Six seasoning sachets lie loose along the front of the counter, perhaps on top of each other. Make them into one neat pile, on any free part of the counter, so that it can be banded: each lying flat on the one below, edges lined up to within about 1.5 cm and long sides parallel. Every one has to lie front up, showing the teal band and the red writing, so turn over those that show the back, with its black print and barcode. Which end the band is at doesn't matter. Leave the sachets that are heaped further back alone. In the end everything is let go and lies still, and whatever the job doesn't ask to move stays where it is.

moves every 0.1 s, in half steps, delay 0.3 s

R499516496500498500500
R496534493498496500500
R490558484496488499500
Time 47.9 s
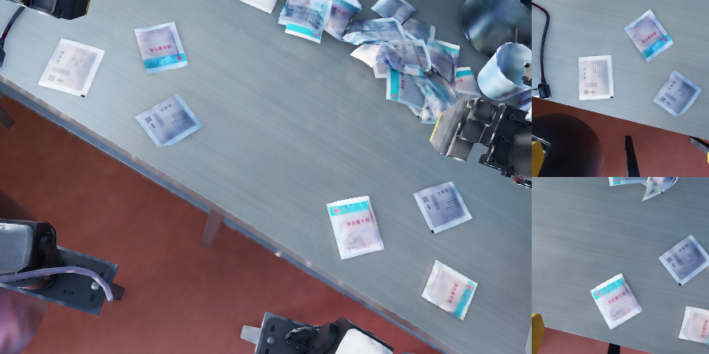C568 R588595295514588545596499472094 L455596334514588545596499473094

R489566480498478499500
R490548486501478498500
R492548492503476497500
R488554495505472497500
R487566489503472497500
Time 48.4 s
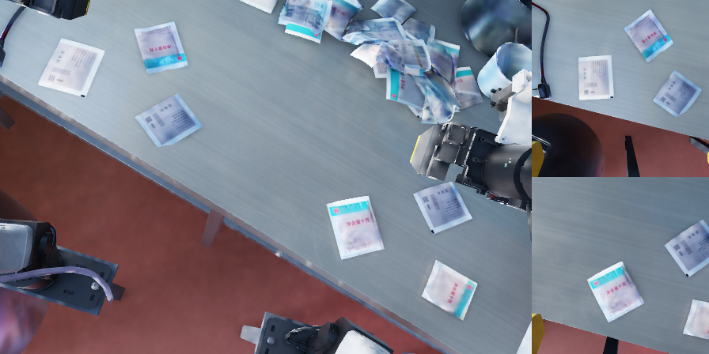C568 R586608290510591539597500477094 L455596334514588545596499473094

R487570487503472497500
R487568491503470497500
R488566493503470497500
R488568493503470497500
R488570493503470497500
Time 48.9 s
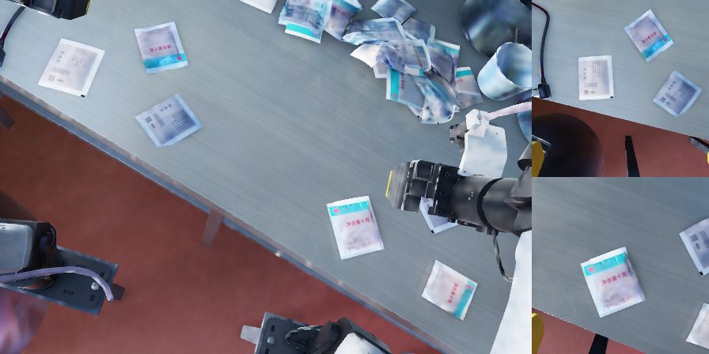C568 R585623287504593537599499490094 L455596334514588545596499473094

R488570493503470497500
R488562495503472497500
R491554498506474499500
R492542500506476499500
R494534501506480499500
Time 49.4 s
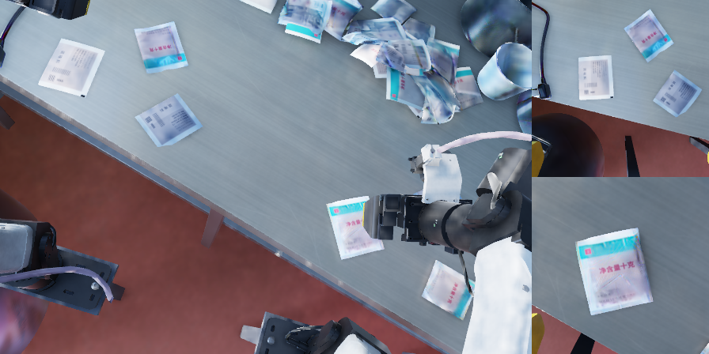C568 R583640283499594534600499505094 L455596334514588545596499473094

R492526502504482499500
R492524502502484501500
R492522500501486504500
R492522500501488504500
R489520498501488504500
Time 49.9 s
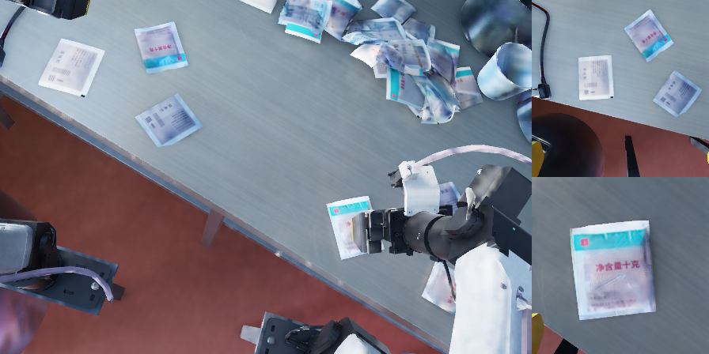C568 R582648282497594534599497516094 L455596334514588545596499473094

R489518498501490504500
R489518497499490504500
R489516497499492506500
R489510497499492506500
R489506498499494506500
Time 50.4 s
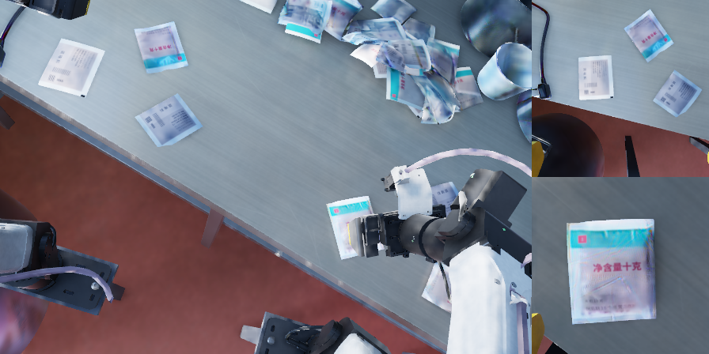C568 R583652282497594534598496520094 L455596334514588545596499473094

R489502498499494506500
R489502497499496506500
R489502497499496506500
R489500497499498506500
R491502496
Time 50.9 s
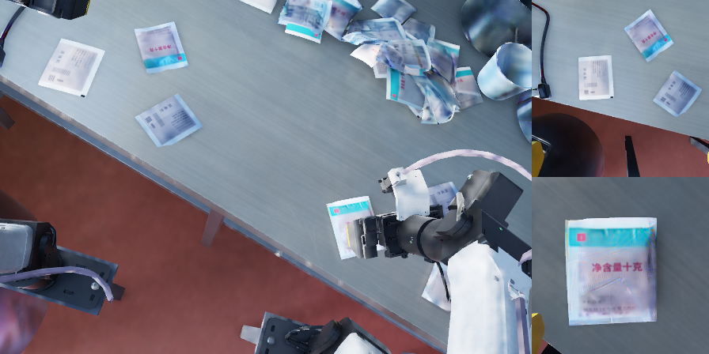C568 R583653282496594534598497522094 L455596334514588545596499473094

R493502498
R495502497
R497502497
hold
hold
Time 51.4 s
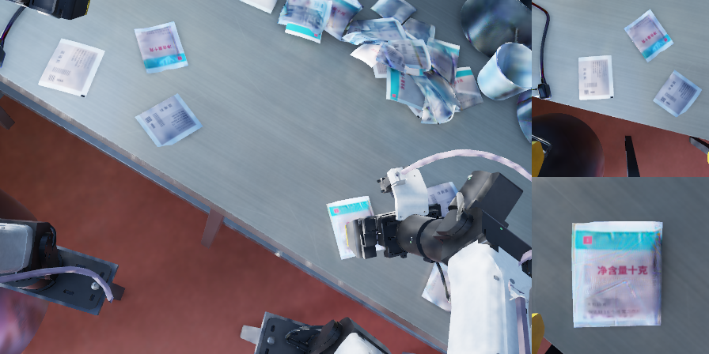C568 R582653282493594534597499523094 L455596334514588545596499473094

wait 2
R495526512500500500495
R487550524500500500495
R487564530500502500495
R493546532
R506532534506506492500
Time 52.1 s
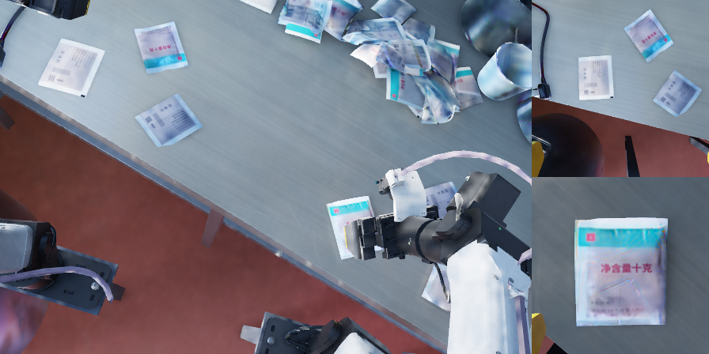C568 R580656282491594532597501523090 L455596334514588545596499473094

R511528530508506490500
R510530524504506493500
R511528518502506493500
R511522518502504493500
R510512516504504493500
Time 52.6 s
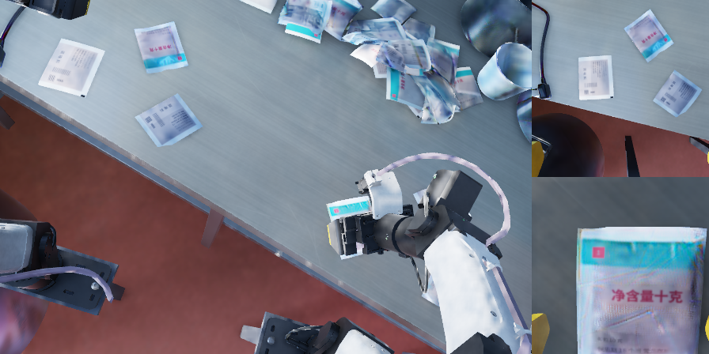C568 R577666284489594531597503524088 L455596334514588545596499473094

R509512512502504493500
R509514510502504493500
R508518508501502494500
R508514506
R508510506502502493500
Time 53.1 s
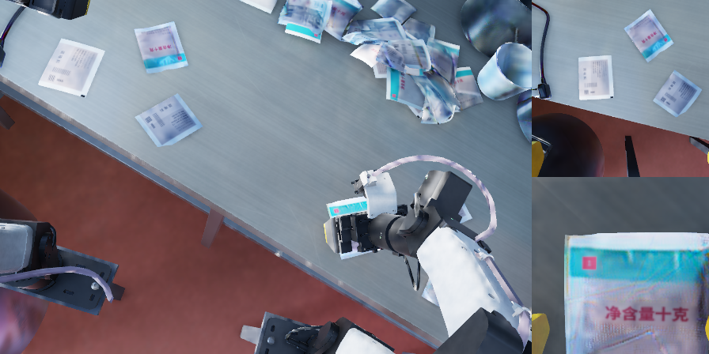C568 R578669286490594532597502523088 L455596334514588545596499473094

R508508508502502493500
R508506506
R505504505
R505504503
R504504501
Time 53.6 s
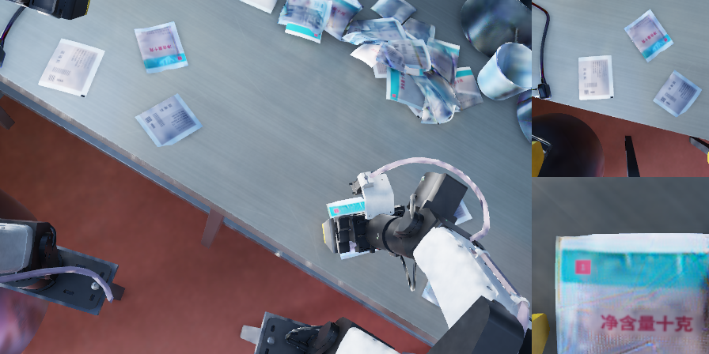C568 R578671286491594533597501523088 L455596334514588545596499473094

R504504501499502496495
R504504501499502496495
R502504500500502498495
R500502500498502500495
R500502498498500500495
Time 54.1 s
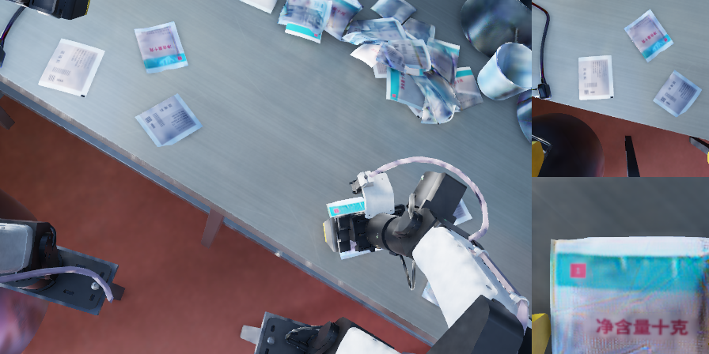C568 R578671287493594533597500522084 L455596334514588545596499473094

R497502497499500502495
R497502497499500502495
R497502497499500502495
R498502499499500502495
R498502499499500502495
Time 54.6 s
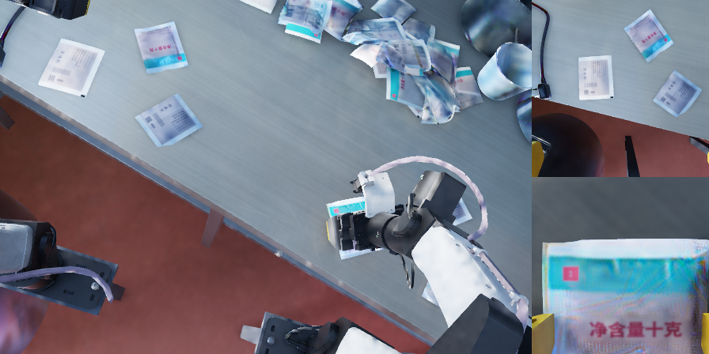C568 R579671287494594534598499522076 L455596334514588545596499473094

R497500497499500502495
R497500497498500500495
R497502497498500500495
R497500497498500500495
R497502497498500500495
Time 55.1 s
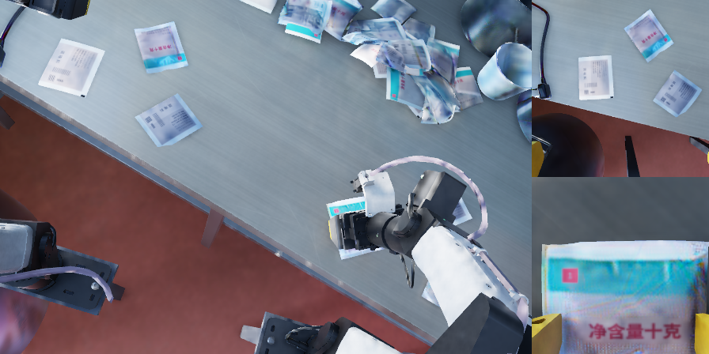C568 R579671287494594534598499522068 L455596334514588545596499473094

R497500497498500500495
R497500497498500500495
R497502497498500500495
R497500497498500500508
R497500497
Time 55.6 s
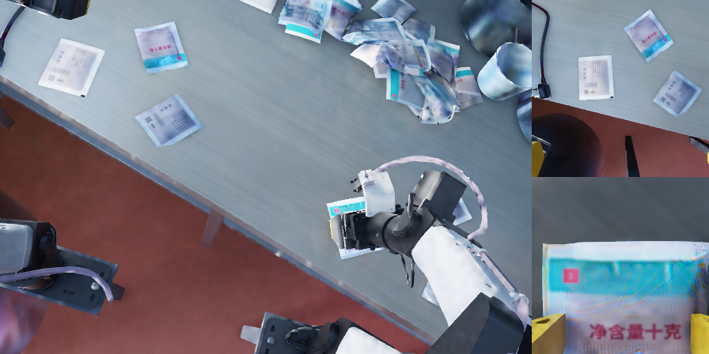C568 R579671287494594534598499521065 L455596334514588545596499473094

R497500497
R497500497
R497502497
R497502497
R499500496
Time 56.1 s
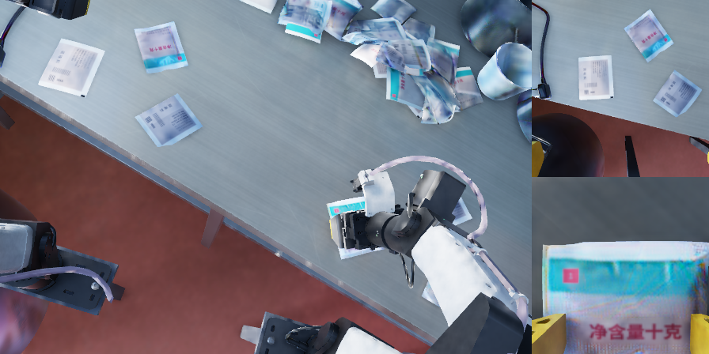C568 R579671287494594533598499521065 L455596334514588545596499473094

R499500496
R497500497
R497500497
R499502496
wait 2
R496484499500502502500 L495518505
R493466504500504502500 L493534512
R478450522500516502500 L488560519496500501500
R473434550505526497500 L483570525498498500500
R485432565513530493500 L483558525
R486436578517538492500 L484560527502500501500
R483444582517542492500 L485558530
R471446591517542494500 L485570532502500501500
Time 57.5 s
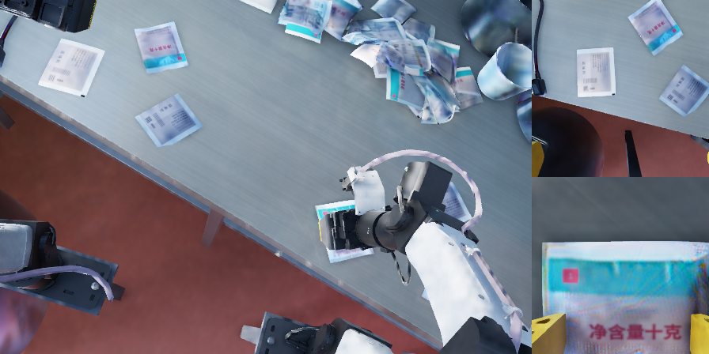C568 R570666287492596527598503519065 L453608336512591540597498475094

R487454581519536493500 L488550526
R487462583519540495500 L489552530
R478464588519540495500 L485562532502500501500
R463462602519540495500 L481582531
R477462592522534497500 L486562526
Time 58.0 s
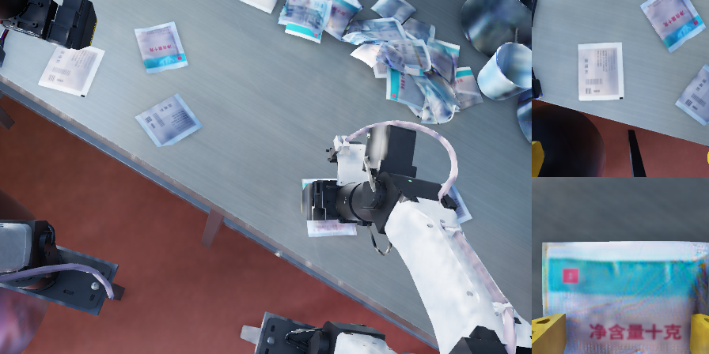C568 R562661294499597526600501502065 L451620340511591540597500475094

R477466594524538496500 L486560528500500500500
R474470595524540496500 L487560532
R456470607522538497500 L483580531498500500500
R469470594524532498500 L486566520
R474472589524534498500 L489558521
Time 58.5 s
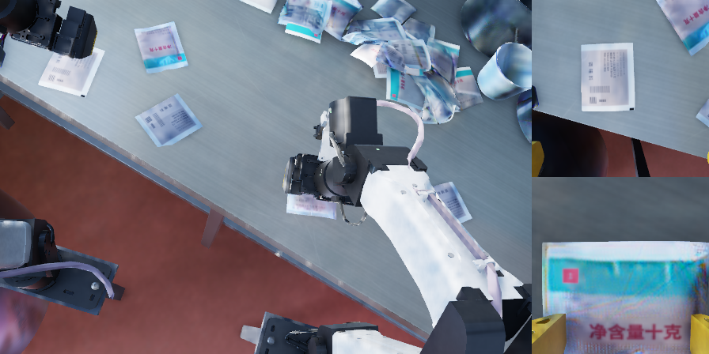C568 R553660304505597524599498487065 L448633345509592539597500476094

R477478582524534498500 L491550521502500500500
R472482587522532499500 L490556519
R473482585522528499500 L491554514496500501500
R481478576522526499500 L491544513
R487480567522524499500 L492534510
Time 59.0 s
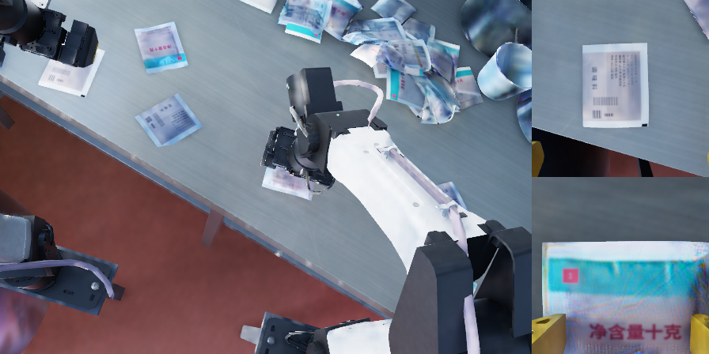C568 R545660313510597523596496473065 L445646348508593536597500477094

R492484562522520499500 L493532504
R494488559522518499500 L494530499
R494488559522516499500 L493530498496500501500
R492486560523516501500 L493528498
R490484562523514501500 L493530498
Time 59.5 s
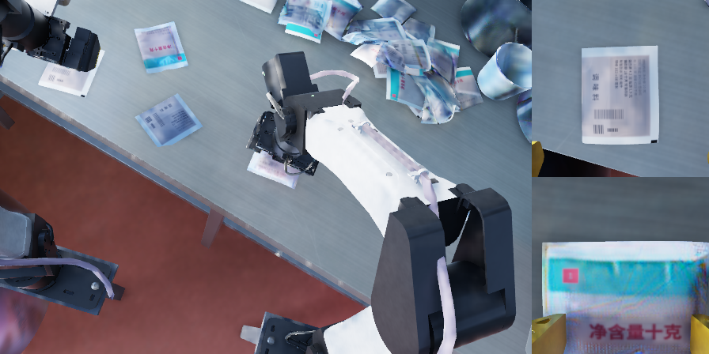C568 R541662317514596522592495462065 L444652351508593536597500477094

R492482562525514500500 L495528495
R494482559523510501500 L494522493
R497480554523508501500 L494516493
R499478556523506501500 L494512493
R499476554523506501500 L496514491
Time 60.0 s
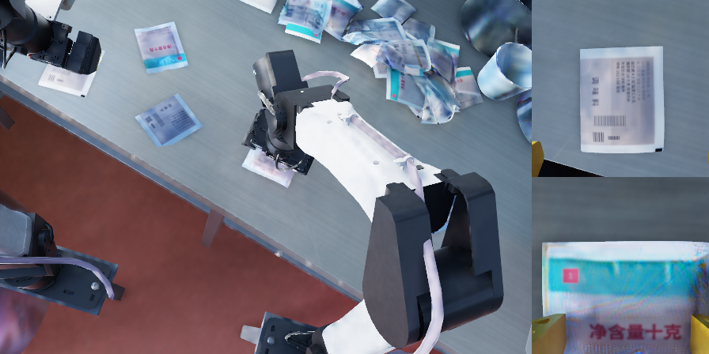C568 R540663318516596521591494458065 L444655352508593536597500477094

R499476554523506501500 L496514491494498499500
R499476554523506501500 L498512490494498499500
R499480548521504501500 L498508492
R500488535516502500500 L499504494
R501494522510502500500 L499502494
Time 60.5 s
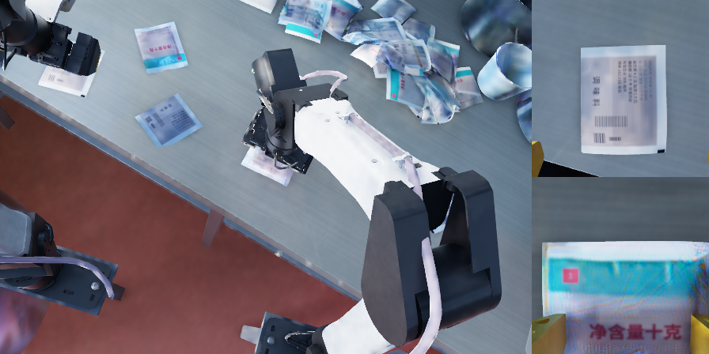C568 R540662320516596524590495456065 L444656351508593535597500477094

R501498514 L501502494
R501500506 L501502496
hold
hold
hold
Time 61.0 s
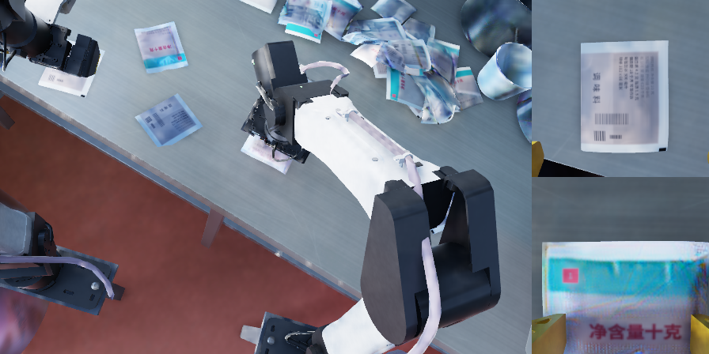C568 R540661325517594530589498455065 L443656351508594534597500478094

hold
R508514515 L501526506500500500495
R515528527 L502546510500500500495
R517536535 L503558512500500500495
R513528528 L504536516
R505518519 L501522522509500502500
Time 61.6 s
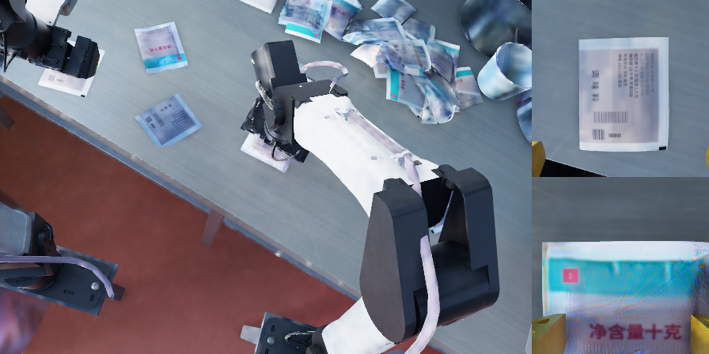C568 R540662326517594530589498455065 L444660350508594532597499478090

R498512517502494501500 L500516527511498502500
R499514513502494501500 L501522520506498501500
R500518510 L502522516
R502518508 L503516514
R500518502 L503512514506500501500
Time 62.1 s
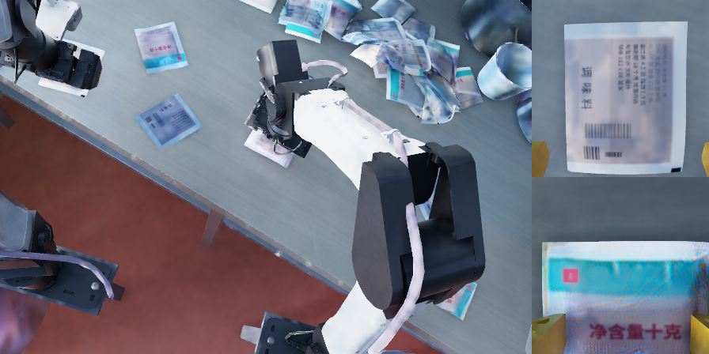C568 R542667330518594530588498453065 L443668350507595531598499478088

R500518500497494503500 L503512514506500501500
R499518496497494503500 L503512512
R499518494496496501500 L503510512
R496516493496496501500 L505506511
R496516491496494501500 L503502512
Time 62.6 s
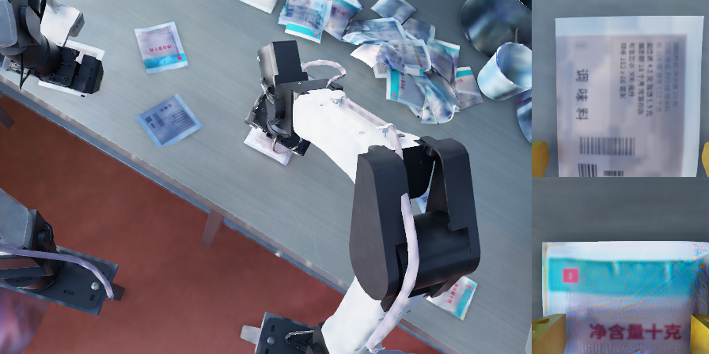C568 R543669332518593531589499454065 L443672351507595531598500479087

R498514490496496501500 L504502509
R498512490496496501500 L504502507
R499514488494496501500 L505502505
R499514488494496501500 L505502505502500500495
R499514488494496501500 L505502505502500500495
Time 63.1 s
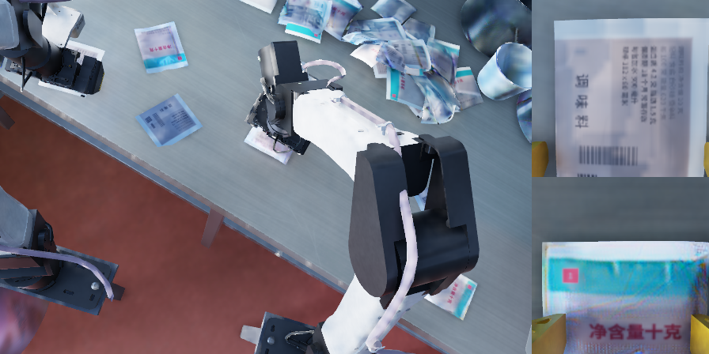C568 R542669332518593532589499453065 L443672352507594532598500479087

R498510490496496501500 L505502503500500500495
R497506495 L504502501500502498495
L502500500500502498495
L501502498500500498495
L501500498498500499495
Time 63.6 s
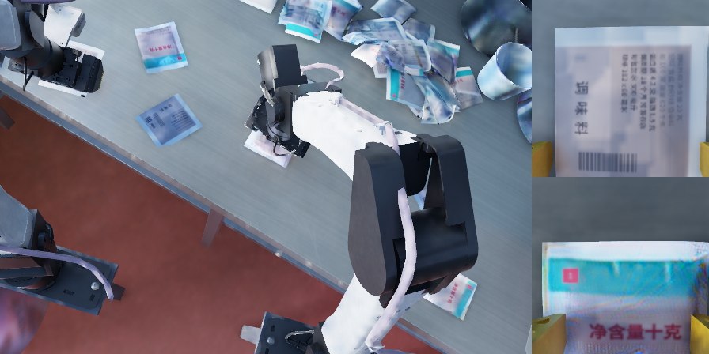C568 R542671331517594530589498455065 L443672352507594534598500479080

L501502498498500499495
L501502496498500499495
L501500496498500499495
L501500496498500499495
L501502496498500499495
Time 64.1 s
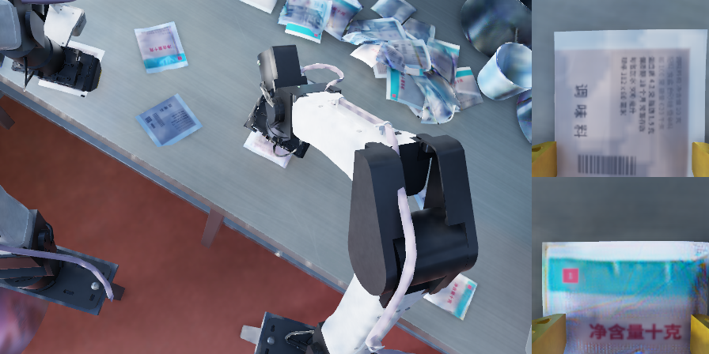C568 R542671331516594531589499455065 L443672353507594534598500479071

L501500496498500499495
L501502496498500499495
L501500496498500499495
L501500498498500500495
L501500498500500500508
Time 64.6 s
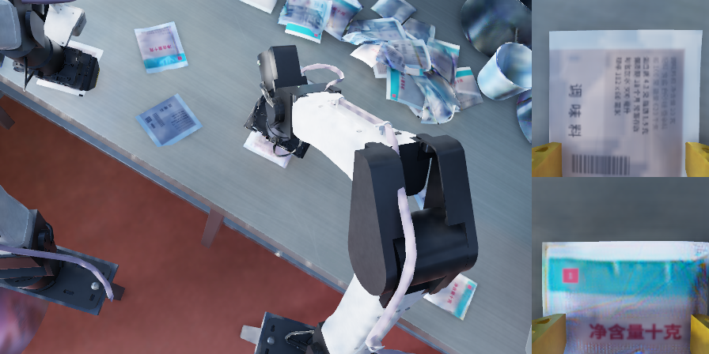C568 R542671331516594531589499455065 L443672353507594534598500479065

hold
hold
hold
R502498500500500500529 L501492498
R502498500500500500528 L505484497
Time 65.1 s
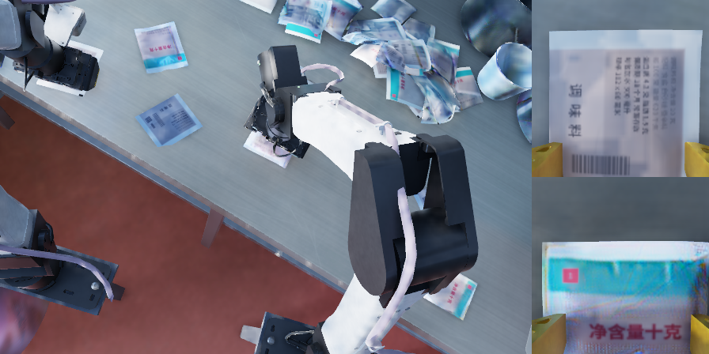C568 R542671331516594531589499455065 L443672353507594534598500479065

R500484500500502502517 L507476496501500498500
R500468500501502504500 L509468496503498495500
R500450498506508517500 L521452495510490483500
R499432502513514528500 L533436498518482473500
R497416505519518537500 L549424500524478463500
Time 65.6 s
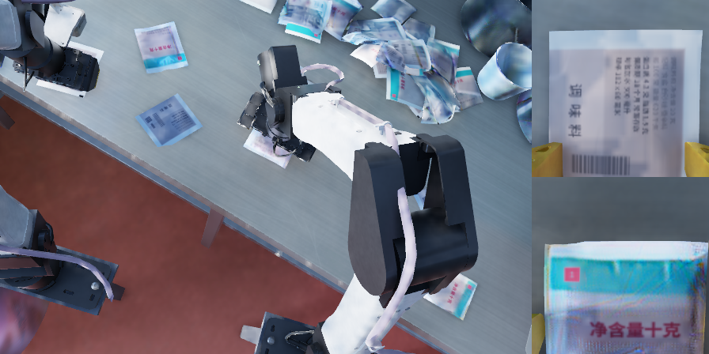C568 R542671330517594530589498455092 L444672351508594532598499479065

R494416501520520540500 L561418504527476458500
R489434497517520543500 L571420503526478455500
R487446497517520545500 L577424502526478453500
R485452499518518547500 L579424504523480449500
R486448501520518549500 L580424505522480447500
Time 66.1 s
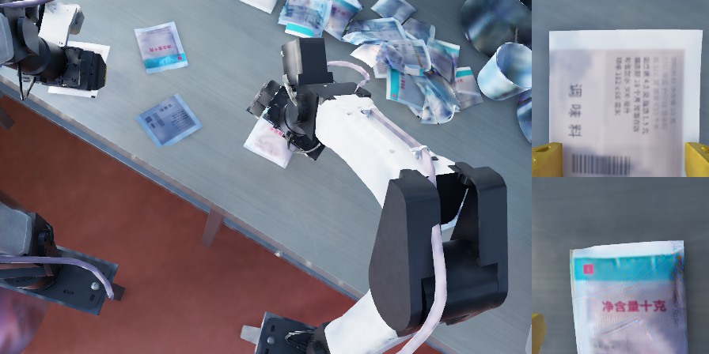C568 R543660330503593536584518448092 L453663346523590538597479491065

R483442506522516548500 L580424507520482446500
R484438510524514550500 L582426507518484446500
R482438511524512550500 L582426507514488445500
R481438509522512550500 L584424506513490443500
R481436509522510550500 L583422505511492442500
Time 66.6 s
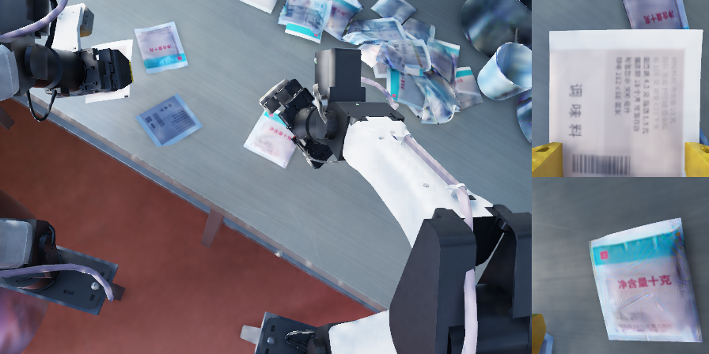C568 R543655328484589544569541441092 L468655341543578545587451501065

R481432509523508552500 L585422502509494442500
R481432507525506552500 L585420502505498443500
R479432505525504552500 L587420502503500444500
R477430506525502552500 L586420500501502444500
R477426508525500552500 L587420495499504445500
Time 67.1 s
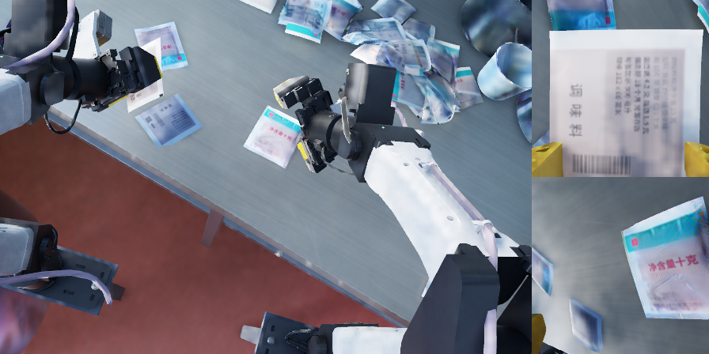C568 R543649326466577553549563440092 L484648337564563543567426509065

R479424507525498552500 L585420494497506445500
R479422505525496552500 L587420493495510446500
R476422504525492552500 L587422493492512449500
R474422502525488552500 L586426491488514451500
R472422503524486550500 L584426490489516453500
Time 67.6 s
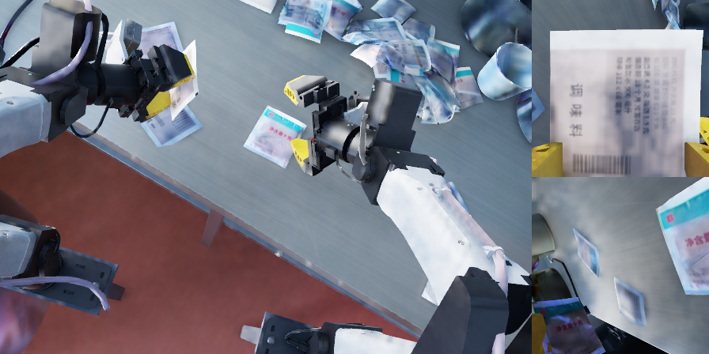C568 R541642325446558561523580444092 L501640332583545533540411520065

R472426503523484546500 L578428491490516457500
R474434504521484536500 L561430498497514464500
R477446506520484532500 L552430502500512467500
R479458507517484529500 L547428505503512470500
R481468505514486525500 L545430506506512472500
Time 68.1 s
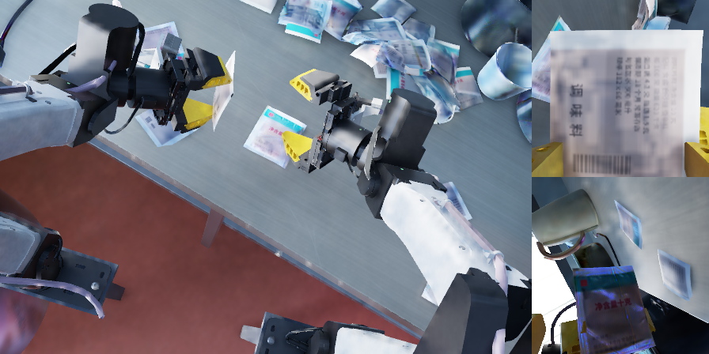C568 R538635325432539563505587451092 L514637327593532518525409534065

R483468504513486521500 L541432507508512475500
R486466503512488518500 L535436508511508477500
R486470503512488516500 L531440507511508479500
R488476503512488514500 L529442508512508481500
R488480503512488514500 L529444508512510481500
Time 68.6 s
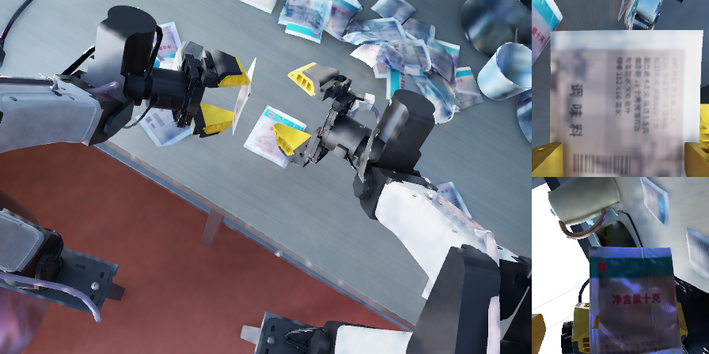C568 R535632327424525560494589455092 L521634326597524509518412543065

R488482501510486514500 L529444508514510480500
R490480500509488510500 L525446508514508482500
R491480498510490506500 L519448510517504484500
R493478498509494504500 L513448511519502485500
R496480499509494502500 L511450512521502487500
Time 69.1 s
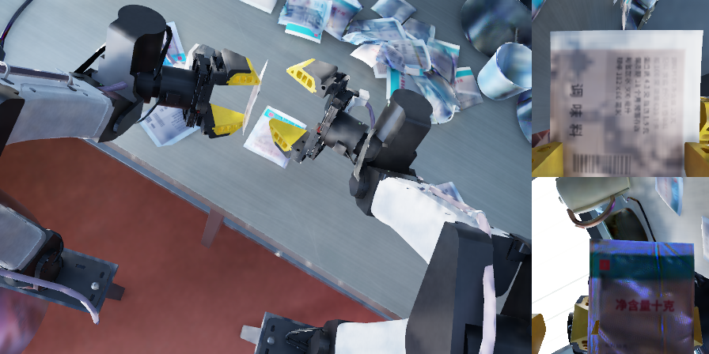C568 R534632327420519557490589456092 L524633325598520503517413547065

R496484499507494502500 L511454512522502489500
R496486499507494502500 L509456512520500489500
R496488499507496502500 L509460510520500489500
R498490500 L506472507515500492500
R500494500 L503480503509500496500
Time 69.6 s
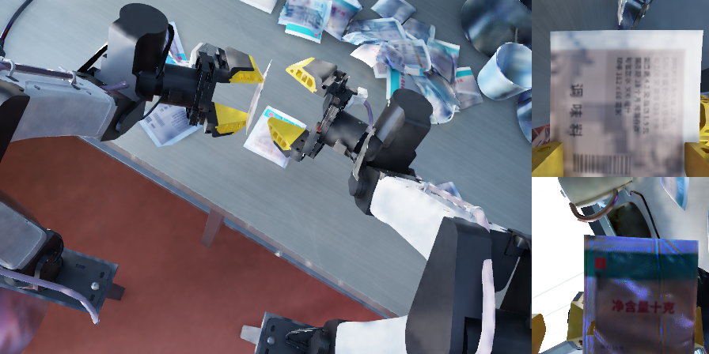C568 R534630327419517556490590458092 L525630325598517503514412545065

L501488504505500497500
L500494500
L500496500
hold
hold
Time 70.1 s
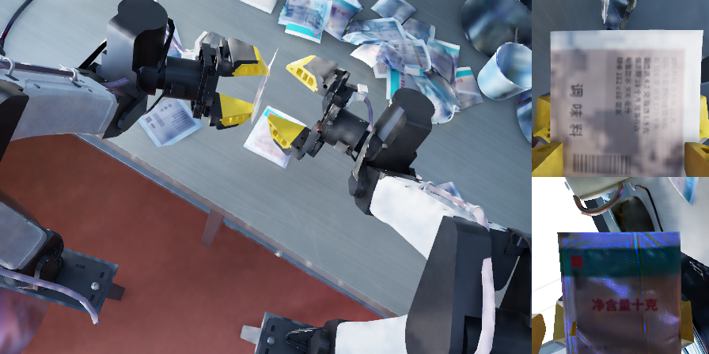C568 R533629327418515555490591460092 L526627326599514503511409539065

hold
R489500513
R480498521
R477496526
R476490528
R480488527
R483490525504504499500
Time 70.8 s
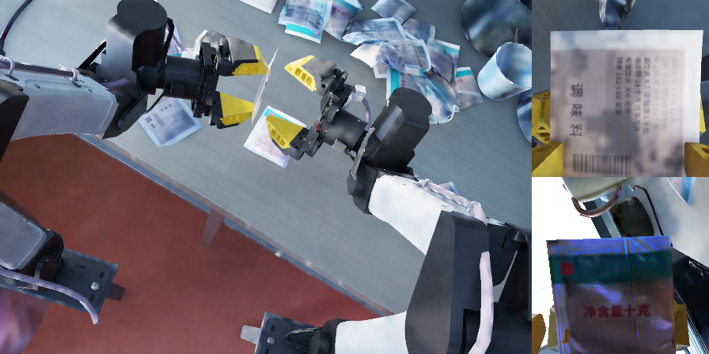C568 R532630328418516555489590458092 L526626326599513503511409539065

R483492525
R485490522
R485490522505504497500
R485490522505504497500
R488490519506504499495
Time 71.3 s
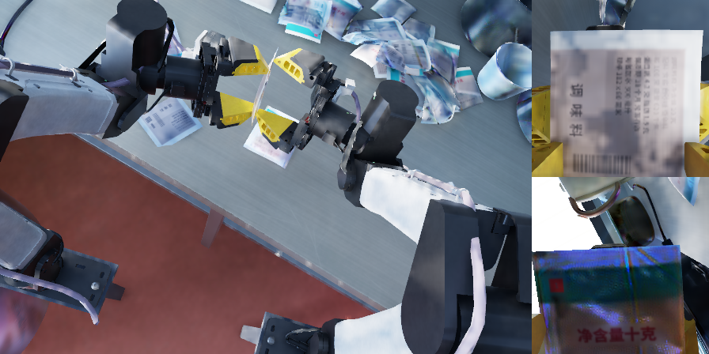C568 R528631331418516554489590457092 L526626326599513503511409539065

R494490516504502499495
R497490513504502499495
R498488511504502499495
R498490511504502499495
R498490509504502499495
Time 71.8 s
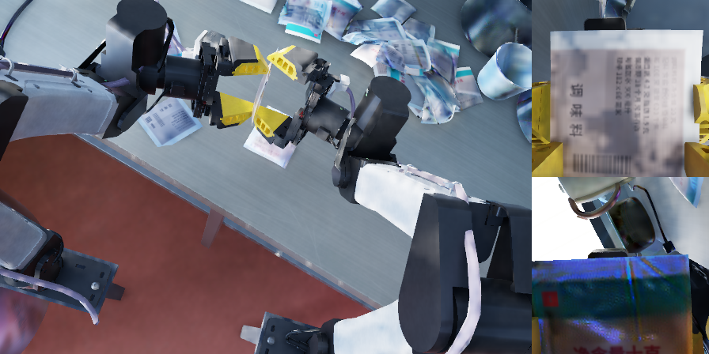C568 R527631332418516555489590458088 L526626326599514503511409539065

R498492509504502499495
R498494507
R497498503
hold
hold
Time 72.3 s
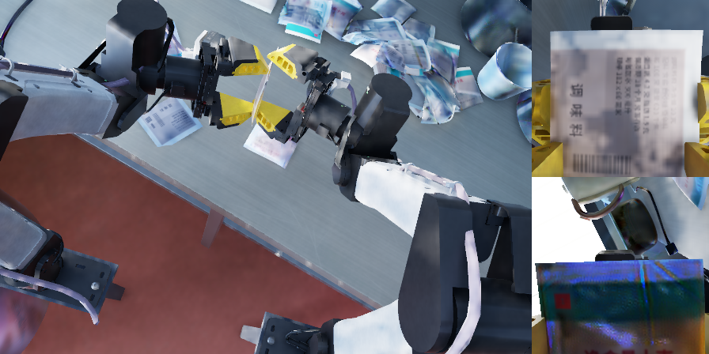C568 R527629333418515556489591459080 L526626326599514503511409539065

hold
R500502500500500500495
R500502500500500500495
R500500498500500500495
R500500498500500500495
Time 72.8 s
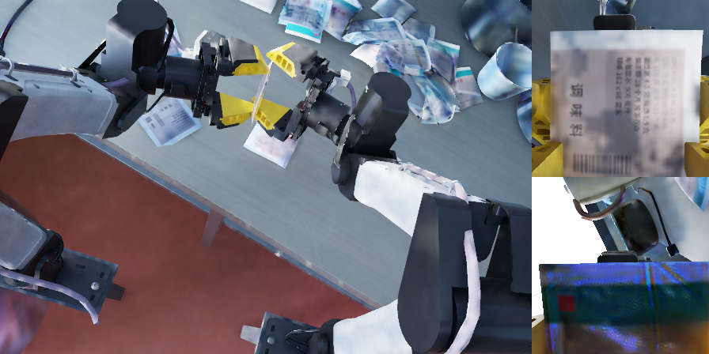C568 R527629334419515556489591460078 L526626326599514503511409539065

R500500498500500500495
R500500498500500500495
R500500498500500500495
R500500498500500500495
R500500498500500500495
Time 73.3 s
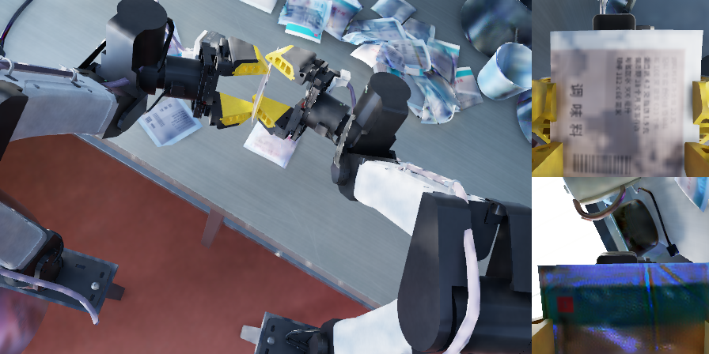C568 R527629334419515556489591460069 L526626326599514503511409539065

R501500498500500500495
R501500498500500500495
R500500498500500500495
R500500498500500500508
hold
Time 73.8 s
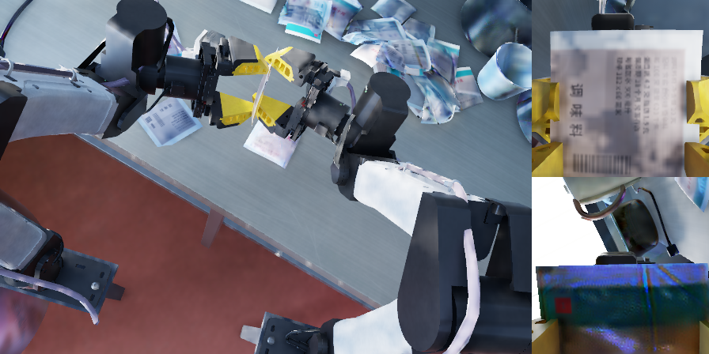C568 R527629334419515556489591460066 L526626326599513503511409539065

hold
hold
L500502500500500500529
L500502500500500500529
L498502500500500500516
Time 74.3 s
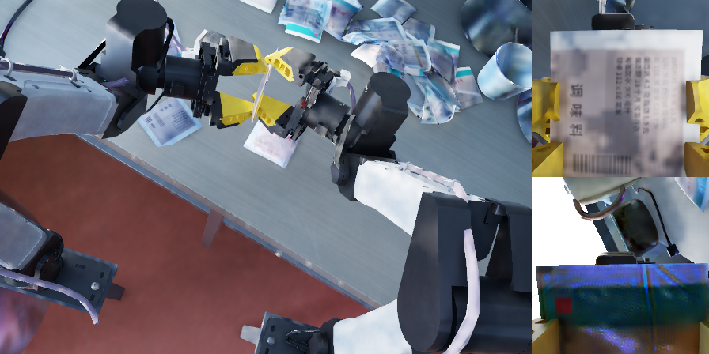C568 R527629334419515556489591460065 L526626326599514503511409539065

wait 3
R510502498499502496500 L485504506500498502500
R521506495499504494500 L470504513501494504500
R527512493495512481500 L459508518504484516500
R529518493492520469500 L452508524506474523500
R531526492490522457500 L451514528510470533500
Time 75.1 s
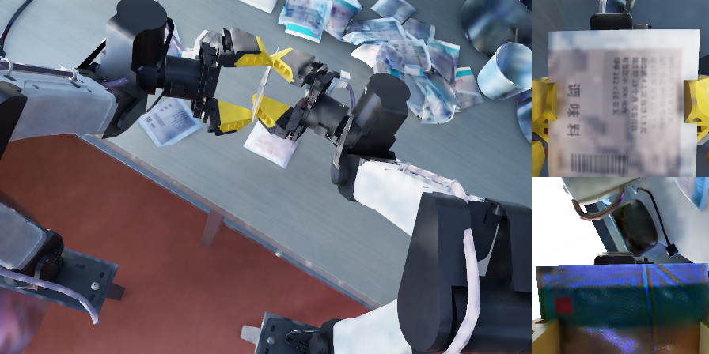C568 R527630333419516556490591459065 L525627327599514504511409540093

R534538494486522452500 L450528539507466539500
R534552496483520447500 L446540548505466546500
R530554497482516443500 L447536554507466548500
R527550493482510441500 L446530556510470551500
R529544493483508440500 L445530554510472551500
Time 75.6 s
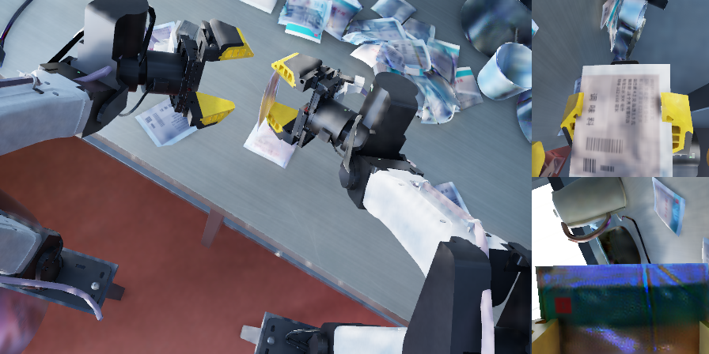C568 R531632332432534564504590456065 L517628331594529520520410538093

R529544491483504440500 L445530554509476553500
R528544489482502441500 L443532553509478555500
R528542487482498441500 L443534553508482558500
R528542489482496441500 L443542553504482561500
R528546487480492441500 L442548551500486562500
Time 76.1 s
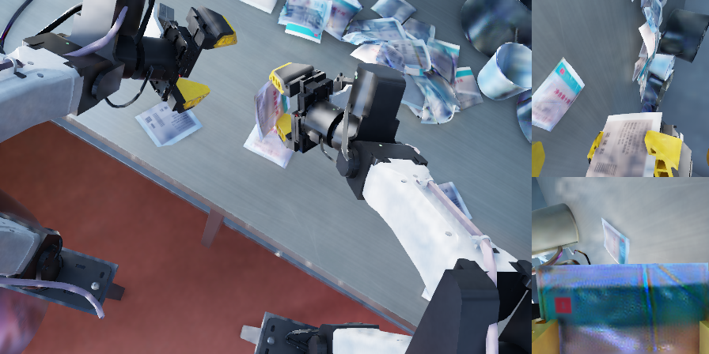C568 R534640331450560562531579447065 L509632340578551535539415537093

R528552487478492442500 L439548548500488562500
R527558485475490440500 L441544545500492562500
R529558483473488441500 L441542545499494562500
R529554485474486443500 L443542545499496562500
R529550485474484443500 L442542543497498563500
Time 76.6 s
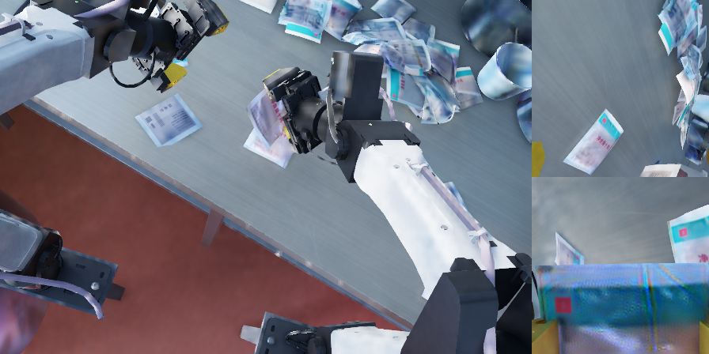C568 R536645330471578555556561444065 L502638350556572542561431538093

R529550485474482443500 L441544539495500563500
R527548483474480443500 L441542539493502563500
R527546483474480444500 L443542536492504562500
R527540483475480448500 L446540532491506558500
R525532486478484458500 L456532521493506547500
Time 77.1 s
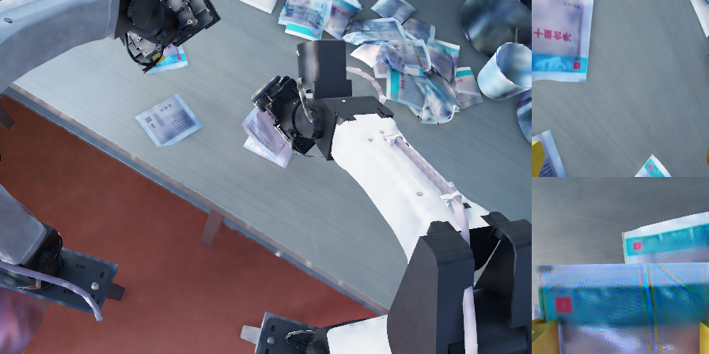C568 R537653329493590544577533446065 L495646360529586542580454539093

R523524486481488465500 L460528514492506543500
R521518487483490471500 L465522510493506539500
R518516488484492475500 L472520511492506537500
R516516490485494479500 L475520508493506532500
R514516490486494483500 L476518504492504529500
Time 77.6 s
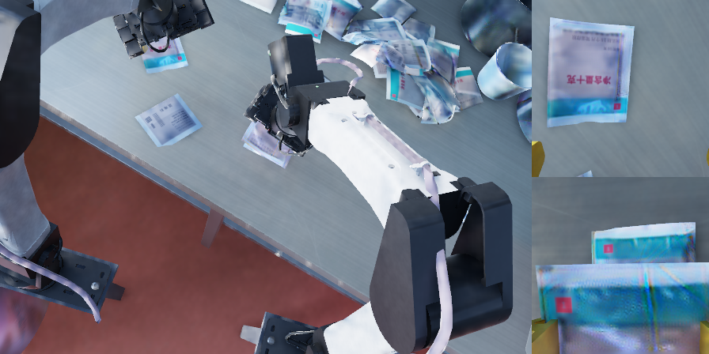C568 R539657328509593536587511452065 L489652365509592538589476537093

R514514488488496486500 L478518501492504529500
R512512489489498488500 L480518503493504531500
R510510491489498490500 L482518502493506531500
R510510491489498490500 L482514500494504526500
R510510491490498492500 L481508498495502520500
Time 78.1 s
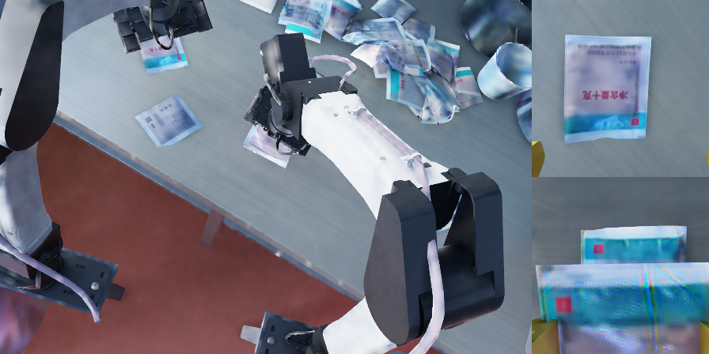C568 R540658328513593534589504454065 L487655367499593536593488535093

R508508492492498494500 L483504498496500515500
R506506492495500495500 L485502499497500513500
R503502497 L487504499497500513500
L487504499497500511500
L489504498496500509500
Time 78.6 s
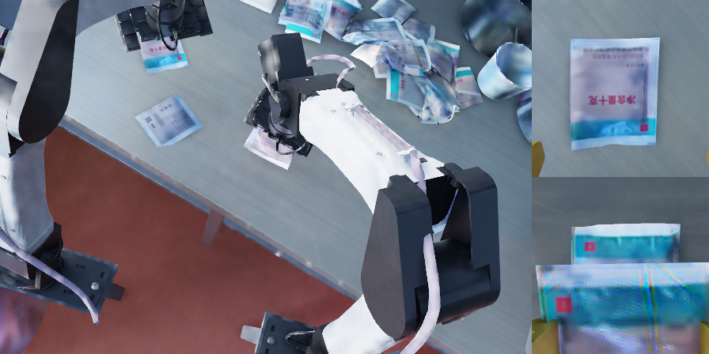C568 R541659327516594530589499455065 L487656367494594534594494533093

L493502498498500507500
L495500497
hold
hold
hold
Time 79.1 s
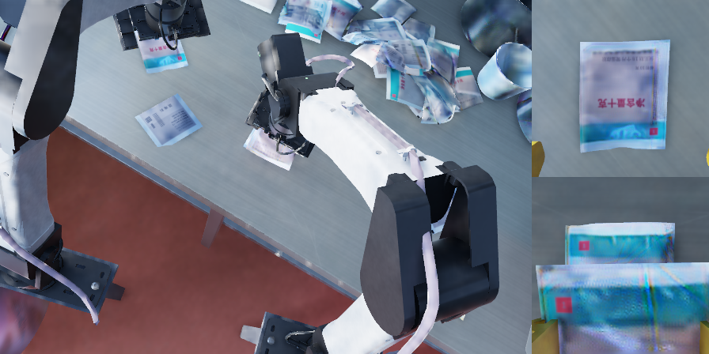C568 R541660327517594530589498455065 L485657367489594533594499534093

hold
R506514515 L496522517500500500495
R513526528 L491540533500500500495
R517532535 L488552542500500500495
R514526532 L487544540
R514518525 L488532534503500497500
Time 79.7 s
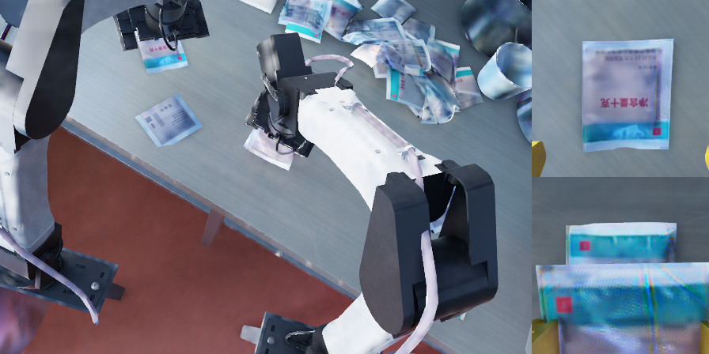C568 R541661328517594529589498455065 L485659368488594532595501533089

R510514522 L495522530503500495500
R507514519 L500520525503500495500
R506514515 L499522521
R505512513 L498522517
R505508511 L497514513
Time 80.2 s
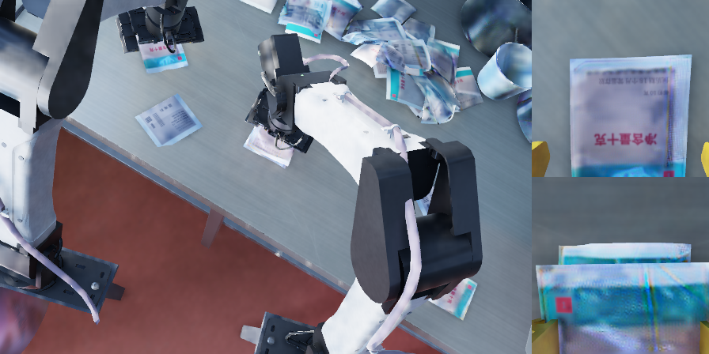C568 R542666331518594529589497455065 L483667372487594531595503532087

R506508509 L497514511
R506510507 L498516509
R505512505 L498520507
R507512502 L497522503
R506512501 L496520501
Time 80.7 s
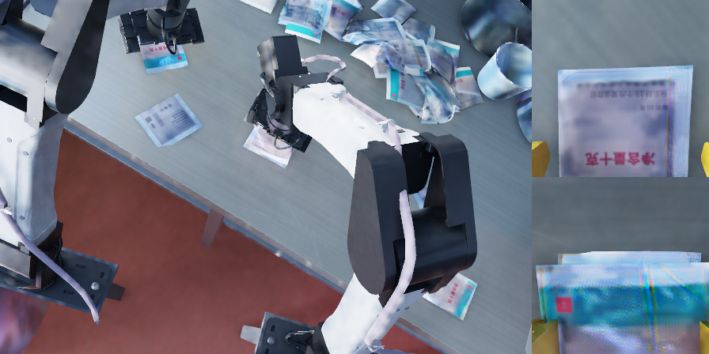C568 R542668333518594530589497455065 L484670374487594532595502532087

R508510498 L494516499
R508510498 L493516498
R507510496 L493516496
R507510496 L493516496
R505510495 L495516495495500497495
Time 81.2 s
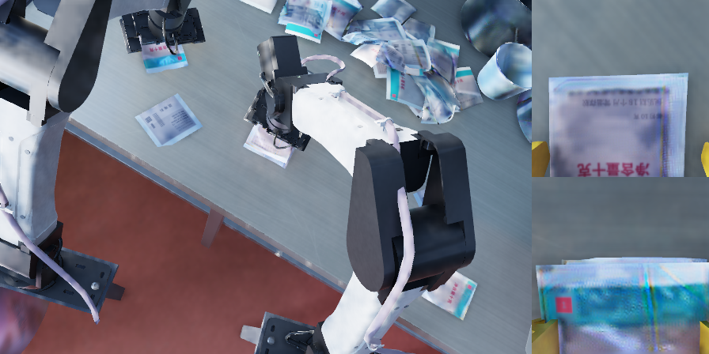C568 R542668334517593531589498455065 L484670375488594533595501532087

R502510493 L497512495498500499495
R499508494 L499506496498500499495
R499504496 L501500498500500498495
L501500498500500500495
L499500496500500500495
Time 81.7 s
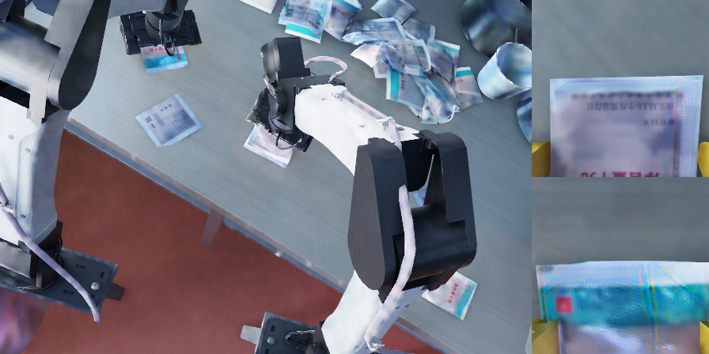C568 R543670333517594530589498455066 L483672375489594532595501532081

L499500496500500500495
L501500496498500500495
L501500496498500500495
L501500496498500500495
L501500496498500500495
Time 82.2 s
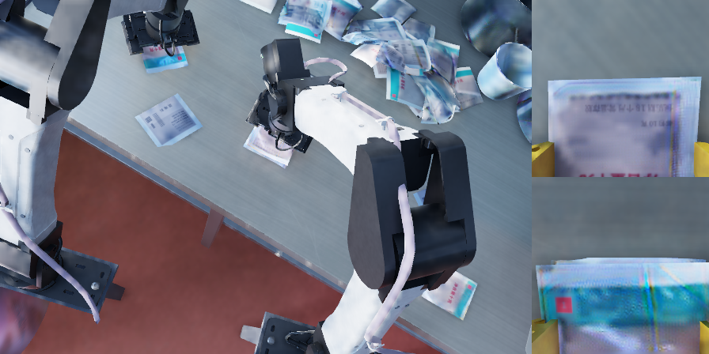C568 R543670333516594530589499455066 L483673375489594532595500532072

L501500496498500500495
L501500496498500500495
L501498498500500500495
L500498500500500500495
L500498500500500500495
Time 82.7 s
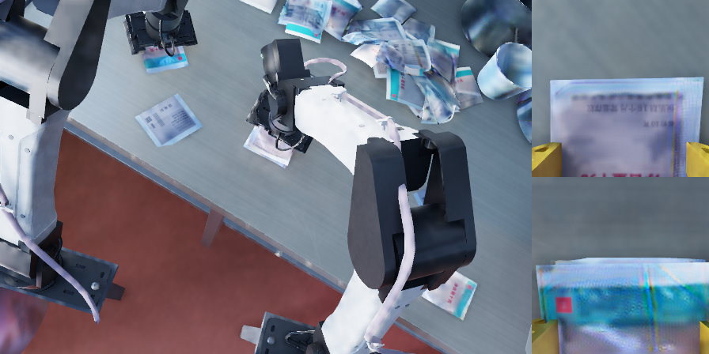C568 R543670333516594530589499455066 L483673375489594532595500532065

L500500498500500500508
hold
hold
hold
R500498500500500500528 L501492498
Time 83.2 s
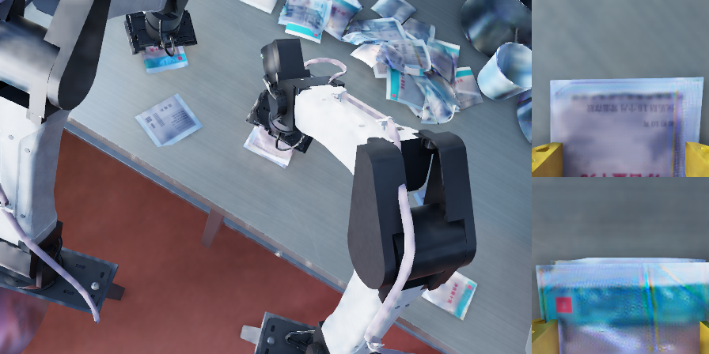C568 R543670333516594530589499455066 L483673375489594532595500532065

R500498500500500500528 L503484495
R505482497500502500516 L504476493500502500500
R511466495 L504468493500504500500
R537448483500514500500 L527448475500516500500
R557430474502522501500 L549430464502528500500
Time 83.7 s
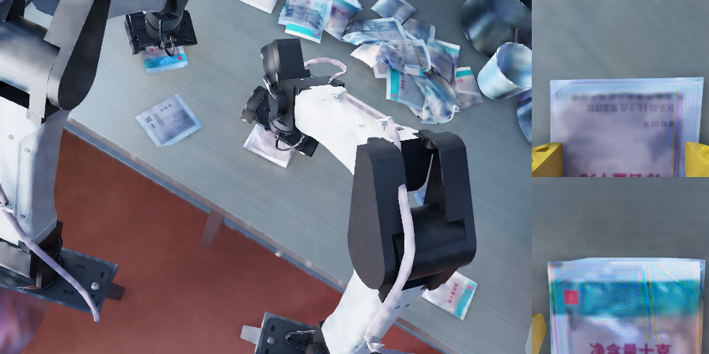C568 R543670333517594530589499455092 L483672375489594532595501532065

R573428468504526501500 L570424456506532499500
R578440458502526500500 L578426458509534496500
R575458453500524500500 L573438460509530496500
R575470451498524499500 L568452457508528498500
R575472453500522500500 L568456459508526498500
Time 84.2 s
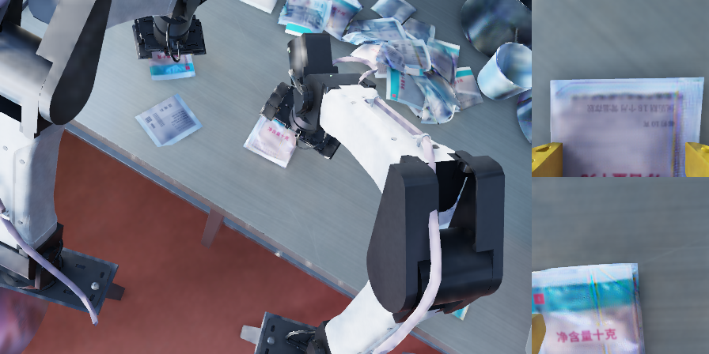C568 R554661329519594529584499446092 L491665365493595530598502519065

R574470457500522500500 L570456458509526496500
R575472459502520500500 L573456460509526496500
R573474460502520500500 L573456460511524495500
R570476458500518500500 L575458459511524495500
R570478458500516500500 L574462457509524496500
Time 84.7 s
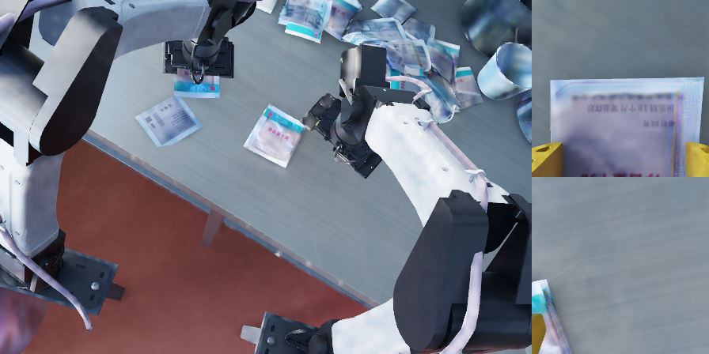C568 R571657321524594524573499432092 L504662353498595530600502501065

R571480460500516500500 L572464458509524494500
R568482459500514500500 L571464460509524494500
R569484461500514500500 L575466459511524493500
R569484461502514500500 L578466458510526491500
R567484461502514501500 L581466460510526491500
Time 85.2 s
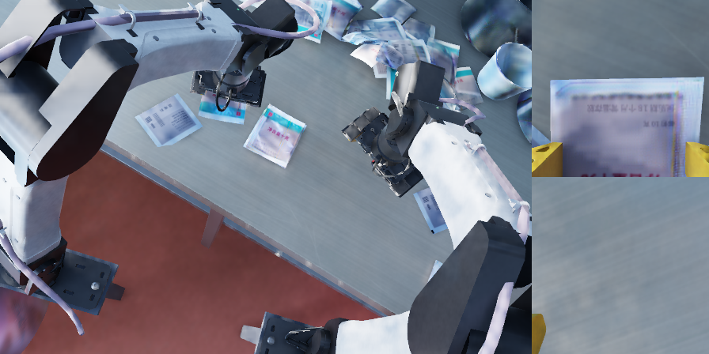C568 R587654312528594520562498421092 L518660342503596529599502484065

R569486461502514501500 L580468464510524491500
R570486465502514501500 L581472468510524491500
R568488467502514500500 L582476472510524489500
R563490472504512499500 L570486481510522491500
R555492481504510499500 L556496493508518492500
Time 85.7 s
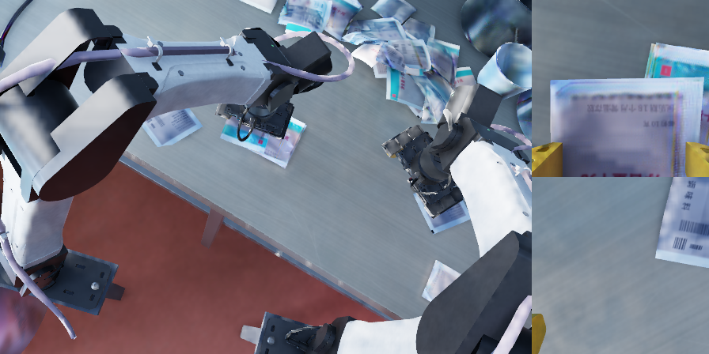C568 R603654303530594515550498413092 L530660330508595529595502468065

R549492488504508499500 L546498503508514492500
R540494496504506499500 L541496509508510492500
R536494504504506499500 L539496507508510492500
R525494510 L535494508508508492500
R521496511506502499500 L531492511506506492500
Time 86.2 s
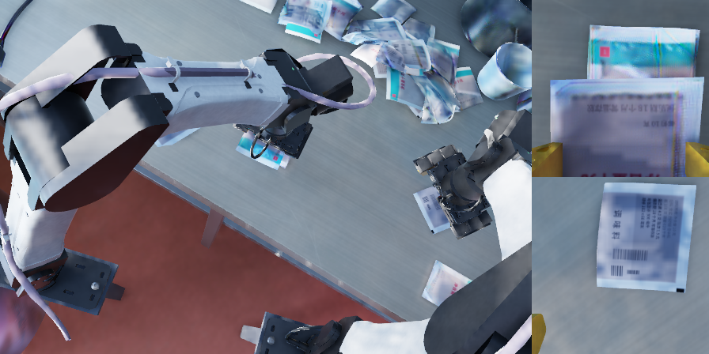C568 R614654296531594511540497409092 L536660325512595528591501458065

R519496512506502499500 L528492512506504492500
R521500509506504499500 L526492512506504492500
R522502507504504499500 L526490512506502492500
R522502507503504497500 L524490513507502494500
R520502507503504497500 L521490511507502494500
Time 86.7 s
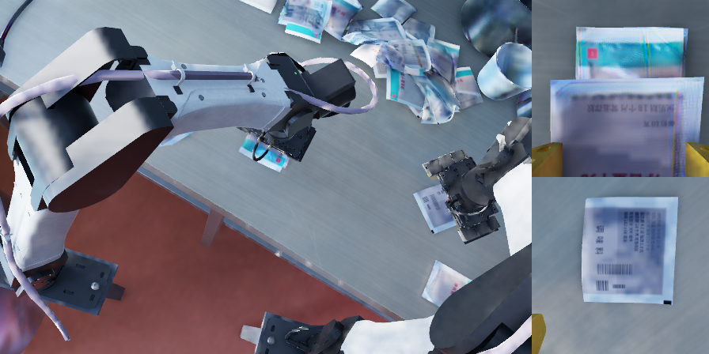C568 R618655295532594510537497407092 L537661324513595528590501456065

R517498510 L519490510505502495500
R513496511 L512490507505500497500
R511496512 L508492506
R509496512 L501496504
R509496510
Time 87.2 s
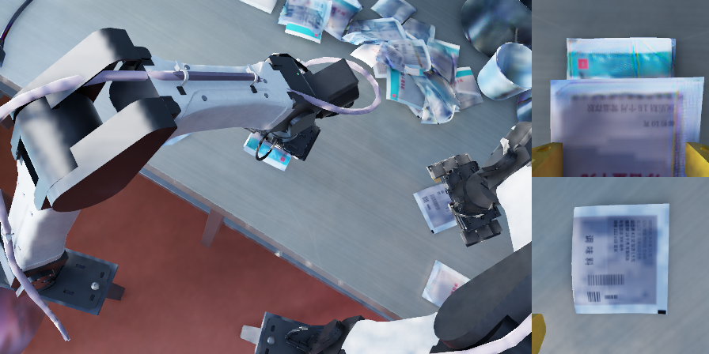C568 R620656294532594509535497406092 L540660325516594530589499455065

R509494510 L496502501
R506492509 L496502501
R503494505 L496502501
hold
hold
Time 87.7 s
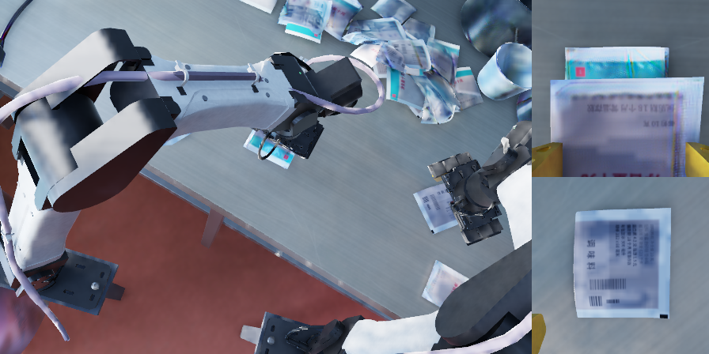C568 R621656295533594510535498406092 L541660326516594531589499455065

hold
R504526501500502502495 L501516514
R506546501500502502495 L506530525
R508560500499502502495 L510536533
R501550496 L509524527
R499542496 L508514525
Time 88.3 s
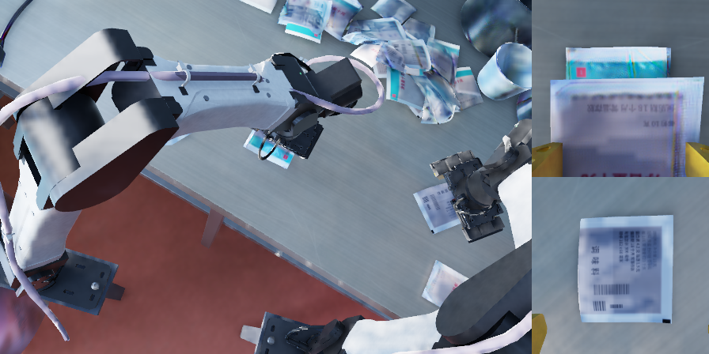C568 R622659296533594510534498406088 L541663326515594531589501455065

R500534498 L511508518502502493500
R499536496 L510510516501502494500
R496538493 L508512515
R496534493 L503514512
R494530493 L502514510
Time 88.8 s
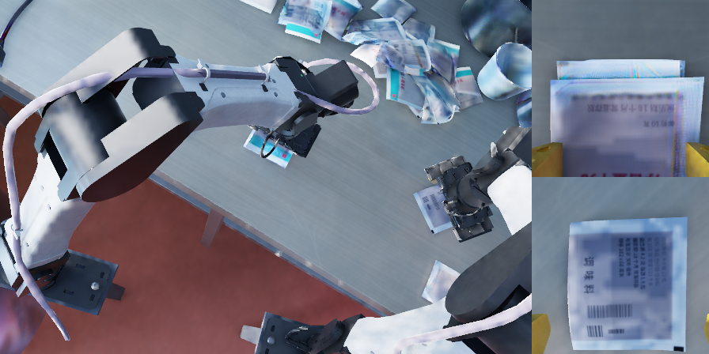C568 R623665297533594510534498406087 L542666329515594531589501455065

R494528493 L504512507
R492528492 L503512505
R491526490 L501512504
R491522490 L499512502
R491518490 L498510500
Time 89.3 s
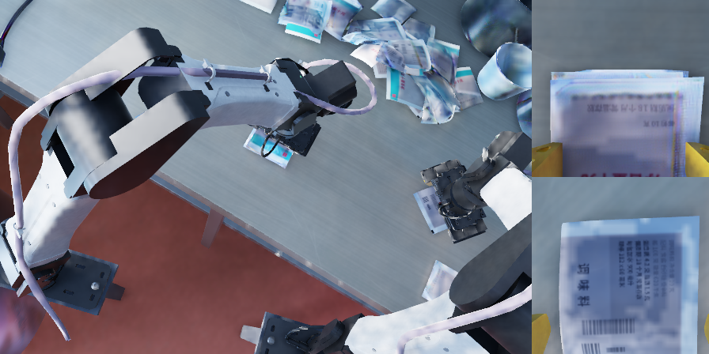C568 R624669297533594511534499406087 L543668331515594532589501455065

R491516490 L496508501
R491516490 L496510499
R489516488497500505500 L496510499
R489516488497500505495 L496510499
R491512490497500505495 L494510499
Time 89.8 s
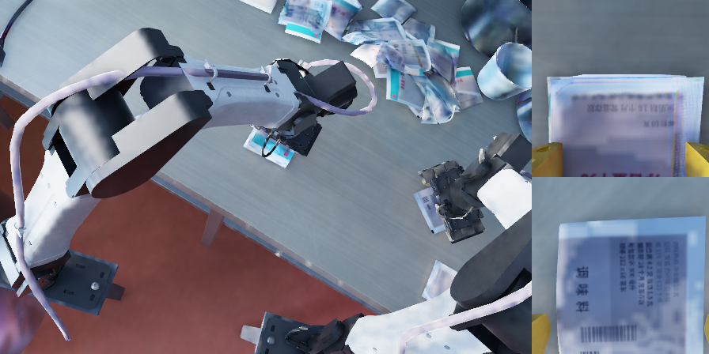C568 R624670297534593511534499406087 L543669331516593532589500455065

R495508495499500502495 L493510498
R497502497499500502495 L495508497
R498502499498500500495 L499504496
R498500499498500500495
R498500499498500500495
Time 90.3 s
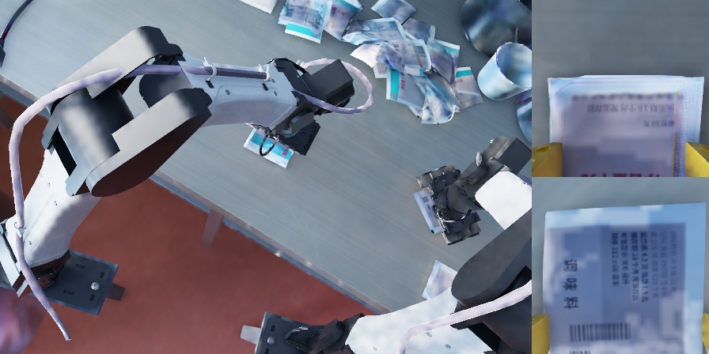C568 R623671296532594510534498406080 L543670331517594531589499455065

R498500499498500500495
R498500499500500500495
R500500498500500500495
R500500498498500500495
R498500499498500500495
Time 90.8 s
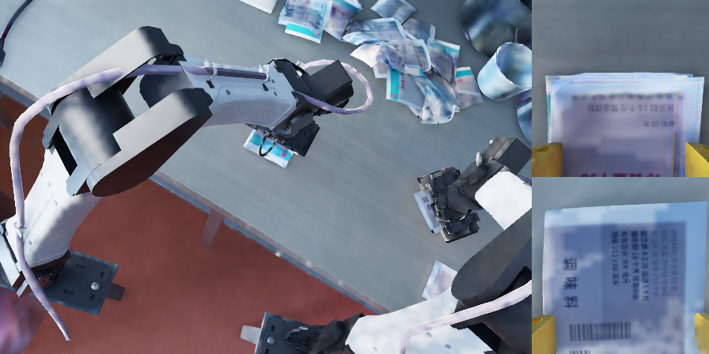C568 R623671296532594510534498406071 L543670331517594531589499454065

R498500499500500500495
R500500498500500500495
R500500498500500500495
R500500498498500500495
R500500498498500500508
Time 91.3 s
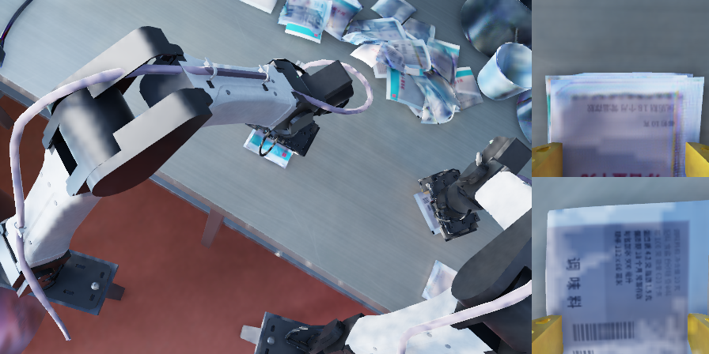C568 R623671296532594510534498406065 L543670331517594531589499454065

hold
hold
hold
hold
R498492500 L498498500500500500529
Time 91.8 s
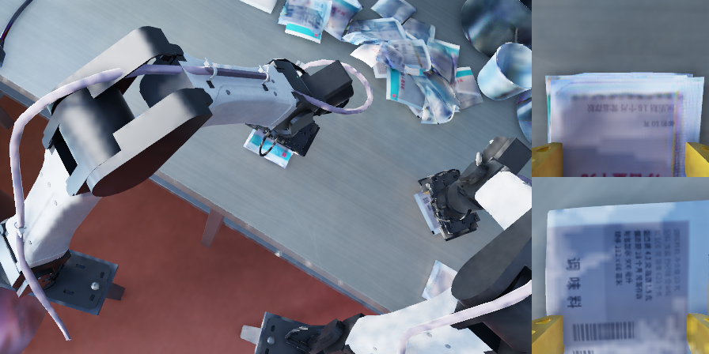C568 R623671296532594510534498406065 L543670331517594531589499454065

R494484501 L498498500500500500529
R492476502504500501500 L498484500500498498516
R492470502506502501500 L498468499499498496500
R476452510521502503500 L494450499494490485500
R462436520539504507500 L494430499490482474500
R442424533552504510500 L493414504487476462500
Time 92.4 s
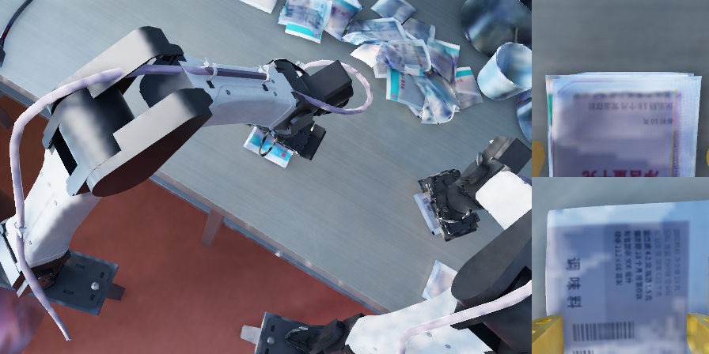C568 R622671295531595508534497406065 L542670331516594530589499454093

R430422544559502515500 L493408506485472456500
R424428551560500516500 L492424502485474456500
R417434557558498519500 L496436499485476456500
R438448552547498515500 L502452500489482464500
R438448552545498518500 L504452501489482462500
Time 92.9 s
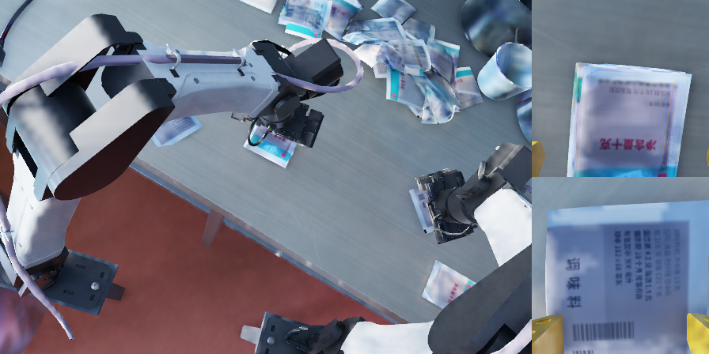C568 R611661295525593528531520407065 L539660331527593526593482467093

R434446551548498519500 L505446505488482460500
R441450545543496516500 L503448505491486463500
R438444548544494520500 L504442507493484461500
R434442551546494522500 L501442506490484459500
R441448545542494519500 L503448505492488465500
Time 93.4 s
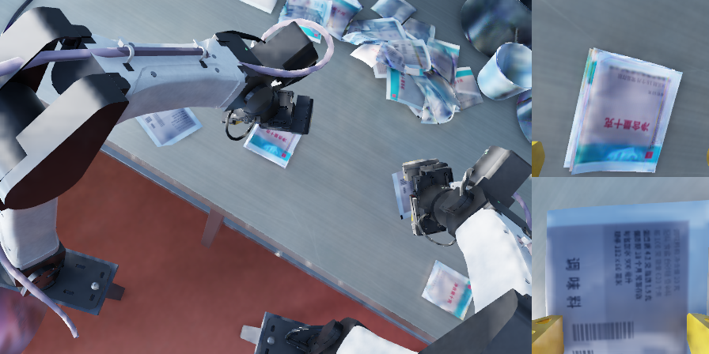C568 R598655300514587547528542414065 L535656330539589522591464481093

R433444545543490523500 L502444508491488461500
R430440550543490525500 L501442506490486457500
R437446544538490522500 L500446502493490463500
R430444544539488524500 L501442506493488461500
R426440545542486527500 L504438507492490457500
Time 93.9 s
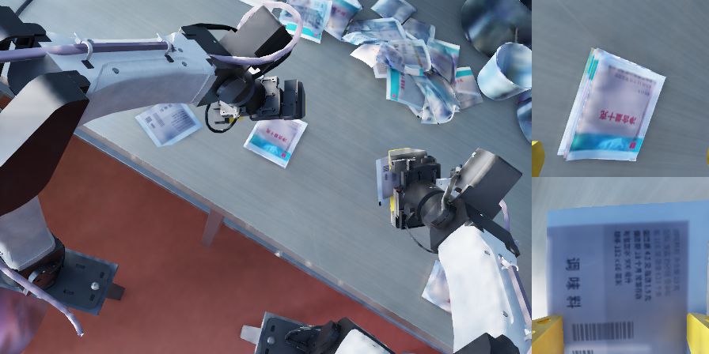C568 R587650304501579561523559423065 L532653330552583519585448494093

R436444540539486524500 L501444506493492463500
R430440542537484526500 L499442506492492459500
R424436545540482527500 L499438504492492457500
R433440539535484525500 L501442504493494461500
R427438538535480526500 L499438504492494459500
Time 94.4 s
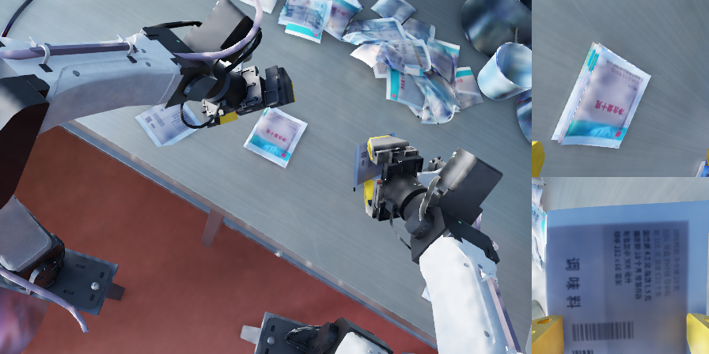C568 R575647309486569571516572433065 L529648331563575518576435506093

R423432539536480530500 L499436504491496455500
R432438535533480525500 L499442502494496460500
R426438534531478527500 L497438503494498458500
R422438535532476531500 L499434502493500454500
R429446530529476526500 L499438502494500460500
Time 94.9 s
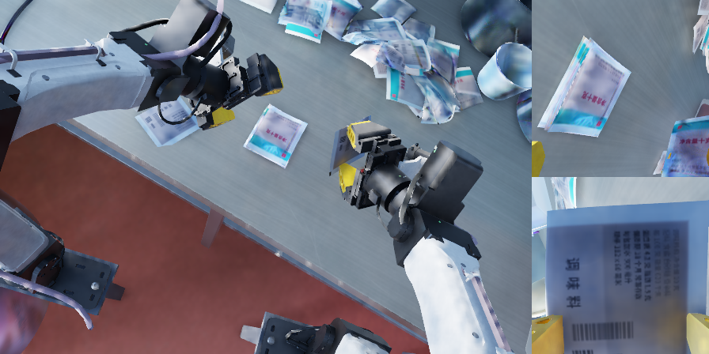C568 R561641314467556576508582444065 L525645331576563517560423519093

R425446529525474529500 L497436503494502458500
R421438529528472530500 L496432499494504456500
R430442527525474527500 L496436499496504460500
R424440527525470527500 L494434499494506458500
R424438527525470527500 L495430497496508458500
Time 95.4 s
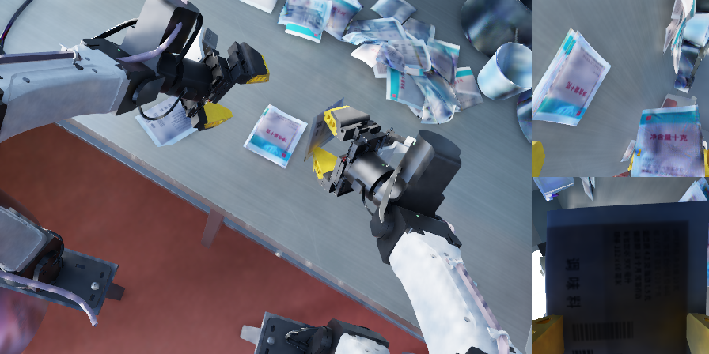C568 R550638318451545575501586449065 L522641332585551515546415528093

R428438524525470525500 L493434498497508462500
R436432524526472523500 L497438497497510464500
R446428523527474520500 L501438496498512466500
R448430523527474518500 L501444496498512467500
R453436518525476517500 L501454496499512471500
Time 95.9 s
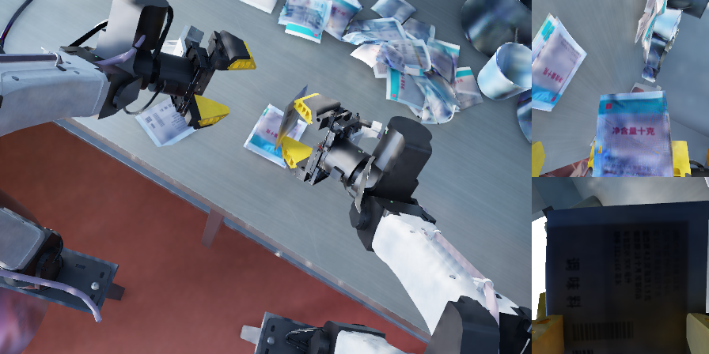C568 R537637321435534568494587450065 L519636332593536512529411536093

R460440514522480515500 L501464494499510478500
R465444510522480513500 L505470495499510480500
R467446510521482511500 L507472496500510482500
R467450510521480509500 L507476496500510484500
R467452508521480509500 L507478496500510484500
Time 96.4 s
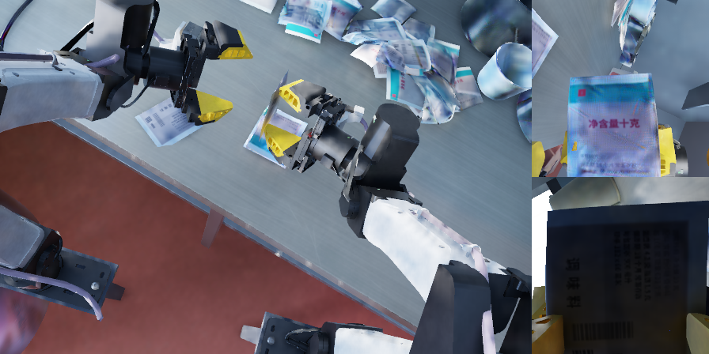C568 R531633324426525562490587452065 L519631332597523508518410539093

R469452508521480509500 L507478496502510483500
R477456506518484508500 L505480497503508487500
R482456502520488505500 L503478495506508490500
R486456501519490504500 L501476496506506492500
R486458501519490502500 L501478496506506492500
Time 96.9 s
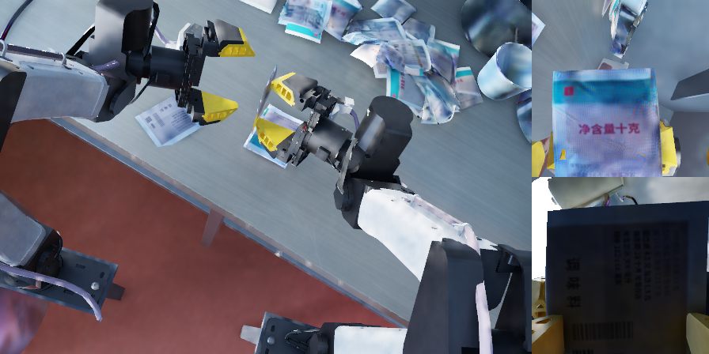C568 R528632325421522558489587452065 L520631333598518505514410542093

R486460501517490502500 L501480496506506492500
R486462501517492502500 L501484498505504495500
R490466500517492502500 L500490498
R494474499513496501500 L498496500
R498482500508498500500
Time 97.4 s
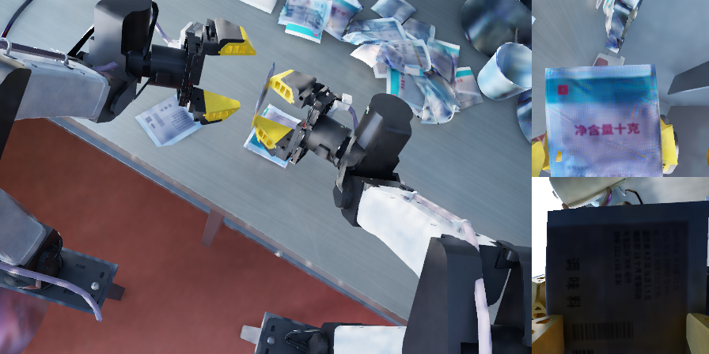C568 R527630325420519557489588455065 L520629332599514503512409540093

R500490502
R500492500
R500496500
hold
hold
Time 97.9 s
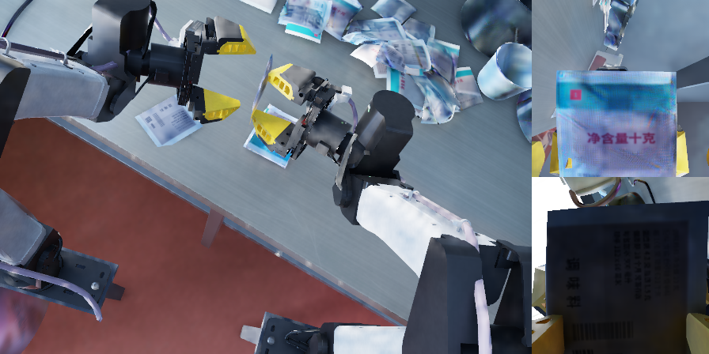C568 R526628325419516556489591459065 L520629332599514503512409540093

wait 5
L516502500
L527506500
L532506503
L534508504
L531504509
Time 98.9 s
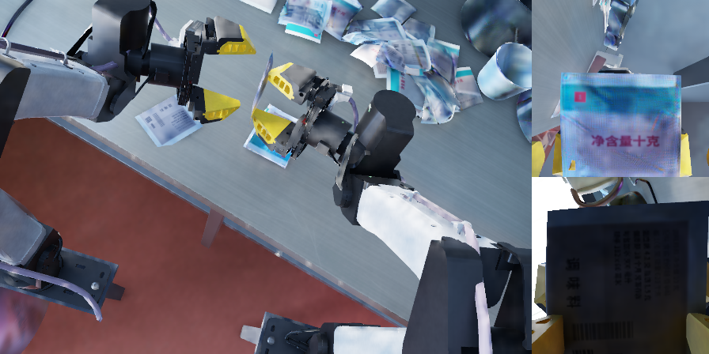C568 R526627325418515556490591460065 L520629332599514503512409540093

L530498511
L530496513
L526496512
L526500512
L525500510
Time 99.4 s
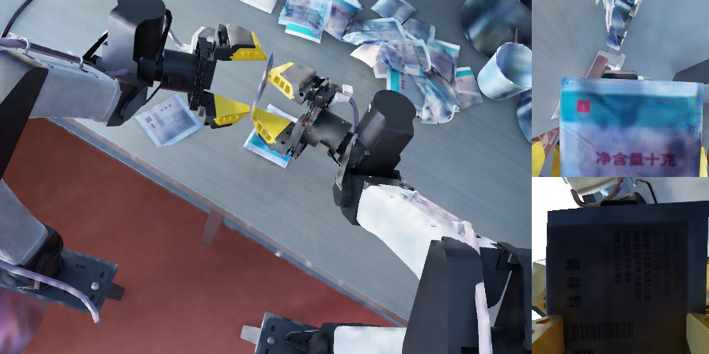C568 R526627325419516556490591460065 L525630331599515502512409540093

L521498509503498497495
L516496508503498497495
L513496509503498497495
L511496510502498500495
L510498508502498500495
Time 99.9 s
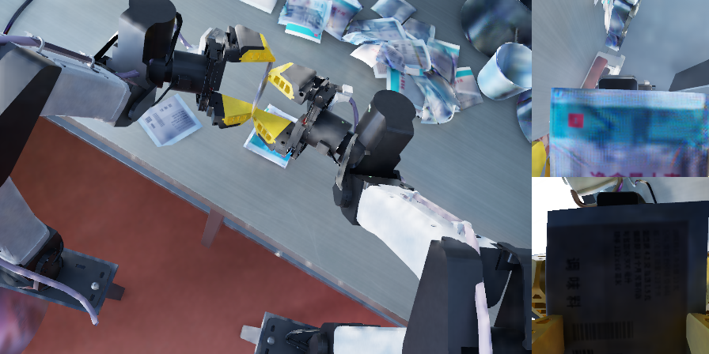C568 R526627325419516556489591459065 L528631331599514503512409540089

L510498508502500500495
L510500506
L505502503
hold
hold
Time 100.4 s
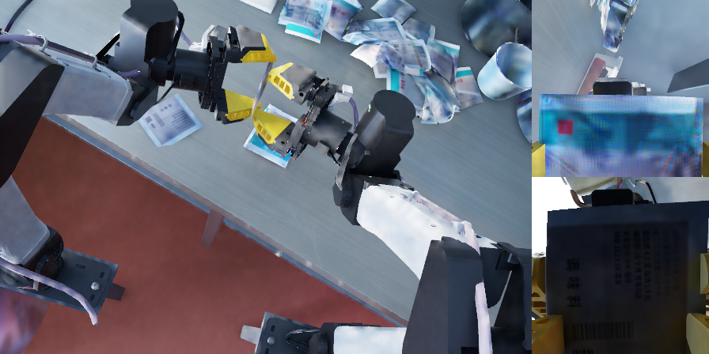C568 R526627325419516556489591459065 L529630332599514503512409539081

hold
L500500500500500500495
L500500500500500500495
L500500500500500500495
L500500500500500500495
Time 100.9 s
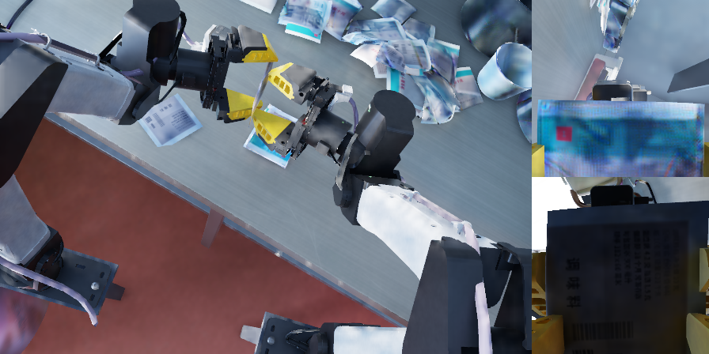C568 R526627325419516556489591459065 L529630333599514503511409539079

L500500500500500500495
L500500500500500500495
L500500500500500500495
L500500500500500500495
L500500500500500500495
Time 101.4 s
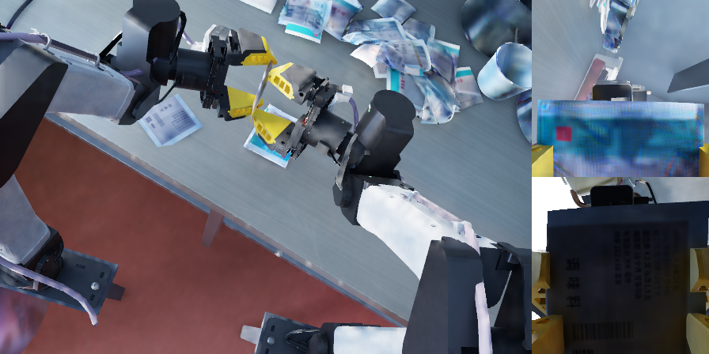C568 R526627325419516556489591459065 L529630333599514503511409539070

L500498500500500500495
L500498500500500500495
L500498500500500500495
L500498500500500500508
hold
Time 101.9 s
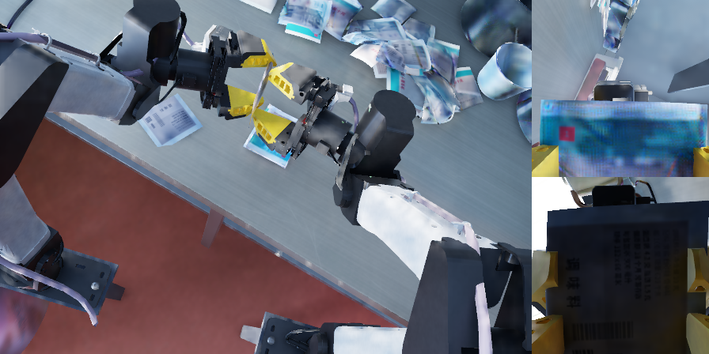C568 R526627325419516556489591459065 L529631332599514503511409539065

hold
hold
R500500498500500500528
R500500498500500500528
R500500500500500500516
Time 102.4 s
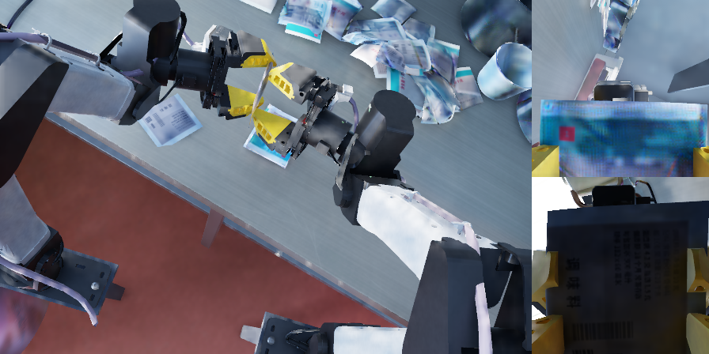C568 R526627325419516556489591459065 L529631332599514503511409539065

hold
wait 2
R517502494498502500500 L494506501500498502500
R532504488498506499500 L488510503503496505500
R552506475492520494500 L490518500511492518500
R569508469489532488500 L494522499517488529500
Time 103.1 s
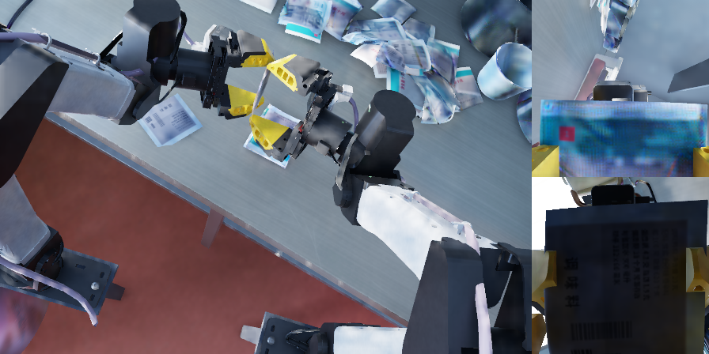C568 R526627325419516556489591459092 L529631333599514503512409539065

R577512463486542485500 L501524496523490538500
R584524465481546482500 L507530496526492541500
R566532476480536486500 L504532499519494535500
R570540473476536485500 L500540498517494537500
R574544466473538484500 L500538498520496540500
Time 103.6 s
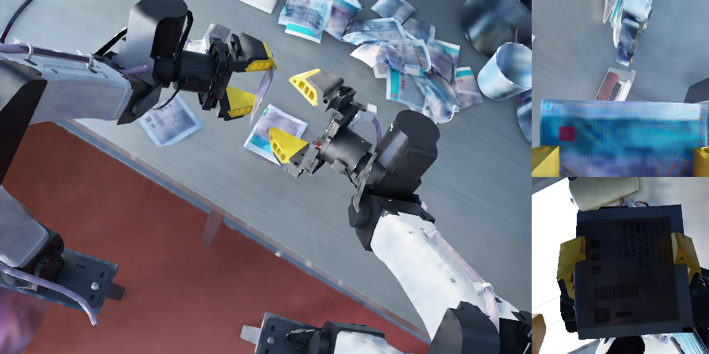C568 R536625318431522569488590459092 L530632332596527510523408532065

R564538468476534487500 L500526498518498533500
R565536464476534485500 L501520498521500534500
R571542460472536484500 L500526498522502538500
R561540465474530488500 L500522498518502533500
R566540459474534486500 L501522496521504534500
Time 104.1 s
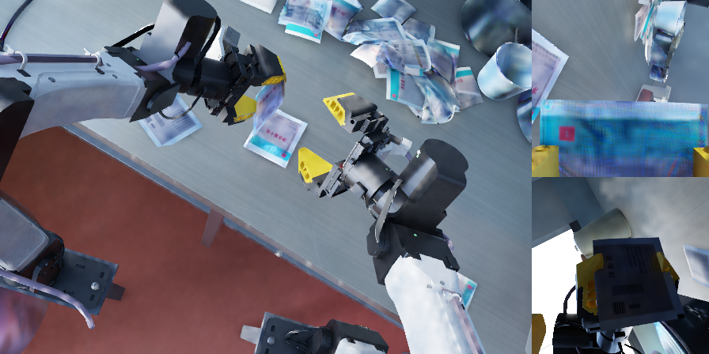C568 R547628313448534579486587454092 L532638332588545515541412524065

R569544454470534485500 L499530496520506538500
R559538461474530486500 L499526496516506533500
R564538458472530484500 L500528498517508535500
R569536453469532483500 L497542497518508539500
R560526461474526486500 L497542497513508536500
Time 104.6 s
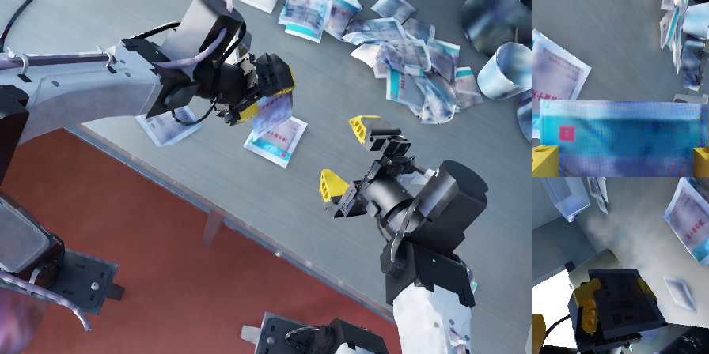C568 R559631305469547582483583446092 L535639330579559518558419512065

R568518459473528482500 L497544495513510538500
R571516454471528480500 L495544497514510542500
R560514461475524483500 L495540497512510534500
R563516456473526482500 L497542495513512538500
R568520449469526483500 L495546495514514542500
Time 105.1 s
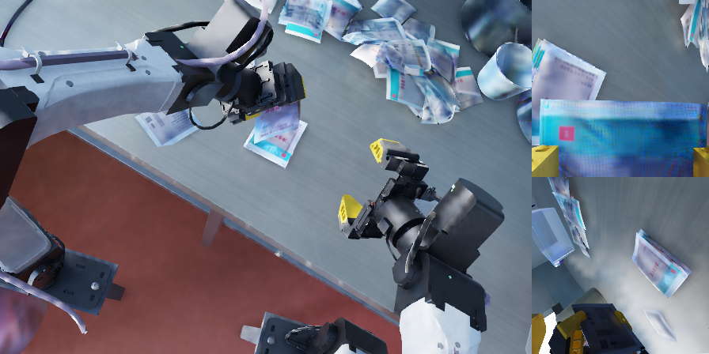C568 R569637298486562577480575436092 L537642330568570521572431501065

R560514457472524486500 L495540497513512536500
R567516453470524485500 L495540495513514538500
R568520449463524484500 L491542496514516542500
R557518455468520487500 L491538498513514536500
R564518450466522486500 L491540496513516538500
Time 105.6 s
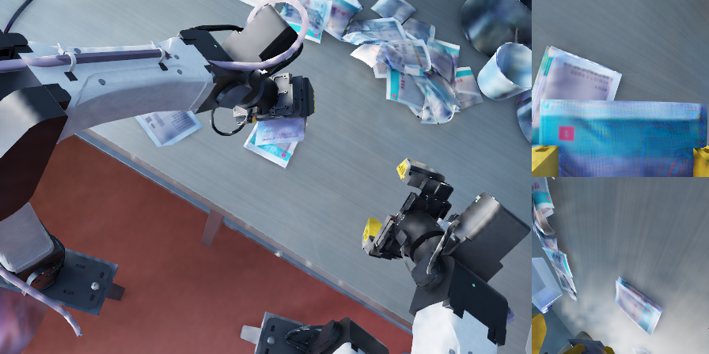C568 R580639291503573568477567429092 L539646328556580523583445489065

R567520445461524485500 L488544495514516542500
R559516453468520487500 L489538498511514536500
R563518448464520486500 L489540497511518538500
R568518442460522487500 L485542497512518542500
R560514451465518490500 L487538499511516536500
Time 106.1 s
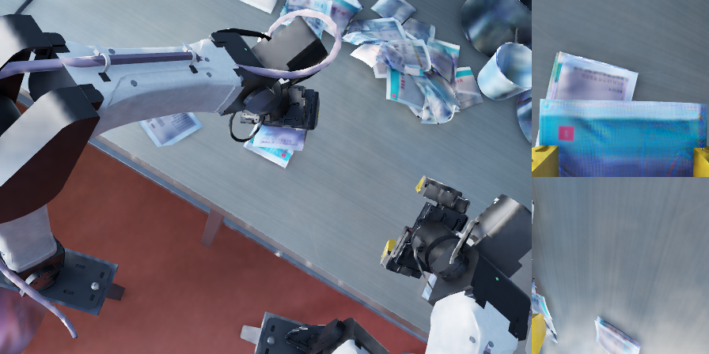C568 R591644282517585550471553420092 L542650328542587526590464475065

R563516446462518489500 L486542495511518538500
R567518438458520489500 L481542496512520542500
R557516447463518492500 L482536500509516537500
R562516442459518493500 L481534498508516535500
R560516440457516494500 L477532499508514531500
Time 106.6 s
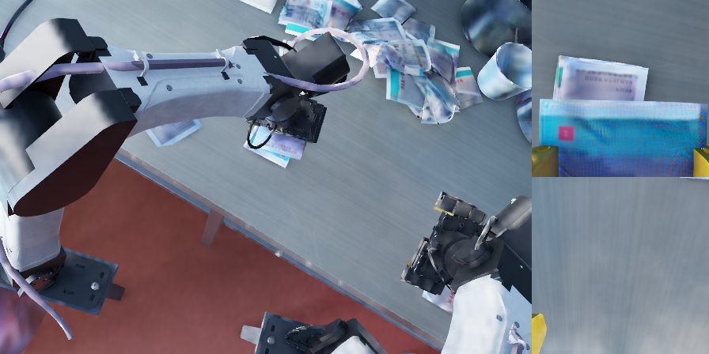C568 R601648275526592529464537414092 L543654327529591529591482463065

R556514443461514493500 L477530499507512529500
R549516447462512495500 L479526499504508524500
R542514451464512496500 L482522500502506518500
R541512455467512498500 L482520500499504515500
R535510457470512497500 L484520500499502513500
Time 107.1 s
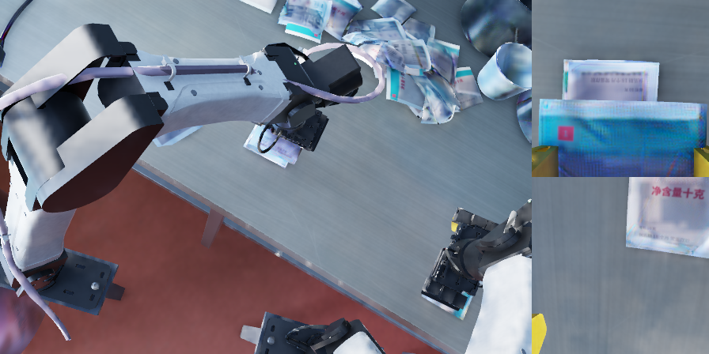C568 R609651268529595510459522411092 L542656327521593531590494456066

R529506460475510498500 L484520500498500511500
R521502468479508499500 L487518499498500509500
R520504473479508499500 L490512500499500506500
R518506473479508499500 L494506499
R518510471478508501500 L496502501
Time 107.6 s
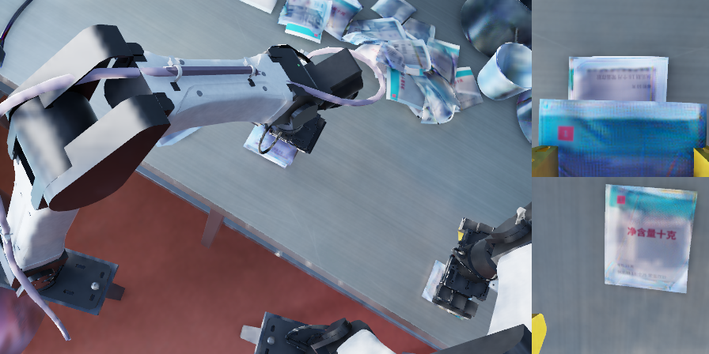C568 R615654264530595497456511411092 L541658327518593531589498455066

R518510471478508501500
R516508473480508501500
R513502476484508500500
R509500477485506499500
R507498480487506499500
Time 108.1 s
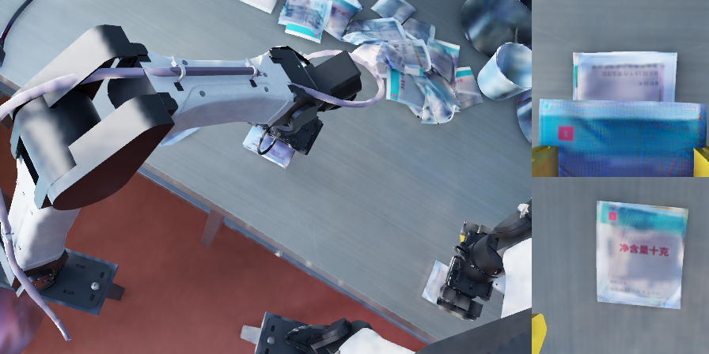C568 R617656263530595489455504411092 L540658327516594531589499455066

R505498480489506498500
R506498482490506500500
R504498483490506500500
R504500485492506500500
R501500487494504501500
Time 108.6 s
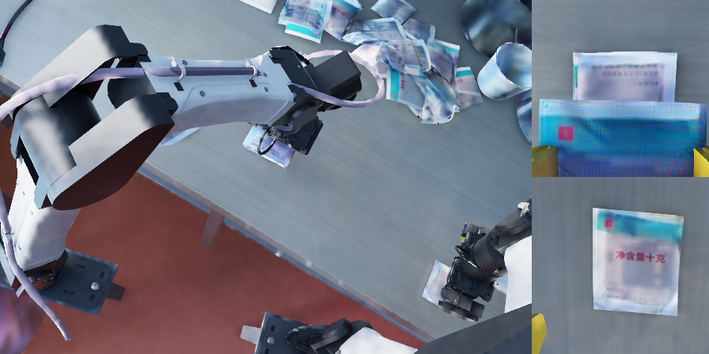C568 R618656262530594487454502411092 L540658327516594531589499455066

R500500492
hold
hold
hold
hold
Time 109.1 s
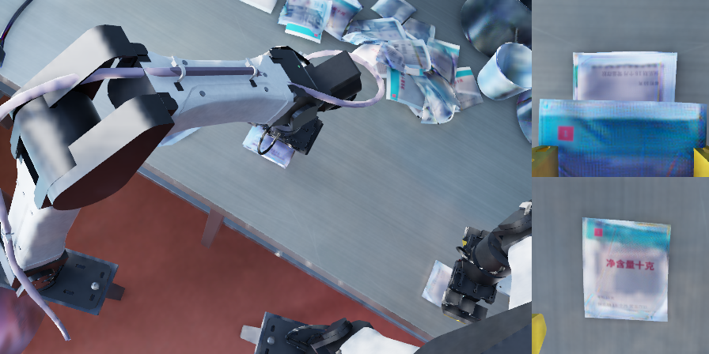C568 R618656260530594482453498412092 L540658327516594531589499455066

R514524490500502500495 L508516515
R525542484500502500495 L514528525
R532554480 L520534532
R523548486 L521522534
R517542496502494500500 L522508532502500493500
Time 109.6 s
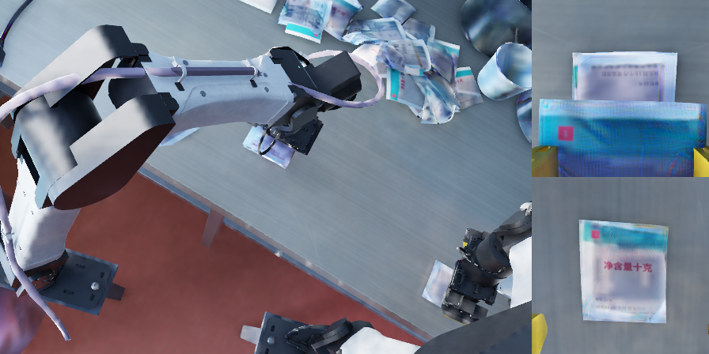C568 R620658258528594481450498413088 L540661327515594530589500455066

R513536503502494500500 L523502525504502493500
R507538502 L521504520502502493500
R502536501 L518506516502502493500
R500530500 L516504515
R500522500 L513500513501500494500
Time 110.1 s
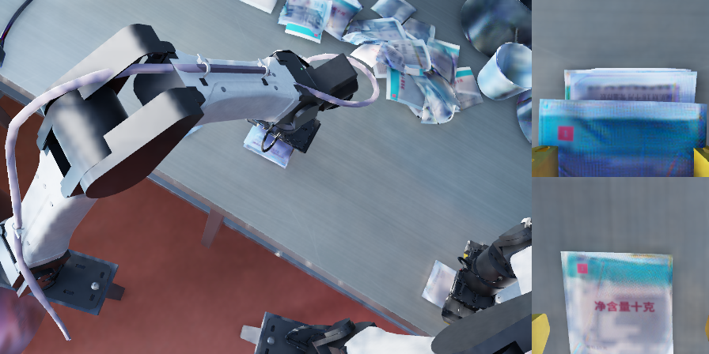C568 R624665256528594480449497414088 L542666331514594530589501455066

R499522502 L511502512
R495524503 L509506510
R492526502 L510506508
R492524500 L510504508
R492520502 L510502506
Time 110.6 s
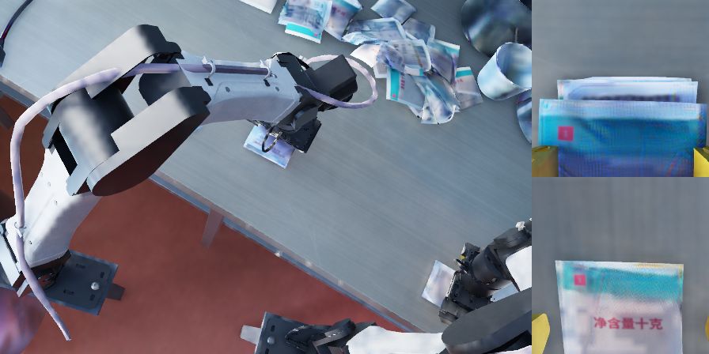C568 R625668256529594480449497414088 L542668332515594531589501455066

R492516502 L507502504
R492514502 L507502504
R492512502 L505502505
R490514500 L505502503
R490510500501496504495 L505502503
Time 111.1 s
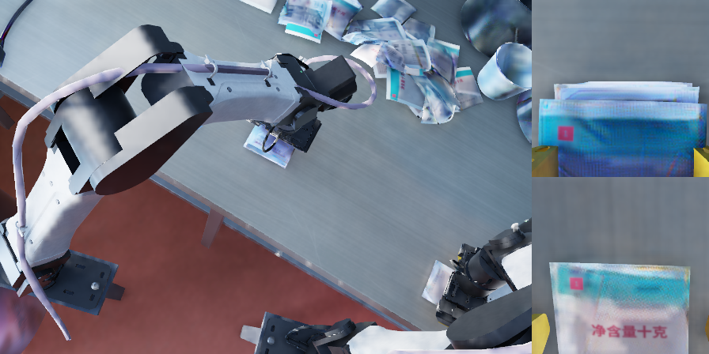C568 R625670256529594480449497414088 L543668332515594531589501455066

R494506501501498504495 L505502503
R497502503502500501495 L505500503
R499502502502500501495 L505498503
R499502502500500502495 L504496501
R498502500500500502495 L505494503
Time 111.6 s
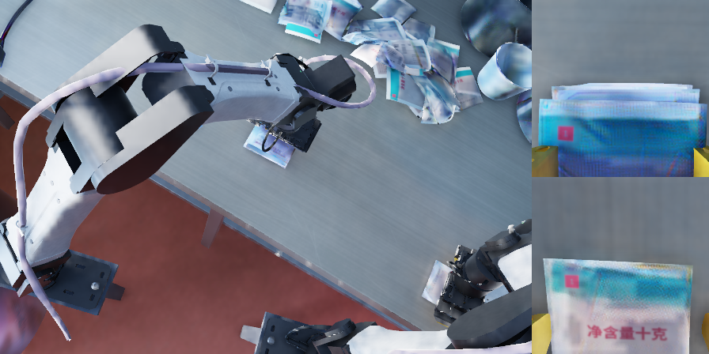C568 R624671256528594481450497413082 L543669333516594530589500455066

R498502499500500500495 L505494503
R498502499498500500495 L502496501
R497502497498500500495
R497502497499500502495
R495502497499500502495
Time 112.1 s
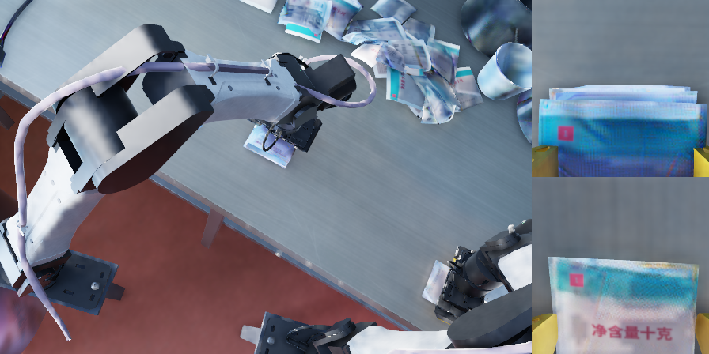C568 R625671256529594482450498413074 L544669333517594531589499455066

R496500499499500502495
R496502499499500502495
R495502497499500502495
R495500497499500502495
R496500499499500502495
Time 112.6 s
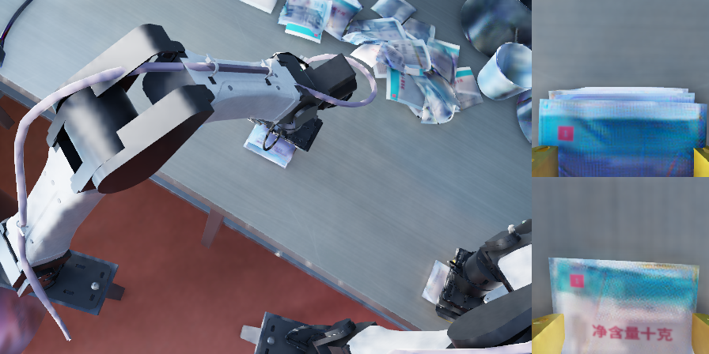C568 R625671256529594482450498413066 L544669333517594531589499455066

R495502497499500502495
R495502497499500502495
R495500497499502502508
R496500499
R496502499
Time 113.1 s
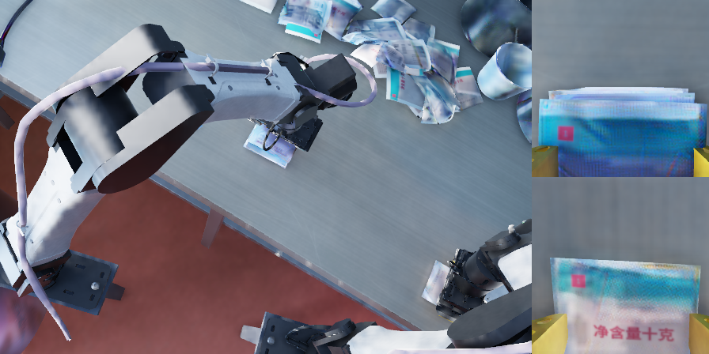C568 R625671256529594482450498413064 L544669333517594531589499455066

R498502499
hold
hold
hold
hold
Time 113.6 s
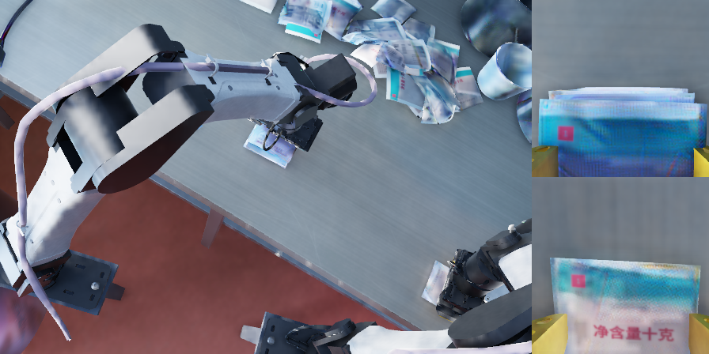C568 R625671256528594481450498413064 L544669333517594531589499455066

hold
hold
R496494501 L500498502500500500528
R492486502 L500498500500500500528
R491480504500496500500 L494480501500502500515
R491472506500492498500 L490464500502504500500
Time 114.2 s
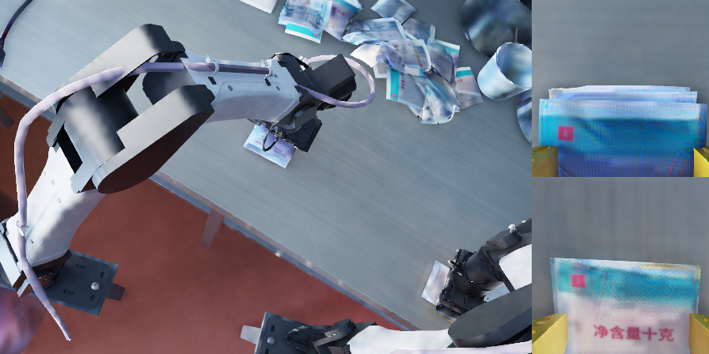C568 R624671256528594481450498414064 L544669333517594530589499455078

R477460522501480498500 L467446498502510500500
R466448537503468495500 L445428495502516500500
R474446545506466490500 L445430495502518500500
R474448554510464489500 L439442494500520498500
R471454558510466489500 L431458488498522500500
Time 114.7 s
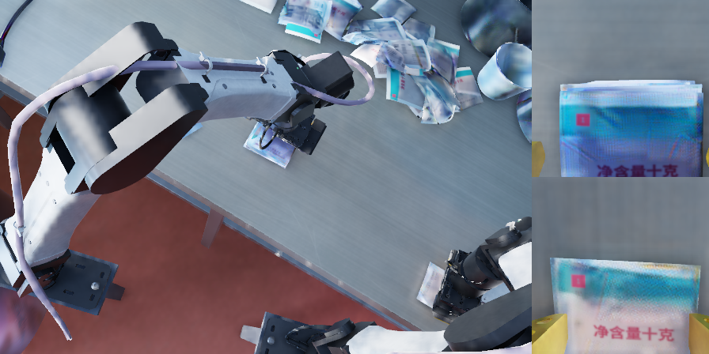C568 R619669256524595479455492411064 L539665332516594530588500452093

R462458563510464491500 L418468483496524501500
R475464551510472489500 L446472488500520500500
R475466551512474491500 L448472490501520498500
R470466557512472491500 L444476489501522498500
R461464567514466490500 L424478485500524498500
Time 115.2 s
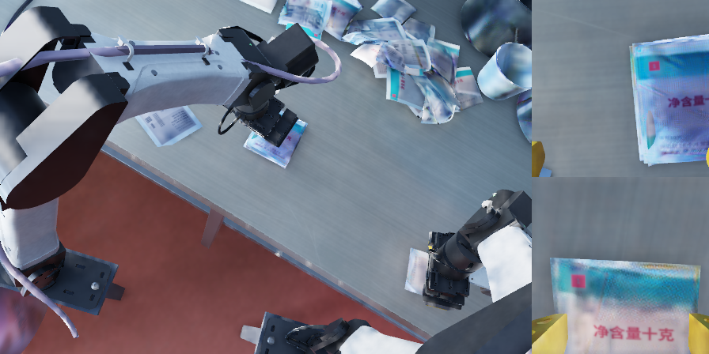C568 R609663264528595485475492404064 L524657332518594529583501444093

R474466556514476490500 L445476495501518496500
R474468556516478490500 L449478494501520496500
R469470559514476490500 L444486489501522496500
R458466572516470490500 L428490482499524496500
R473466560518478489500 L444488491501520496500
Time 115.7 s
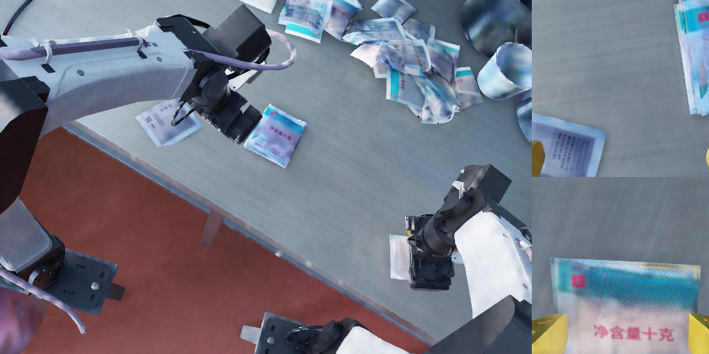C568 R601661270529595488492490401064 L510654332520594528578502437093

R474464564520480491500 L451490493501524496500
R468462572520476491500 L446498488499526496500
R457460585522470490500 L435504485499528496500
R452458592523468492500 L443506487501524496500
R450460590523470492500 L466510488501526496500
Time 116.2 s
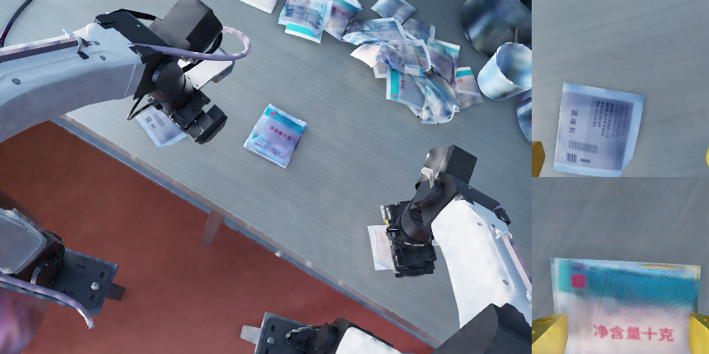C568 R591660277530595492511489401064 L496654330523594525571501430093

R453464585521472495500 L483512490501524496500
R449468586519470495500 L497506495501520494500
R447470587520470497500 L506496499502514493500
R447470587520470497500 L513490501502510493500
R444470590520470499500 L512490499502506493500
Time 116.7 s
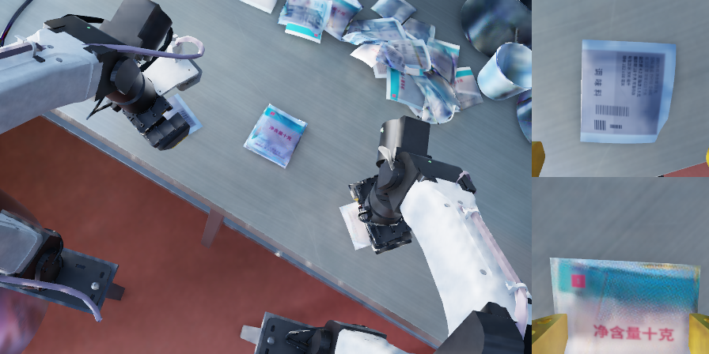C568 R579658288531595502533491406064 L484658328523595521565501424093

R440470593520466499500 L510492500502504493500
R442470590520468499500 L510492500502504493500
R437470589521464501500 L508492500501502494500
R434470592521462501500 L506494499
R434470592521464503500 L504496499
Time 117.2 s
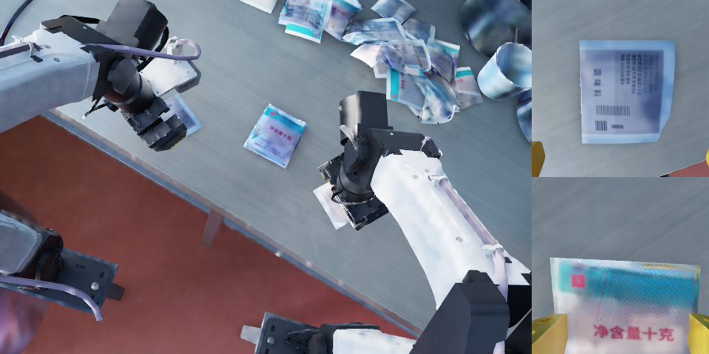C568 R567657298530595508552491415064 L485658328526594522562501421093

R429472597522462505500
R425474598522460505500
R426474596522462505500
R429474591522462507500
R438474583522466507500
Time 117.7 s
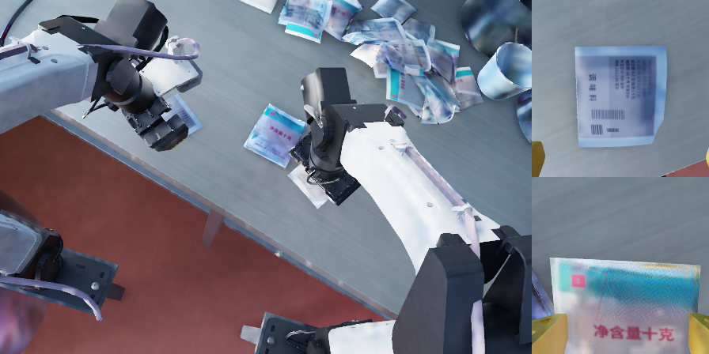C568 R556657308528595513569490428064 L486657328528594521561500421093

R443474578522470507500
R448474572522472507500
R453474569522476507500
R463472560522482507500
R467474557523484509500
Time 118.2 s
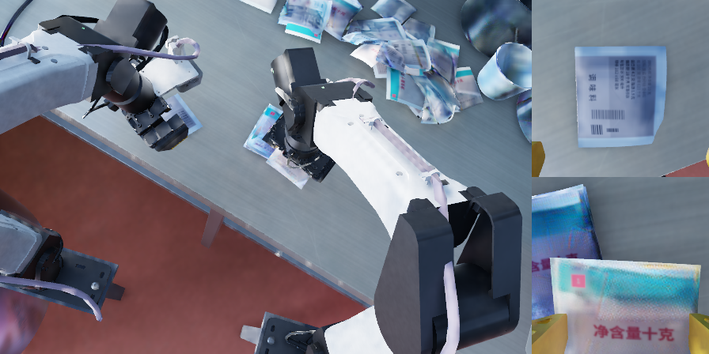C568 R547658316524595518581491441064 L486657328528594521561500421093

R466474556523484509500
R464476556523482509500
R462478556522482507500
R463478558522482507500
R465476558523482509500
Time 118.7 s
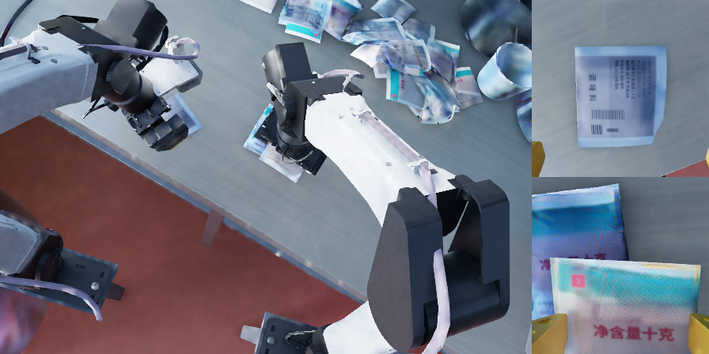C568 R545659318522596519584491447064 L486657328528594521561500421093

R468472555523486509500
R471468552523490509500
R475468549523492509500
R474468547523492509500
R476468545522492507500
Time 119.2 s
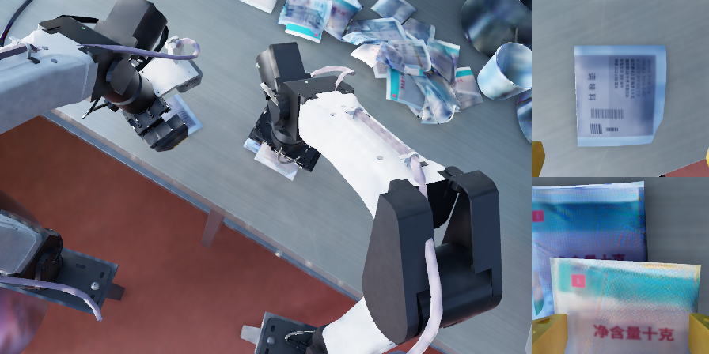C568 R543660320521596520587491452064 L486657328528594521561500421093

R476468545520492507500
R479470542520494507500
R485476532516496506500
R492484518511498503500
R496488507507500502500
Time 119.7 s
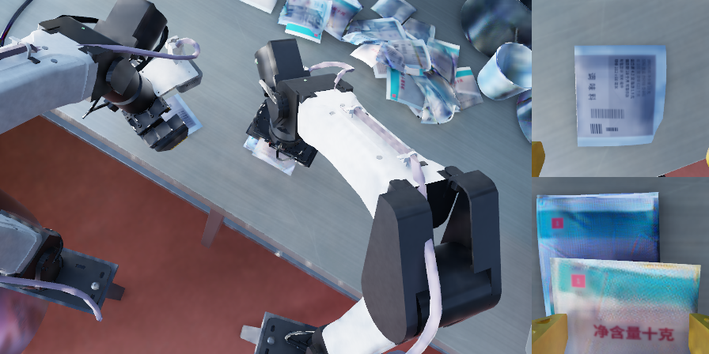C568 R541659323518595526589495454064 L486657328528594521561500421093

R499488502
R500490500
R501494498
hold
R501502498
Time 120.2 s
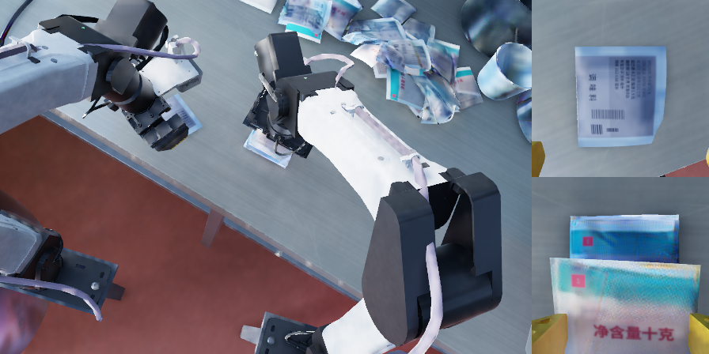C568 R540657326516594530589499455064 L486657328528594521561500421093

R501504496
R501504498
R501504498
R501502498
R501502498
R501504498
R501504498
R501502498
R509518512 L503526503500500500495
R516532525 L504546507500500502495
R521540536 L506562509
R516538531 L502562500
R511530528 L499556496
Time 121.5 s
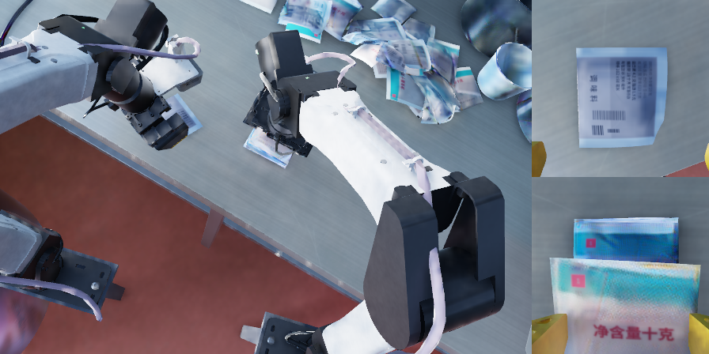C568 R540657326516594531589500455064 L487657330528593523562501421088

R504522526 L499548496496500501500
R504522526 L499550494
R506526523 L498550490494500501500
R507524519 L499546488494500501500
R506524517 L499542488
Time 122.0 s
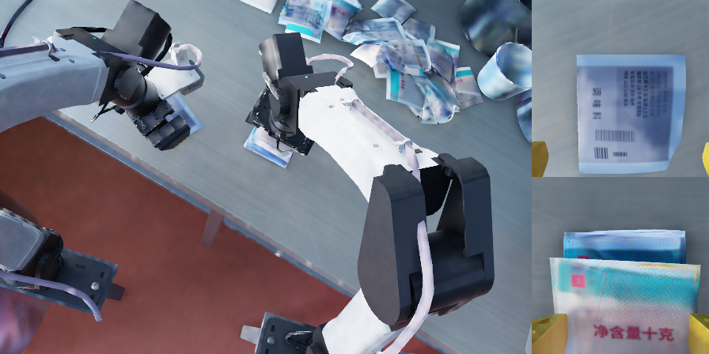C568 R541662329516594530589499455064 L487665331527593523562501422088

R506522515 L497542488
R507522511 L497540486494500501500
R506522509 L496538484494502501500
R508522506 L496534484494502501500
R507524504 L496530484494502501500
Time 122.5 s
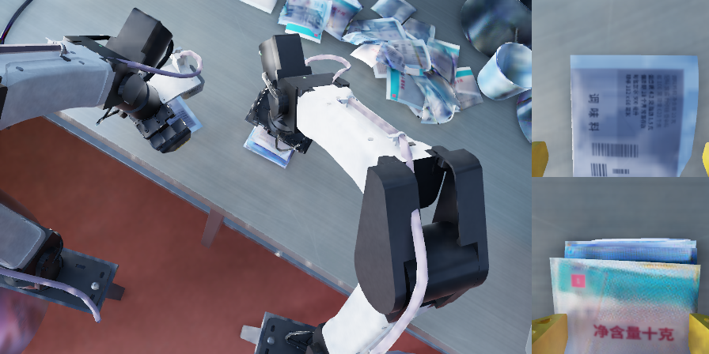C568 R541664331516594531589500455064 L487669332527593523562501422088

R507522502 L496528483492502502500
R509522502 L495526481492502502500
R508522500 L495526481493502504500
R508522500 L498522482494502501495
R506518501 L500514490496502501495
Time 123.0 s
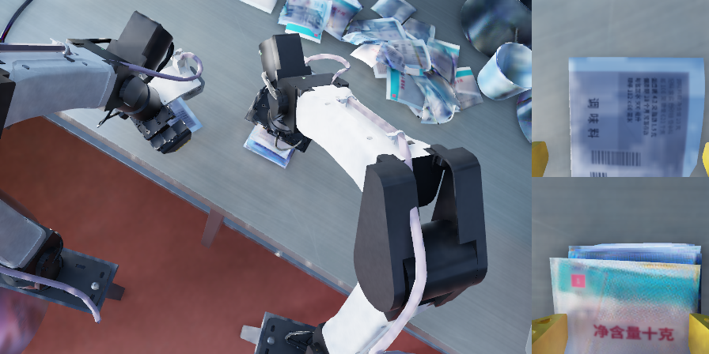C568 R541664331516593532589500455064 L487670332527593523562501422088

R502512500 L499504496498500500495
R500504500 L501502498498500500495
L501502496498500500495
L499502496498500500495
L499502496498500500495
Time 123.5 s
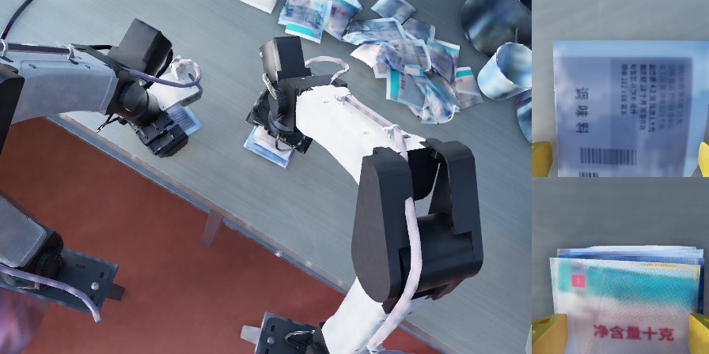C568 R542667332516594530589499455064 L486673330526594522562500422081

L499502496498500500495
L499502496498500500495
L499502496498500500495
L499502496498500500495
L499502494498500500495
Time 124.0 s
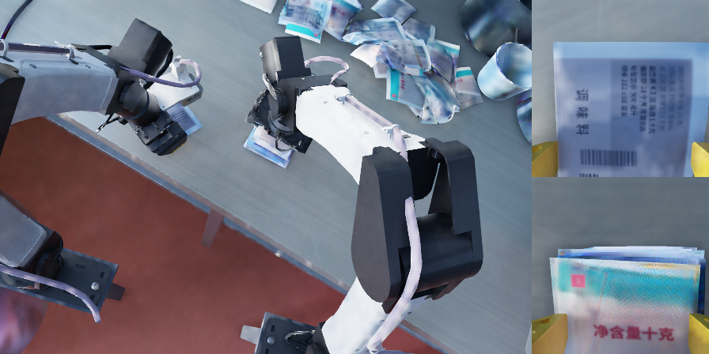C568 R542667332516594531589499455064 L487673331527594522562500422071

L499502496498500500495
L499502494498500500495
L499502494498500500495
L499502494498500500495
L499502496498500500508
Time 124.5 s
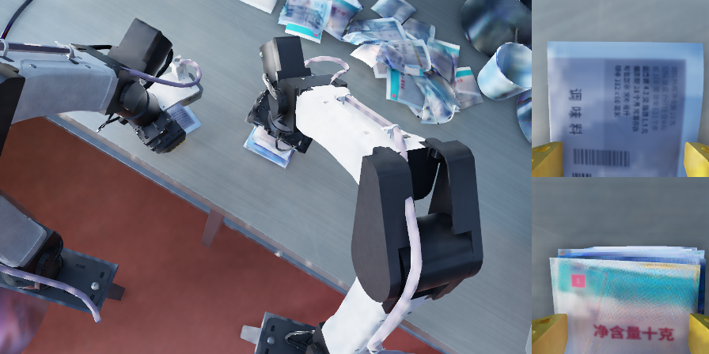C568 R542667332516594531589499455064 L487673331527594522562500422066

L499502496
L499502496
hold
hold
R502500500500500500529 L500492498
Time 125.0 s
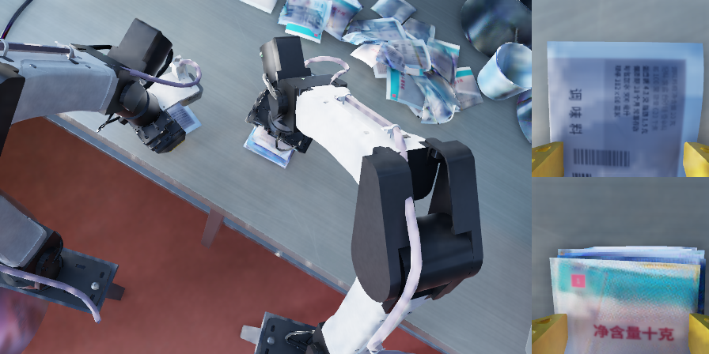C568 R542667332516594531589499455064 L487673331527594522562500422065

R500500500500500500529 L501484498
R500486498500500502517 L501476498500498498500
R500472498501502504500 L503468497499496496500
R500452498508506515500 L509450502502486483500
R499432502517512527500 L515436511506476472500
R498414507525516535500 L525422517509470461500
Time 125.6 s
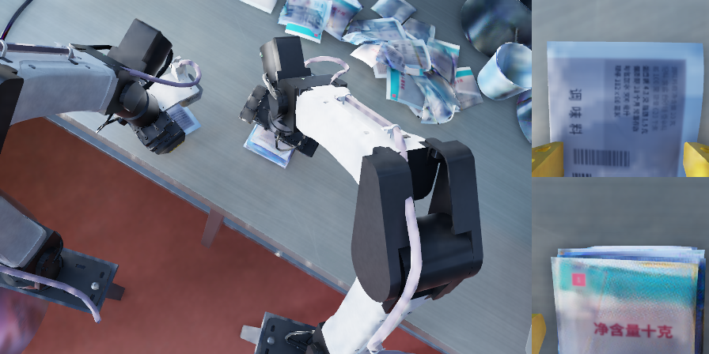C568 R542667331516594530589499455092 L486672329526594520563499422065

R495412505528518540500 L529420520510466456500
R489430505529516542500 L532424521507466453500
R484444504527516545500 L535426525507466451500
R483452504527514545500 L540426527506466449500
R481448509530514546500 L542426531506468447500
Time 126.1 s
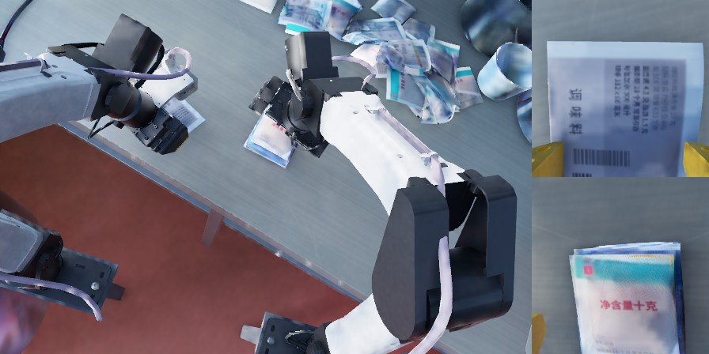C568 R544656330503593538584519449092 L489663326539589522572485433065

R482442512532512548500 L545424532505470445500
R483436514534510547500 L545422532505470443500
R483434516534508547500 L547418532505472443500
R481434515534506547500 L549414531504474441500
R480434513535504549500 L551412533502478442500
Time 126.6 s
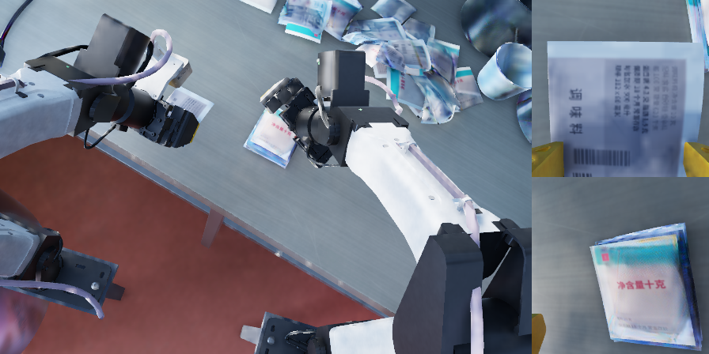C568 R544652327484586548570544444092 L495657325556579526577461450065

R480432511535502549500 L551412531502480440500
R478430511536500549500 L552412529500484440500
R478426511538498548500 L554410526500486440500
R478424510538494548500 L556406526498490439500
R478422510538492548500 L554406526498492439500
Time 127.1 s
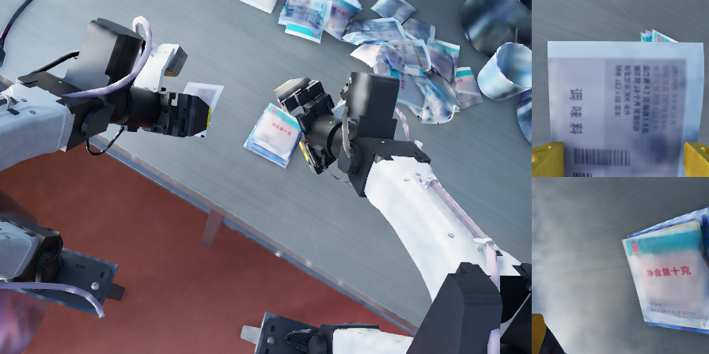C568 R543647326466573560552567447092 L502650325572563529569435468065

R477420508540488546500 L557410521494496440500
R475418506540486546500 L556414517492500442500
R474416504541482543500 L557414515492502442500
R472414505541480543500 L555412514492506442500
R470418505541478542500 L554412512491508445500
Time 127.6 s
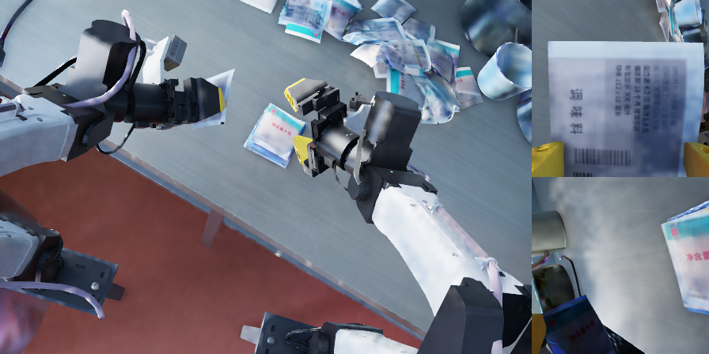C568 R542643325449552568530585457092 L510643326586543527548414484065

R470428503538476536500 L550412511494510448500
R474440502531478527500 L539416509500510457500
R476446502530478522500 L535420508503510462500
R478450503529480518500 L531424507506510466500
R480460501527480516500 L529430508507510468500
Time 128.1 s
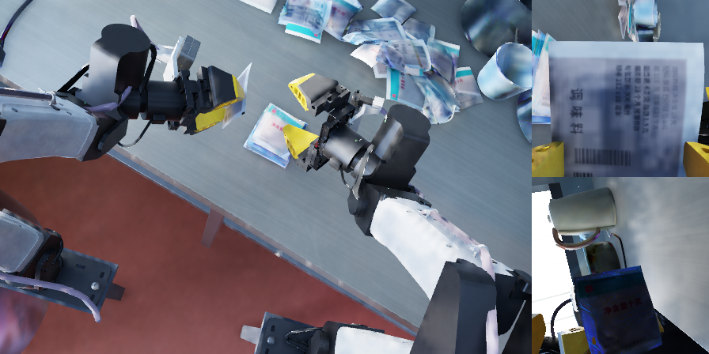C568 R538635326433528569511595472092 L518638326595525518525403501065

R482464500524482515500 L527432510507510469500
R485464497521484511500 L521432511512506474500
R485466497521484509500 L523432511512508474500
R485468499523482509500 L526432512512510472500
R488474501521482509500 L524440513510510475500
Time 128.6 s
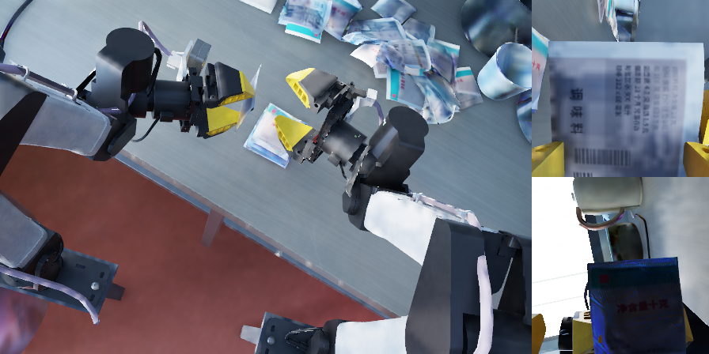C568 R535633327425515565503598481092 L522636324598515511514402511065

R490472500520486505500 L517442512516506480500
R494462499519492502500 L511440512521504483500
R496458501520494499500 L510440514523502484500
R499464502516496500500 L510444514523500486500
R499466502516496498500 L508448517523498486500
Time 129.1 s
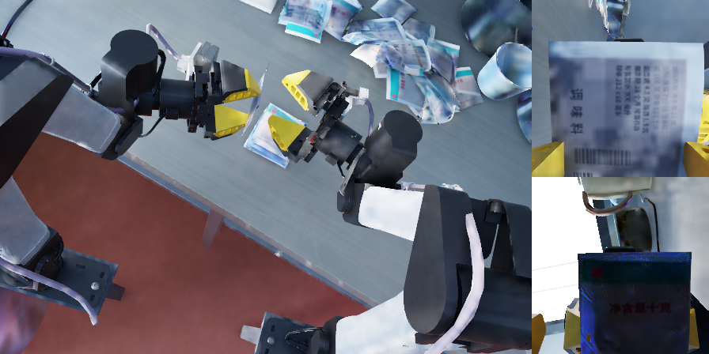C568 R534634327420508560498599484092 L524635324599509506508402517065

R499472502512498499500 L507456513520498489500
R500482500508498498500 L504468507517498492500
R500488500 L501480506509498496500
R500490500 L501488504505498497500
R500494500 L499492504
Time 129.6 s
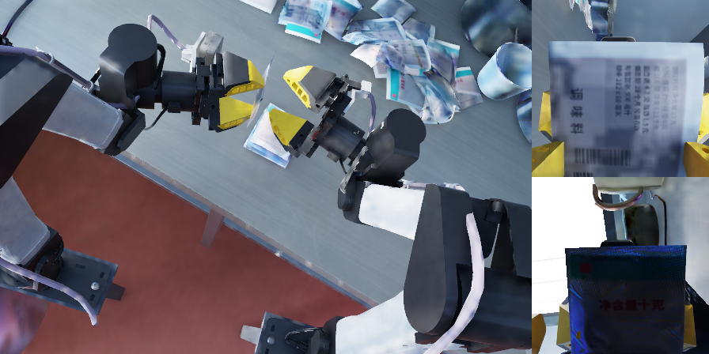C568 R533630327419505559499599490092 L525629325600504506503401510065

L499494502
hold
R500504500
R500504500
R500504500
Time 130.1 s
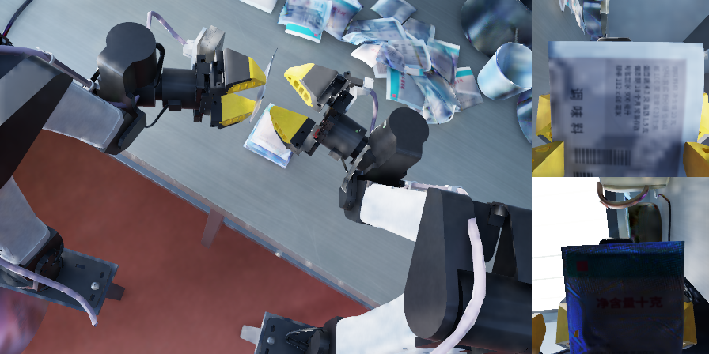C568 R533629327419504559499600492092 L525628325600502506502400507065

hold
hold
hold
hold
R488496509
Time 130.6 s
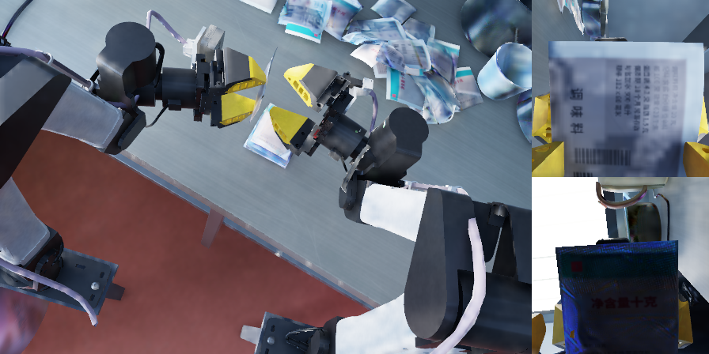C568 R533629327419505559499600491092 L525628325600502506502400507065

R479494517
R477492522
R472496521
R476504518
R479510517
R482512519
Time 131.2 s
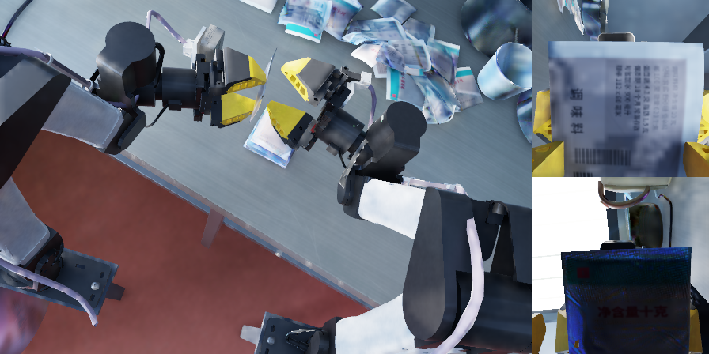C568 R531627329419504558500600493092 L525628326600502506502400507065

R484514518495502503500
R484518518495502503500
R483520516493502504500
R487514513495502503495
R490510511497502503495
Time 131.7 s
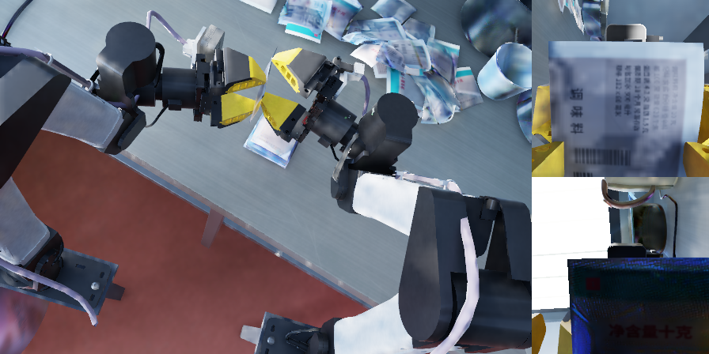C568 R528626331419504558500600494092 L525628326600502506502400507065

R494510510497502503495
R494512508495502503495
R494512508495502503495
R493512506495500503495
R495510505497500503495
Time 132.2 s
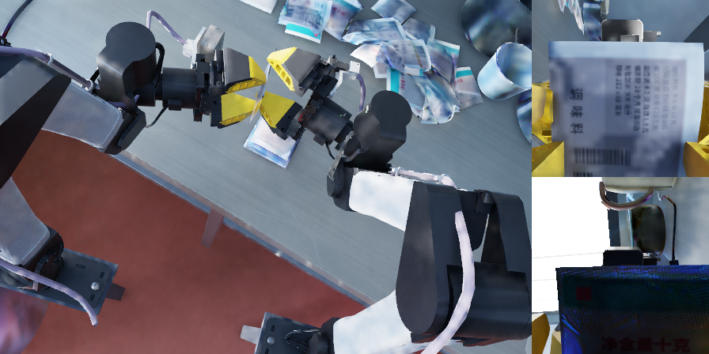C568 R527627332419504559500600494086 L525628326600502506502400507065

R499504502
hold
hold
hold
hold
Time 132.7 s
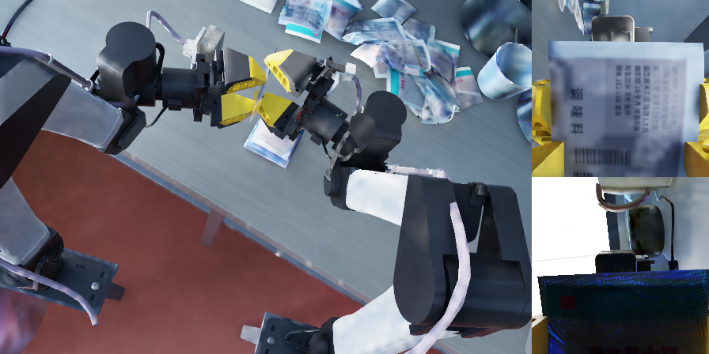C568 R527628333419504559499600492080 L525628326600502506502400507065

R500502500500500498495
R500502500500500498495
R500502500500500500495
R500502500500500500495
R500502500500500498495
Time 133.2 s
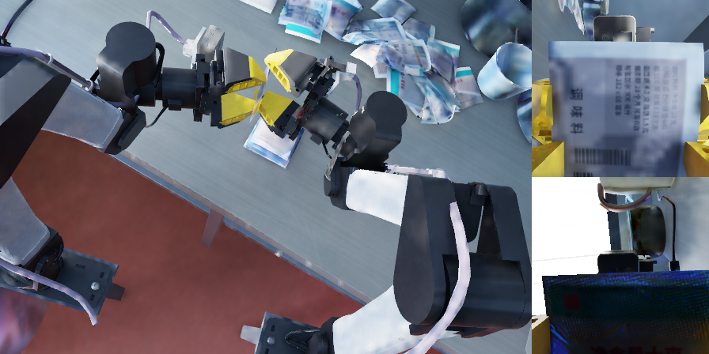C568 R527628333419504559499600492075 L525628326600502506502400507065

R500502500500500498495
R500502500500500500495
R500500500500500500495
R500500500500500500495
R500500500500500500495
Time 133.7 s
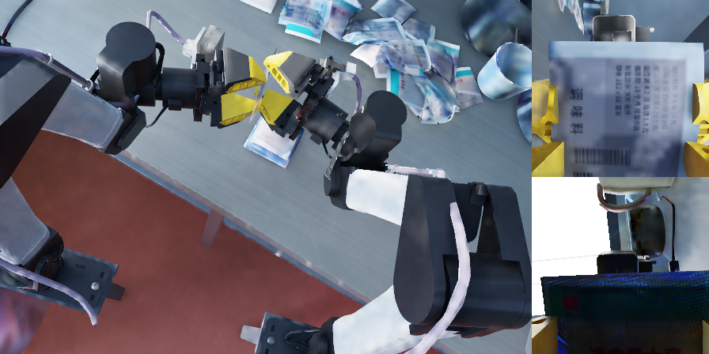C568 R527628333419504559499600491068 L525628326600502506502400507065

R500500500500500500495
R500500500500500500495
R500500500500500500508
hold
hold
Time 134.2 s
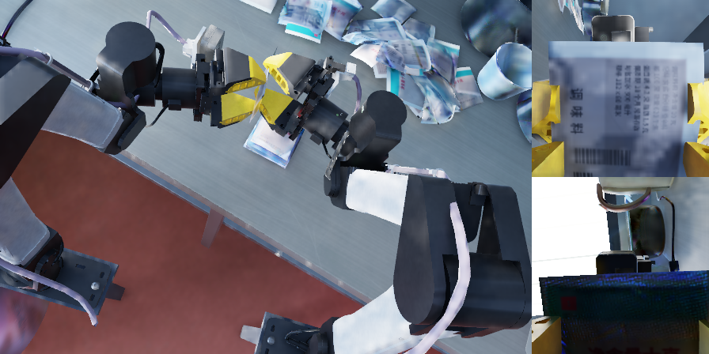C568 R527628333419504559499600491066 L525628326600502506502400507065

hold
L500502500500500500529
L500502500500500500529
L500502500500500500516
hold
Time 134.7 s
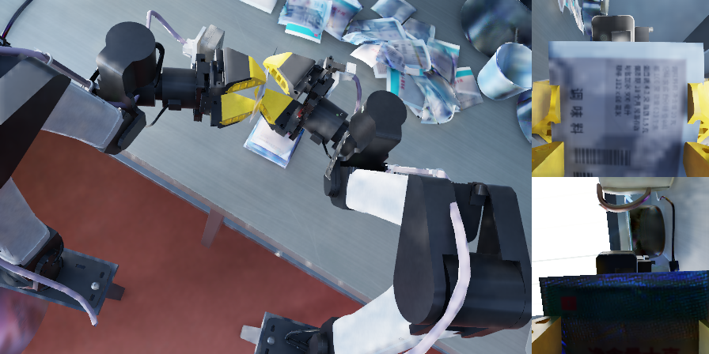C568 R527628333419504559499600491066 L525628326600502506502400507078

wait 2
R509502496500502498500 L484502504500500502500
R519506493497504497500 L471502509503498505500
R525510492489516488500 L458504512508494517500
R526512490483524479500 L451504512511492528500
R530516489478530468500 L446508507513494536500
R533530490475532463500 L445520509510496543500
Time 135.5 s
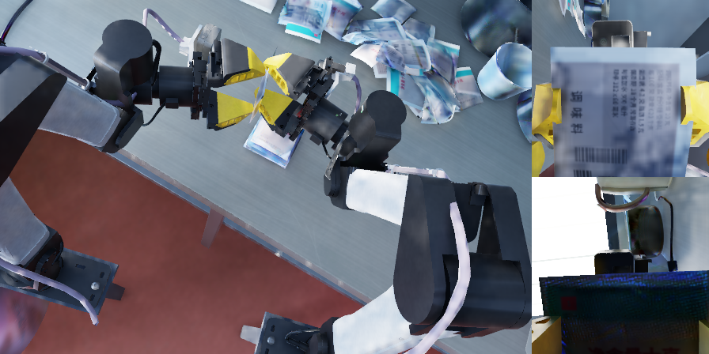C568 R527630333420506560500599490066 L522627328600504509503400506093

R535552490467530459500 L441530512507500546500
R530562489464526455500 L441534510504504549500
R526556490466522453500 L439534502502510549500
R526550488469518450500 L441530496499514548500
R527548485469514448500 L448526488498518542500
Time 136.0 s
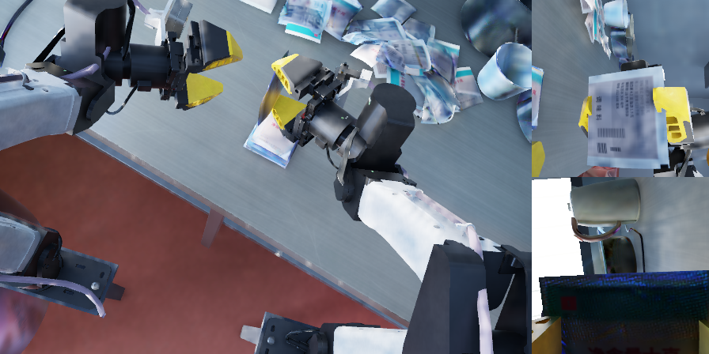C568 R532631332436529571518596476066 L511625333596524518525403495093

R528548481469512448500 L456526482494520536500
R528546479471508447500 L472530478492516527500
R527544477471506447500 L482530478490510517500
R528542479473502447500 L491520480490506509500
R528544481470500445500 L493510489493504504500
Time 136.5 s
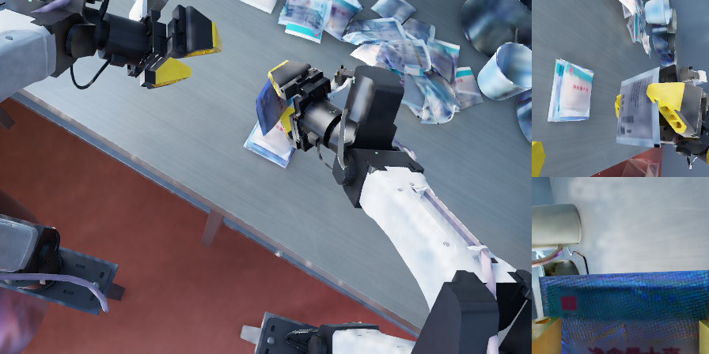C568 R534638332455558568542581459066 L503627335589544513546412488093

R528552479468498446500 L497506495495502503500
R527558475466496446500 L498504499
R526556473466494446500
R529552475468492446500
R527548477471492447500 L499496502
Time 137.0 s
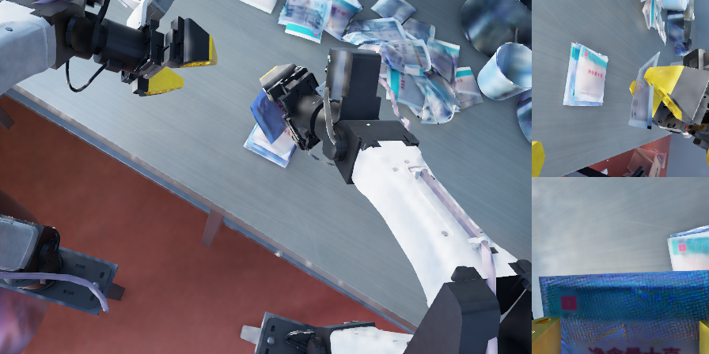C568 R536643331475578557565557451066 L502630332587548509549413490093

R527542477472492451500
R525534477476494461500
R526528479477494464500
R524526480479492466500
R521528483479492466500
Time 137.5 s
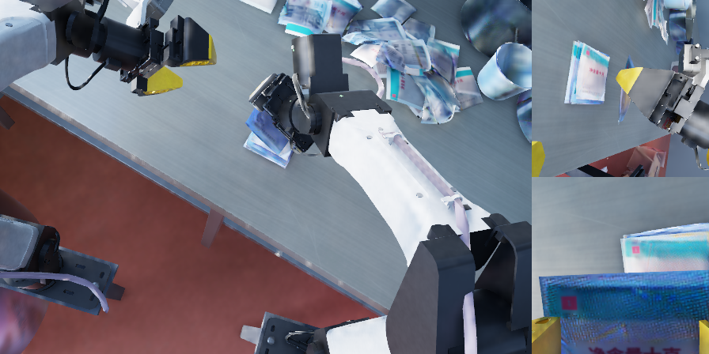C568 R537650329496590544582529450066 L502629333587549509550414491093

R516522482481494474500
R518520481481494474500
R519518483481494472500
R517516486484496477500
R515514484488498484500
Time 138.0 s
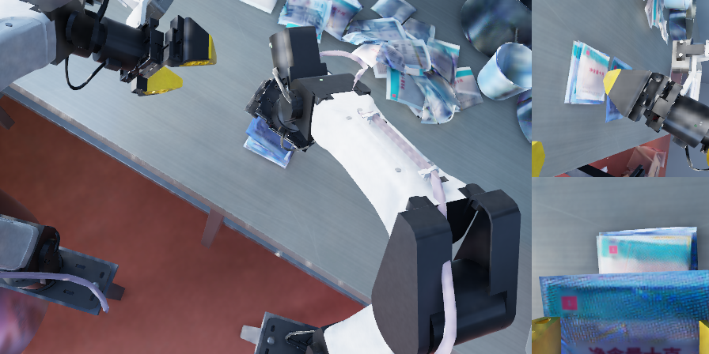C568 R539654329508593536588511453066 L502629333587549509550414491093

R516510482491500490500
R515506484492502492500
R513506485492502494500
R511506485492502494500
R510506489495502495500
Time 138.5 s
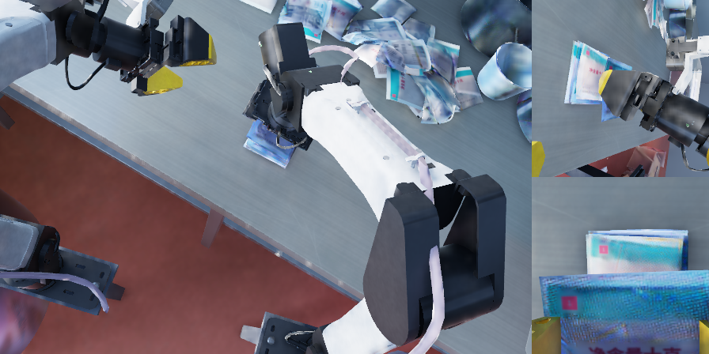C568 R539655329514593533590502456066 L502629333587549509550414491093

R507504494
R503504497
hold
hold
hold
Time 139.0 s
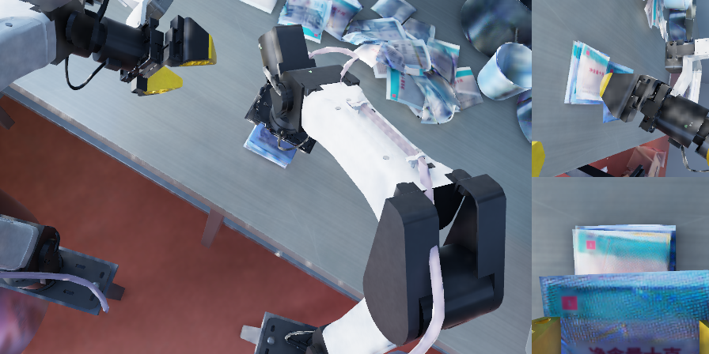C568 R541655327517594530589498455066 L502629333587549509550414491093

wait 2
R509520520
R518540541
R516536539
R514532534
R509522527507498504500
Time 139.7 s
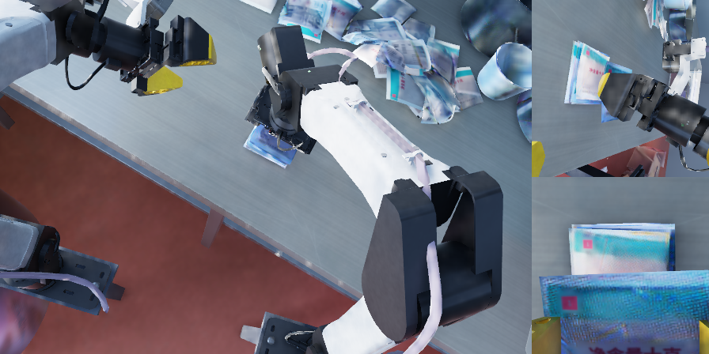C568 R541658328517594529589497455066 L502629333587549509550414491093

R504518524507498504500
R502522516505498503500
R501518506
R500514502
R501512498
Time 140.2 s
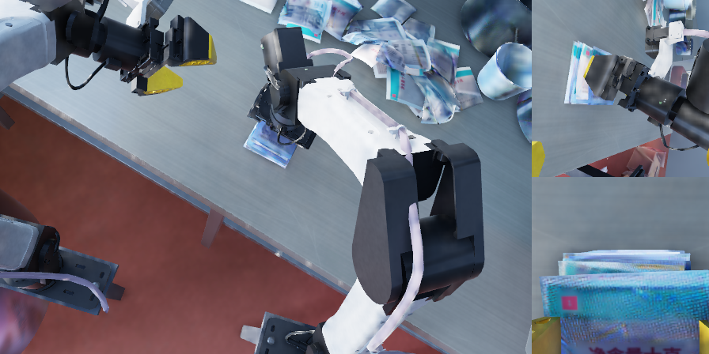C568 R543664333518594530589497455066 L502629333587549509549414491093

R501512496
R502512493
R502512493
R503510495499498502528
R501506498499500502528
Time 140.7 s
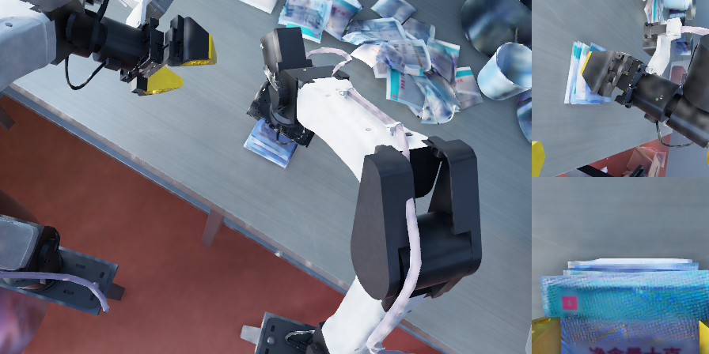C568 R543664334518593531589498455066 L502629333587549509549414491093

R500504500499500502516
hold
hold
hold
R500478500
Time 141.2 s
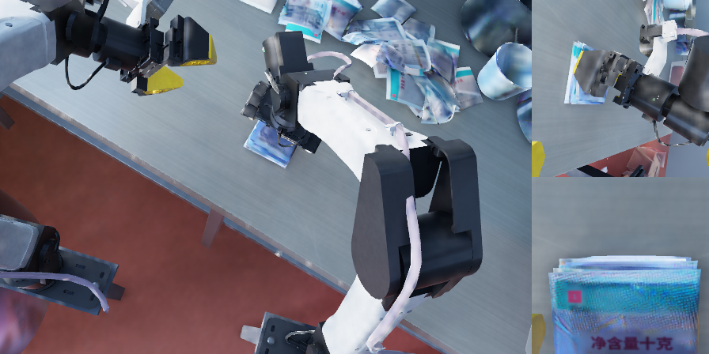C568 R543666333517594530590498455092 L502629333587549509549414491093

R500458498
R497420495
R494384491
R487352480506500501500
R486338466506502501500
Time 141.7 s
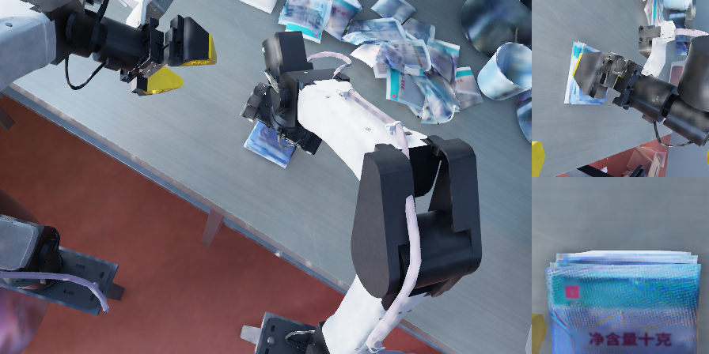C568 R543665332517595528590497456092 L502629333587549509549414491093

R486364458
R484394452
R492440459496504499500
R499464469495504497500
R502474481
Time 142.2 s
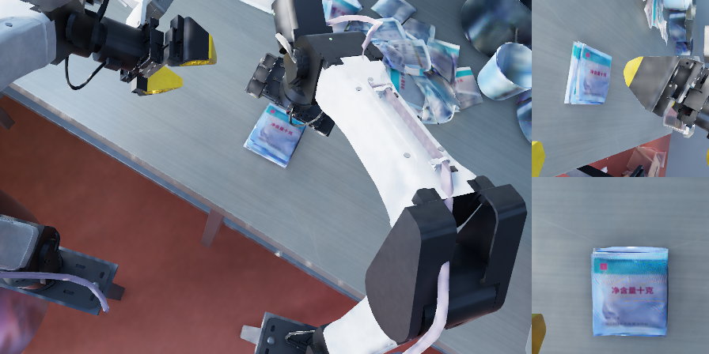C568 R541640330515594532590500456092 L502629333587549509549414491093

R500470490
R497470497506504501500
R498470499508504500500
R498470499508502500500
R498476500506502499500
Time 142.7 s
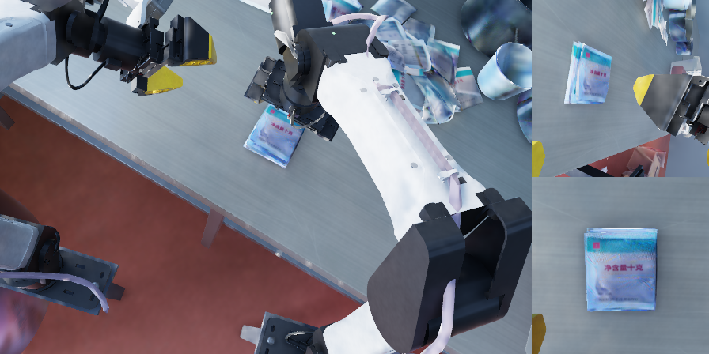C568 R541639327516595527590497456092 L502629333587549509549414491093

R500486502
hold
R503506497
R501506498
R500506498
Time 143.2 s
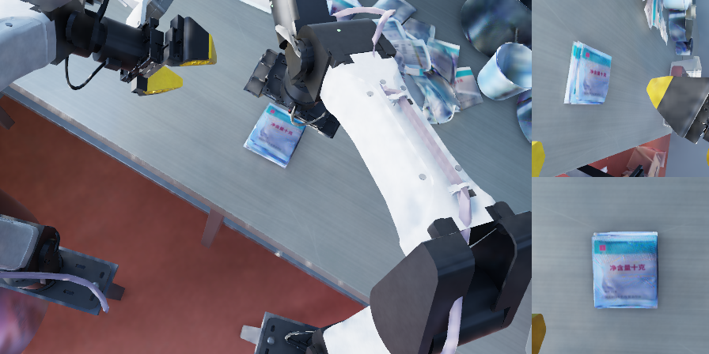C568 R540635327517594531589499455092 L502629333587549509549414491093

R500506498
R500506498
R500506498
R500506498
R500506498
R500506498
R500506498
R500506498
R500506500
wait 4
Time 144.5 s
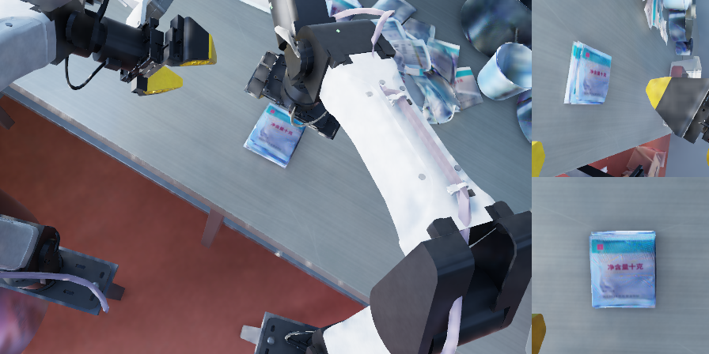C568 R540635326517594530589498455092 L502629333587549509549414491093

hold
hold
hold
hold
hold
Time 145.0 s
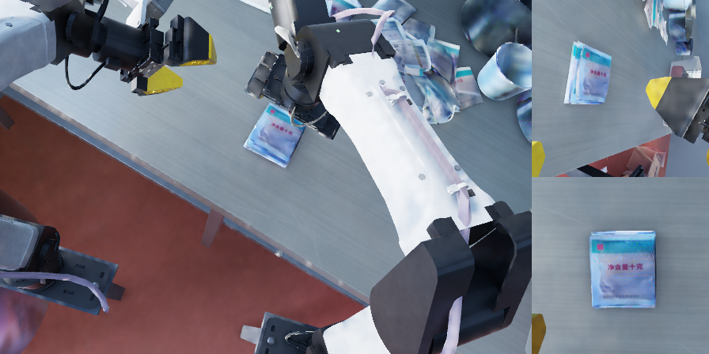C568 R540635326517594530589498455092 L502629333587549509549414491093

done
